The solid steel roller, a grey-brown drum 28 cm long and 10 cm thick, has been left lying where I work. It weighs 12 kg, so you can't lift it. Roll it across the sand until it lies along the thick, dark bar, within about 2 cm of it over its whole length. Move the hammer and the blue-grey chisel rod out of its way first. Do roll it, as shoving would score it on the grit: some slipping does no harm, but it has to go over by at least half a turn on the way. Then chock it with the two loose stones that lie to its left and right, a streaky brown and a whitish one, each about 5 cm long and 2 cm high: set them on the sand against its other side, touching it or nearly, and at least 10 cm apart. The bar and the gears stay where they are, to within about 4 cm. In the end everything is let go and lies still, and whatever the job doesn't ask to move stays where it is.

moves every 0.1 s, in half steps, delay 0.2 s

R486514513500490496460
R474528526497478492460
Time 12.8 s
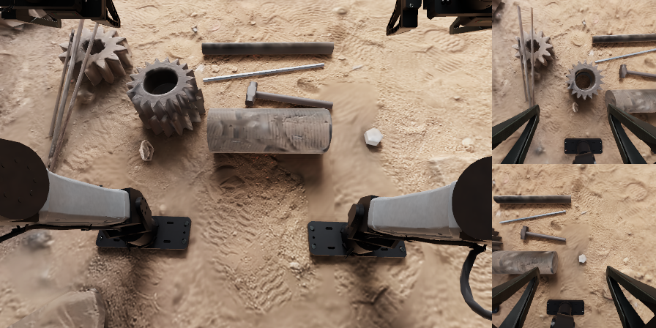C564 R568569342499589546600500500098 L432568347500588547600501497098

R449550548496458485461
R434564567496444479481
R423576582498434475490
R422578590499430471500
R425576594504428471500
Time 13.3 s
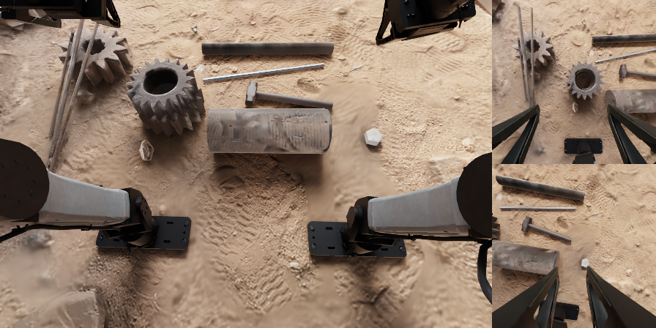C564 R557580349494591540596495526041 L432568347500588547600501497098

R422574595504426471500
R421576592504426471500
R418576593501424472500
R416574592503422473500
R417566597505422474500
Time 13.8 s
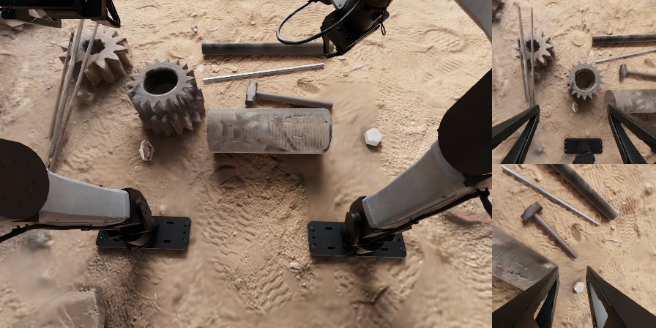C564 R541599364492594532573484567041 L432568347500588547600501497098

R415562596505420474500
R414562593505420474500
R414568589503420473500
R414572583499420471500
R415574581497420472500
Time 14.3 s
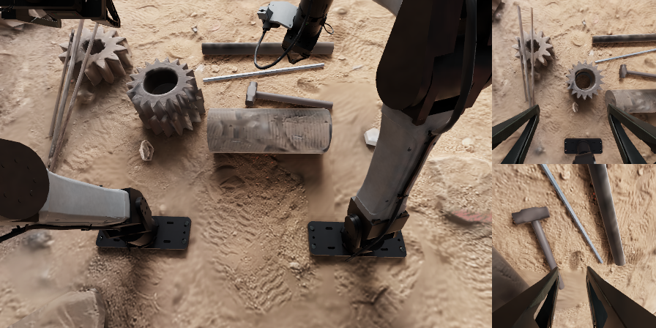C564 R525615382493596527530477592041 L432568347500588547600501497098

R415576575495420472500
R447554538492442477500
R477530503492464483500
R502508481491482490500
R505494485494490493500
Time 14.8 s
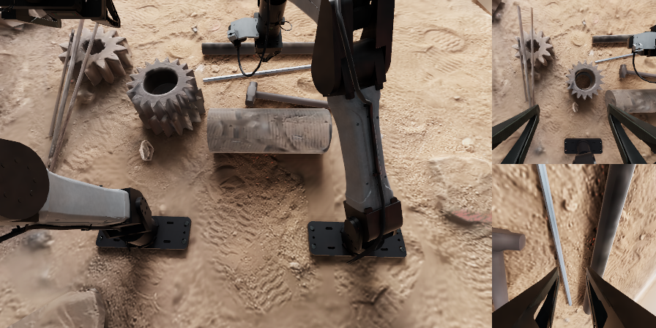C564 R510629397495597525488475596041 L432568347500588547600501497098

R502494490495494496500
R502494490496496498500
R501494494
R501500494
hold
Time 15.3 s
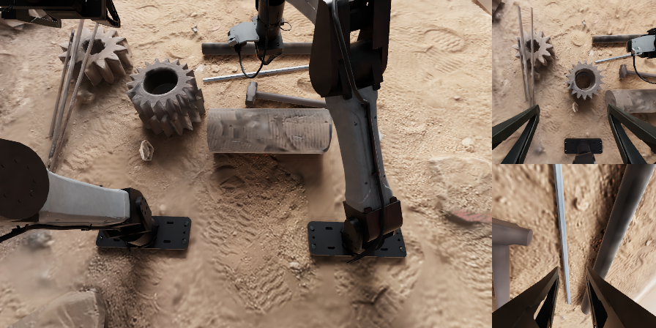C564 R511628396497597523484477596041 L432568347500588547600501497098

hold
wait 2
R500526500498500499500
R501554498496500500500
R502570496492498499500
R501574498494498499500
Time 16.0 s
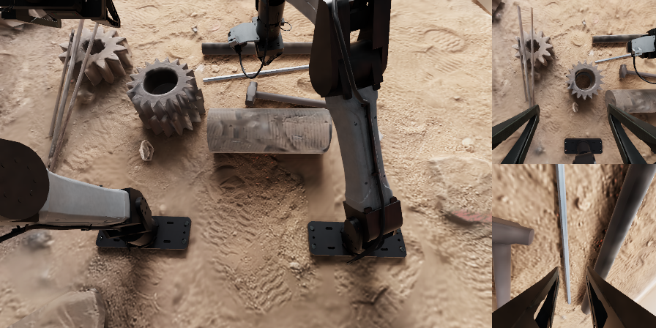C564 R511630396497598522484478596041 L432568347500588547600501497098

R498564504
R499564502
R498550504
R498538504
R499532502
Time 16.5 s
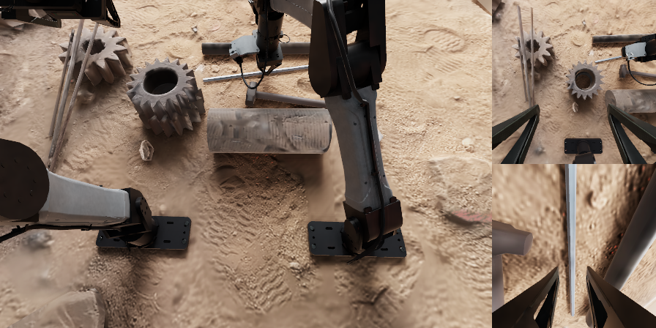C564 R511637395498598520483480596041 L432568347500588547600501497098

R500532500
R501532498
R502530496
R501528494
R500520496
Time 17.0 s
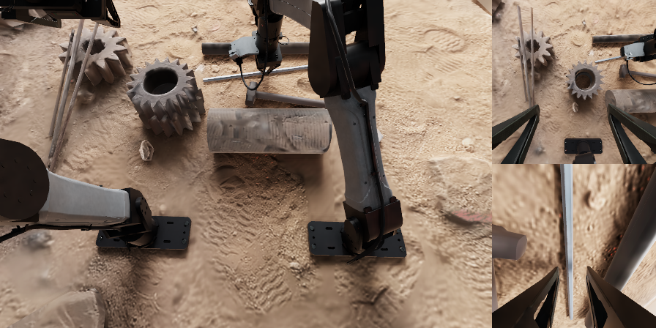C564 R511639396498598521483479596041 L432568347500588547600501497098

R498508499
hold
hold
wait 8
R497502501500500500460
R497502501500502500460
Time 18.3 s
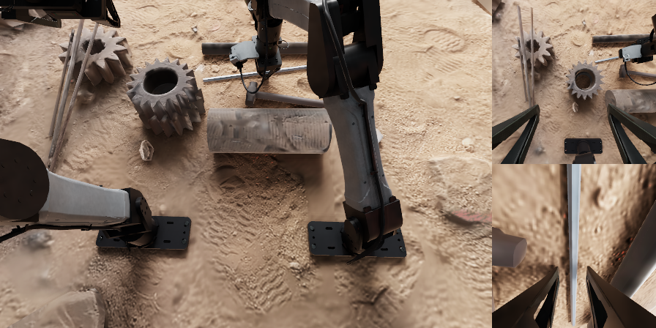C564 R511641395498598519482481597041 L432568347500588547600501497098

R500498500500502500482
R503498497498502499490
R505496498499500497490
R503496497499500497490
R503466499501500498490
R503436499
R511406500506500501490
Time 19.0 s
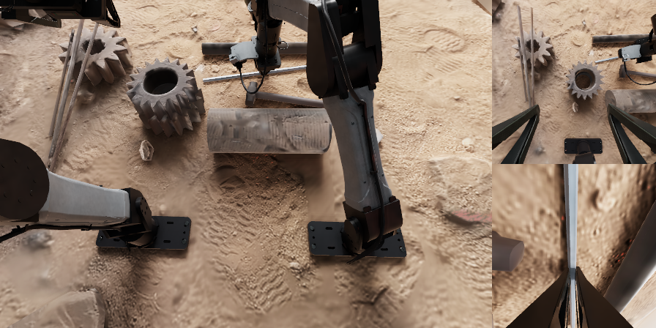C564 R511642395497598519483481597011 L432568347500588547600501497098

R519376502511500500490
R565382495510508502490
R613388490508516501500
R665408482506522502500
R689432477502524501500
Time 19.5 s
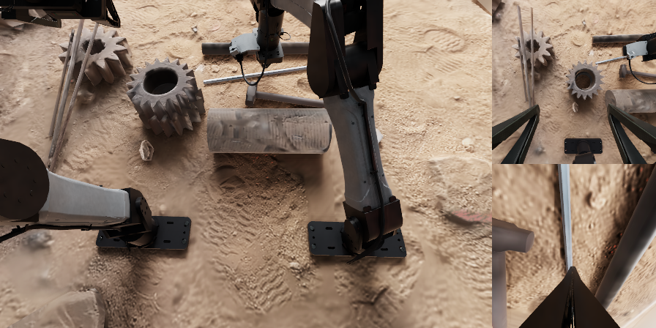C564 R516632394498598518485482597000 L432568347500588547600501497098

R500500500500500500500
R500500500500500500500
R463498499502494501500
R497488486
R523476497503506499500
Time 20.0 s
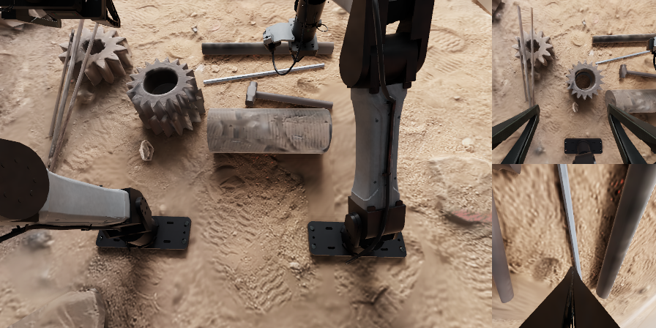C564 R530631393499599515492485599000 L432568347500588547600501497098

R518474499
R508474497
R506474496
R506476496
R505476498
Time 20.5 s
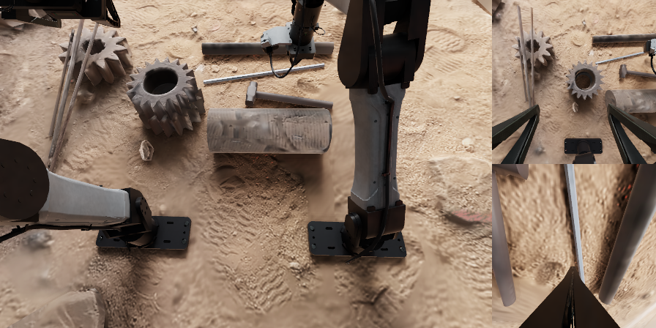C564 R532632393499599514494486599000 L432568347500588547600501497098

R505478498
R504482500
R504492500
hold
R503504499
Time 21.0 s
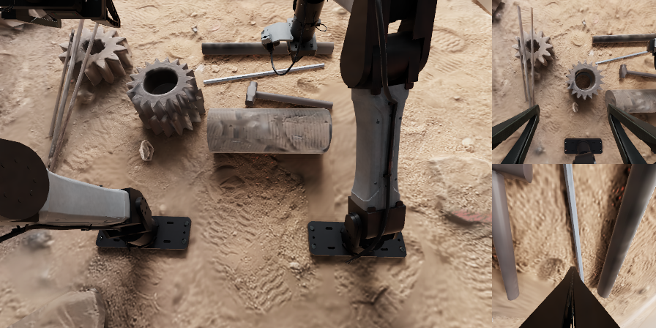C564 R532628393499599516495484599000 L432568347500588547600501497098

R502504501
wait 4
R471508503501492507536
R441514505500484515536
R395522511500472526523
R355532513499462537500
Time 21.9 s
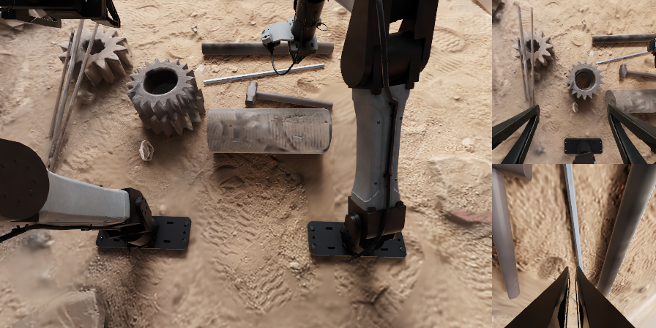C564 R532628392498599516495484599035 L432568347500588547600501497098

R374532513500466530500
R413530506498476521500
R456520505499486513500
R476510509500490509500
R481512509501492507500
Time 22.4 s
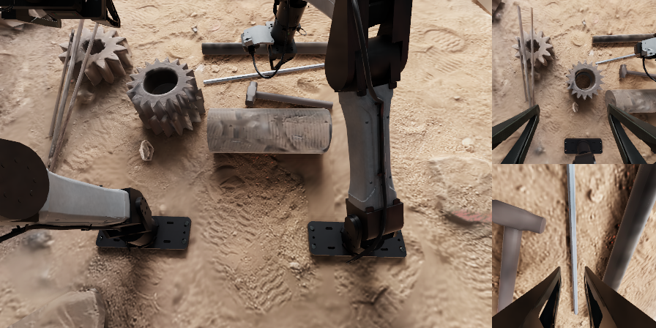C564 R516631393484598514484484597035 L432568347500588547600501497098

R483514508500492504500
R487514505500494504500
R491512505
R495506502
hold
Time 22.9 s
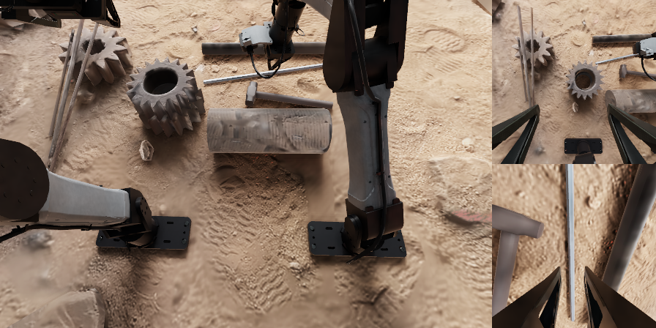C564 R514632394481597513481483597035 L432568347500588547600501497098

hold
hold
hold
hold
R501520498493502497500
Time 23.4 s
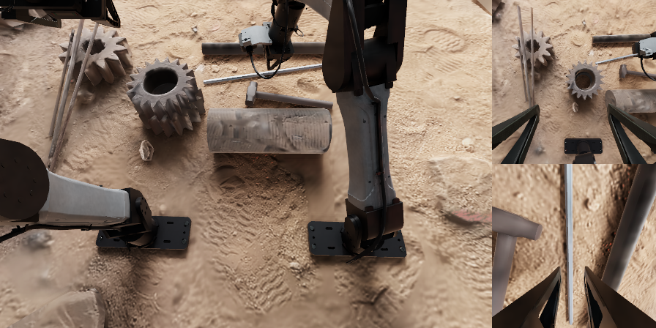C564 R514632394480597514481482596035 L432568347500588547600501497098

R502538501486502496500
R502546501485502495500
R505546493483502495500
R504530486485502495500
R502516490488502497500
R504510491490502498500
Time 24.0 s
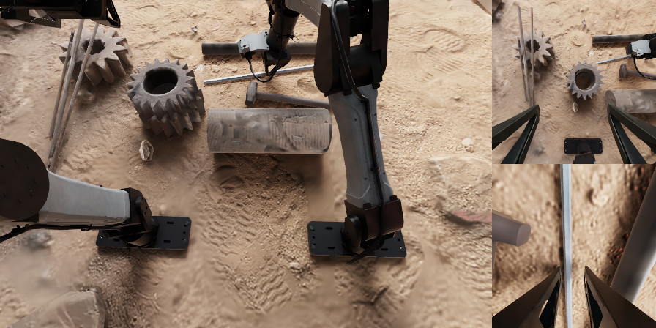C564 R513641396482598508481488597035 L432568347500588547600501497098

R504514491490502498500
R503514488492502499500
R503514488492502499500
R503514488492502499500
R503512488492502499500
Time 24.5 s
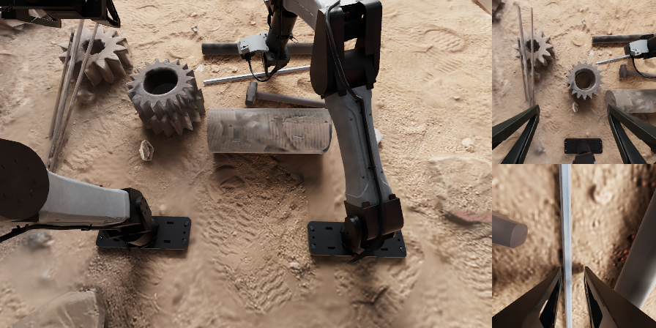C564 R513641396482598506481490598035 L432568347500588547600501497098

R503512488494502499500
R503512488494502499500
R503514488494502498500
R503512488494500498500
R503512488494500498500
R503512488494502498500
R503512488494502498500
R504512491494502498500
R505512489494500498500
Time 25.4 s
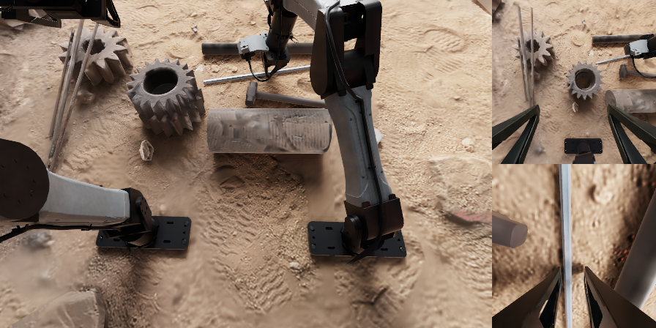C564 R513641396482598506481490598035 L432568347500588547600501497098

R505512489494500498500
R504512491494500498465
R504512491494500498465
R503510499499500497486
R503510503501500498490
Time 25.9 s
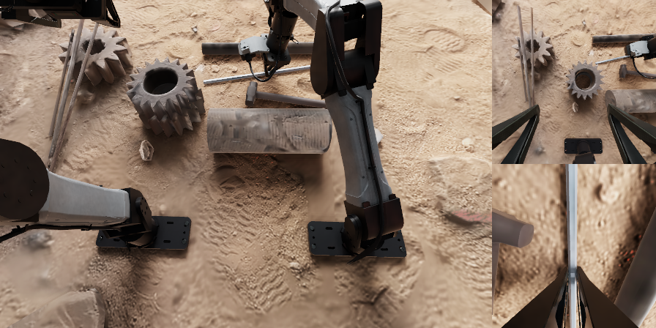C564 R514642394482598504481493598011 L432568347500588547600501497098

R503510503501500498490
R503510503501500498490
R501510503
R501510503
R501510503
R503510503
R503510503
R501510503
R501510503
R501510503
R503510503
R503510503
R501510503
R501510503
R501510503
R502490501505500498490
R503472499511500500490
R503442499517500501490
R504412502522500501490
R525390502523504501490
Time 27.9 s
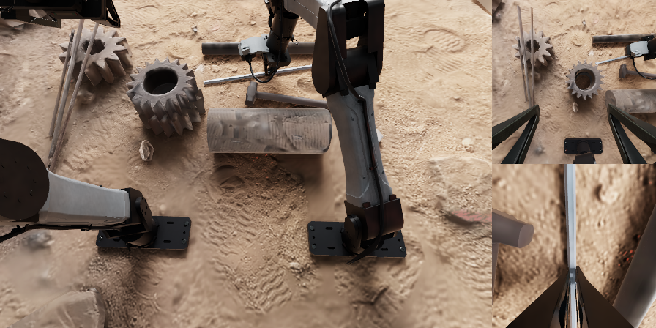C564 R514642394481598506481491598011 L432568347500588547600501497098

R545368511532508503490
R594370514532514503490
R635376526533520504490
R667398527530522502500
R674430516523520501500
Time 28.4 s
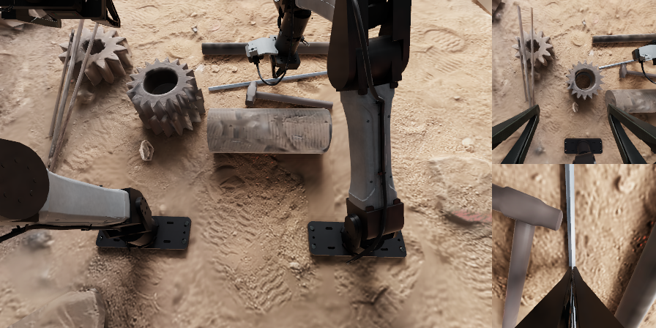C564 R525634388482598507488490599000 L432568347500588547600501497098

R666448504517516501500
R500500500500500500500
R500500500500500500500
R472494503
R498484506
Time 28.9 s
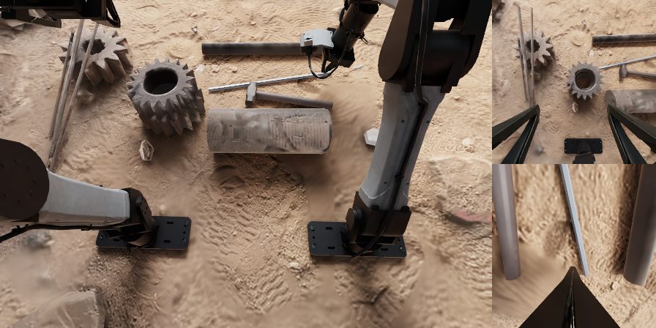C564 R549634386483598508501492600000 L432568347500588547600501497098

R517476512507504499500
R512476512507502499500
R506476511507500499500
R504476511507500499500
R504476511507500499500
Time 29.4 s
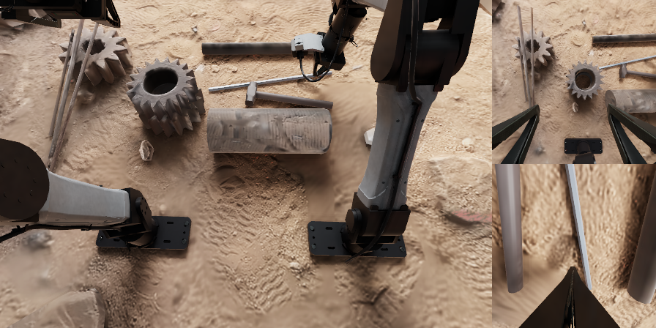C564 R548635385483598506500494600000 L432568347500588547600501497098

R480470511507500499536
R456464511507500499536
R434460513507500499523
R414462508507500499500
R408468506507498494500
R413474504504496491500
R423480506505492485500
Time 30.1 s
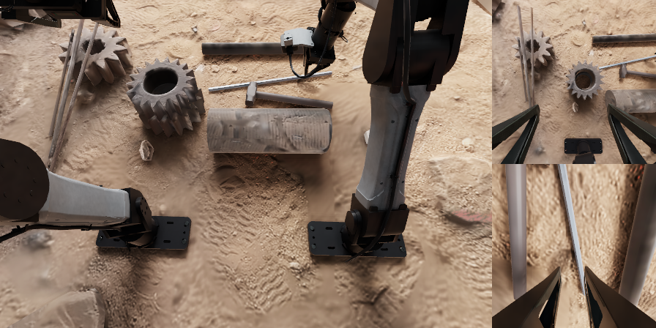C564 R537632386482598507499492600035 L432568347500588547600501497098

R436490507504490480500
R450508500501490478500
R473516497497494481500
R481512498498496484500
R483506504502496486500
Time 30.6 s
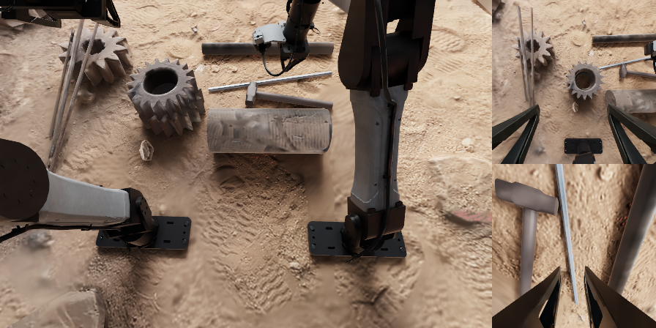C564 R523629387490599509490490599035 L432568347500588547600501497098

R477504503502494486500
R472506503503494488500
R475508502500494489500
R480510502500494489500
R481508503500494489500
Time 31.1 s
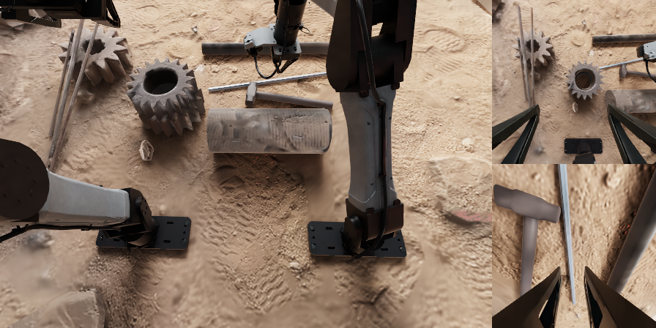C564 R520629387495600509486491599035 L432568347500588547600501497098

R482508501502494490500
R485506500501496492500
R488504502502498494500
R492504503
R494504504
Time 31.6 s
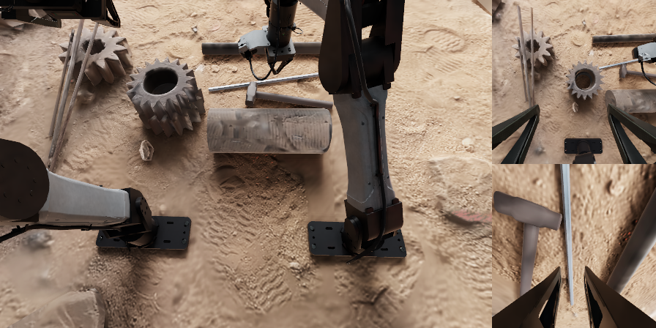C564 R517630387498600508483491598035 L432568347500588547600501497098

R494504504
R494506504
R492504503
R494502504
R497500503
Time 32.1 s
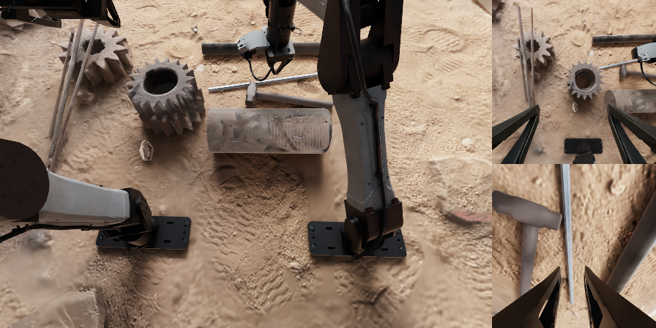C564 R517630387500600509483492598035 L432568347500588547600501497098

R500498504
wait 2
R499512502498500499500
R498524499494498499500
R499536497491498500500
R499542493487498499500
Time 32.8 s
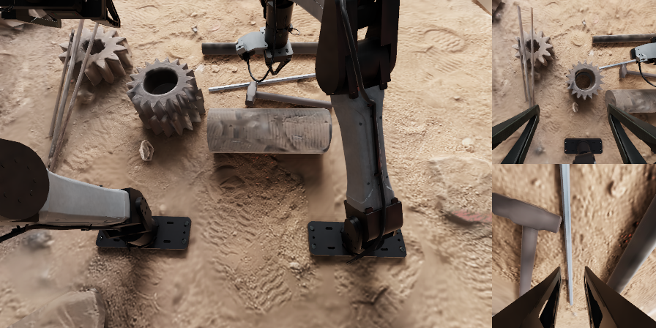C564 R517631388500600509483491598035 L432568347500588547600501497098

R500530491489498500500
R499524493490498502500
R500518489490498502500
R498518488490498502500
R498520488492498503500
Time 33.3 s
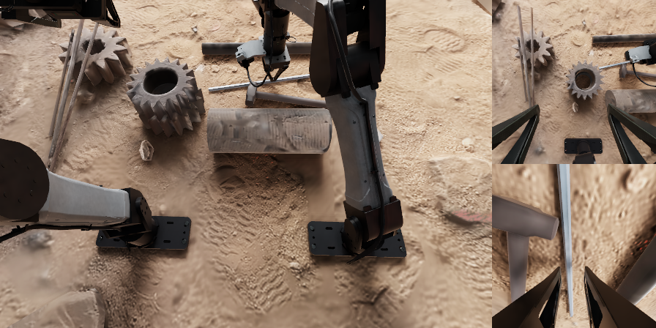C564 R516638388502600505483496598035 L432568347500588547600501497098

R499522487492498503500
R498522488494498504500
R501526487492498503500
R501524487492498503500
R501518487493498501500
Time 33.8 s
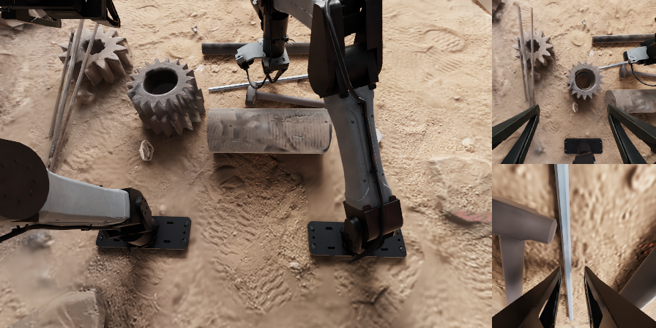C564 R516640388502600504483496598035 L432568347500588547600501497098

R501516487493498501500
R501516487493498501500
R501516487493498501500
R501514487495498502500
R501514487495498502500
R501508492
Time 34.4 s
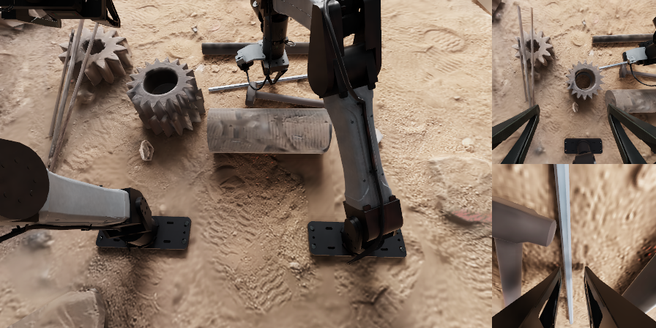C564 R516641387502600503483497598035 L432568347500588547600501497098

R501504494
R501504494
R501504494
R501504494
R501504494
R501504494
R499504493
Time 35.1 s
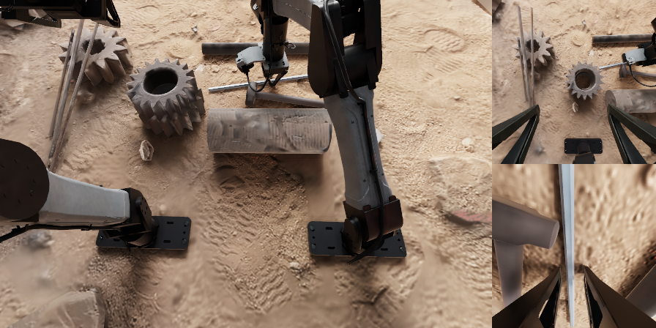C564 R516642387501600503482498598035 L432568347500588547600501497098

R499504493
R501504494
R501504494
R501504494496500500465
R501504494496500500465
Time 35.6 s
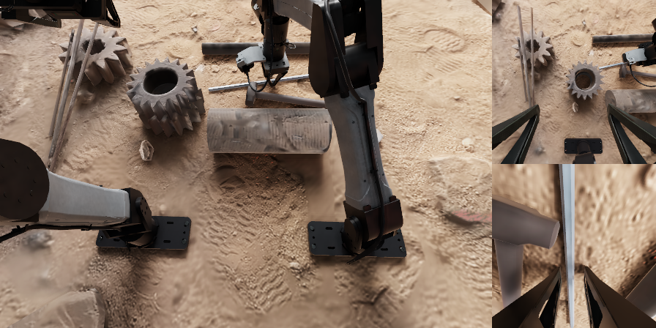C564 R516642387501600503482497598035 L432568347500588547600501497098

R501502503500500500485
R500502504501500498490
R500502504501500498490
R500502504501500498490
R500502504
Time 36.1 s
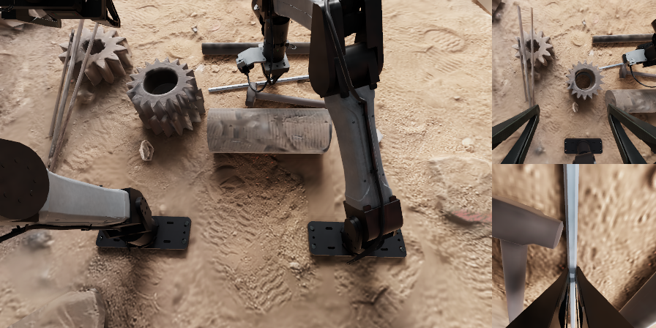C564 R516642386500600501482500598011 L432568347500588547600501497098

R500502504
R500500504
R500498504
R499492506
R501490507504500500490
R500482509
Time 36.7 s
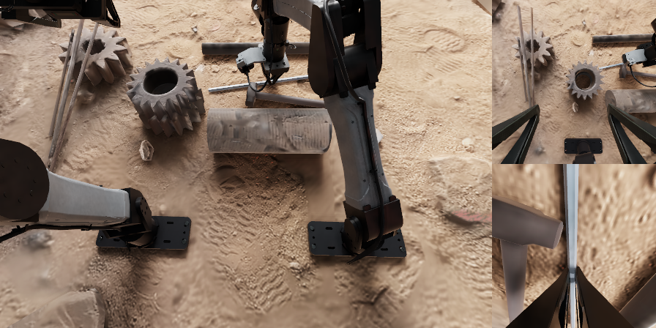C564 R516642386501600500482500598011 L432568347500588547600501497098

R500476511508500501490
R499466513510500502490
R500456515510500502490
R499446517513500501490
R498436519514500502490
R499426517516500503490
R501422513516500503490
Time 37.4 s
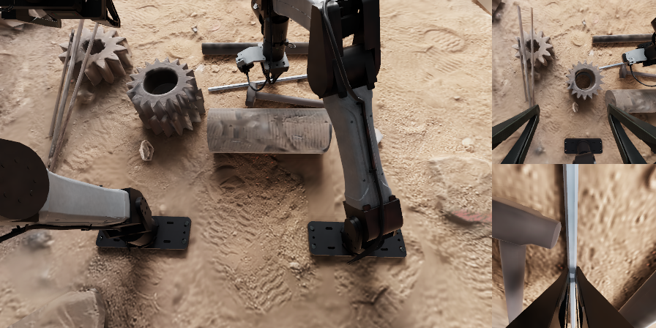C564 R516641387500600501482499598011 L432568347500588547600501497098

R502420512516500503490
R502414512516500503490
R502414512516500503490
R502414512516500503490
R501418513518500503490
R501418513518500503490
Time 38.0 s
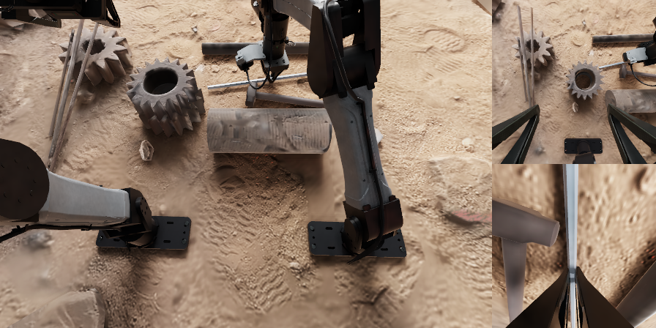C564 R516640387500600501482499598011 L432568347500588547600501497098

R501420513518500503490
R501420513518500503490
R502424512516500503490
R500436509514500502490
R501456507509500500490
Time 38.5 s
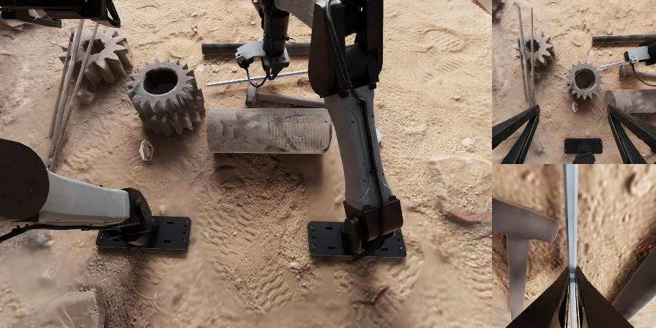C564 R516636388499600504482496598011 L432568347500588547600501497098

R500480504
hold
R499506497
R498508499
R498508499
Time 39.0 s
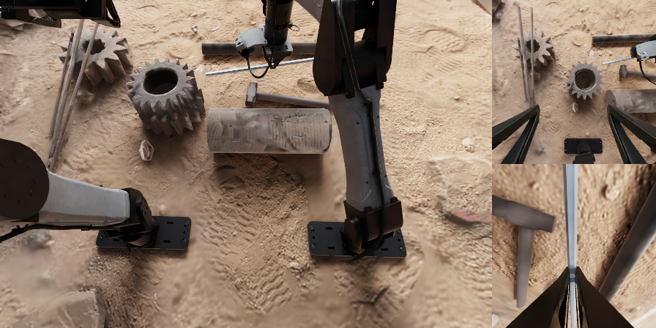C564 R516629389499600509482491598011 L432568347500588547600501497098

R498506499
R498506499
R498506499
R498506499
R498506499
R498506499
R504506502
R510506502499502502490
R526506505499504502490
R542506509499506502490
R564504513499508502490
R584500517501512503490
R595496517501512503490
R596490515504512502490
R572480514506508502490
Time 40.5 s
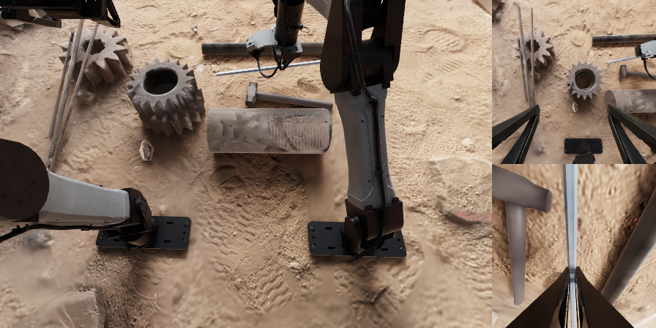C564 R528633390501600506488494599011 L432568347500588547600501497098

R570478509507508503490
R575478508507508503490
R580482506506508502490
R590482508506510502490
R593484506505512504490
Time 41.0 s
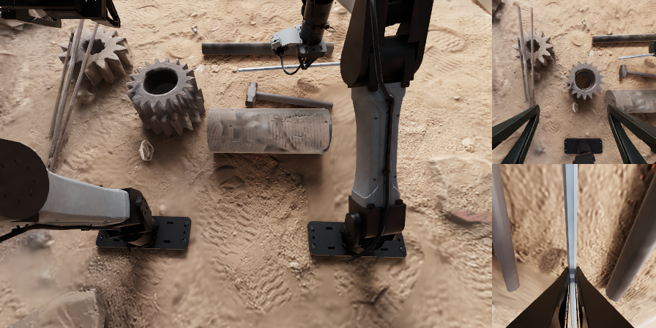C564 R543632391502600506495494600011 L432568347500588547600501497098

R593484501505512504490
R564484499505506504490
R562482498507506505490
R566482498507506505490
R578482497507508505490
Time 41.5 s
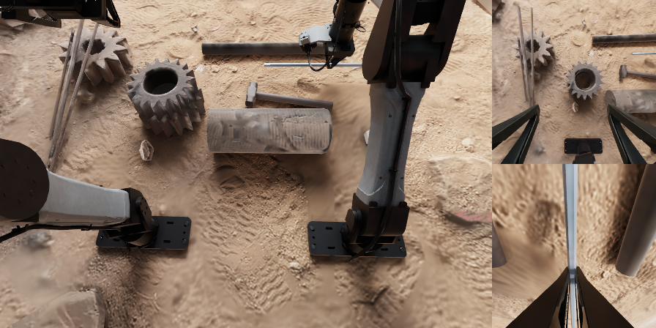C564 R561633392503600506504494600011 L432568347500588547600501497098

R564482497506508502490
R572482494506508502490
R573482492506508502490
R582482492506508502490
R588482488506510502490
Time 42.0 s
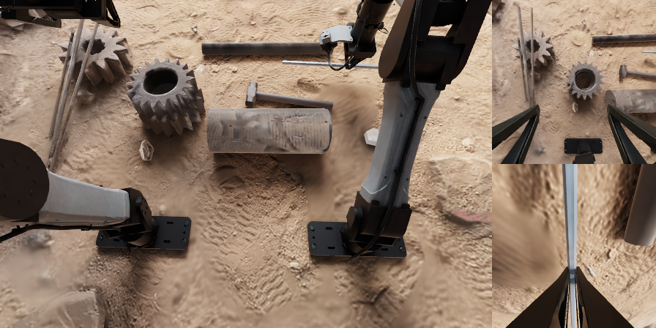C564 R574632391502600506509494599011 L432568347500588547600501497098

R595482487506512502490
R585482489506510502490
R581484489506510502490
R580492487506508502490
R563500486503506503490
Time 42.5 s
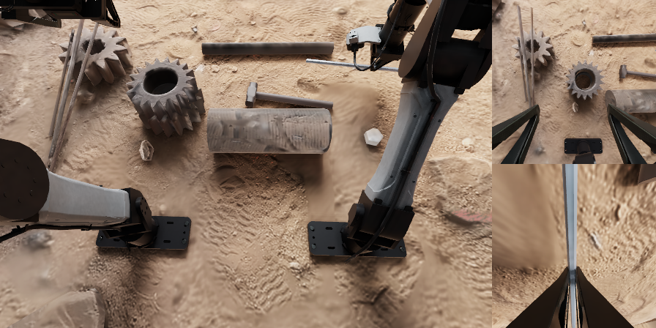C564 R592631388504600507518492598011 L432568347500588547600501497098

R562512483500506504490
R559518484500506504490
R543520490500504504490
R539532491500504504490
R534540493
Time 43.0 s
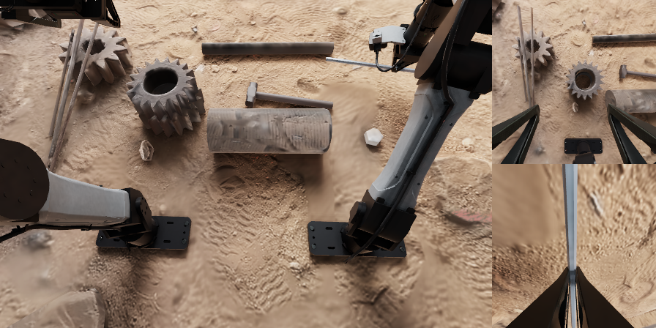C564 R604630384504600508523491597011 L432568347500588547600501497098

R528542495500502504490
R520550494499502506490
R514554493498502506490
R508554492497502507490
R506546496498502506490
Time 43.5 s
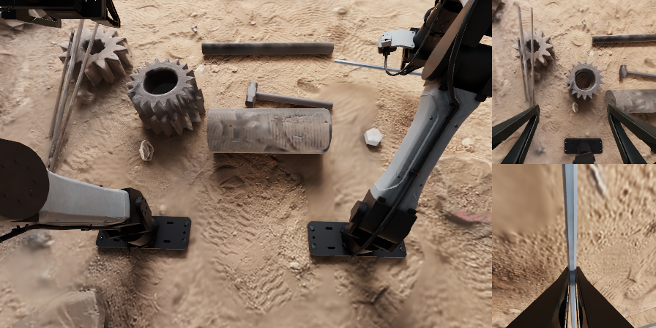C564 R609633383505599509525490596011 L432568347500588547600501497098

R506544496498502506490
R506544496498502506490
R504546495498500506490
R503546493497502507490
R503544493497502507490
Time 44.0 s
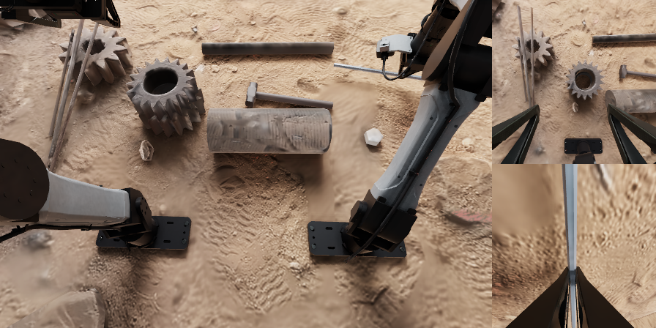C564 R609636384505599510525489596011 L432568347500588547600501497098

R503538493498502506490
R503536493498502506490
R503532493498502506490
R505528493498502506490
R505526493498502506490
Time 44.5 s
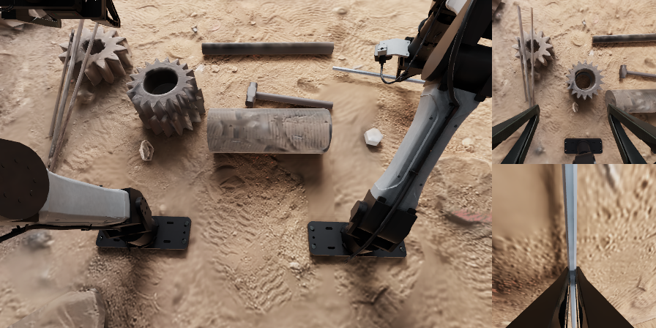C564 R609638383505599509525490596011 L432568347500588547600501497098

R503526493498502506490
R503524493498500506490
R501518494
R499510497
hold
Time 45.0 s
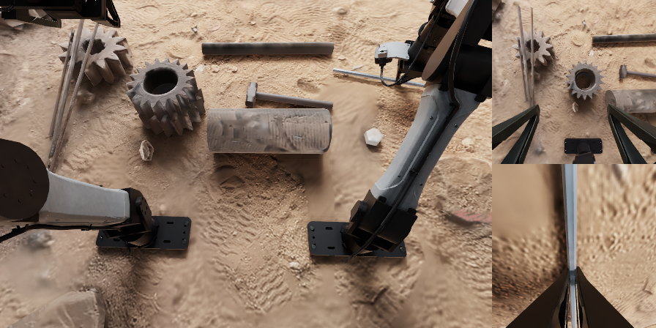C564 R610641383503600508526491596011 L432568347500588547600501497098

hold
hold
hold
R497498501500500500540
R500498500500500500540
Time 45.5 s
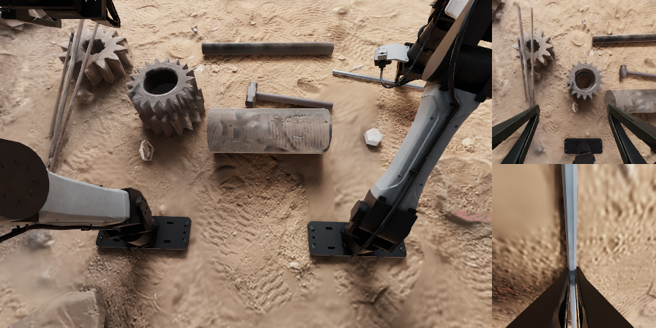C564 R610642383502600508526491596011 L432568347500588547600501497098

R497472497498500499529
R496448485
R484422482
R476404485
R430420476
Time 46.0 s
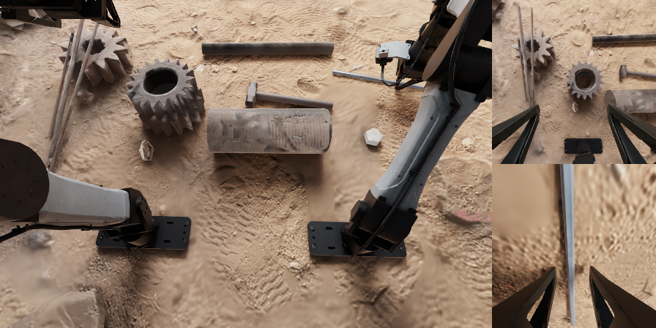C564 R610638383502600509525491596049 L432568347500588547600501497098

R387432473496500500500
R346454473496498500500
R332472480496500498500
R337486480497504497500
R349490481498508495500
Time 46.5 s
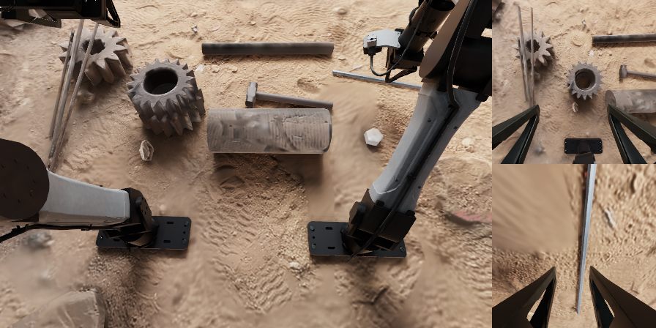C564 R588629378499600505520495598049 L432568347500588547600501497098

R355486483500510496500
R354484485502510494500
R353484482502510494500
R351486481500510496500
R352486480500510496500
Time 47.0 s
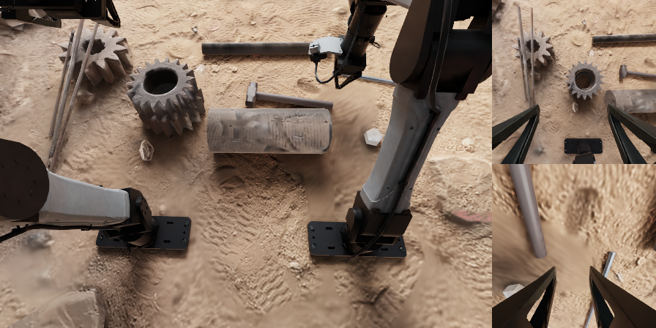C564 R554630374499600501516499599049 L432568347500588547600501497098

R353488478499512497500
R353490478497512497500
R350492479497512497500
R402500486495512496500
R456506485493514495500
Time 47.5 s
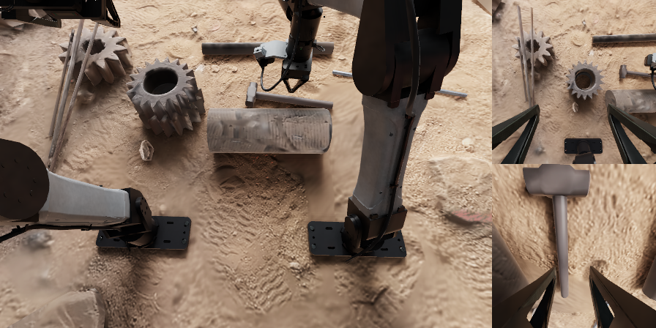C564 R522628371498600502514498599049 L432568347500588547600501497098

R498504488493514495500
R514500497495512496500
R511500500498510495500
R509500500498508495500
R506500501499506497500
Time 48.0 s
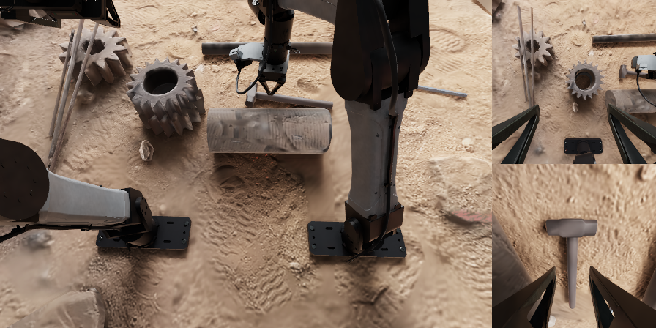C564 R515629369499600500516500599049 L432568347500588547600501497098

R506502502
R504502502
R504502502
hold
hold
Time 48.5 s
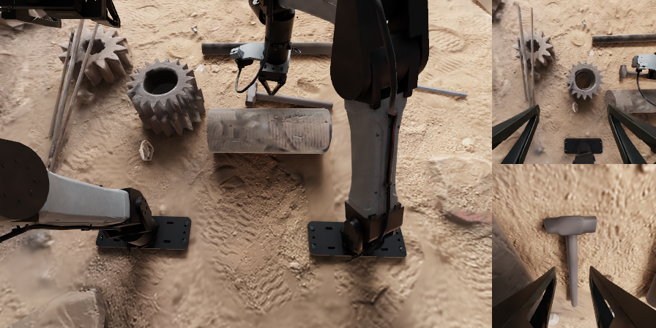C564 R515629369500600499519501598049 L432568347500588547600501497098

hold
R503526499501496498500
R505552493501492498500
R506566492498492499500
R505564493500492500500
R499548506504492502500
R497542507504494502500
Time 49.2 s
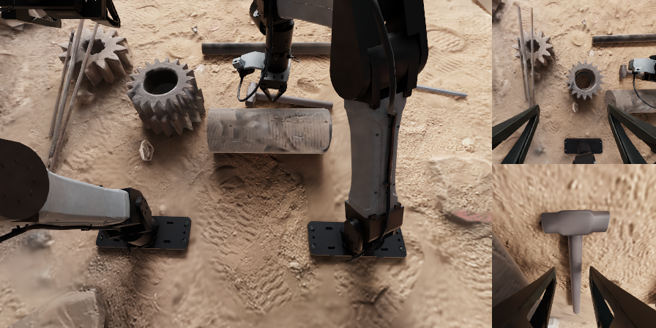C564 R517637367502600497518502598049 L432568347500588547600501497098

R498530506504494502500
R500522500
R501514498
R501510498
R499510497
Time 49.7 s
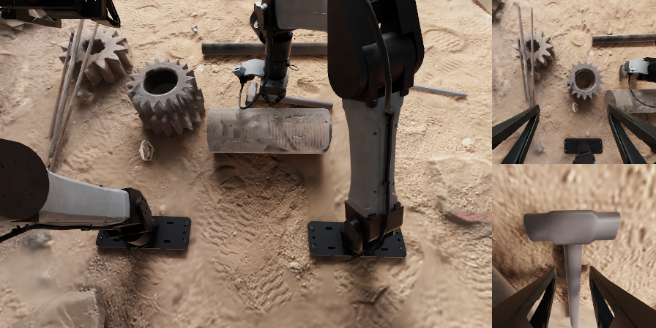C564 R516641368501600499518501598049 L432568347500588547600501497098

R500510496
R500508496
R501504498
hold
hold
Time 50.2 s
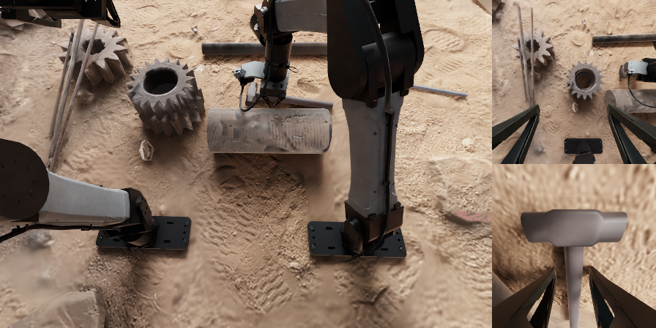C564 R517642368501600499516501599049 L432568347500588547600501497098

hold
hold
hold
R499498497498500499460
R499498497498500499460
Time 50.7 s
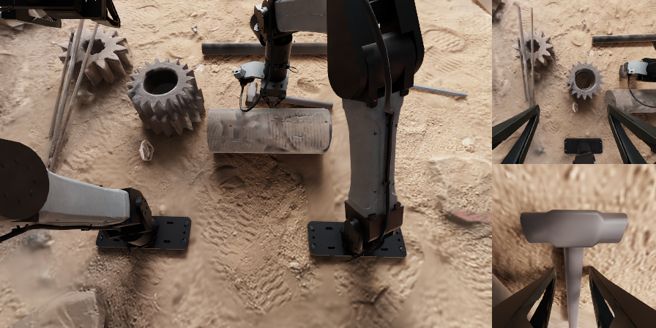C564 R516642368501600500515500599049 L432568347500588547600501497098

R499498497500500500469
R500498496497500501480
R498498495497500501480
R500498496498500499480
R498498495
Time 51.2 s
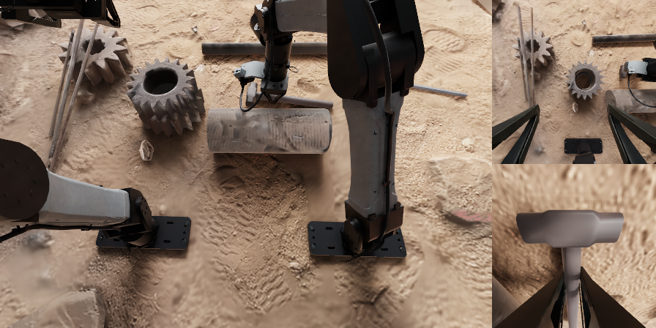C564 R517642369501600500516500599021 L432568347500588547600501497098

R500498496
R500476496
R502454496
R502432496
R498414504
R495402517509500504490
R496394520511500505490
R521398518513500506490
R545402513511500505490
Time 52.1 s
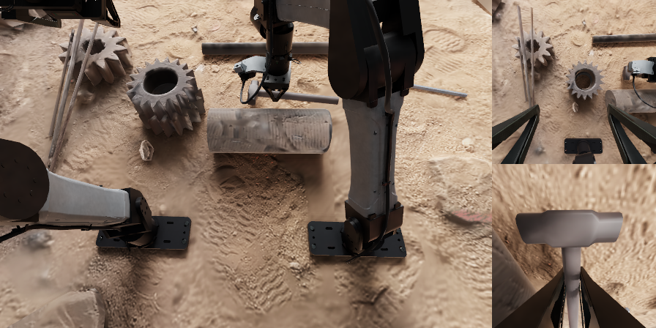C564 R518634366504600494516506599020 L432568347500588547600501497098

R571418511513500506490
R586424513515500506490
R577432514517498507490
R574442510517496507490
R575452508515494505490
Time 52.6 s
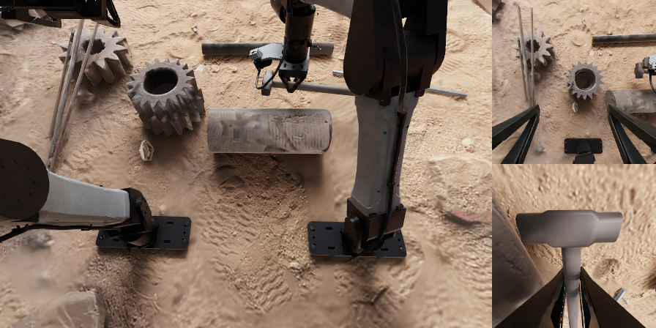C564 R531627367503600492519507598020 L432568347500588547600501497098

R568456510515494505490
R573454517517494505490
R576452520520494504490
R571452518520494504490
R573452517521494502490
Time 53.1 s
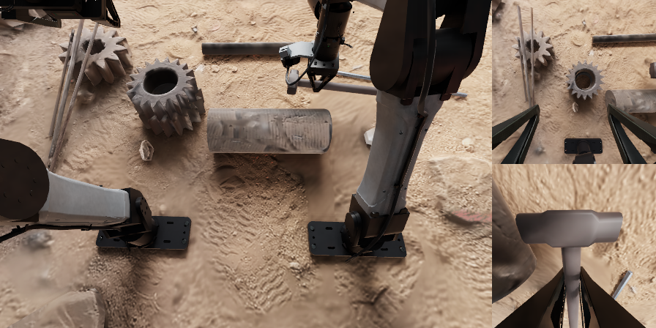C564 R547627366502599490519510598020 L432568347500588547600501497098

R578452516521492502490
R573454517519492502490
R578454516519494502490
R580454517520494500490
R573454518520494500490
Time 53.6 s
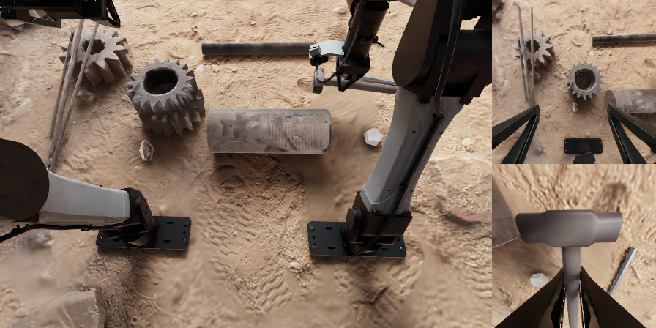C564 R563626365501600490519509598020 L432568347500588547600501497098

R578454521520494500490
R582456522520494498490
R577458524519492497490
R564484523516494498490
R549512523514492497490
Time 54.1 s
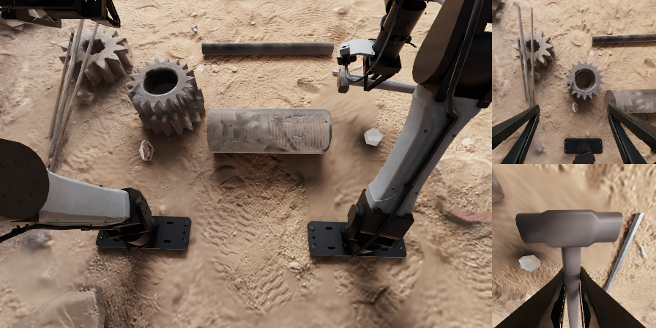C564 R580625365500600493519507598020 L432568347500588547600501497098

R530536522512494498490
R515546522510494498490
R508540521510496498490
R508528523512498497490
R509518526514498497490
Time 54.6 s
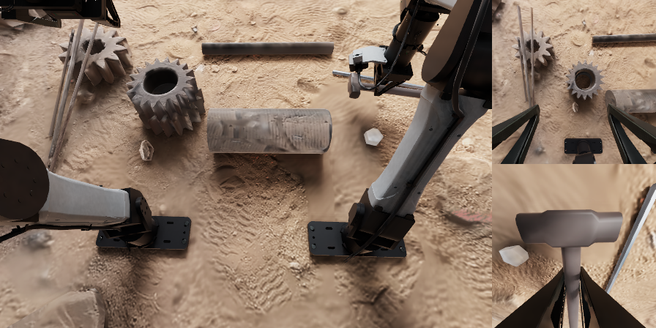C564 R585633364499600492517508598020 L432568347500588547600501497098

R507510525514498497490
R508508523512498497490
R506508520512500498490
R505508519510500498490
R505504518510500498490
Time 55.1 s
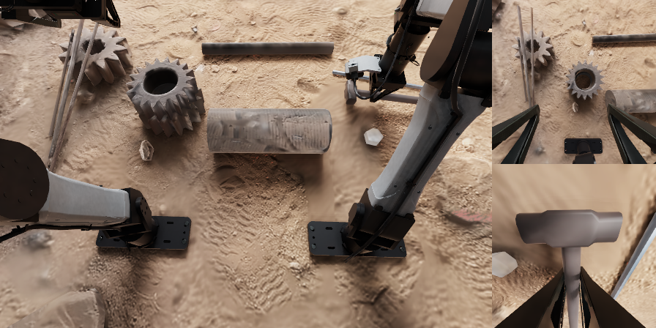C564 R585638365500600494516506599020 L432568347500588547600501497098

R505504518510500498490
R505504518510500498490
R505502518510500498490
R505498518510500498490
R505492518510500498490
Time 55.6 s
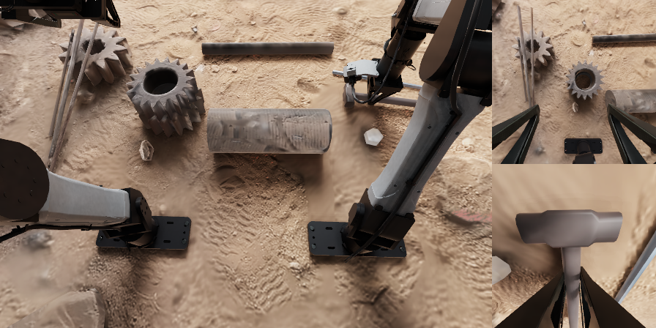C564 R585641365500600495516505599020 L432568347500588547600501497098

R505490518510500498490
R505488518510500498490
R504488515510500498490
R505490513507500499490
R502490510507500499490
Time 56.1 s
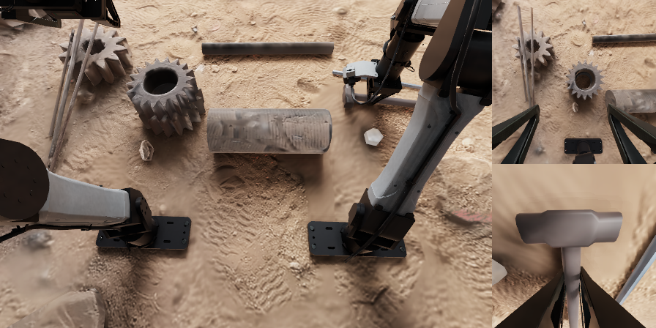C564 R585641366500600496516504599020 L432568347500588547600501497098

R503488508
R502488505
R500488504
R501490503
R501490503
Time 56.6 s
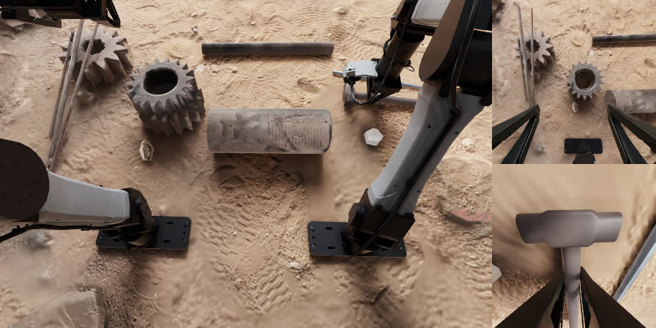C564 R586641367501600498516502599020 L432568347500588547600501497098

R501490503
R499490502
R499492502
R499494502
hold
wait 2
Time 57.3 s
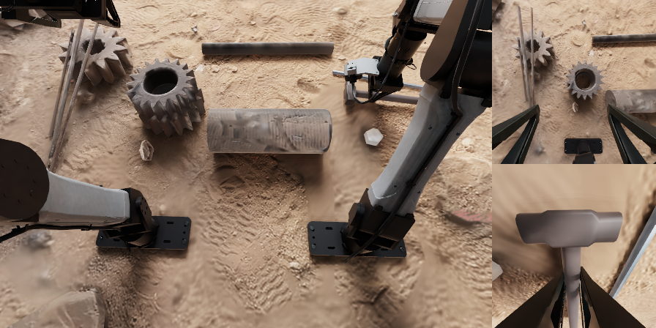C564 R586640367501600499516501599020 L432568347500588547600501497098

R498502499497500501530
R498502499497500501531
R500472500497500501525
R501448498
R494422493496500500500
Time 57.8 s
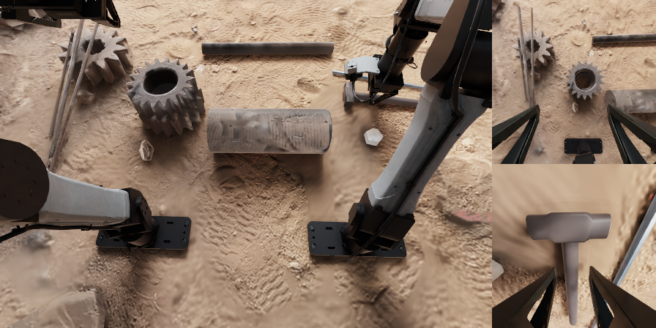C564 R586638368500600501516499599049 L432568347500588547600501497098

R486408481497498501500
R461406459506496502500
R438410443514494504500
R417422429519492506500
R403432432523490508500
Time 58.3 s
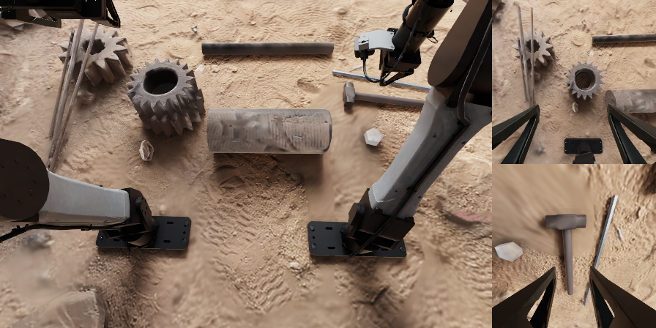C564 R584616366501599511516489598049 L432568347500588547600501497098

R399454437527490507500
R396468442532492507500
R394486443538492508500
R392494447544492510500
R392502451546494509500
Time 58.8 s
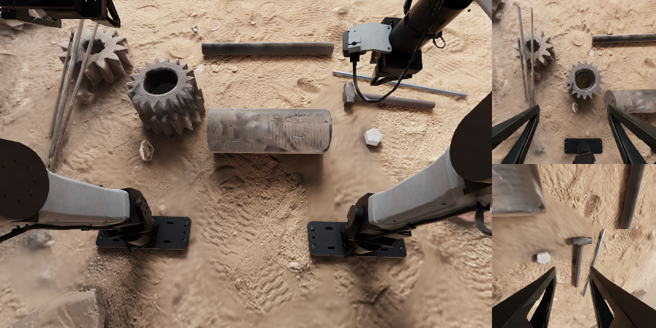C564 R562601348496595532505468595049 L432568347500588547600501497098

R393504456548496510500
R393506460550498511500
R398510463551502509500
R404522465551506509500
R409532469550512511500
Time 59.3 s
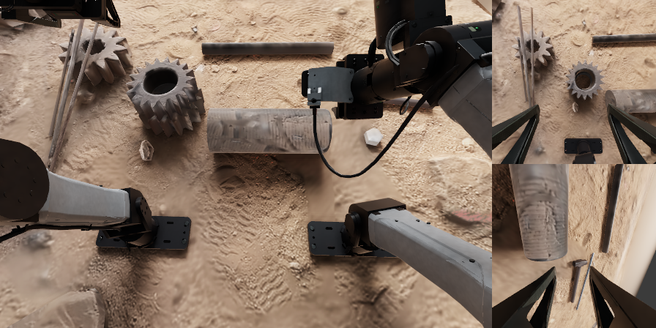C564 R538601331482580558494440580049 L432568347500588547600501497098

R420548474547518512500
R427552482551522513500
R432560486552526516500
R432556486554526521500
R455522504544530524500
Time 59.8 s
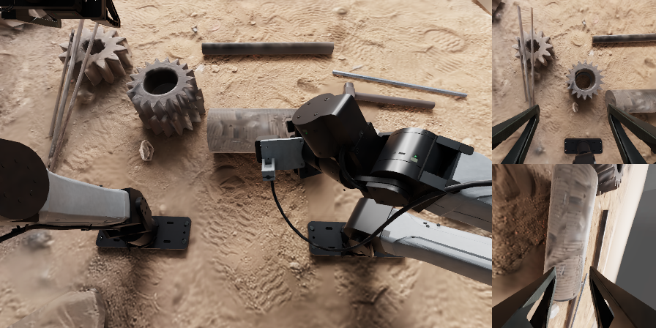C564 R517614316471564571484423562049 L432568347500588547600501497098

R478488521532530527500
R495464533524530530500
R498468525518522525500
R501484518513518514500
R503492514509514508500
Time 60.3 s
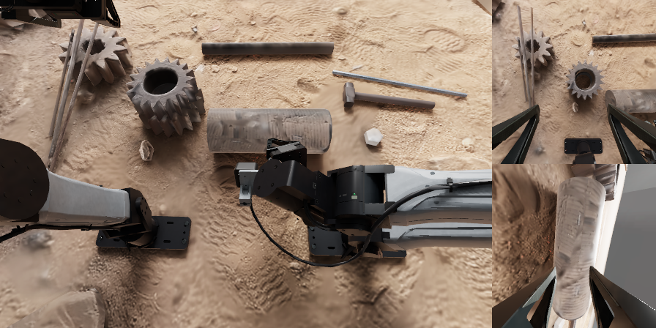C564 R511619315472551581492414551049 L432568347500588547600501497098

R503496512508510506500
R503498508506508502500
R503500503
hold
hold
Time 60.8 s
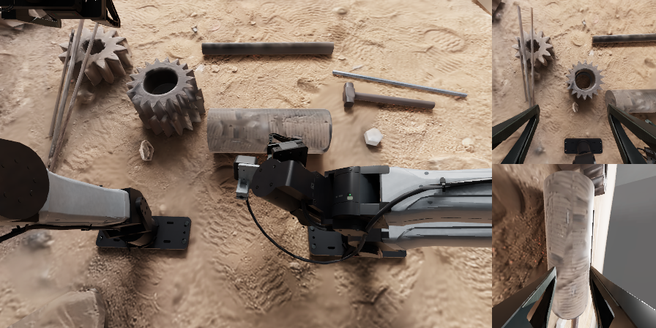C564 R511618317476547585498412548049 L432568347500588547600501497098

hold
hold
R499514508500498500540
R497526518500500500540
R497540527498500499530
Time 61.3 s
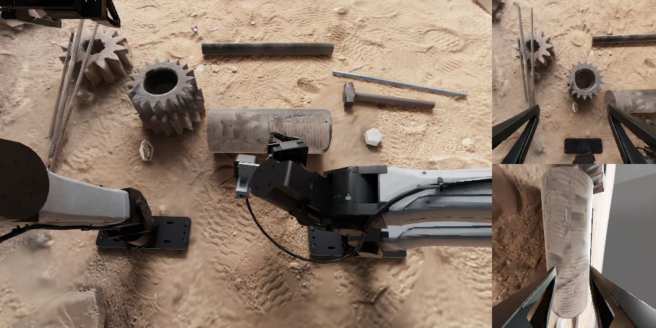C564 R511618317476546586499412547068 L432568347500588547600501497098

R490542528498496499510
R484536528499492502505
R480528526500490504500
R476516525501488507500
R477514523501488507500
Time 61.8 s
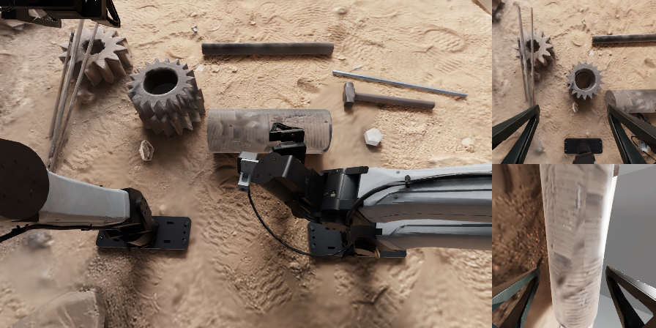C564 R514627323482547586499412548097 L432568347500588547600501497098

R478508521499488506500
R480506522500488504500
R483502519499488502500
R486500518498488499500
R487500510498490499500
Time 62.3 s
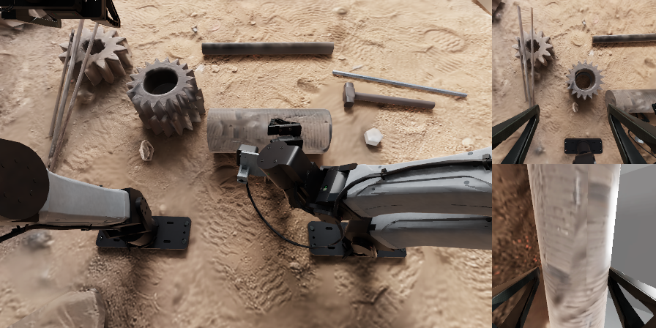C564 R513628329480546587502412547097 L432568347500588547600501497098

R486502503498490499500
R485502500498490499500
R486500498498490499500
R487502499498492499500
R487502499498492499500
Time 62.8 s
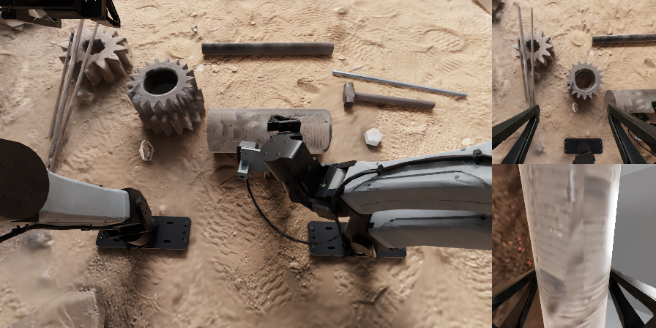C564 R513628330479546586501412547097 L432568347500588547600501497098

R489500500498494499500
R492500499
R494500499
R496500500
hold
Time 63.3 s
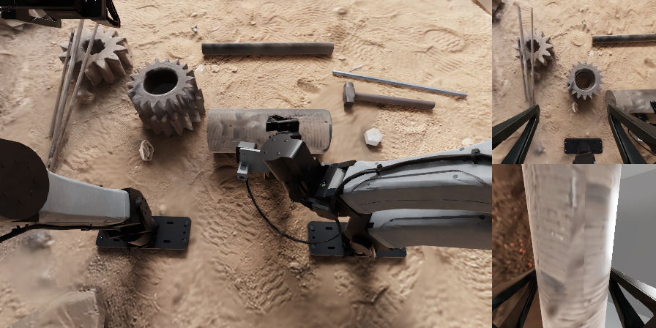C564 R512628330478546586500412547097 L432568347500588547600501497098

R497500501497498501486
R499500502496500500486
R500502504491500500490
R501500507487500499490
R500500509483500499490
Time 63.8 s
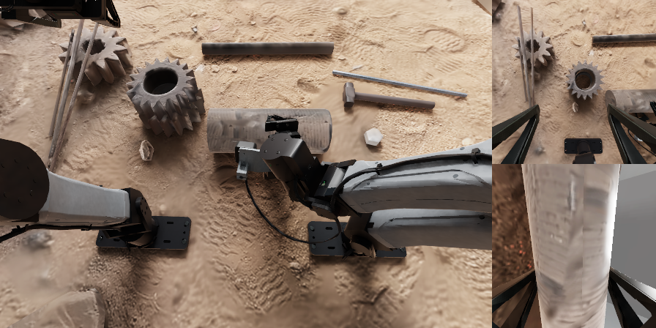C564 R511628330477546586500412547095 L432568347500588547600501497098

R500500511480500500490
R502502512478500499490
R502502512478500499490
R500500500500500500490
R500500500
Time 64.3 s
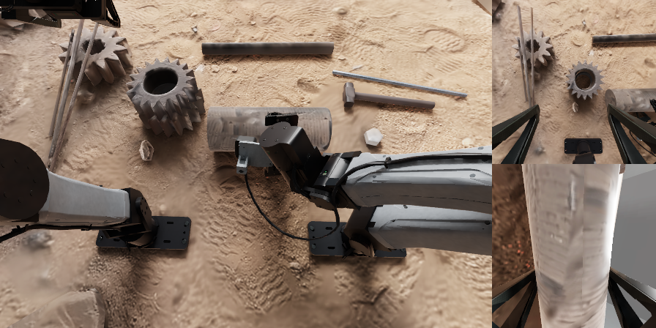C564 R511628331477552582500416554095 L432568347500588547600501497098

R500504489
R502504490
R503504493502502501490
R502504494497502501490
R503504497495502502490
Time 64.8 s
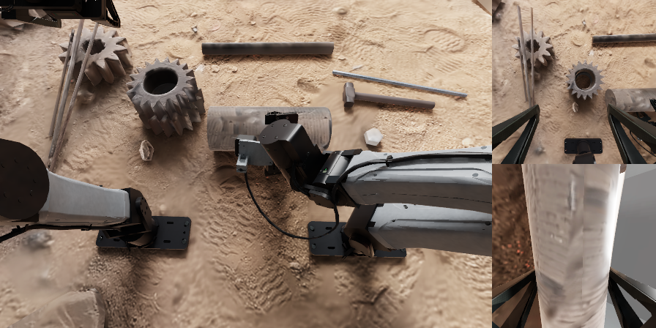C564 R511628332477553581500416555095 L432568347500588547600501497098

R503504499491502500490
R506504502488502502490
R504504502485502500490
R504504502484500502490
R503506503482502501490
R505506504482502501490
R504506506480502502490
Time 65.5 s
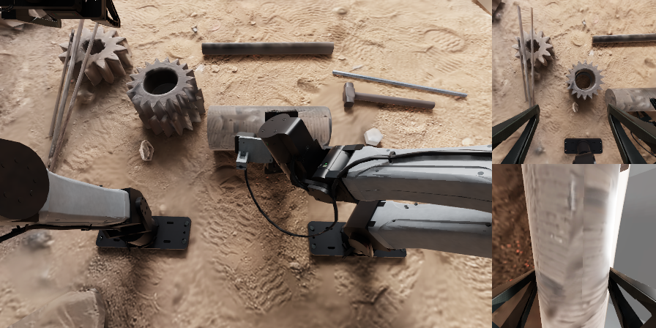C564 R511627332477557579500419559095 L432568347500588547600501497098

R506508507478502501490
R506508507478502501490
R506510507478502501490
R506510507478502501490
R506510507478502501490
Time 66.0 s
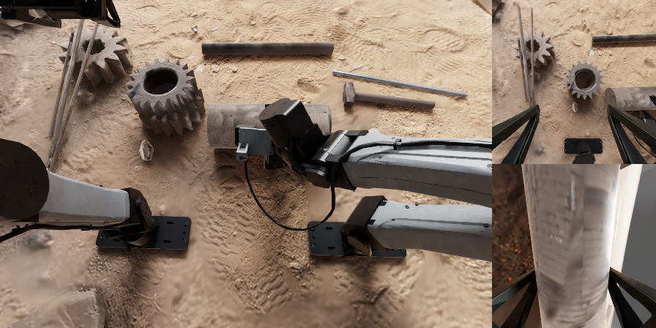C564 R512627334477565572500426567095 L432568347500588547600501497098

R504510506478502501490
R504512506478502501490
R505512504478504501490
R505512504478504501490
R505512504480504502490
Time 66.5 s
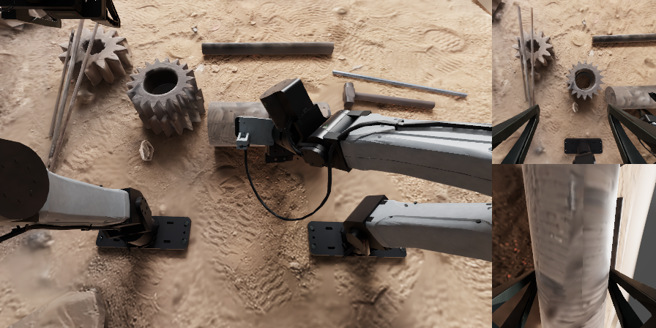C564 R512626336476573564500434576095 L432568347500588547600501497098

R505514504480504502490
R505514504480504502490
R505514504478504501490
R505514504478504501490
R506516502478504499490
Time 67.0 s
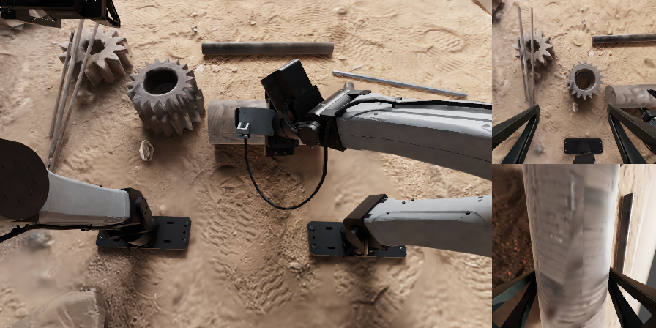C564 R512626338476580555500444583095 L432568347500588547600501497098

R506516502480504500490
R506514502480504500490
R506514502480504500490
R506514502480504500490
R506512502480504500490
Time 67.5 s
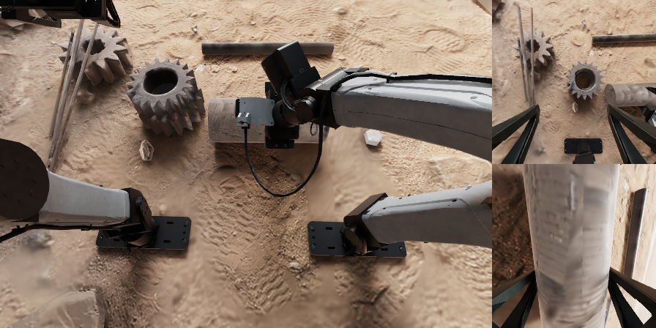C564 R512626340476586545500454589095 L432568347500588547600501497098

R506512502480504500490
R506510502478504499490
R505510504476504500490
R505510504476504500490
R506512502474504500490
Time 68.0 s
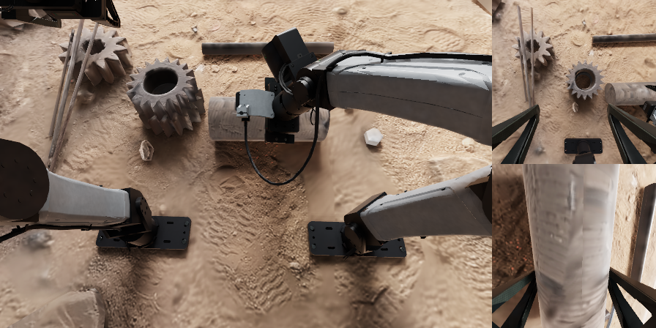C564 R512626341476590537500462592095 L432568347500588547600501497098

R506512502476504500490
R506512502476504500490
R506512502476504500490
R506514502474504500490
R506514502474504500490
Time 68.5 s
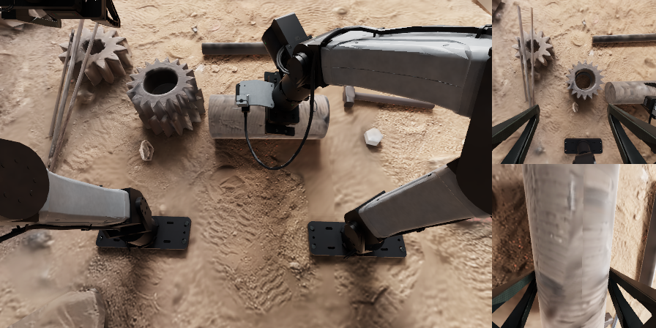C564 R512625343476593527501472596095 L432568347500588547600501497098

R506514501476504500490
R504514500476504500490
R504514500476504500490
R504516500474504500490
R504516500476504500490
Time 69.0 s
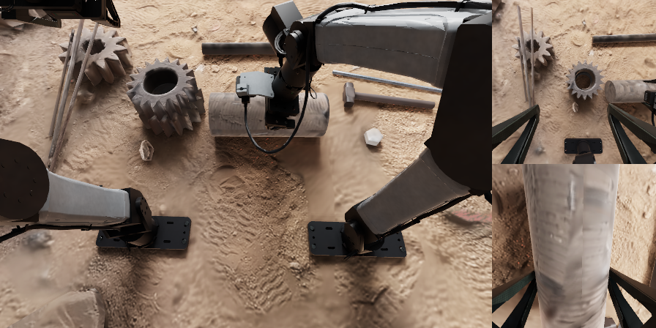C564 R512625345475596516501484599095 L432568347500588547600501497098

R505516498476504500490
R505516498476504500490
R505516498474504500490
R505516498474504500490
R505518498474504500490
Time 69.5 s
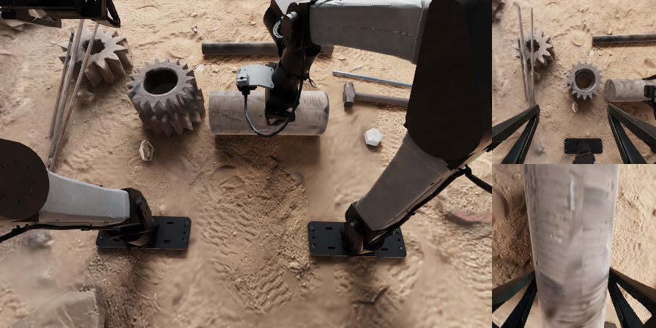C564 R512625347475597505501495600095 L432568347500588547600501497098

R505518498476504500490
R505518498476504500490
R506518496474504500490
R506518496474504500490
R506518496475502498490
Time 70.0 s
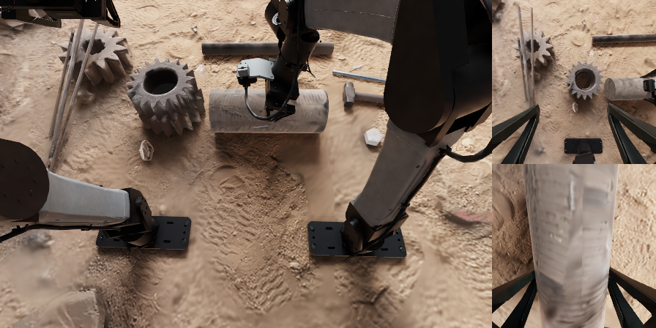C564 R512625349474596494501506600095 L432568347500588547600501497098

R504518495475502498490
R506518492480502496490
R505516489486502496490
R506516487491502496490
R505516489491502496490
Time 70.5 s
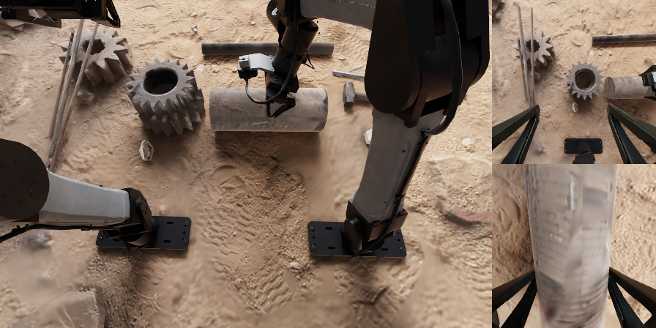C564 R512625351473595485501516599095 L432568347500588547600501497098

R504516491493502497490
R505516489493502497490
R505516489493502497490
R505516489493502497490
R504516491493502497490
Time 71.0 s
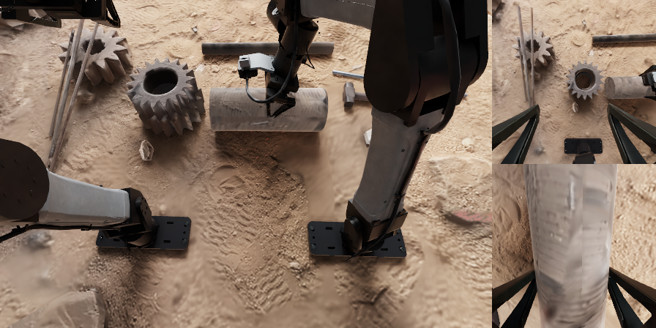C564 R512625351473595484501517599095 L432568347500588547600501497098

R504514491493502495490
R504514491493502495490
R504514491493502495490
R505514489493502495490
R505514489493502495490
R504514491493502495490
R505504485498502495514
R502494479502502496500
R503484482
R505464483
R504448491504500495500
R503434499509500495500
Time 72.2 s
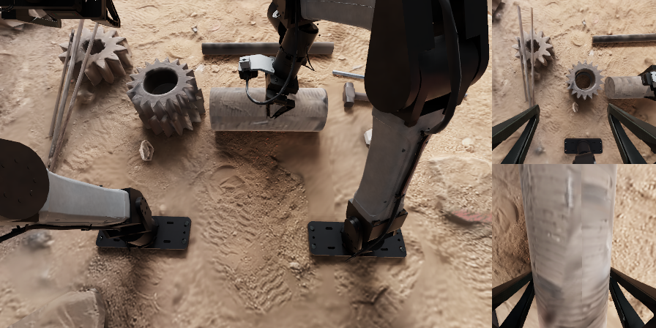C564 R512626351472595485502516599098 L432568347500588547600501497098

R501422503527500499500
R498418504544500499500
R497420492562500503500
R494430484575500504500
R492446477585502504500
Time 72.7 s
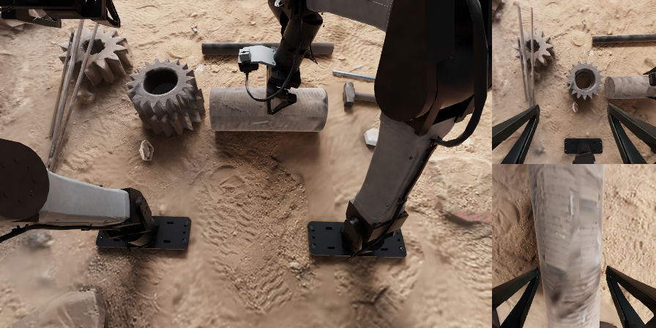C564 R512618351473596499504502600098 L432568347500588547600501497098

R493452482593502506500
R491462492599504508500
R488466502604504510500
R487474510602504511500
R487474514601504513500
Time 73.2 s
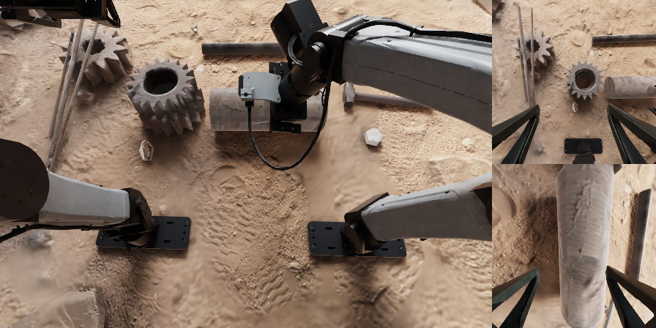C564 R513617337471587541499457590098 L432568347500588547600501497098

R486470527597504518500
R487464531592504518500
R491474531579502514500
R492484525565500511500
R491468526550502511500
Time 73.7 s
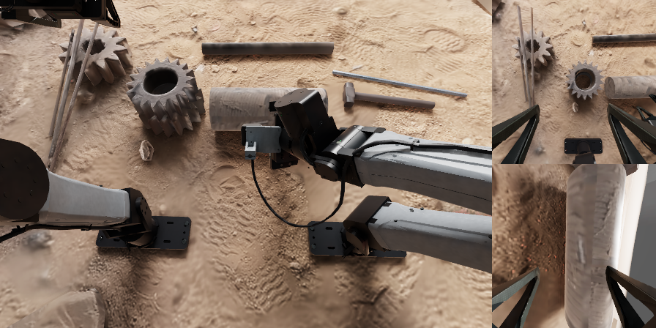C564 R513628333467562571496424565098 L432568347500588547600501497098

R488450528540502513500
R490442524529504513500
R493450517522502510500
R497462512517502507500
R496466509515502505500
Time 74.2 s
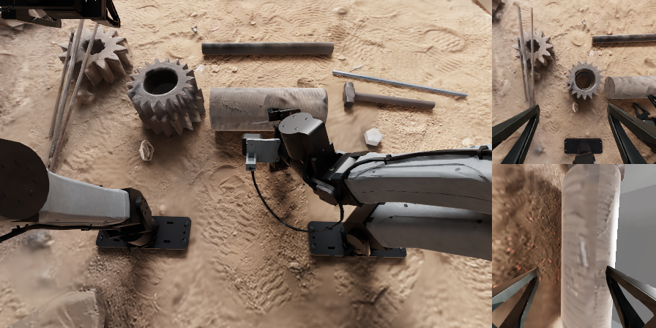C564 R512629335466550580497415553098 L432568347500588547600501497098

R497470507513502506500
R498480504509502504500
R501492503
hold
hold
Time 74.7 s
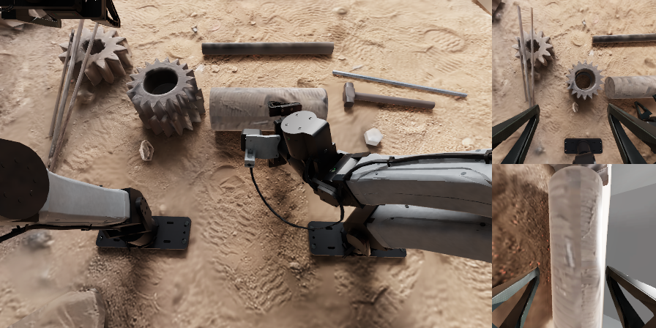C564 R511624337465543583500411546098 L432568347500588547600501497098

R501504498
R501504498
R499504497
R501504498
R501504498
R501504498
R501504498
R501504498
R501514513494500498500
R499522528493500497500
R498524534494498498500
R490506539
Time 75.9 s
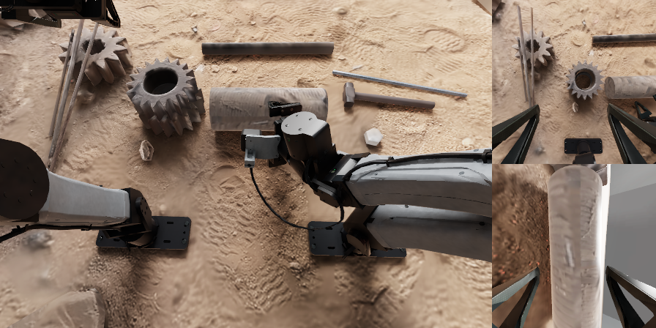C564 R512628337467547582498413549098 L432568347500588547600501497098

R500500500500500500500
hold
R503494499
R500494509
R498492510
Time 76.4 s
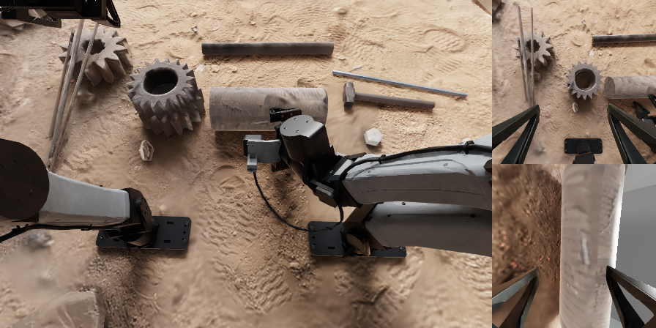C564 R514630336468549581495414550098 L432568347500588547600501497098

R497492507
R493486510
R490478513501500507500
R487470516502500510500
R483460519505500513500
R482456521505500513500
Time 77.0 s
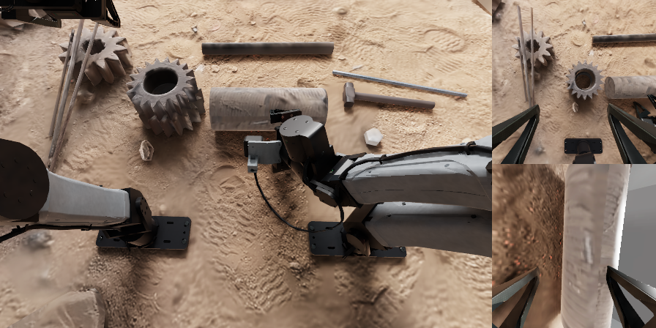C564 R514630336469550581494414551098 L432568347500588547600501497098

R482458521505500513500
R484460521505498513500
R485460520503498512500
R487466516504498511500
R487470514502498510500
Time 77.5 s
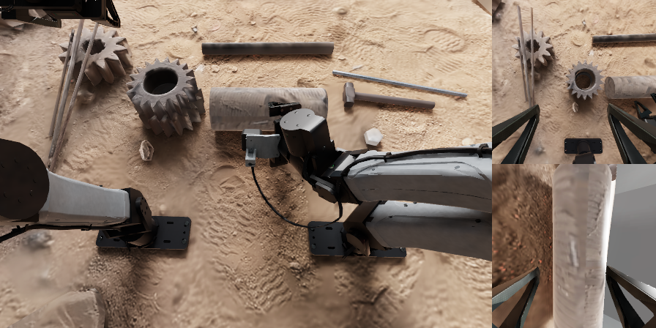C564 R512626338467547582497413549098 L432568347500588547600501497098

R489478510503500508500
R491480511501500507500
R491478511503500508500
R491478511503500508500
R492480509502500505500
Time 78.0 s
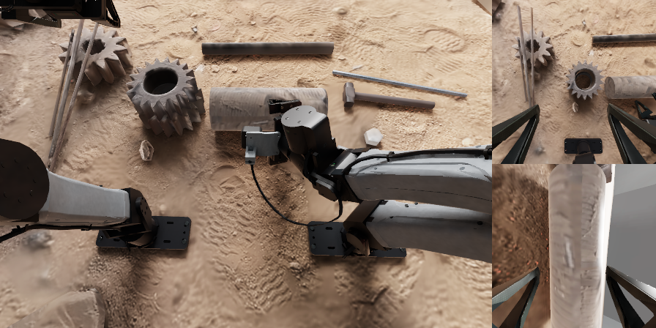C564 R512625338466546582498413549098 L432568347500588547600501497098

R494486508
R498492504
hold
hold
hold
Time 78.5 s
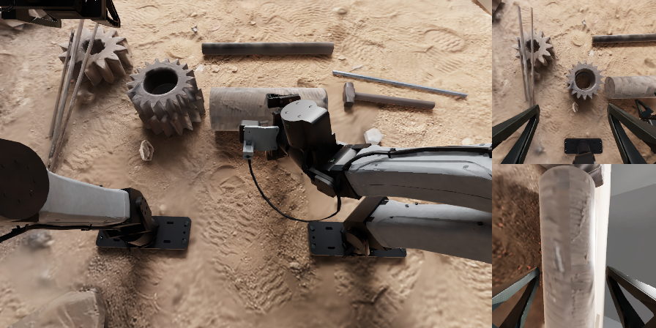C564 R510622340464544582500412548098 L432568347500588547600501497098

hold
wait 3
R504510502
R506518502501500498500
R505522509
R502526510
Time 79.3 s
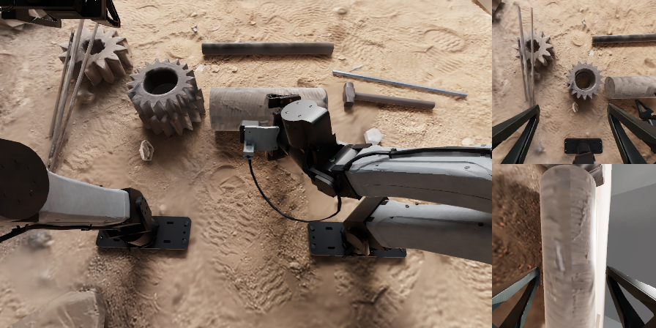C564 R511622340465545582501412548098 L432568347500588547600501497098

R502524510
R500520509
R499518508503496497500
R499516506503496497500
R499514506503496497500
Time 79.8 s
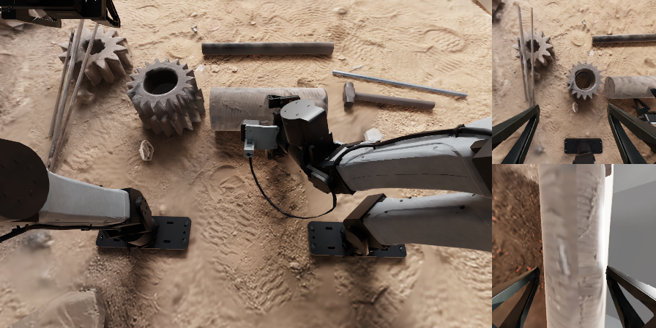C564 R511627343466546582501413549098 L432568347500588547600501497098

R501510507505496498500
R500508509505496498500
R500504511
R498502510
R498502510
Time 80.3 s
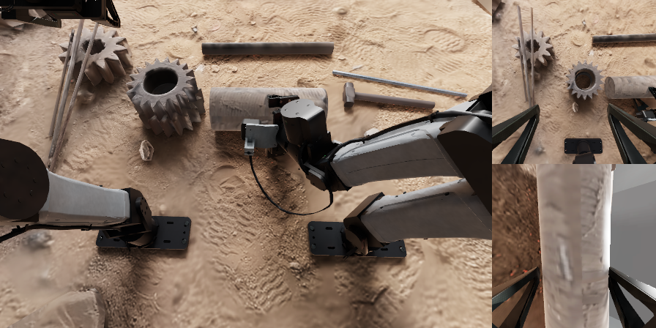C564 R512628345466545582501413549098 L432568347500588547600501497098

R497502507
R496500505
R497502503
R497502503
R497500503
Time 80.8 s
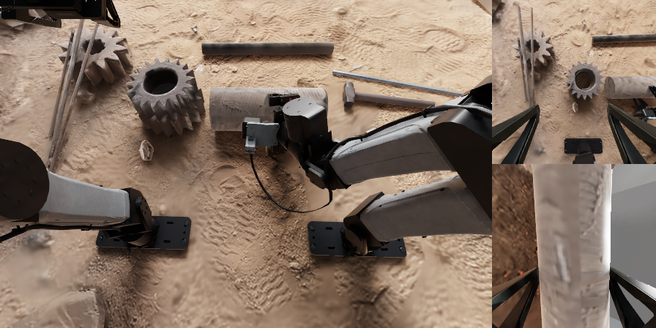C564 R512628346465545582501412548098 L432568347500588547600501497098

hold
hold
hold
hold
R499500502497500501486
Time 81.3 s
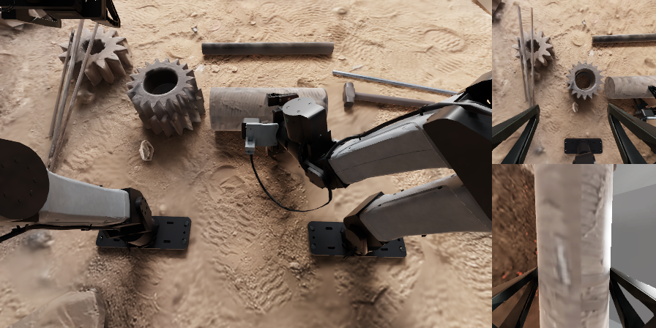C564 R511628346465545582499412547098 L432568347500588547600501497098

R501500503496500500486
R500502504489500500490
R501502507485500500491
R500502509480500500491
R500502511478500499490
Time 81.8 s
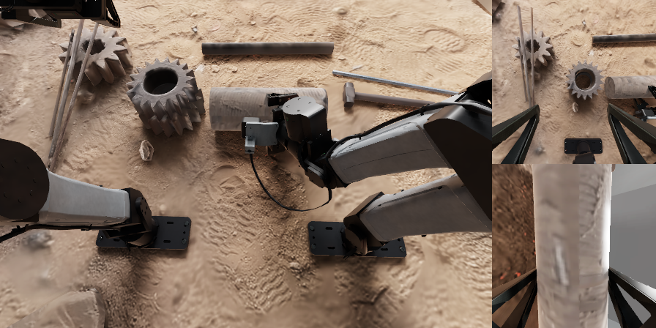C564 R511628347465545582499412548094 L432568347500588547600501497098

R500502511476500500490
R500500500500500500490
hold
hold
hold
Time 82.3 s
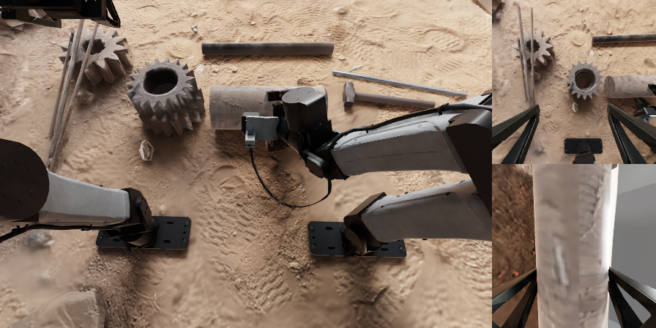C564 R511627347464550579499415553094 L432568347500588547600501497098

R502502501500500500490
R501502503497500501490
R500502504496500500490
R502500505491500500490
R500500509487502501490
R500502509485502500490
R502502512483502499490
R502502512482502501490
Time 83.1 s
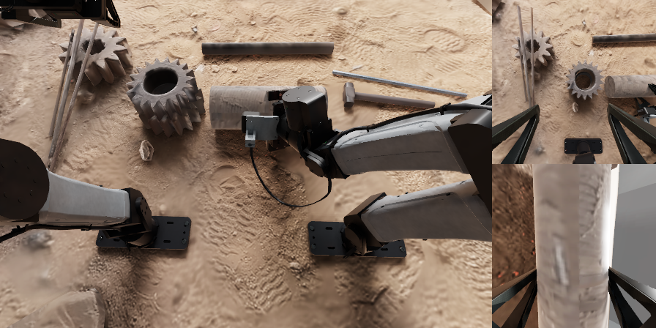C564 R511627348464551578499416555094 L432568347500588547600501497098

R502504512480502500490
R500500500500500500490
R500500500
R502502490
R502502490
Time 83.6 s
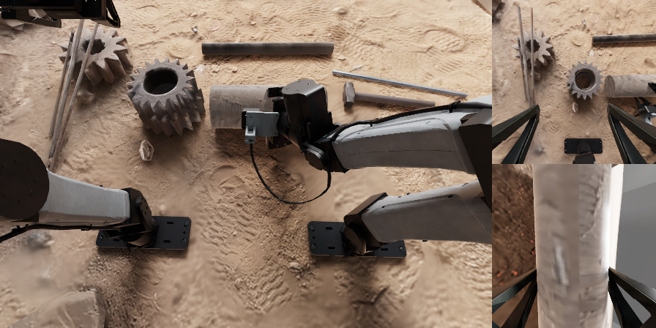C564 R511627348464554576499418557094 L432568347500588547600501497098

R501502492500502500490
R503504493497502501490
R502504494496502500490
R502504496493502501490
R503504499489502500490
R503504499487502499490
R502504501485502500490
R502506501485502500490
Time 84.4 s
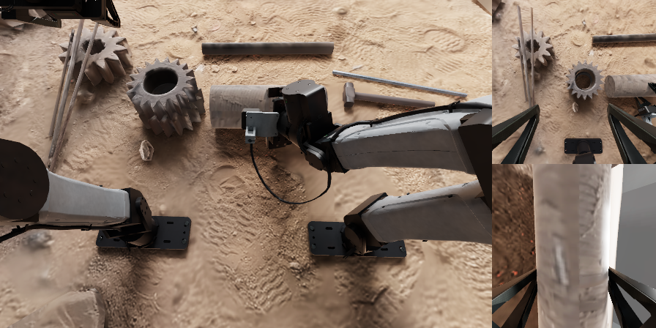C564 R511627348464554576499418558094 L432568347500588547600501497098

R502506501484502502490
R502506501484502502490
R501508503482502501490
R503508503480502502490
R502508505476502500490
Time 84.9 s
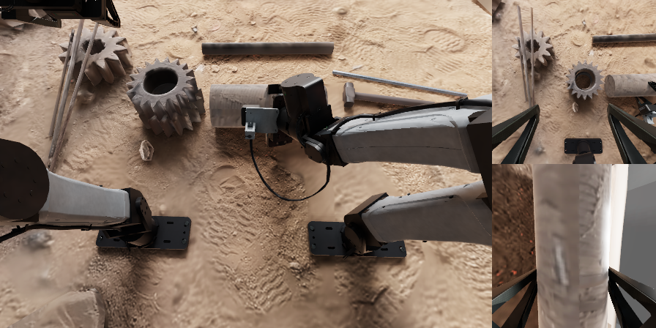C564 R511627349464558573499421562094 L432568347500588547600501497098

R502508505475502502490
R502508505475502502490
R502510505476502500490
R502510505476502500490
R502510505475502502490
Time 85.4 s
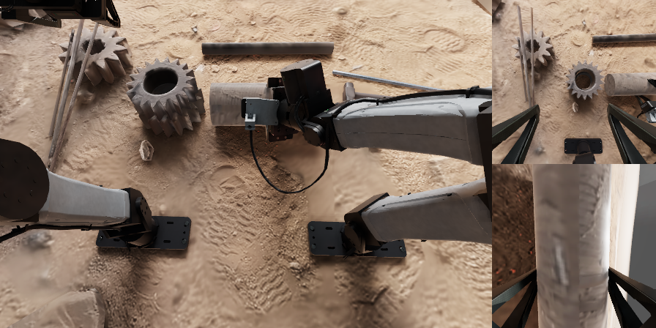C564 R511626351464565567500428570094 L432568347500588547600501497098

R503512503476502500490
R503512503476502500490
R503512503476502500490
R503512503476502500490
R502514501478502501490
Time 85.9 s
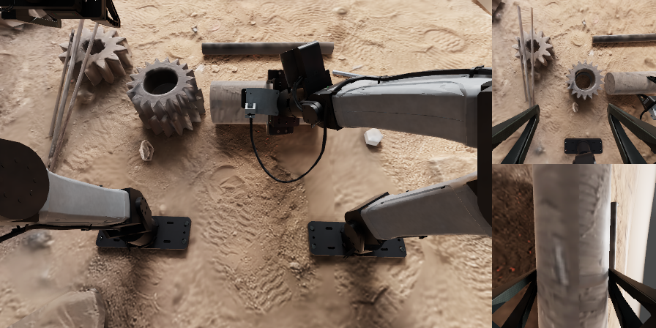C564 R511626353464573558500437578094 L432568347500588547600501497098

R502514501478502501490
R502514501478502501490
R502514501476502500490
R502514501476502500490
R502516501478502501490
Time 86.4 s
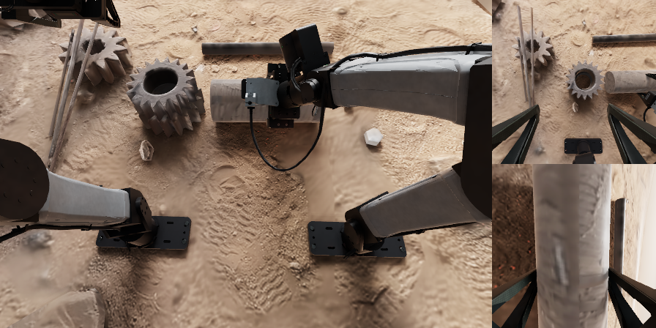C564 R511626355464579550500447585094 L432568347500588547600501497098

R503514499478504501490
R503514499478502501490
R503512499478504501490
R503512499478504501490
R503510499478504501490
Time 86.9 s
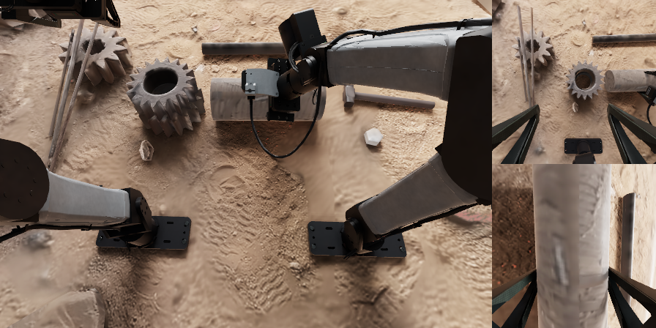C564 R511626356464584540500457590094 L432568347500588547600501497098

R502510501473502501490
R502510501473502501490
R502512501473502501490
R503512499473502501490
R503512499473502501490
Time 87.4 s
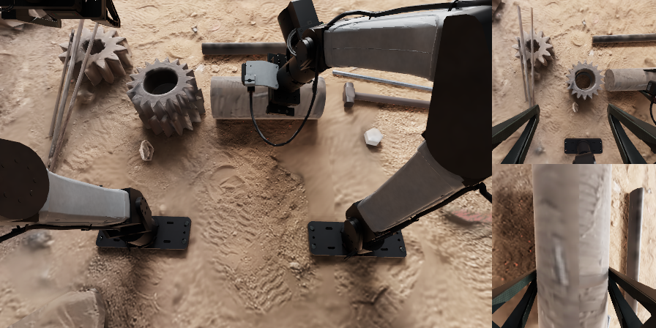C564 R511625358464588532500466594094 L432568347500588547600501497098

R503512499473502501490
R501514498473502501490
R501514498473502501490
R501514498473502501490
R502514496473502501490
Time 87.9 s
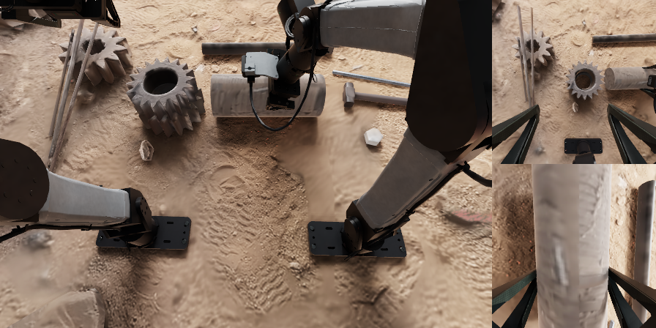C564 R511625360464591522500477597094 L432568347500588547600501497098

R502514496473504501490
R502516496473504501490
R502516496473504501490
R502516496473504501490
R502516494473504501490
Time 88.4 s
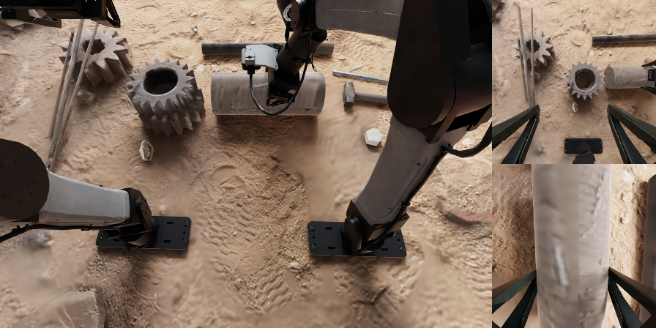C564 R511624362464593512500488599094 L432568347500588547600501497098

R502518494473504501490
R501518494473504501490
R501518494473504501490
R501518494471504501490
R501518494471504501490
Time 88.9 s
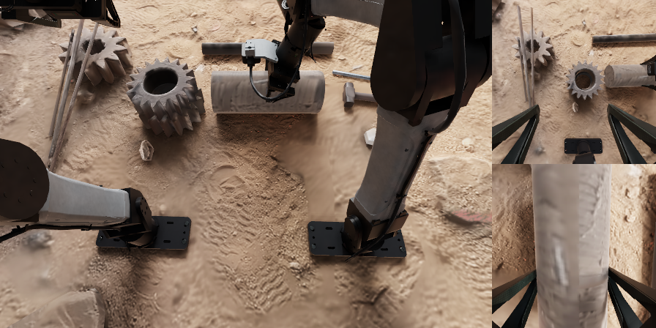C564 R511624364464593502500498600094 L432568347500588547600501497098

R501518494471504501490
R501520492473502501490
R501520492473502501490
R501518492473502501490
R502518490474502500490
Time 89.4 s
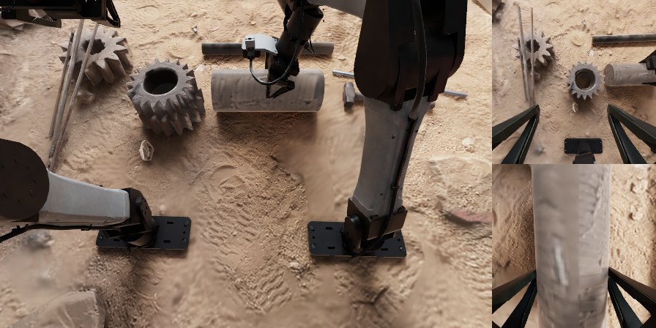C564 R511625366463593491500510600094 L432568347500588547600501497098

R501518487480502500490
R500516485485502500490
R501516483487502499490
R501516483487502499490
R501516483487502499490
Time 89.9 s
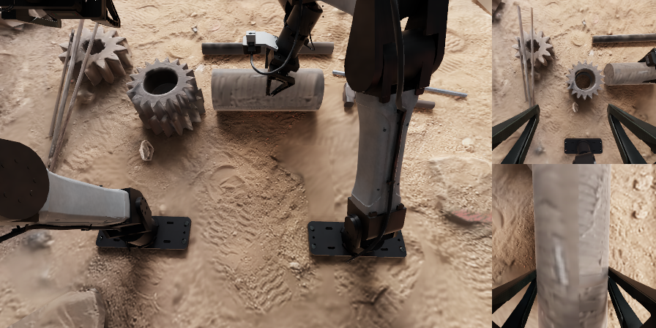C564 R511625367462592486500516599094 L432568347500588547600501497098

R500516485490502498490
R500516485490502498490
R502516486491502496490
R501516487491502496490
R501516487491502496490
R503516488491502496490
R504516486491502496490
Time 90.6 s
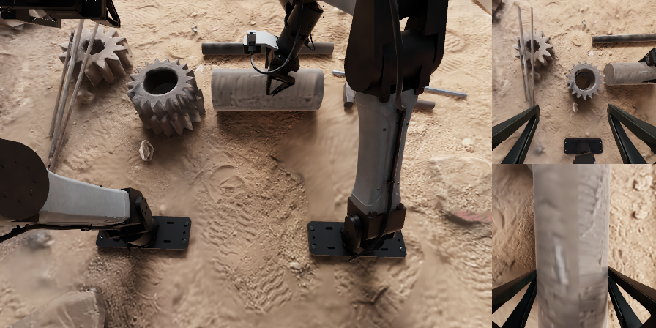C564 R511625367462591485501516599094 L432568347500588547600501497098

R504516486493504497490
R504516486493502497490
R504516486491502496490
R503506482495502496514
R502496479500502496505
R504484480
R505464483
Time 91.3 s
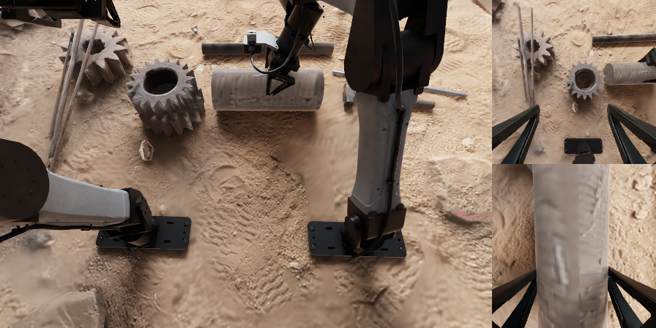C564 R511626368461591485501516599097 L432568347500588547600501497098

R505448489504500495500
R505434498509500495500
R503422503525500493500
R499414506540500493500
R500418496555500493500
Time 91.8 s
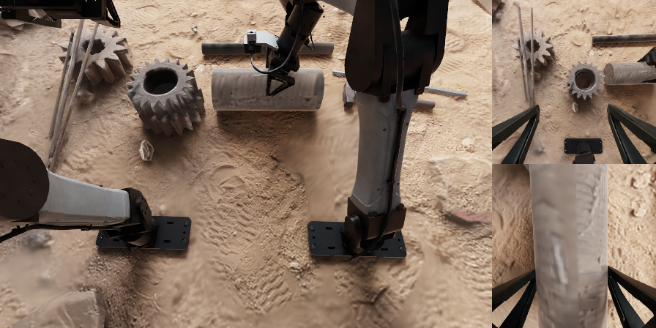C564 R512624368462592487503515599098 L432568347500588547600501497098

R498422490566500494500
R496434485576502491500
R495438491584504493500
R494450493590506493500
R496454500595506493500
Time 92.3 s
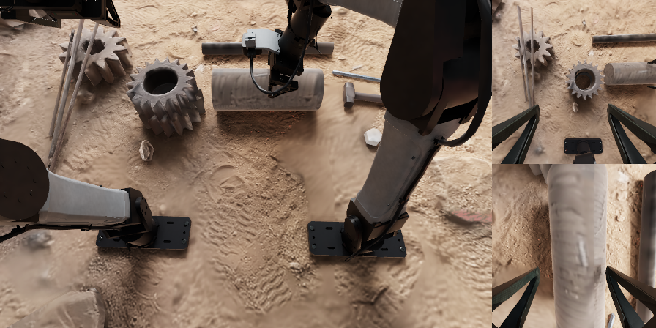C564 R512617360468593515502485599098 L432568347500588547600501497098

R495460507596508496500
R494462513597510498500
R494462519594512499500
R493460525592512503500
R492454534587512505500
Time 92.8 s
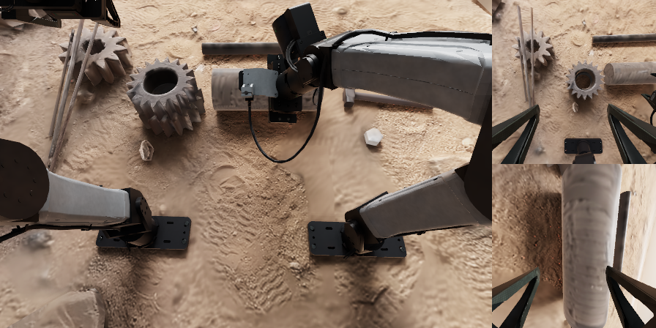C564 R513622351473580553498444583098 L432568347500588547600501497098

R495452537584512508500
R495460533572508505500
R496474524562506503500
R496468524547506503500
R494452524537506505500
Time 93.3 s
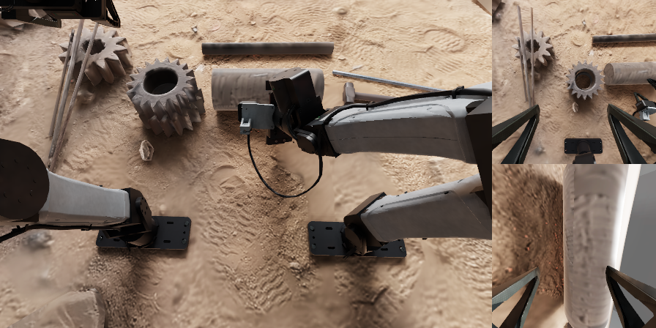C564 R513629351476560577497421561098 L432568347500588547600501497098

R493436525531504509500
R494444519523504508500
R497454512519502506500
R498460510518502503500
R499464508514502504500
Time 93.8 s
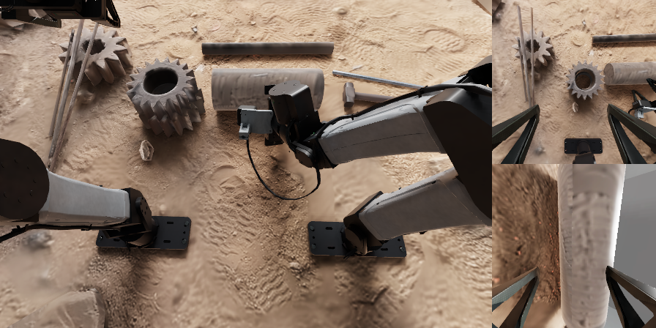C564 R512628352477552582498415553098 L432568347500588547600501497098

R498474504510502502500
R500486500
hold
hold
R503504499
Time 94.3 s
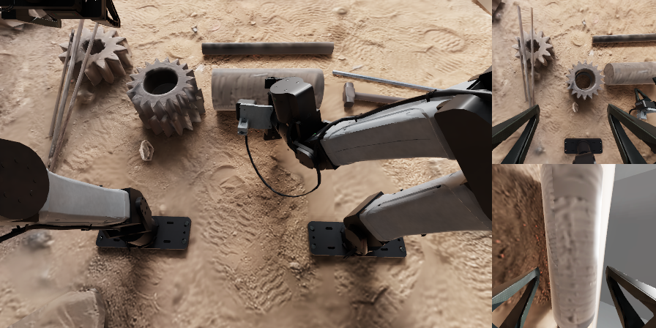C564 R512623354477546586500412547098 L432568347500588547600501497098

R501504498
R501504498
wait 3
R500508511497498501500
R501512522496496500500
R500516526
R496514529
R488504528
R487498531505498504500
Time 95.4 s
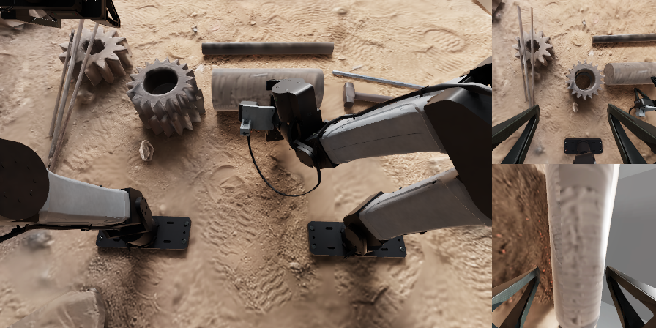C564 R514627355478550584498414550098 L432568347500588547600501497098

R489498530505498504500
R489498530505498504500
R492498529505498504500
R494500528
R495502531
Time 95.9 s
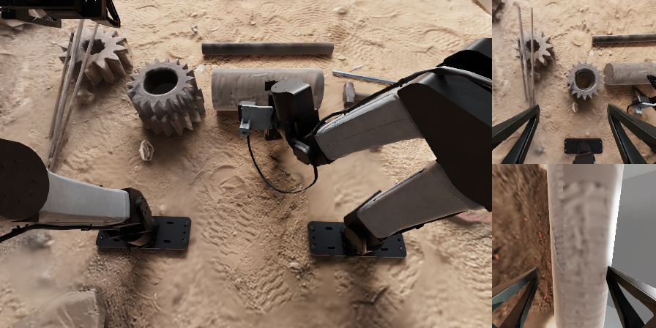C564 R512628357477548585498413549098 L432568347500588547600501497098

R496502535
R496502533
R496500524
R495500517
R495500517
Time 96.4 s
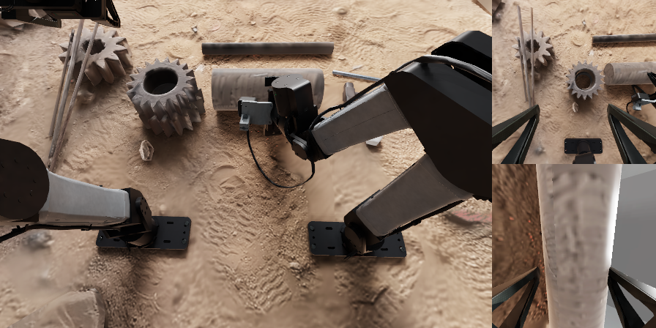C564 R513628360477547585498412548098 L432568347500588547600501497098

R494502513
R494504513
R496504514
R496502514
R498500510
R498502504
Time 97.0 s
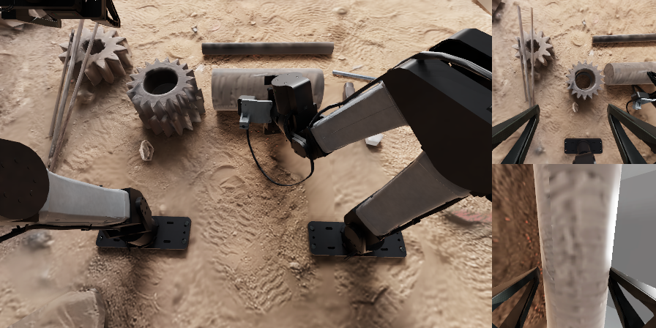C564 R512628362476547585499412548098 L432568347500588547600501497098

hold
hold
hold
R501500503497500501486
R501500503496502500486
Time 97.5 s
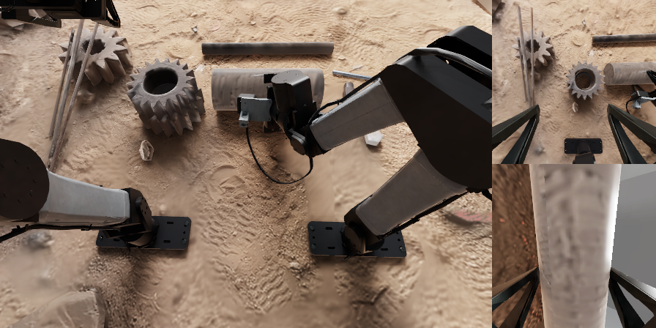C564 R512628362476547585499412548098 L432568347500588547600501497098

R501504503489500500492
R502504505485500500492
R500502509480500500492
R500504511478500501490
R502504512476500500490
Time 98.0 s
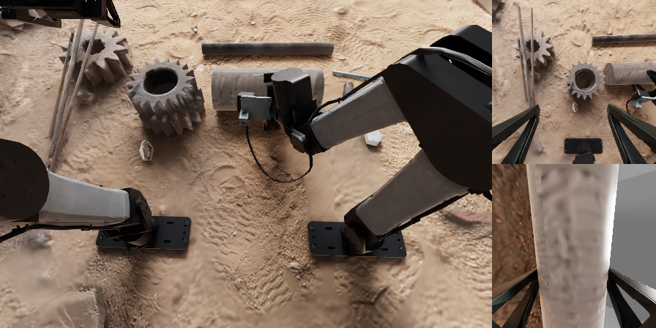C564 R512628363476549584499414550093 L432568347500588547600501497098

R502504512476500500490
R500500500500500500490
R500500500
R501504492
R501502492
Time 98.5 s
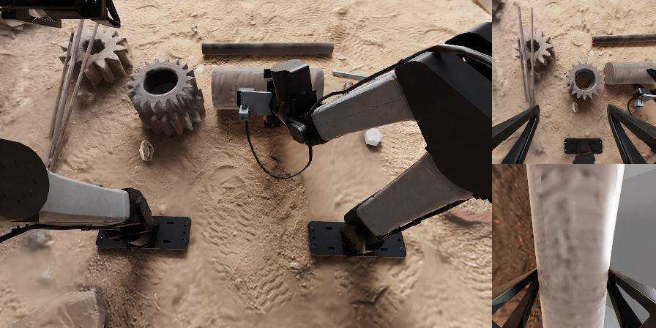C564 R512627364476552582499416554093 L432568347500588547600501497098

R500504489
R503504493500500500490
R502504494497500501490
R502504496493500501490
R501504498489500500490
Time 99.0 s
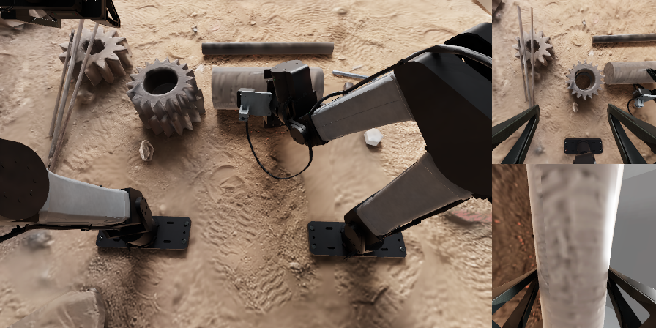C564 R512627364475552582499415553093 L432568347500588547600501497098

R500504500487500501490
R500504500482500501490
R501504503480500500490
R501506503480500500490
R501506503478500501490
R500508504478500501490
R500508504476500500490
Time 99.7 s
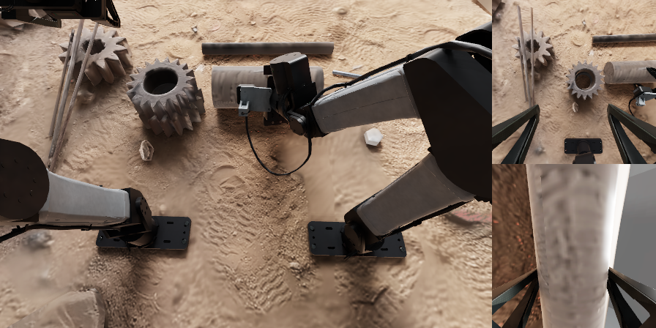C564 R512627365476558578499419559093 L432568347500588547600501497098

R500510504475500502490
R500510504475500502490
R500512504475500502490
R501512503476500500490
R501512503476500500490
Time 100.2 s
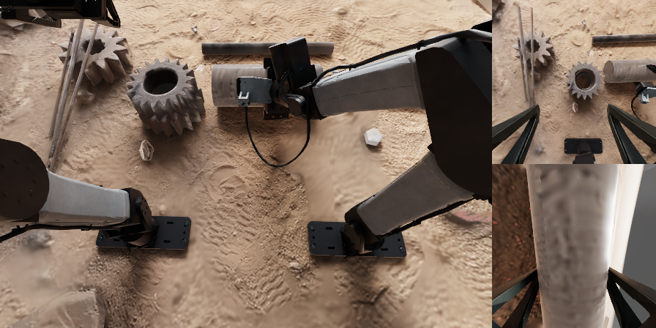C564 R512626367476566571499427568093 L432568347500588547600501497098

R501514503478500501490
R501514503476500500490
R501514503478500501490
R501514503475500502490
R502516501478500501490
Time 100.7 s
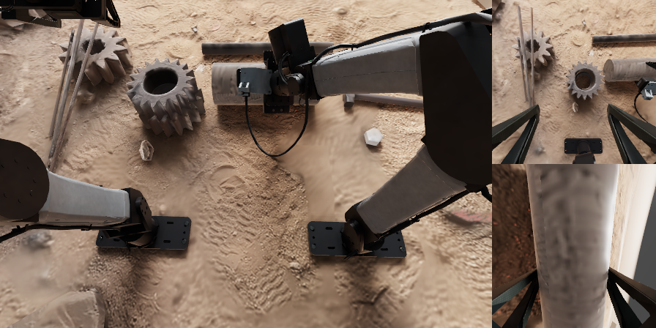C564 R512626369476574563499435576093 L432568347500588547600501497098

R502516501478500501490
R502516501478500501490
R502518501478500501490
R502518501476500500490
R502518501478500501490
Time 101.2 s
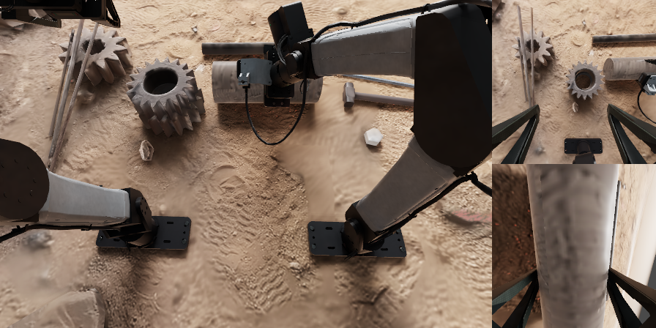C564 R512625370475581554499444583093 L432568347500588547600501497098

R500518500478500501490
R501520498478500501490
R501518498478500501490
R501518498480502500490
R501518494485502500490
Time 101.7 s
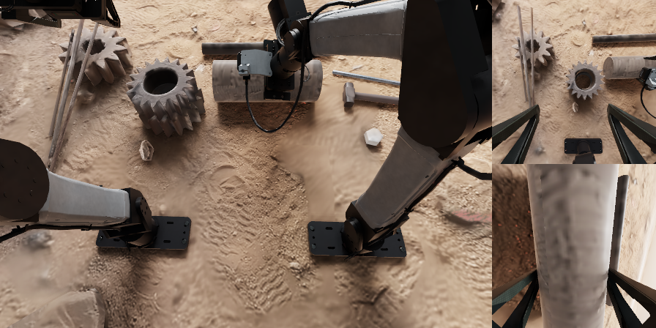C564 R512625372475586544500454589093 L432568347500588547600501497098

R501518492489502500490
R501518492491502500490
R502518490491502500490
R501518492491502500490
R501518492491502500490
R500516491491502500490
R501516492491502500490
R501516492491502500490
R500518491491502500490
R501518492491502500490
R501516492493502501490
R501516492493502501490
R500510485496502498514
R501504477501504498506
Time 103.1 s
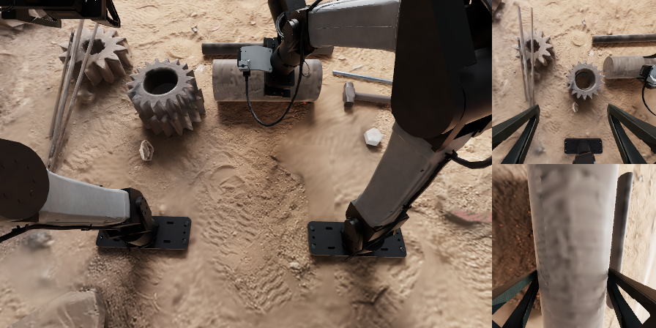C564 R512625373475587541500457590093 L432568347500588547600501497098

R503494473499504497505
R506480470
R505464467502504496500
R505448467505502498500
R500436470520502498500
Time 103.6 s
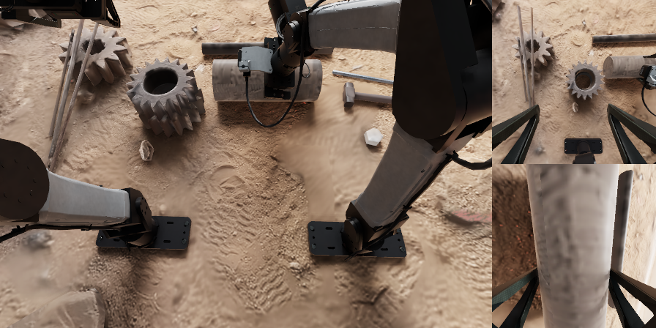C564 R512625372475588541501458591097 L432568347500588547600501497098

R499432471533502499500
R496442463548504499500
R495446467563504501500
R494464480571504502500
R493470497576506505500
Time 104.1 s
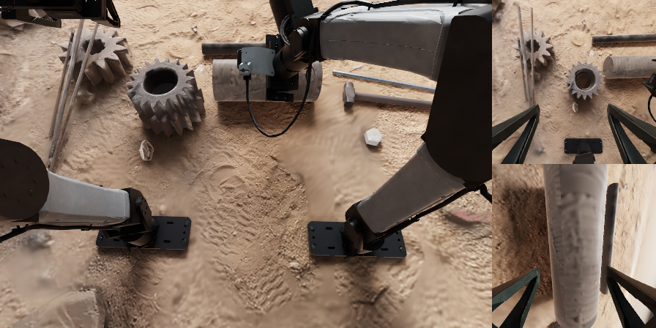C564 R512618363476581554499444583097 L432568347500588547600501497098

R494476515576506507500
R494476524576504507500
R495482526565502506500
R496494524553502503500
R496486520539502501500
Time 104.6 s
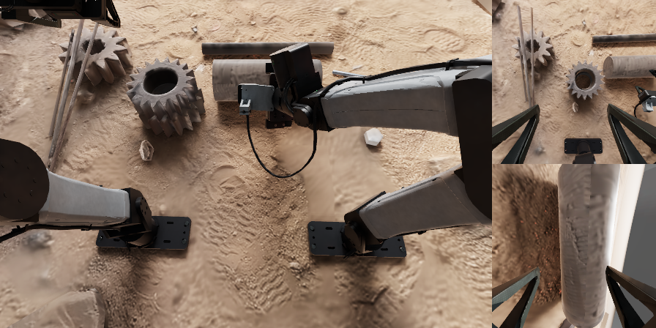C564 R513625360476560576499421562097 L432568347500588547600501497098

R495468515532502503500
R492452514526502505500
R494460508520502504500
R497472501514500502500
R498476499513500501500
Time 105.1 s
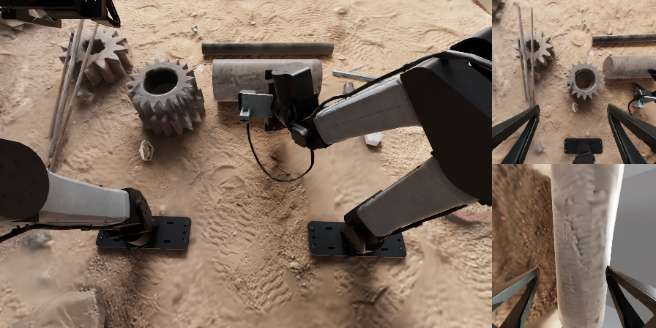C564 R512627362477551583499415553097 L432568347500588547600501497098

R499480497510500502500
R501484498508500501500
R500486500
R500492500
hold
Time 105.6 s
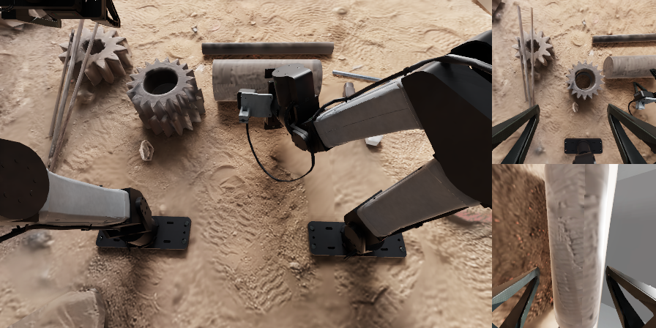C564 R512624362476546585500412548097 L432568347500588547600501497098

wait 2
R500506509496500500500
R500508520494500499500
R500512526
R497518527
R500524526
R499524523
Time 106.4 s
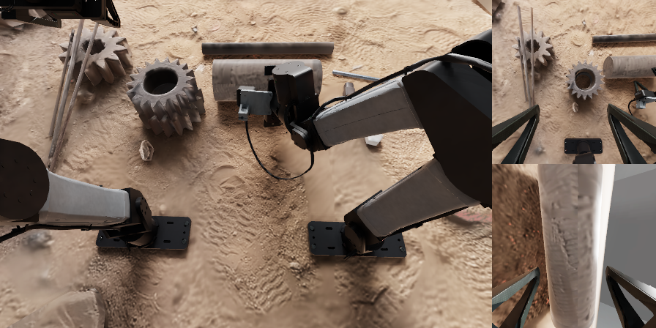C564 R512624364477546586500412548097 L432568347500588547600501497098

R496516524
R495510526
R495506526
R494504528
R496504529
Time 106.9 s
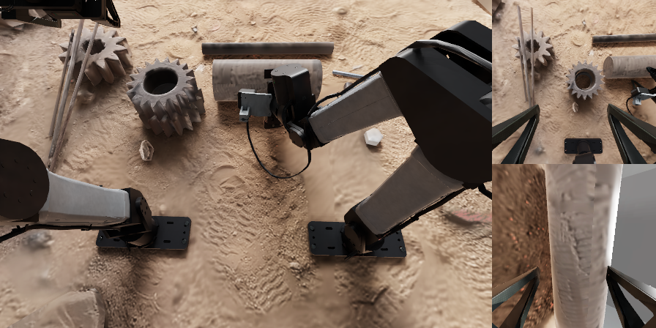C564 R512628366477548584498413549097 L432568347500588547600501497098

R498504530
R499502528
R498502525
R498502521
R497506516
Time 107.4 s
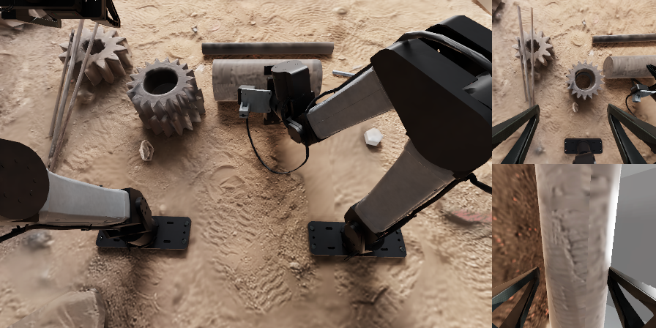C564 R512628369477547585499413548097 L432568347500588547600501497098

R498508514
R499508513
R499506513
R498506510
R498506504
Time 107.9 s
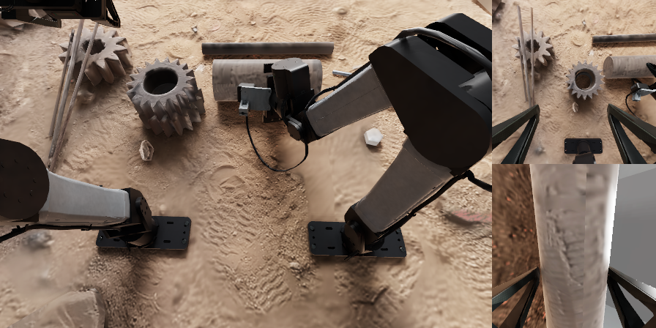C564 R512628370477547585499412548097 L432568347500588547600501497098

R500506500
R501504498
R503504499
hold
R502502501498500499486
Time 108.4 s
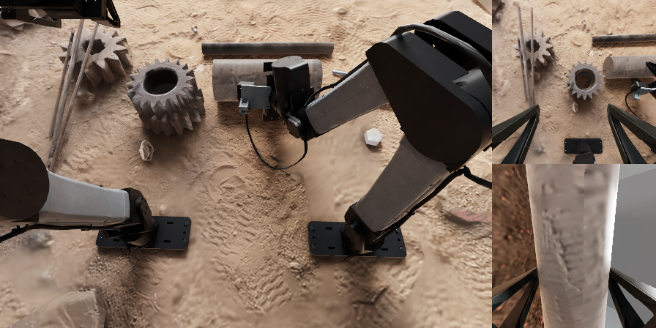C564 R512628371476548585499413549097 L432568347500588547600501497098

R501502503496500500486
R501504503492500499491
R500504504489500500491
R501504507486500498491
R500504509483500499490
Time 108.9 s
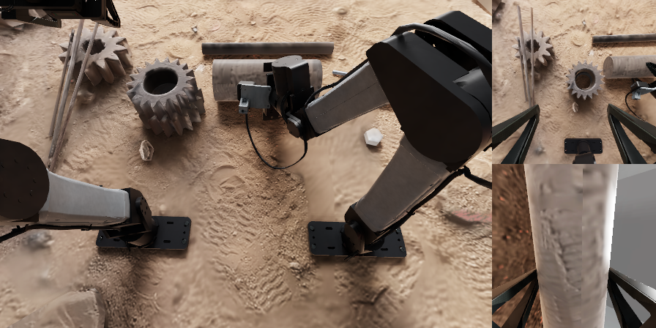C564 R512628371476548585500413549094 L432568347500588547600501497098

R500504509483500499490
R500504509483500499490
R500506509483500499490
R500506509483500499490
R500506509482498501490
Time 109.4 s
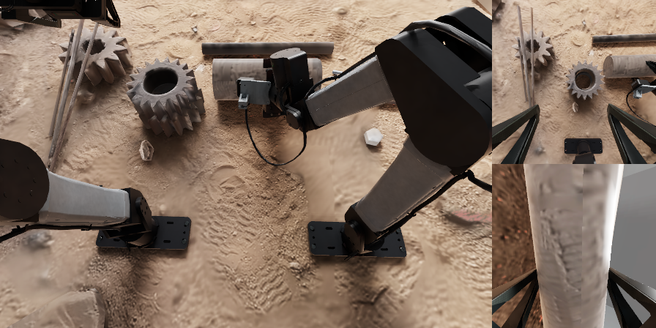C564 R512627372477553582500416555094 L432568347500588547600501497098

R502506512484498502490
R502508512482498501490
R502506512480498500490
R502508512478498501490
R500500500500500500490
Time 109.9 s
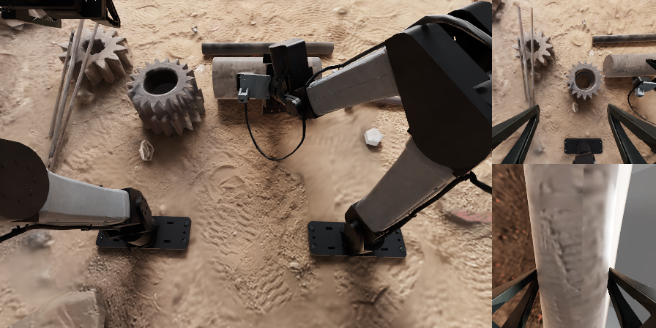C564 R512627373477559577500420561094 L432568347500588547600501497098

R500500500
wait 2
R501502498502500501490
R500502500500500500490
R501502503497500501490
R502502505493500501490
R501504507490500502490
R501504507487500501490
R500504509484500502490
R502504510482500501490
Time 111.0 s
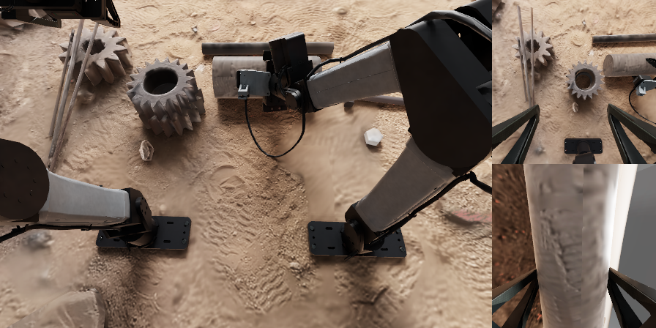C564 R512627374477561575500422563094 L432568347500588547600501497098

R502506512481500503490
R502506510481500503490
R502508510481500503490
R500510509481500503490
R502508512480500502490
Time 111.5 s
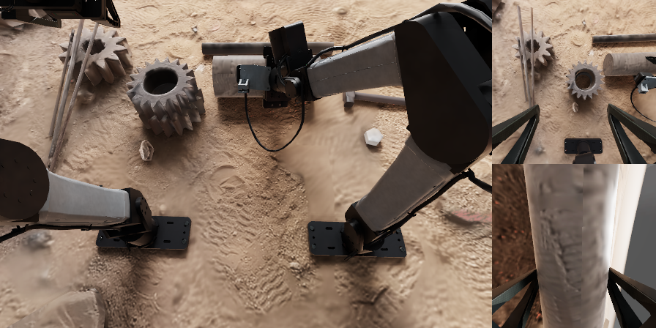C564 R512626375477567571500427569094 L432568347500588547600501497098

R502510512480500502490
R502510512477500503490
R502510512477500503490
R502510512477500503490
R500512509477500503490
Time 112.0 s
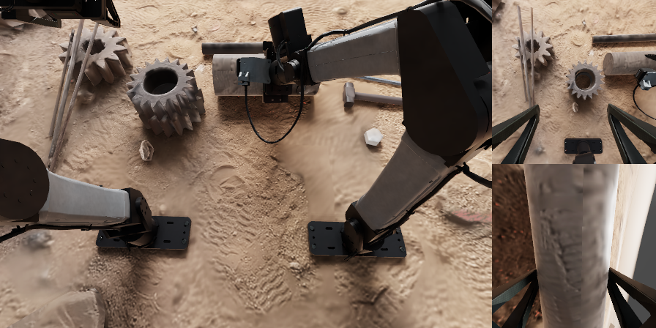C564 R512626377476574563500435576094 L432568347500588547600501497098

R500512509477500503490
R500512509477500503490
R500514509477502503490
R500514509480502502490
R501514507480502502490
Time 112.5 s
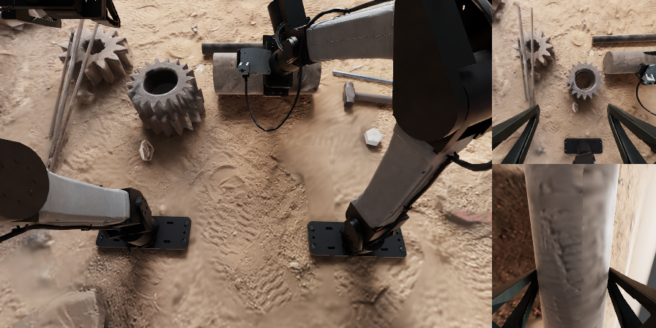C564 R512626379476581554500444583094 L432568347500588547600501497098

R501514507480502502490
R501514507478502501490
R501514507477502503490
R502514505481502503490
R501514503484502502490
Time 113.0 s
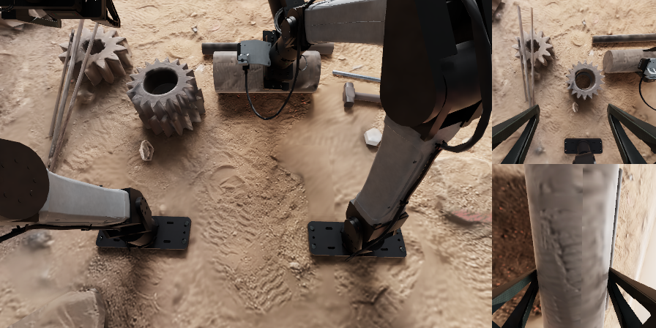C564 R512626381476586545500454589094 L432568347500588547600501497098

R500514500488502502490
R501514498491502500490
R501514498494502499490
R501514498496502500490
R501512498496502500490
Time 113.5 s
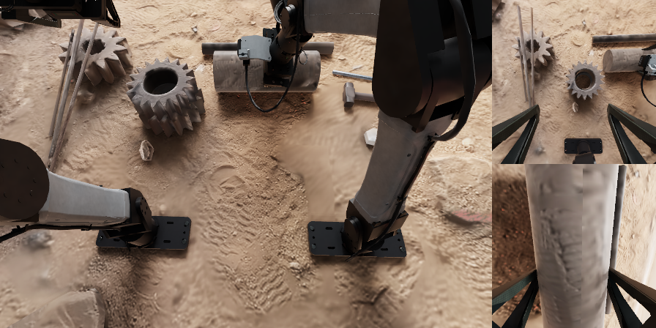C564 R512626381475588541500458591094 L432568347500588547600501497098

R501512498496502500490
R501512498
R501512498
R501512498
R501512498
R501512498
R501512498
R501512498
R502506490498502499514
R503500482503502499505
R503490477
R503476473
R506458470501504498500
R507440468505504498500
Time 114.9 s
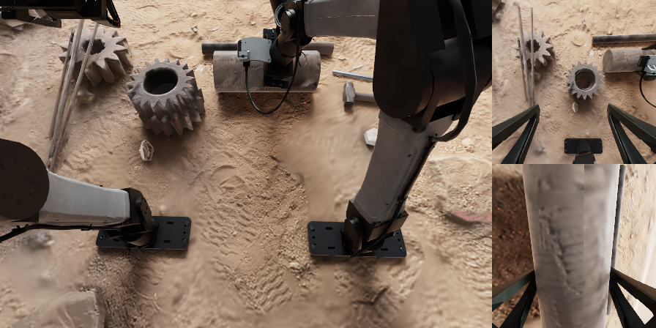C564 R512626382475587543500456590097 L432568347500588547600501497098

R504428467520504500500
R500424465530502500500
R493434460546502500500
R491438466560502502500
R491456476568504503500
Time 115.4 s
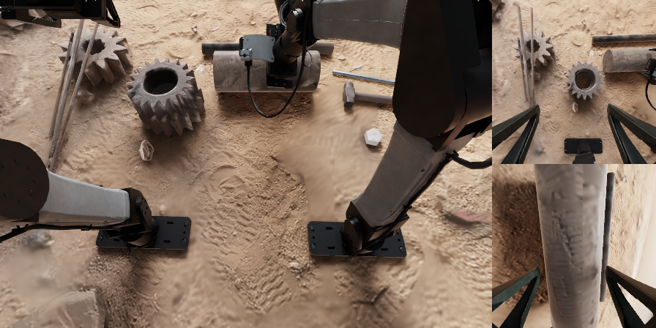C564 R513619376476582551501447585097 L432568347500588547600501497098

R491462492575504504500
R491470511575504504500
R492470518572502505500
R494478524562502503500
R495492522549500502500
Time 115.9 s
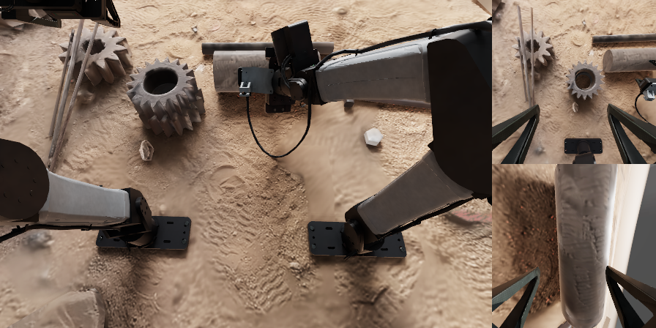C564 R513624369476563574499424565097 L432568347500588547600501497098

R495490517535500500500
R494476513525500502500
R491458511521500502500
R492462508516500503500
R495474502511500500500
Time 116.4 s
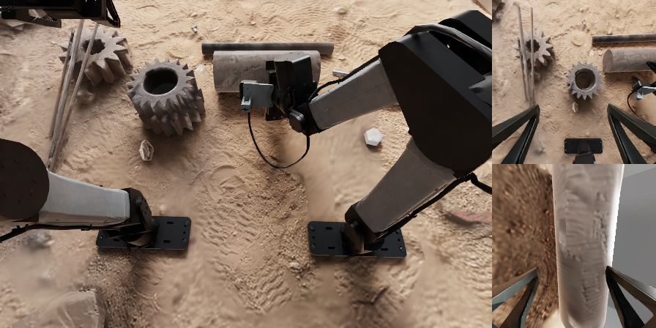C564 R513627371476550583500414551097 L432568347500588547600501497098

R496478500509500500500
R496482498506500501500
R499486497
R501488498
R501492498
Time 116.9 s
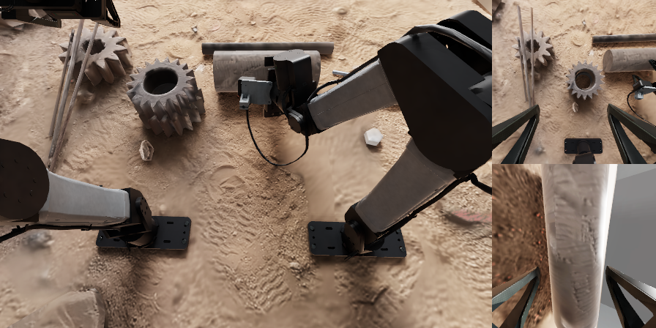C564 R512625372476547585499412548097 L432568347500588547600501497098

R501496498
hold
R499506506498500499500
R499508513496500498500
R498512519
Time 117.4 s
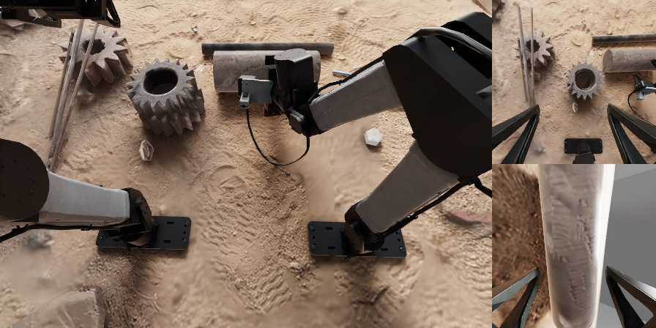C564 R512623372476546586500412547097 L432568347500588547600501497098

R499516523
R498522525
R498524525
R498520525
R500516526
R501510529
R501506529
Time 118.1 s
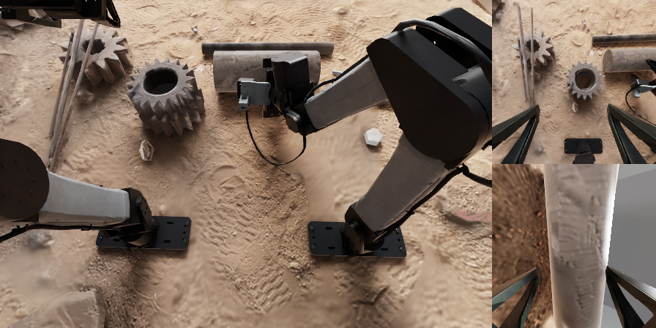C564 R512628374477548585498413549097 L432568347500588547600501497098

R498502530
R499504528
R499502528
R499504528
R499504523
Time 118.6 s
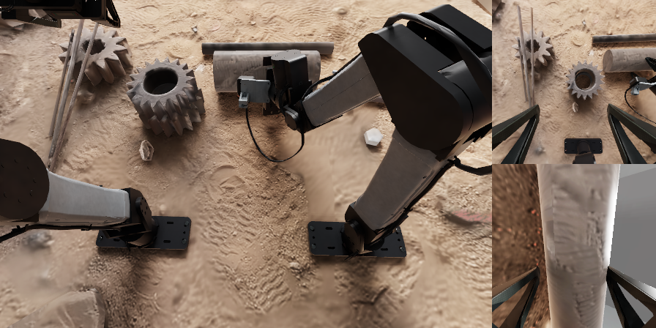C564 R512628376477547586499412548097 L432568347500588547600501497098

R499508517
R501510513
R502512512
R502512512
R502512512
R500510509
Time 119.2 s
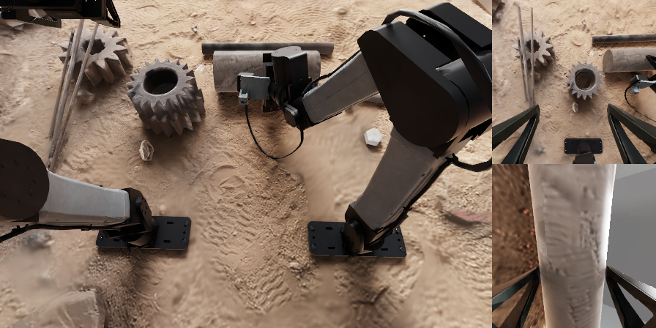C564 R512627378477546586499412547097 L432568347500588547600501497098

R499506506
hold
hold
R501504498
R501504498
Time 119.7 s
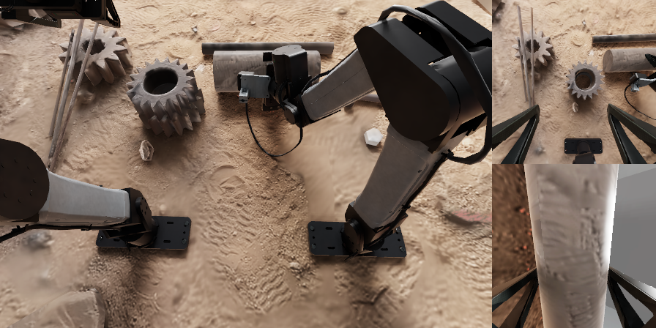C564 R512628379476546585499412548097 L432568347500588547600501497098

R501504498
hold
R502502501496500500487
R501502503494500499487
R501502503491500500491
R500502504487500499491
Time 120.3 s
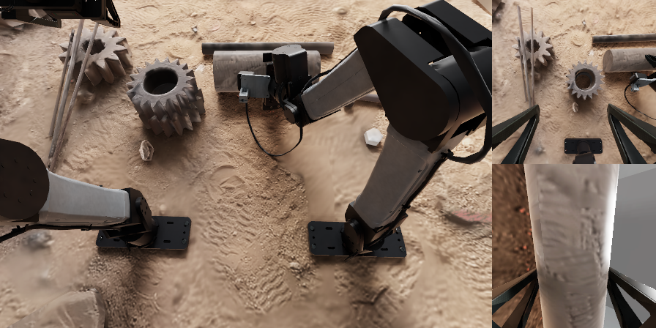C564 R512628380476547585499412548093 L432568347500588547600501497098

R501502507485500500491
R500502509483500499490
R500502509482500501490
R500504509482500501490
R500504509482498501490
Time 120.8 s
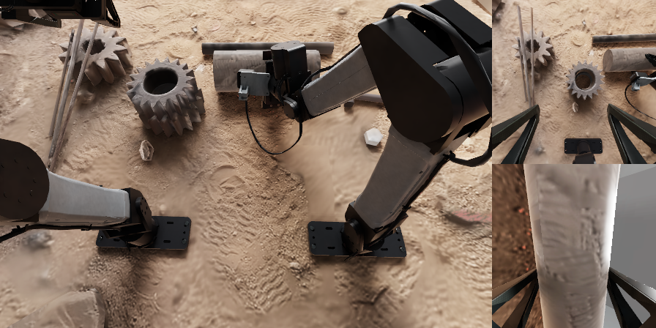C564 R512628380477550583499414552093 L432568347500588547600501497098

R500504509484498502490
R500506509484498502490
R500506509484498502490
R502506512482498501490
R502506512480498502490
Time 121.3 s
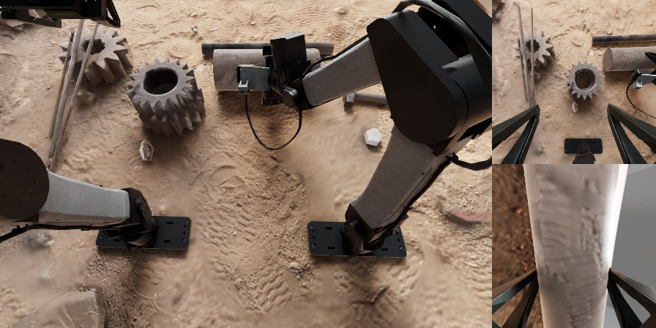C564 R512627381477556580499418557093 L432568347500588547600501497098

R502506512478500501490
R502506512478500501490
R502508512478500501490
R502508512478500501490
R502508510480500502490
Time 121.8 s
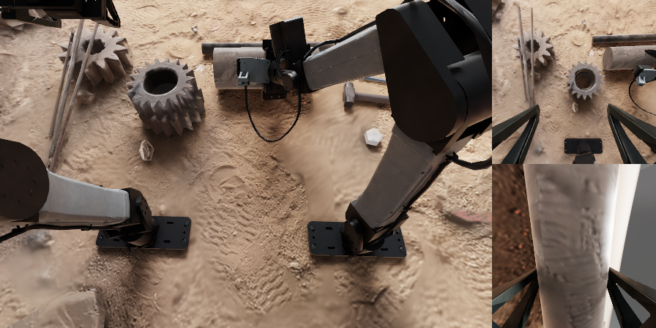C564 R512626383477564573499425566093 L432568347500588547600501497098

R502510510480500502490
R502510510480500502490
R502510510480500502490
R502512510480500502490
R503512508480500502490
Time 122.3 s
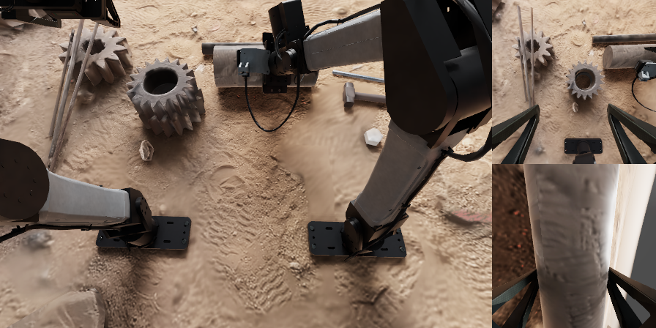C564 R512626385477573565499433575093 L432568347500588547600501497098

R503512508480500502490
R503512508480500502490
R503514508480500502490
R501514507480500502490
R501514507481500503490
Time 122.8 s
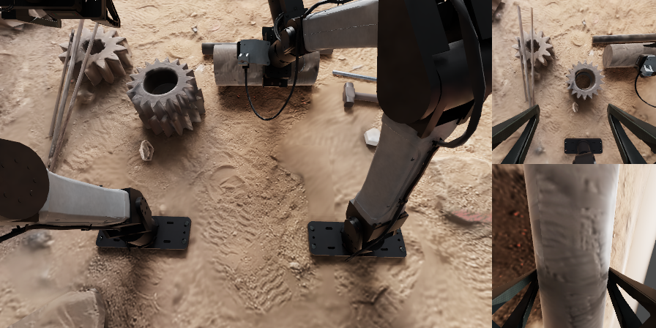C564 R512626387477580556499442582093 L432568347500588547600501497098

R502514505481500503490
R502516505481502503490
R502516505480502502490
R502516505480502500490
R502516505480502500490
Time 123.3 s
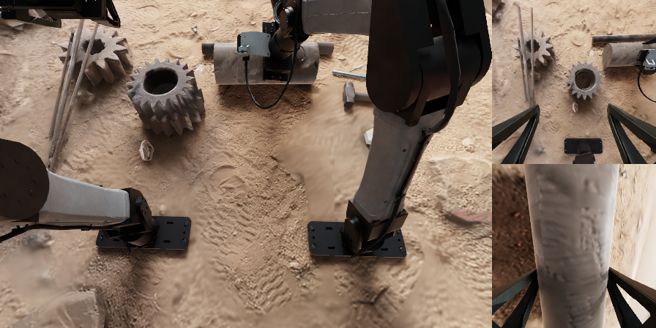C564 R512625389476585547499452588093 L432568347500588547600501497098

R503516503484502502490
R502514501487502501490
R503514499491502500490
R503514499491502500490
R503514499493502501490
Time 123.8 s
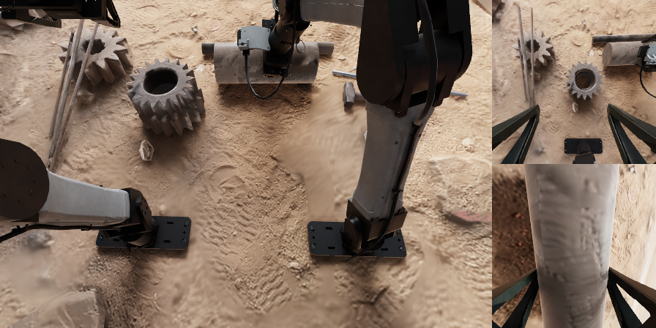C564 R512625390476588540499458591093 L432568347500588547600501497098

R503514499493502501490
R503516499493502501490
R501516498493502501490
R503514499495502502490
R503516499495502502490
R503516499495502502490
R503516499495502502490
R503514499495502502490
R503514499495502502490
R503514499495502502490
R506510496495502502514
R508506492497502501506
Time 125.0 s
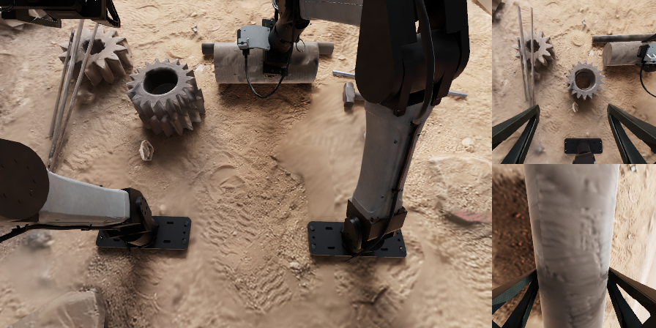C564 R512625390476588540499459591093 L432568347500588547600501497098

R509496489
R505482483
R500464480502500501500
R498448480506500501500
R496430479521500502500
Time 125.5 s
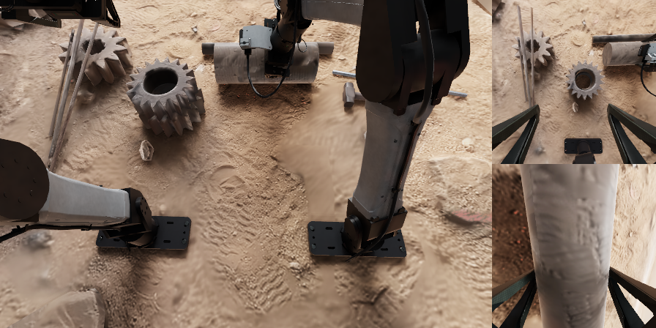C564 R513626390477589539500460591097 L432568347500588547600501497098

R494416478536502502500
R496424470552502501500
R489432471565502502500
R485454478571502502500
R487466494577502503500
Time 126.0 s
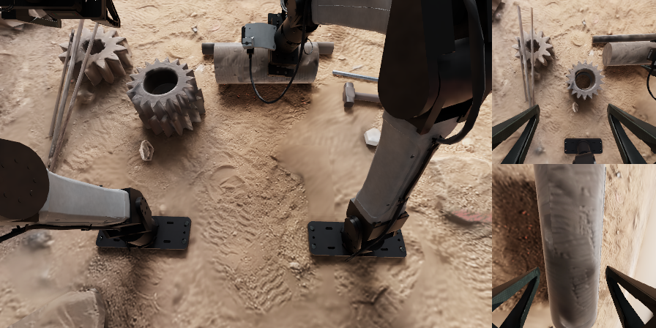C564 R514619383477582553500446584097 L432568347500588547600501497098

R491474511577502503500
R491476520575502504500
R492480523564502504500
R492490523554502501500
R492488518539500501500
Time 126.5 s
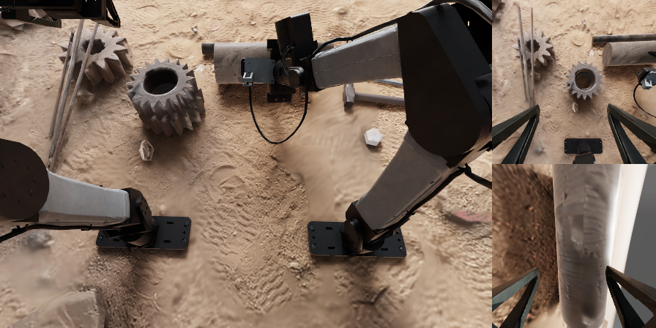C564 R514625379476561575499422563097 L432568347500588547600501497098

R493484510526500500500
R492470508521500502500
R492472503517502501500
R494480498511502500500
R496486494509502500500
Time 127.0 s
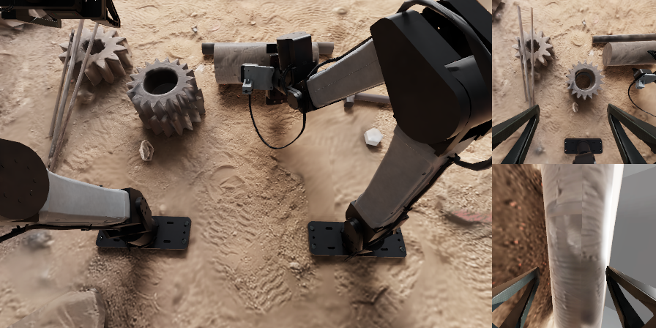C564 R514625382476551583500415552097 L432568347500588547600501497098

R498490495
R500490496
R500488500
R500488500
R500490500
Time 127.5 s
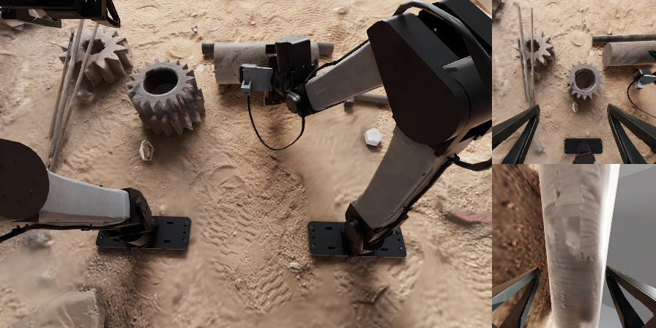C564 R513625382477549584500413550097 L432568347500588547600501497098

R498492499
hold
hold
hold
R500504504498498499500
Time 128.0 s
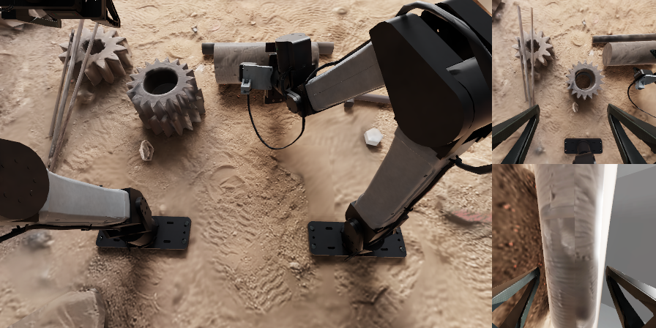C564 R513624382477547585500413549097 L432568347500588547600501497098

R500508511
R499512517
R499518522
R500522526
R498524525
R498522525
R500518526
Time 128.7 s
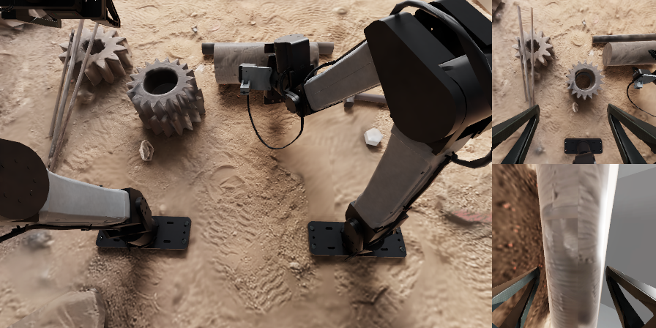C564 R513626383477548584499413549097 L432568347500588547600501497098

R501516527
R501514527
R501510529
R500508530
R501506529
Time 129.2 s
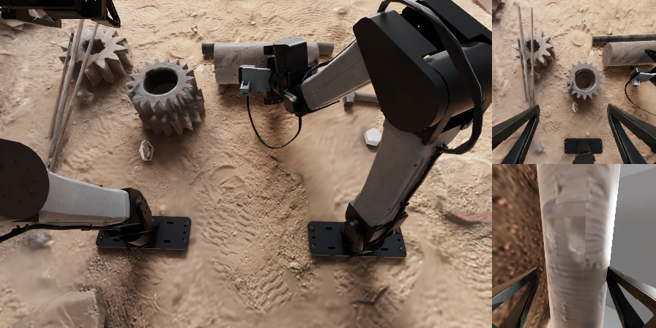C564 R513628385477548585499413549097 L432568347500588547600501497098

R501508527
R502512520
R502514516
R503516514
R503516514
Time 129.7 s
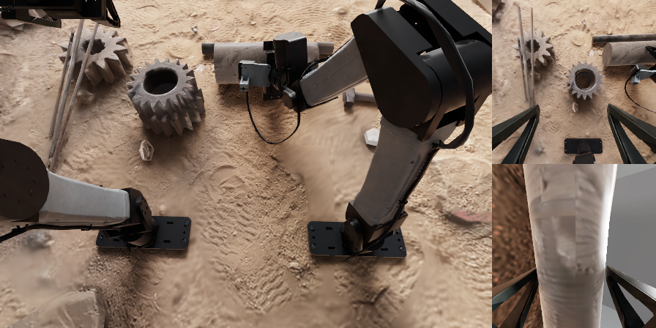C564 R512627387477547585499412548097 L432568347500588547600501497098

R503516512
R503516512
R504512511
R502506505
R499504502
R498504499
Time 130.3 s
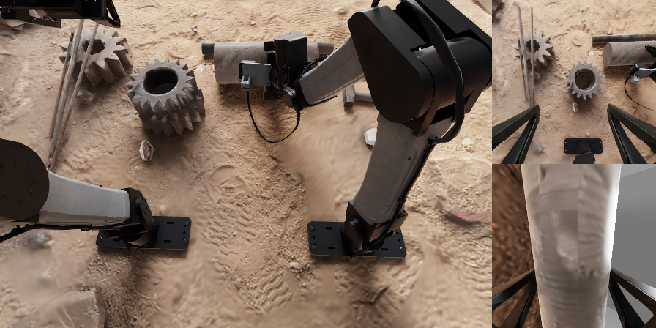C564 R513628389476547585499413549097 L432568347500588547600501497098

hold
hold
hold
R501504498
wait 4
R500502500498500499486
R501502503496500500486
R501502503492500499488
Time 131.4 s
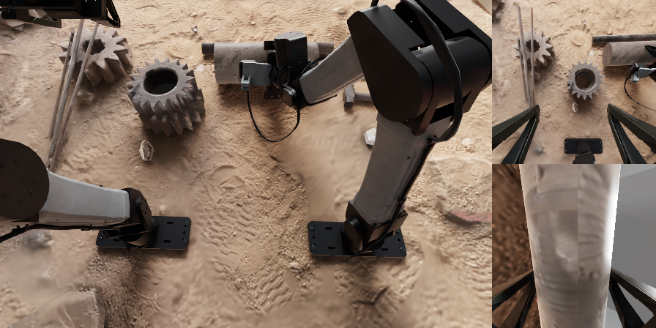C564 R513628389476547585499413549097 L432568347500588547600501497098

R500502504489500500488
R501502507487500501488
R500502509485500500490
R500502509483498499490
R500502511483498499490
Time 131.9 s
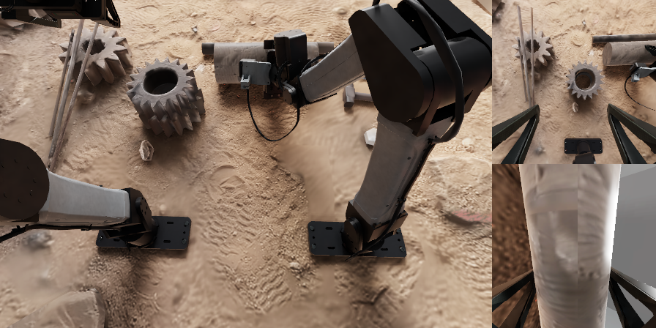C564 R513628390476550584499414551097 L432568347500588547600501497098

R500502511482498501490
R500504511485498500490
R500504509485498500490
R500504509487498501490
R502506512484498502490
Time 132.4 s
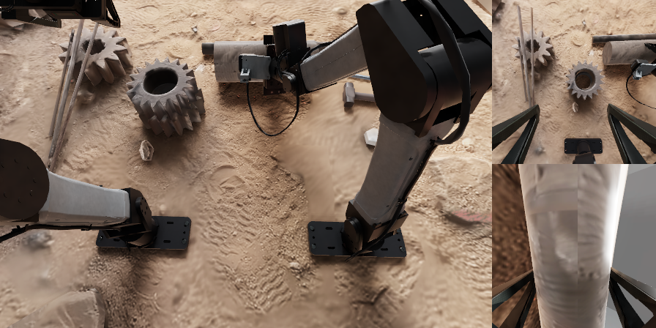C564 R513628391477556579499418558097 L432568347500588547600501497098

R502506512482498501490
R501504513480498500490
R502506512480498502490
R502506512480498502490
R502506512480500502490
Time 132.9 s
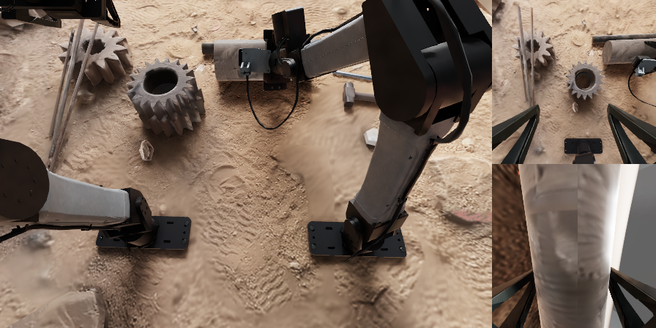C564 R513627392477564573499424565097 L432568347500588547600501497098

R502506512480500502490
R502508512482500501490
R502508510482500501490
R502508510482500501490
R502508510481500503490
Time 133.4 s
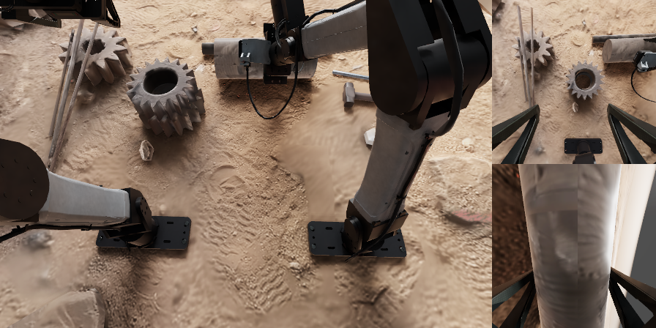C564 R513627394477572565499433574097 L432568347500588547600501497098

R502508510481500503490
R502508510482500501490
R502510510481500503490
R502510510481500503490
R502510510482500501490
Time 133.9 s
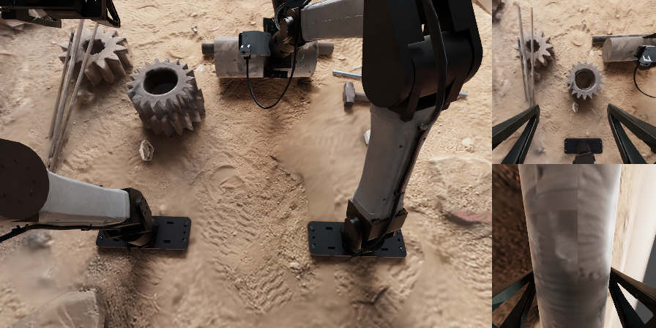C564 R513626396476579557499442581097 L432568347500588547600501497098

R502510510482500501490
R502512510484500502490
R500512509484500502490
R502512510484500502490
R502512510481500503490
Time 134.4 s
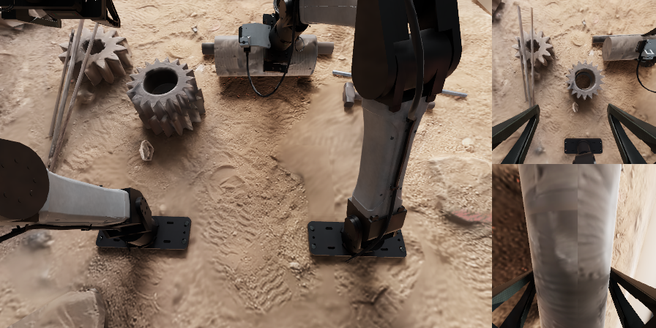C564 R513626398476585547499451587097 L432568347500588547600501497098

R502510510481500503490
R502510505486500503490
R501510503490500502490
R501510503495500502490
R501510503
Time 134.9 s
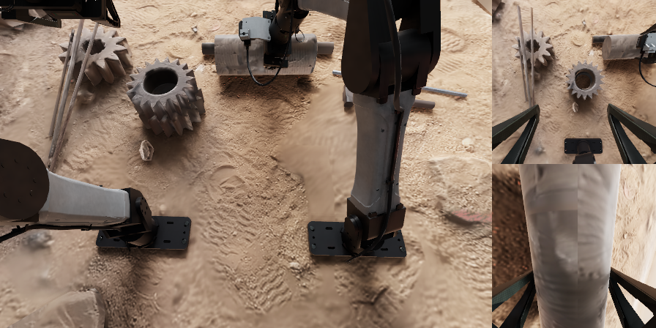C564 R513626399476589539499459591097 L432568347500588547600501497098

R501510503
R501510503
R501510503
R501510503
R501510503
R502510501
R501510503
R501510503
R501510503
R501510503
R502510501
R501510503497500503514 L500500500500500500472
R501510503 L500500500500500500472
R502510501 L500500500500500500484
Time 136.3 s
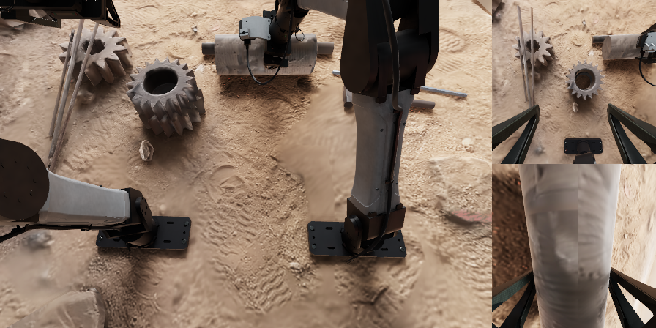C564 R513626399476589539499460592097 L432568347500588547600501497086

R503508503
R503500499 L501508494500498500500
R502492494 L501518487502496501500
R500478489 L501530478502492501500
R501466483 L503534473506490501500
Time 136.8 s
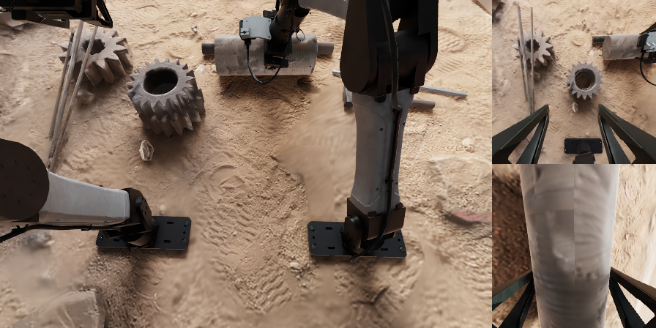C564 R513627399475589538499461592098 L432569346500589546600501498071

R500446474 L501536472508488501500
R502426466 L501540472510486502500
R504396450 L499542473510484502500
R505372439 L498544475510484502500
R527388427503520508500 L495544476510484502500
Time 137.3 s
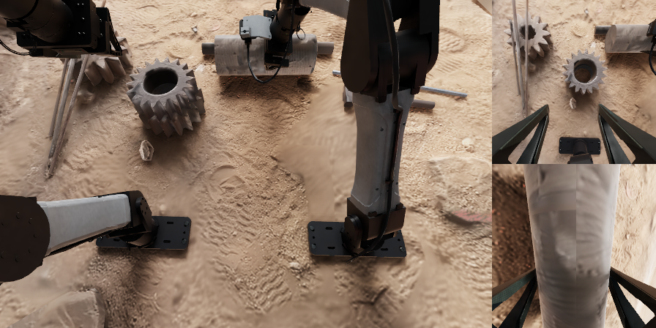C564 R513624397475590535499463593098 L434579338498588547600500503071

R551418417503538514500 L497544477510484502500
R574466404498552519500 L497546477510484502500
R589494410499562522500 L497546477510482502500
R592504422504568526500 L495546476510482502500
R589500430509568526500 L495546476510482502500
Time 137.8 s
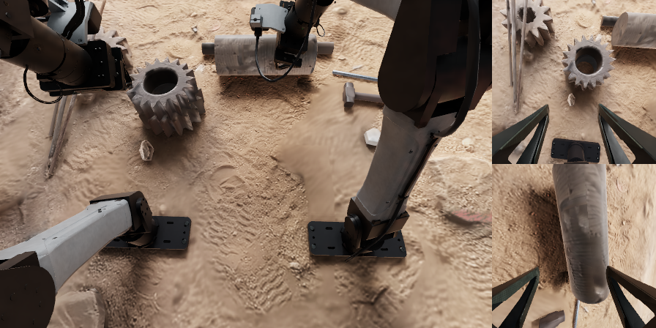C564 R523614380477590537519467592098 L434590331494587549599500511071

R585492434512568527500 L494548478510482502500
R584490436515568526500 L494550480510480502500
R585494434512568527500 L492552483508480501500
R586500433510568526500 L492554488508480501500
R587504431510568526500 L491556492507484503500
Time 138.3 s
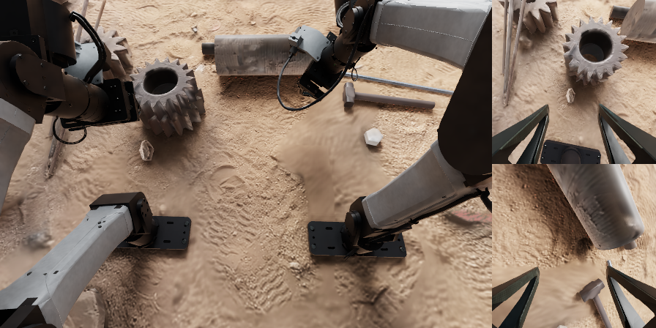C564 R543619364483587545560473575098 L435601324490585551598500519071

R584508427508566527500 L491556496507488503500
R582508426508564527500 L491558500506492502500
R580510426508564527500 L491556505506494502500
R579514423508562527500 L492556509507496503500
R578518420506562527500 L492556514507496503500
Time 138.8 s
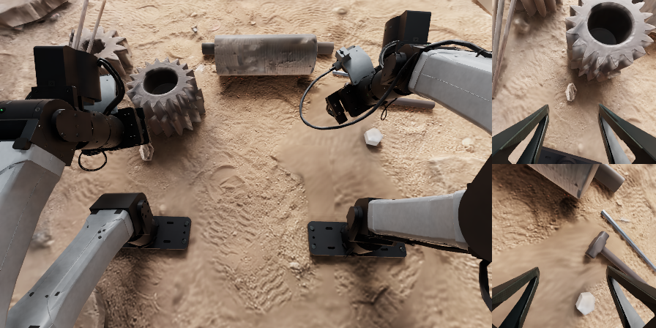C564 R562623348492585552590483541098 L435614321488585552597500523071

R578520420506560527500 L493556517507496503500
R575520421506558527500 L491554520507496503500
R543514447505538519500 L492532518509496504500
R508508471503516512500 L493512517509496504500
R482502490504500506500 L493496517509496504500
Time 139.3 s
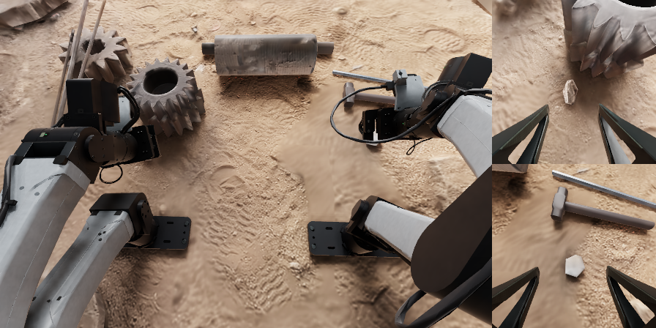C564 R582627333504584555600497498098 L435627321488585551597500523071

R482502492 L491494511506496502500
R484504491 L493498506
R487502490 L494500504
R488502493 L495502502
R493500497 L496502500
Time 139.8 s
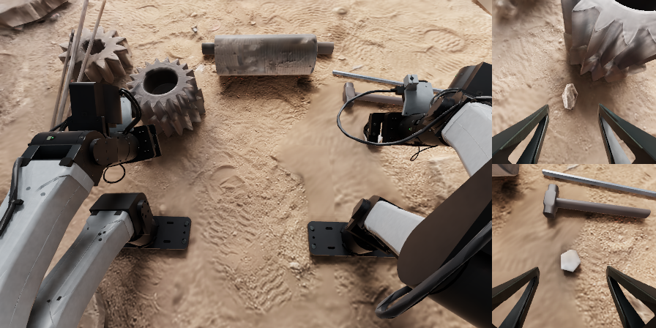C564 R581627332502583556600499498098 L435626323487583554597500524071

R494502498 L496502498
R496502498 L496502498
L498502499
L499502497
hold
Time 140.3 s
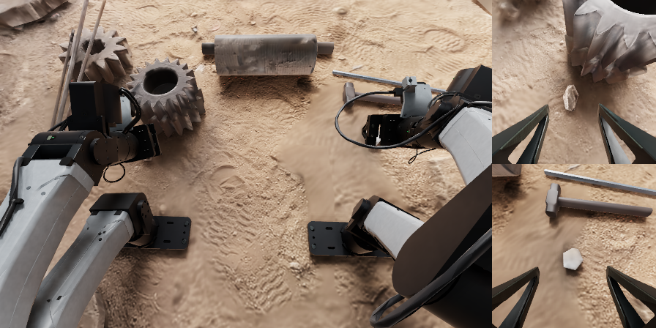C564 R580627332501583556600500498098 L434626323486583554597500525071

hold
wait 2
R499518508500502500472 L497518503502500501489
R500534515500502500472 L494536508502498501489
R501548522500502500485 L491550511502496501494
R510548528 L491548520
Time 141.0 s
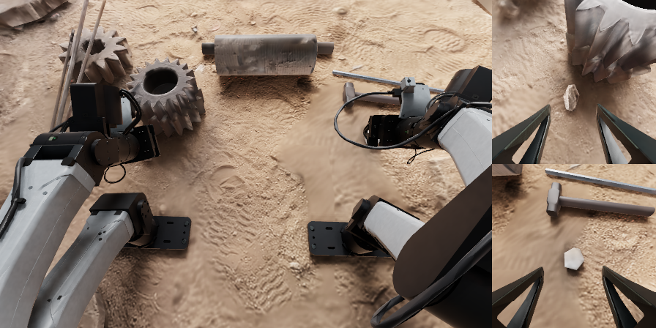C564 R578630332500583556600501499072 L433630322485584553597500526060

R515536531505504493500 L492538523506498501500
R520526530508506492500 L494528524509500500500
R520518524508506491500 L499516523511502500500
R520516519506504492500 L499512522509502500500
R518510514506504492500 L503504519507504499500
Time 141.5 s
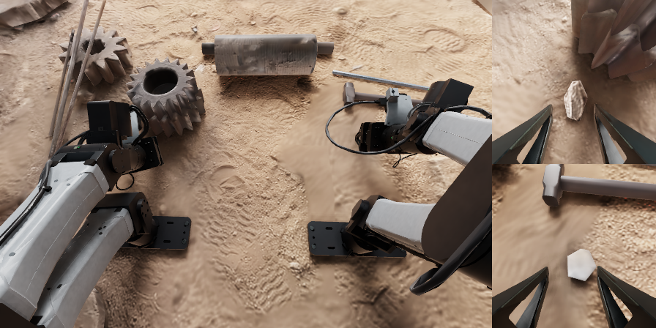C564 R577639334498584554600504498071 L432640323483585551596501529060

R516504513503504493500 L504500515506504501500
R516500509503504493500 L506496511506504501500
R514500508502502494500 L506498507
R515500506502502494500 L504496506
R513502506501502494500 L504496506
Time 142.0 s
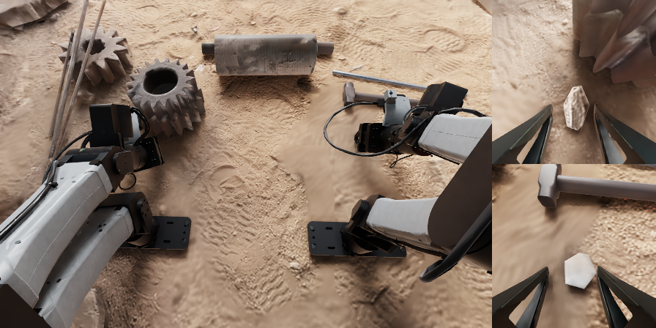C564 R578640335499583556600502498071 L431641324483583553596501529060

R512500503 L505496504
R510500502 L503498503
R506500502
hold
hold
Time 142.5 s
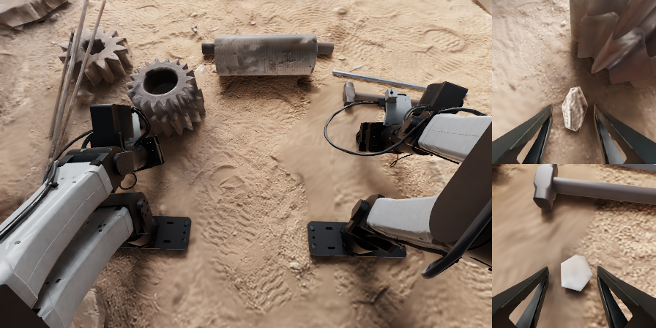C564 R579640336502583556600500497071 L432641325483583554596501528060

hold
hold
R500498500500500500460 L500500504499500497460
R500498500500500500460 L498500510499500497460
R500498500500500500460 L500498509501500498460
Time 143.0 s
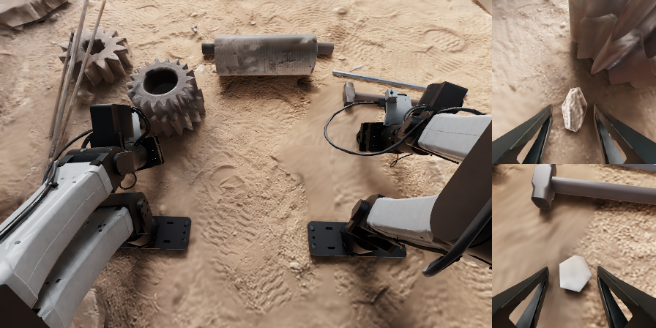C564 R579640336502583556600500497052 L432641325483583554596501528043

R500498500499500502460 L499498506498500499468
R500498500499500502460 L499498502498500499468
R500498500500500500460 L499498502498500499468
hold
hold
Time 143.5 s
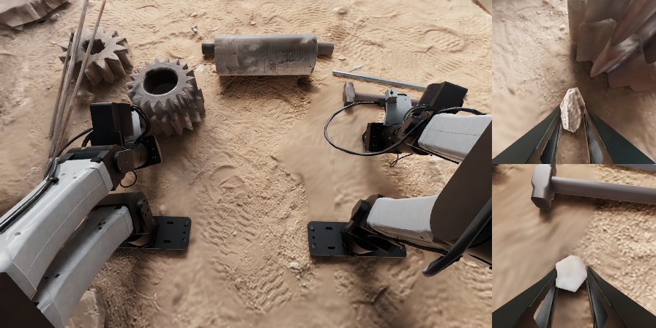C564 R579640336502583556600500497041 L432641326484582554596501528033

hold
hold
R500480500 L502472496
R500464500 L502448494
R501448503 L503426493
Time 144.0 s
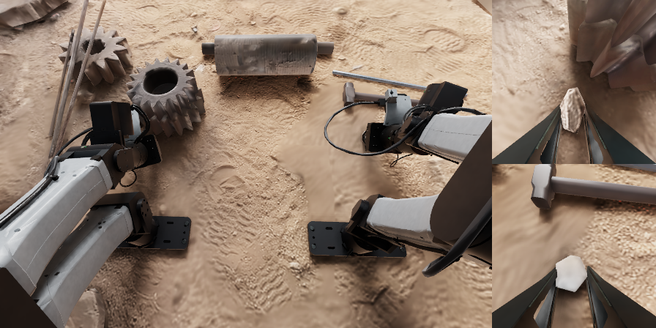C564 R579640336502583555600500497041 L432640326484583553596501528033

R501442503 L504416491
R497444501 L508424482
R495450496 L511430474494500499490
R487452501 L533438475494502499490
R478454506 L549442478494504499490
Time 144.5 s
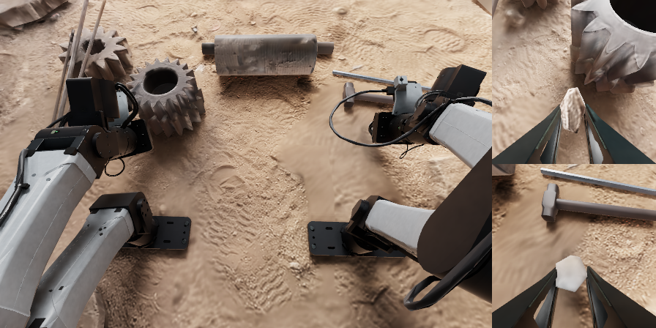C564 R580630337503582557600499497041 L432623327485581556596500526033

R459462519 L576458481494506499490
R445468531499502502490 L587470485495502502490
R435476539501504503490 L594480490497498503490
R437482545502506501490 L590480498501492503490
R440484548504510502490 L583478519506490501490
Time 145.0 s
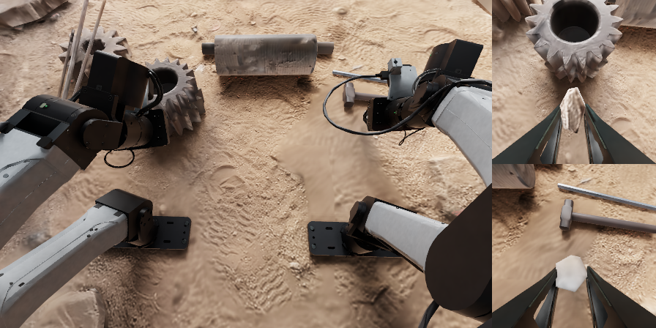C564 R570623341499583556600499503041 L452615324495584553600500508033

R444486554504512502490 L584476537511490500490
R445486561506512501490 L580484561513492499490
R446484570509512500490 L585488580514496497490
R451488573512512498490 L578490597516500494490
R456492572513512499490 L575492609516502494490
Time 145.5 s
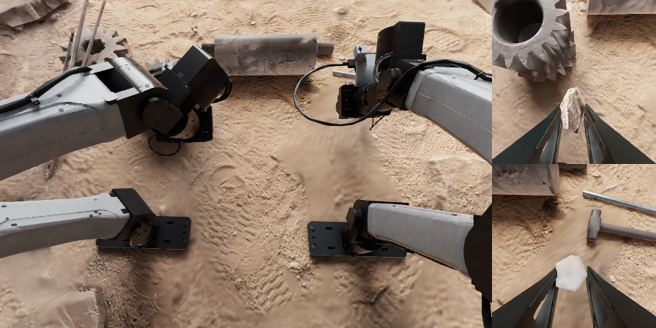C564 R555623349497585553600501505041 L471615329493586550600505505033

R464496569513512499490 L567500616516506494490
R466498568513510499490 L567506618515510496490
R468500569513510499490 L561514611513512495490
R468502569513508499490 L556518603511512494490
R471506568513508501490 L545520593511508494490
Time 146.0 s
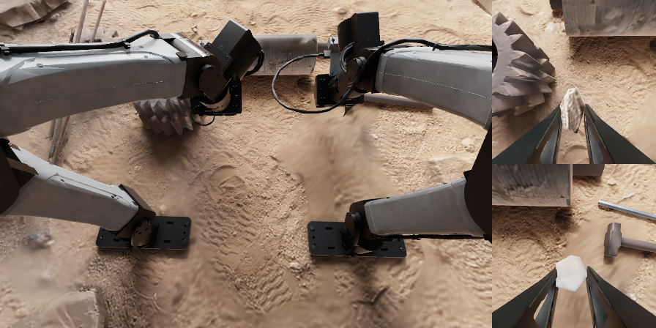C564 R546626358498585553600500504041 L483619349495585553600504503033

R471510568513508501490 L537524586509506495490
R472510569513508501490 L531528579509504495490
R470512570513506501490 L526532577509502495490
R470510570513506501490 L523536573509502495490
R468512569513506501490 L520538574509502495490
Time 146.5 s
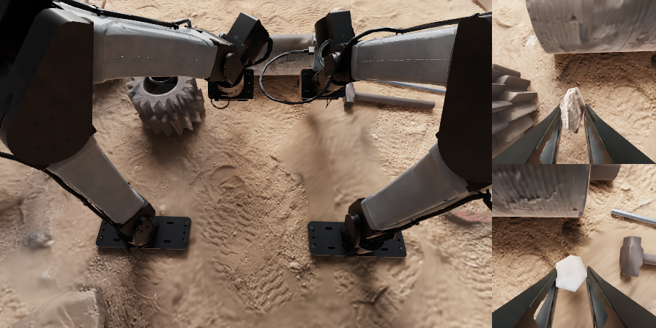C564 R540631367499585553600500502041 L489628365497584554600504500033

R478504551513506501490 L517522555509502495490
R487496536511504500490 L514504534508502497490
R497490523511504500490 L512488518508502497490
R498488521511504500490 L512486514506502496490
R498490521509504500490 L510488511506500496490
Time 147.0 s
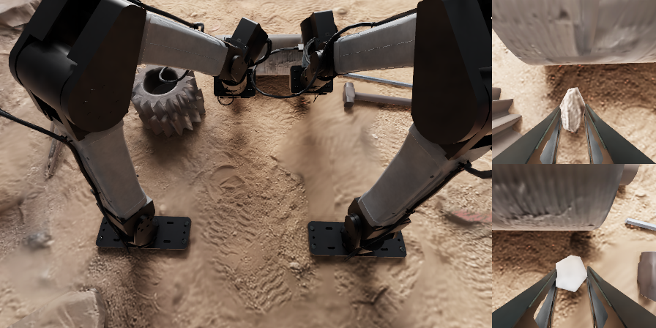C564 R537634373499584554600500502041 L490634372498584554600503500033

R498490519509504500490 L507490509
R497492516507504499490 L506492507
R498496510504502500490 L505494504
R498498506 L503496503
hold
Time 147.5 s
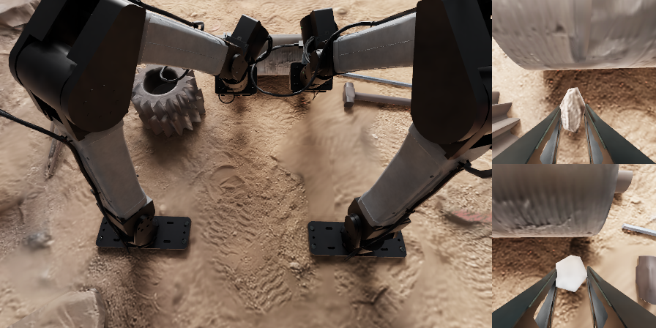C564 R536633376500582557600500501041 L491633374499583556600502499033

hold
hold
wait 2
R499512506 L499510508
R499524517 L498520519
R500532524 L500530526
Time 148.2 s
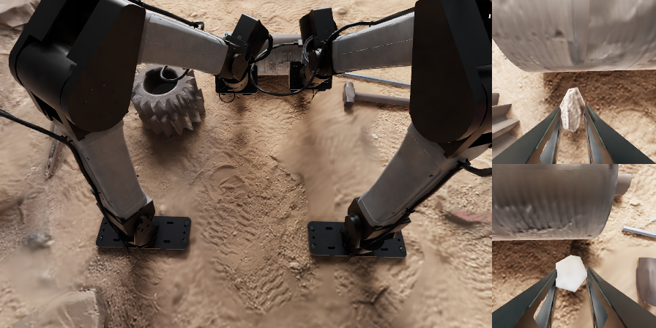C564 R536633376500582557600500500041 L491633374500582557600501499033

R501532527 L497538532
R501522529 L496534529497500503490
R502514531506498501490 L498526530
R503506528 L500516524
R504504521 L499512517
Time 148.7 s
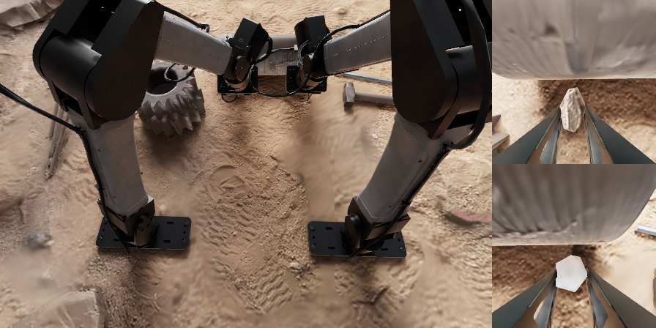C564 R535639381500583556600499500041 L491638379498582557600502501033

R505500519 L499512513
R505500519 L499514513
R505500518 L499514513
R509502515 L499514513
R509502508 L497510512
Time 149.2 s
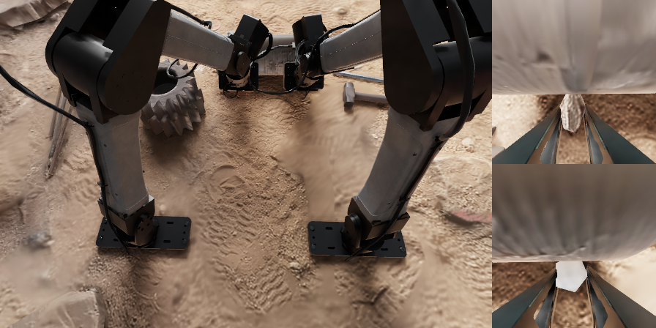C564 R534640384500581558600500500041 L492638382498582557600502500033

R510502507 L496506509
R509500504 L496504509
R509498504 L496504509
R509498504 L496504509
R509498504 L496504509
R507498503 L496502509
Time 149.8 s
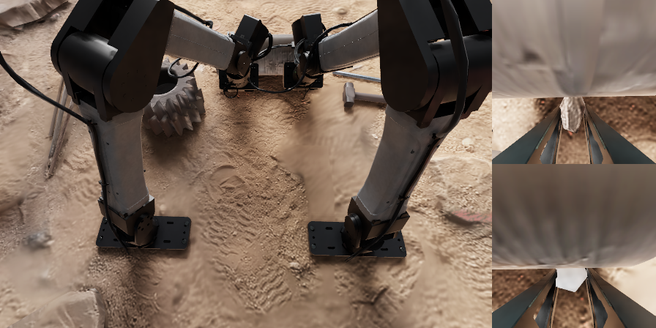C564 R535640385500582558600500500041 L492639383498583556600502500033

R505498504 L499500508
R503498503 L499498506
R503498503 L499496506
R503498503 L499496506
R501498503 L499496506
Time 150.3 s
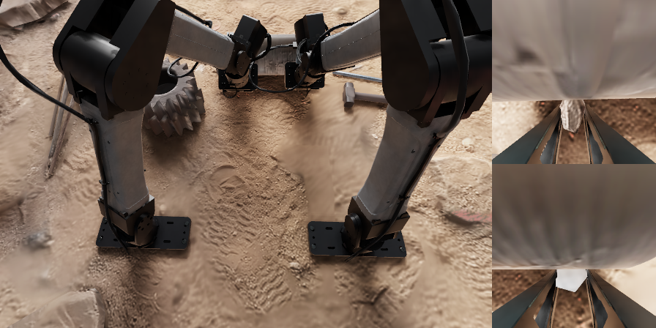C564 R535641385499582557600500502041 L491640383499584555600502499033

R501498503 L499496506
R501498503 L499496506
R503498503 L500496504
R501498503 L500496504
R501498503 L499496506
R501498503 L500496504
R501498503500502500524 L500496504503498499524
R501496503500502500524 L500496504503498499524
R501496503500502500522 L500496504503498499521
R500506491 L500510485494502504500
R497504471492498499500 L499508458487504505500
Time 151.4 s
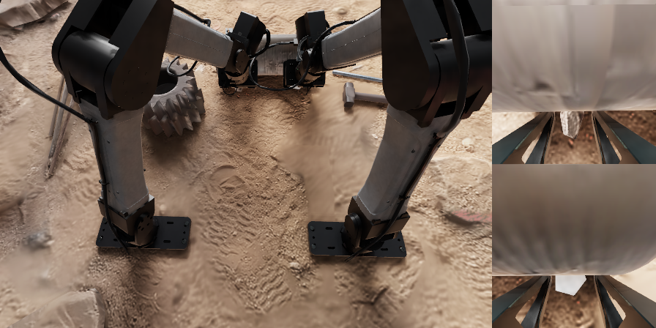C564 R536638388500580560600500501063 L491637387500580560600499501055

R496492459492498499500 L497498446486504507500
R498478449492498499500 L495482441486502507500
R499464443494498499500 L495466435489502506500
R498454445 L496452439492502503500
R496454444494498499500 L492452438492502503500
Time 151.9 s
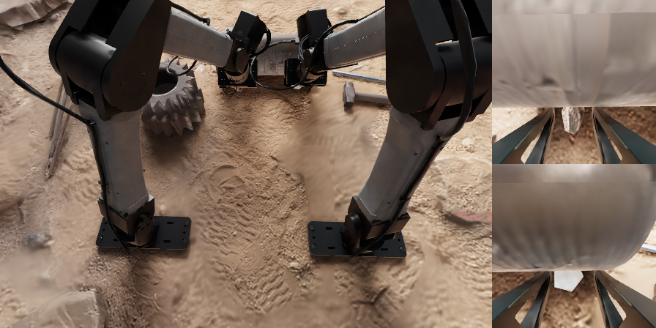C564 R537636385500580560600499500064 L492636384499582558600501500055

R493446436491498500500 L489442434489502504500
R492436429489498500500 L490434428489500506500
R493424425489498500500 L491420424489500506500
R495418426489500500500 L492406427491500505500
R495414430489500500500 L493398431492500503500
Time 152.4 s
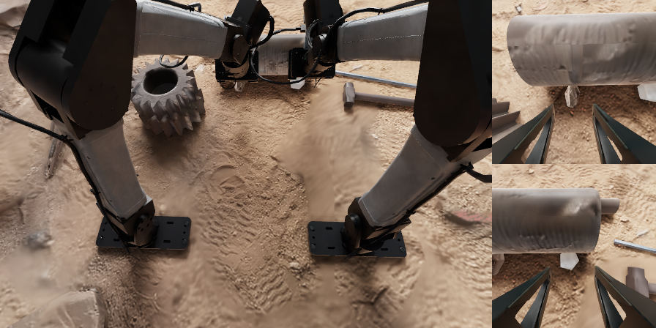C564 R537622378500579561600499501064 L492623376499582557600502499055

R494408434491500500500 L488398432492500503500
R493438445491500500500 L486436442491498505500
R496472455489500500500 L483472453489500506500
R496502463487500499500 L484500462488500508500
R495510472489500500500 L487506470488500508500
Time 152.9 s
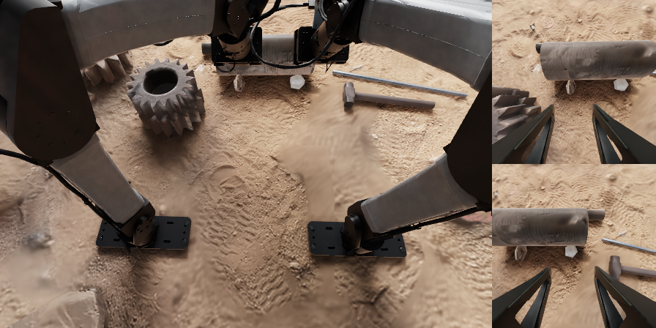C564 R536606372500579562600500501064 L493605370500581559600500499055

R494504478493500501500 L491502474491500505500
R493502482493498501500 L492500477494500504500
R494500484 L497498481
R494496489 L497496488
R495492496 L497494492
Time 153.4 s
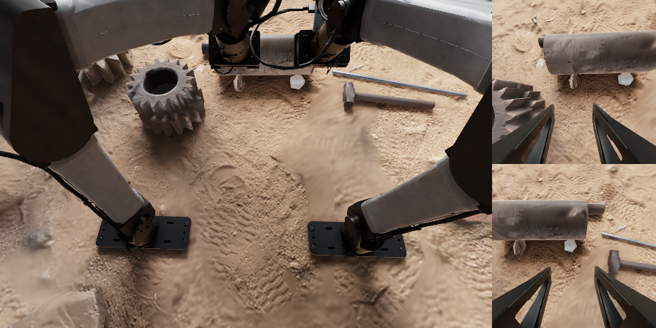C564 R537608369501582557600499501064 L491607367498583555600503500055

R496490500 L497494497
R497492503
R497494503
R497496501
L500504500
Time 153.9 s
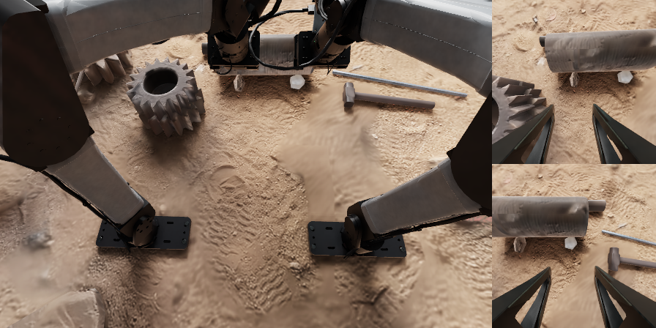C564 R536607368500582557600499501064 L491606366498583555600503500055

hold
hold
hold
hold
hold
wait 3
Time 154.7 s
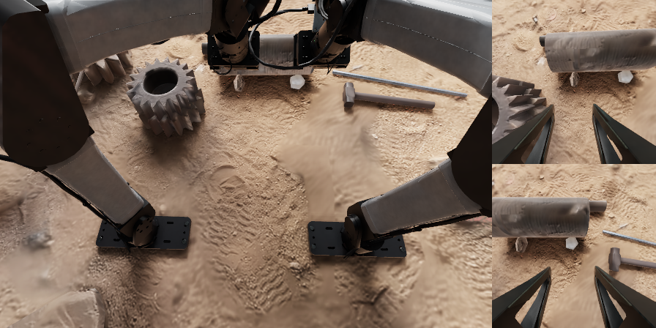C564 R536607368500582557600500501064 L491606366498584555600503500055

hold
hold
hold
hold
hold
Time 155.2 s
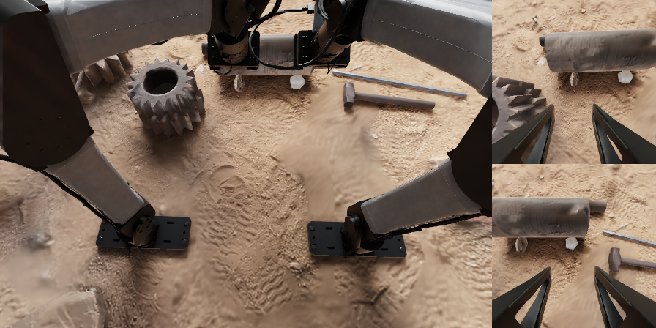C564 R536607368500582557600500501064 L491606366498583555600503500055

hold
hold
hold
hold
hold
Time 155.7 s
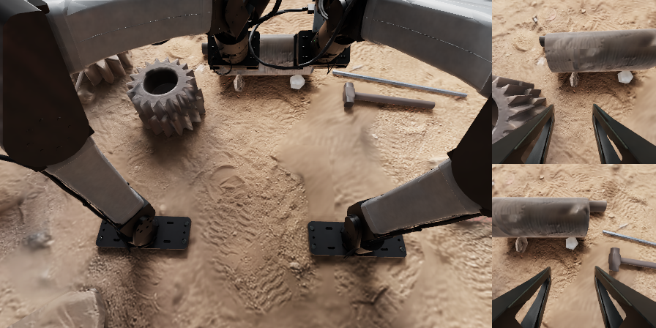C564 R536607368500582557600500501064 L491606366498583555600503500055

hold
hold
hold
hold
hold
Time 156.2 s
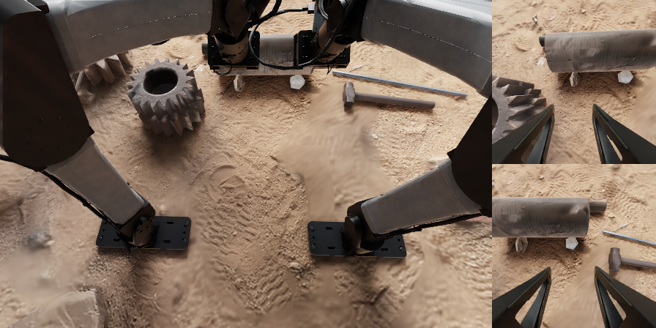C564 R536607368500582557600500501064 L491606366498583555600503500055

done
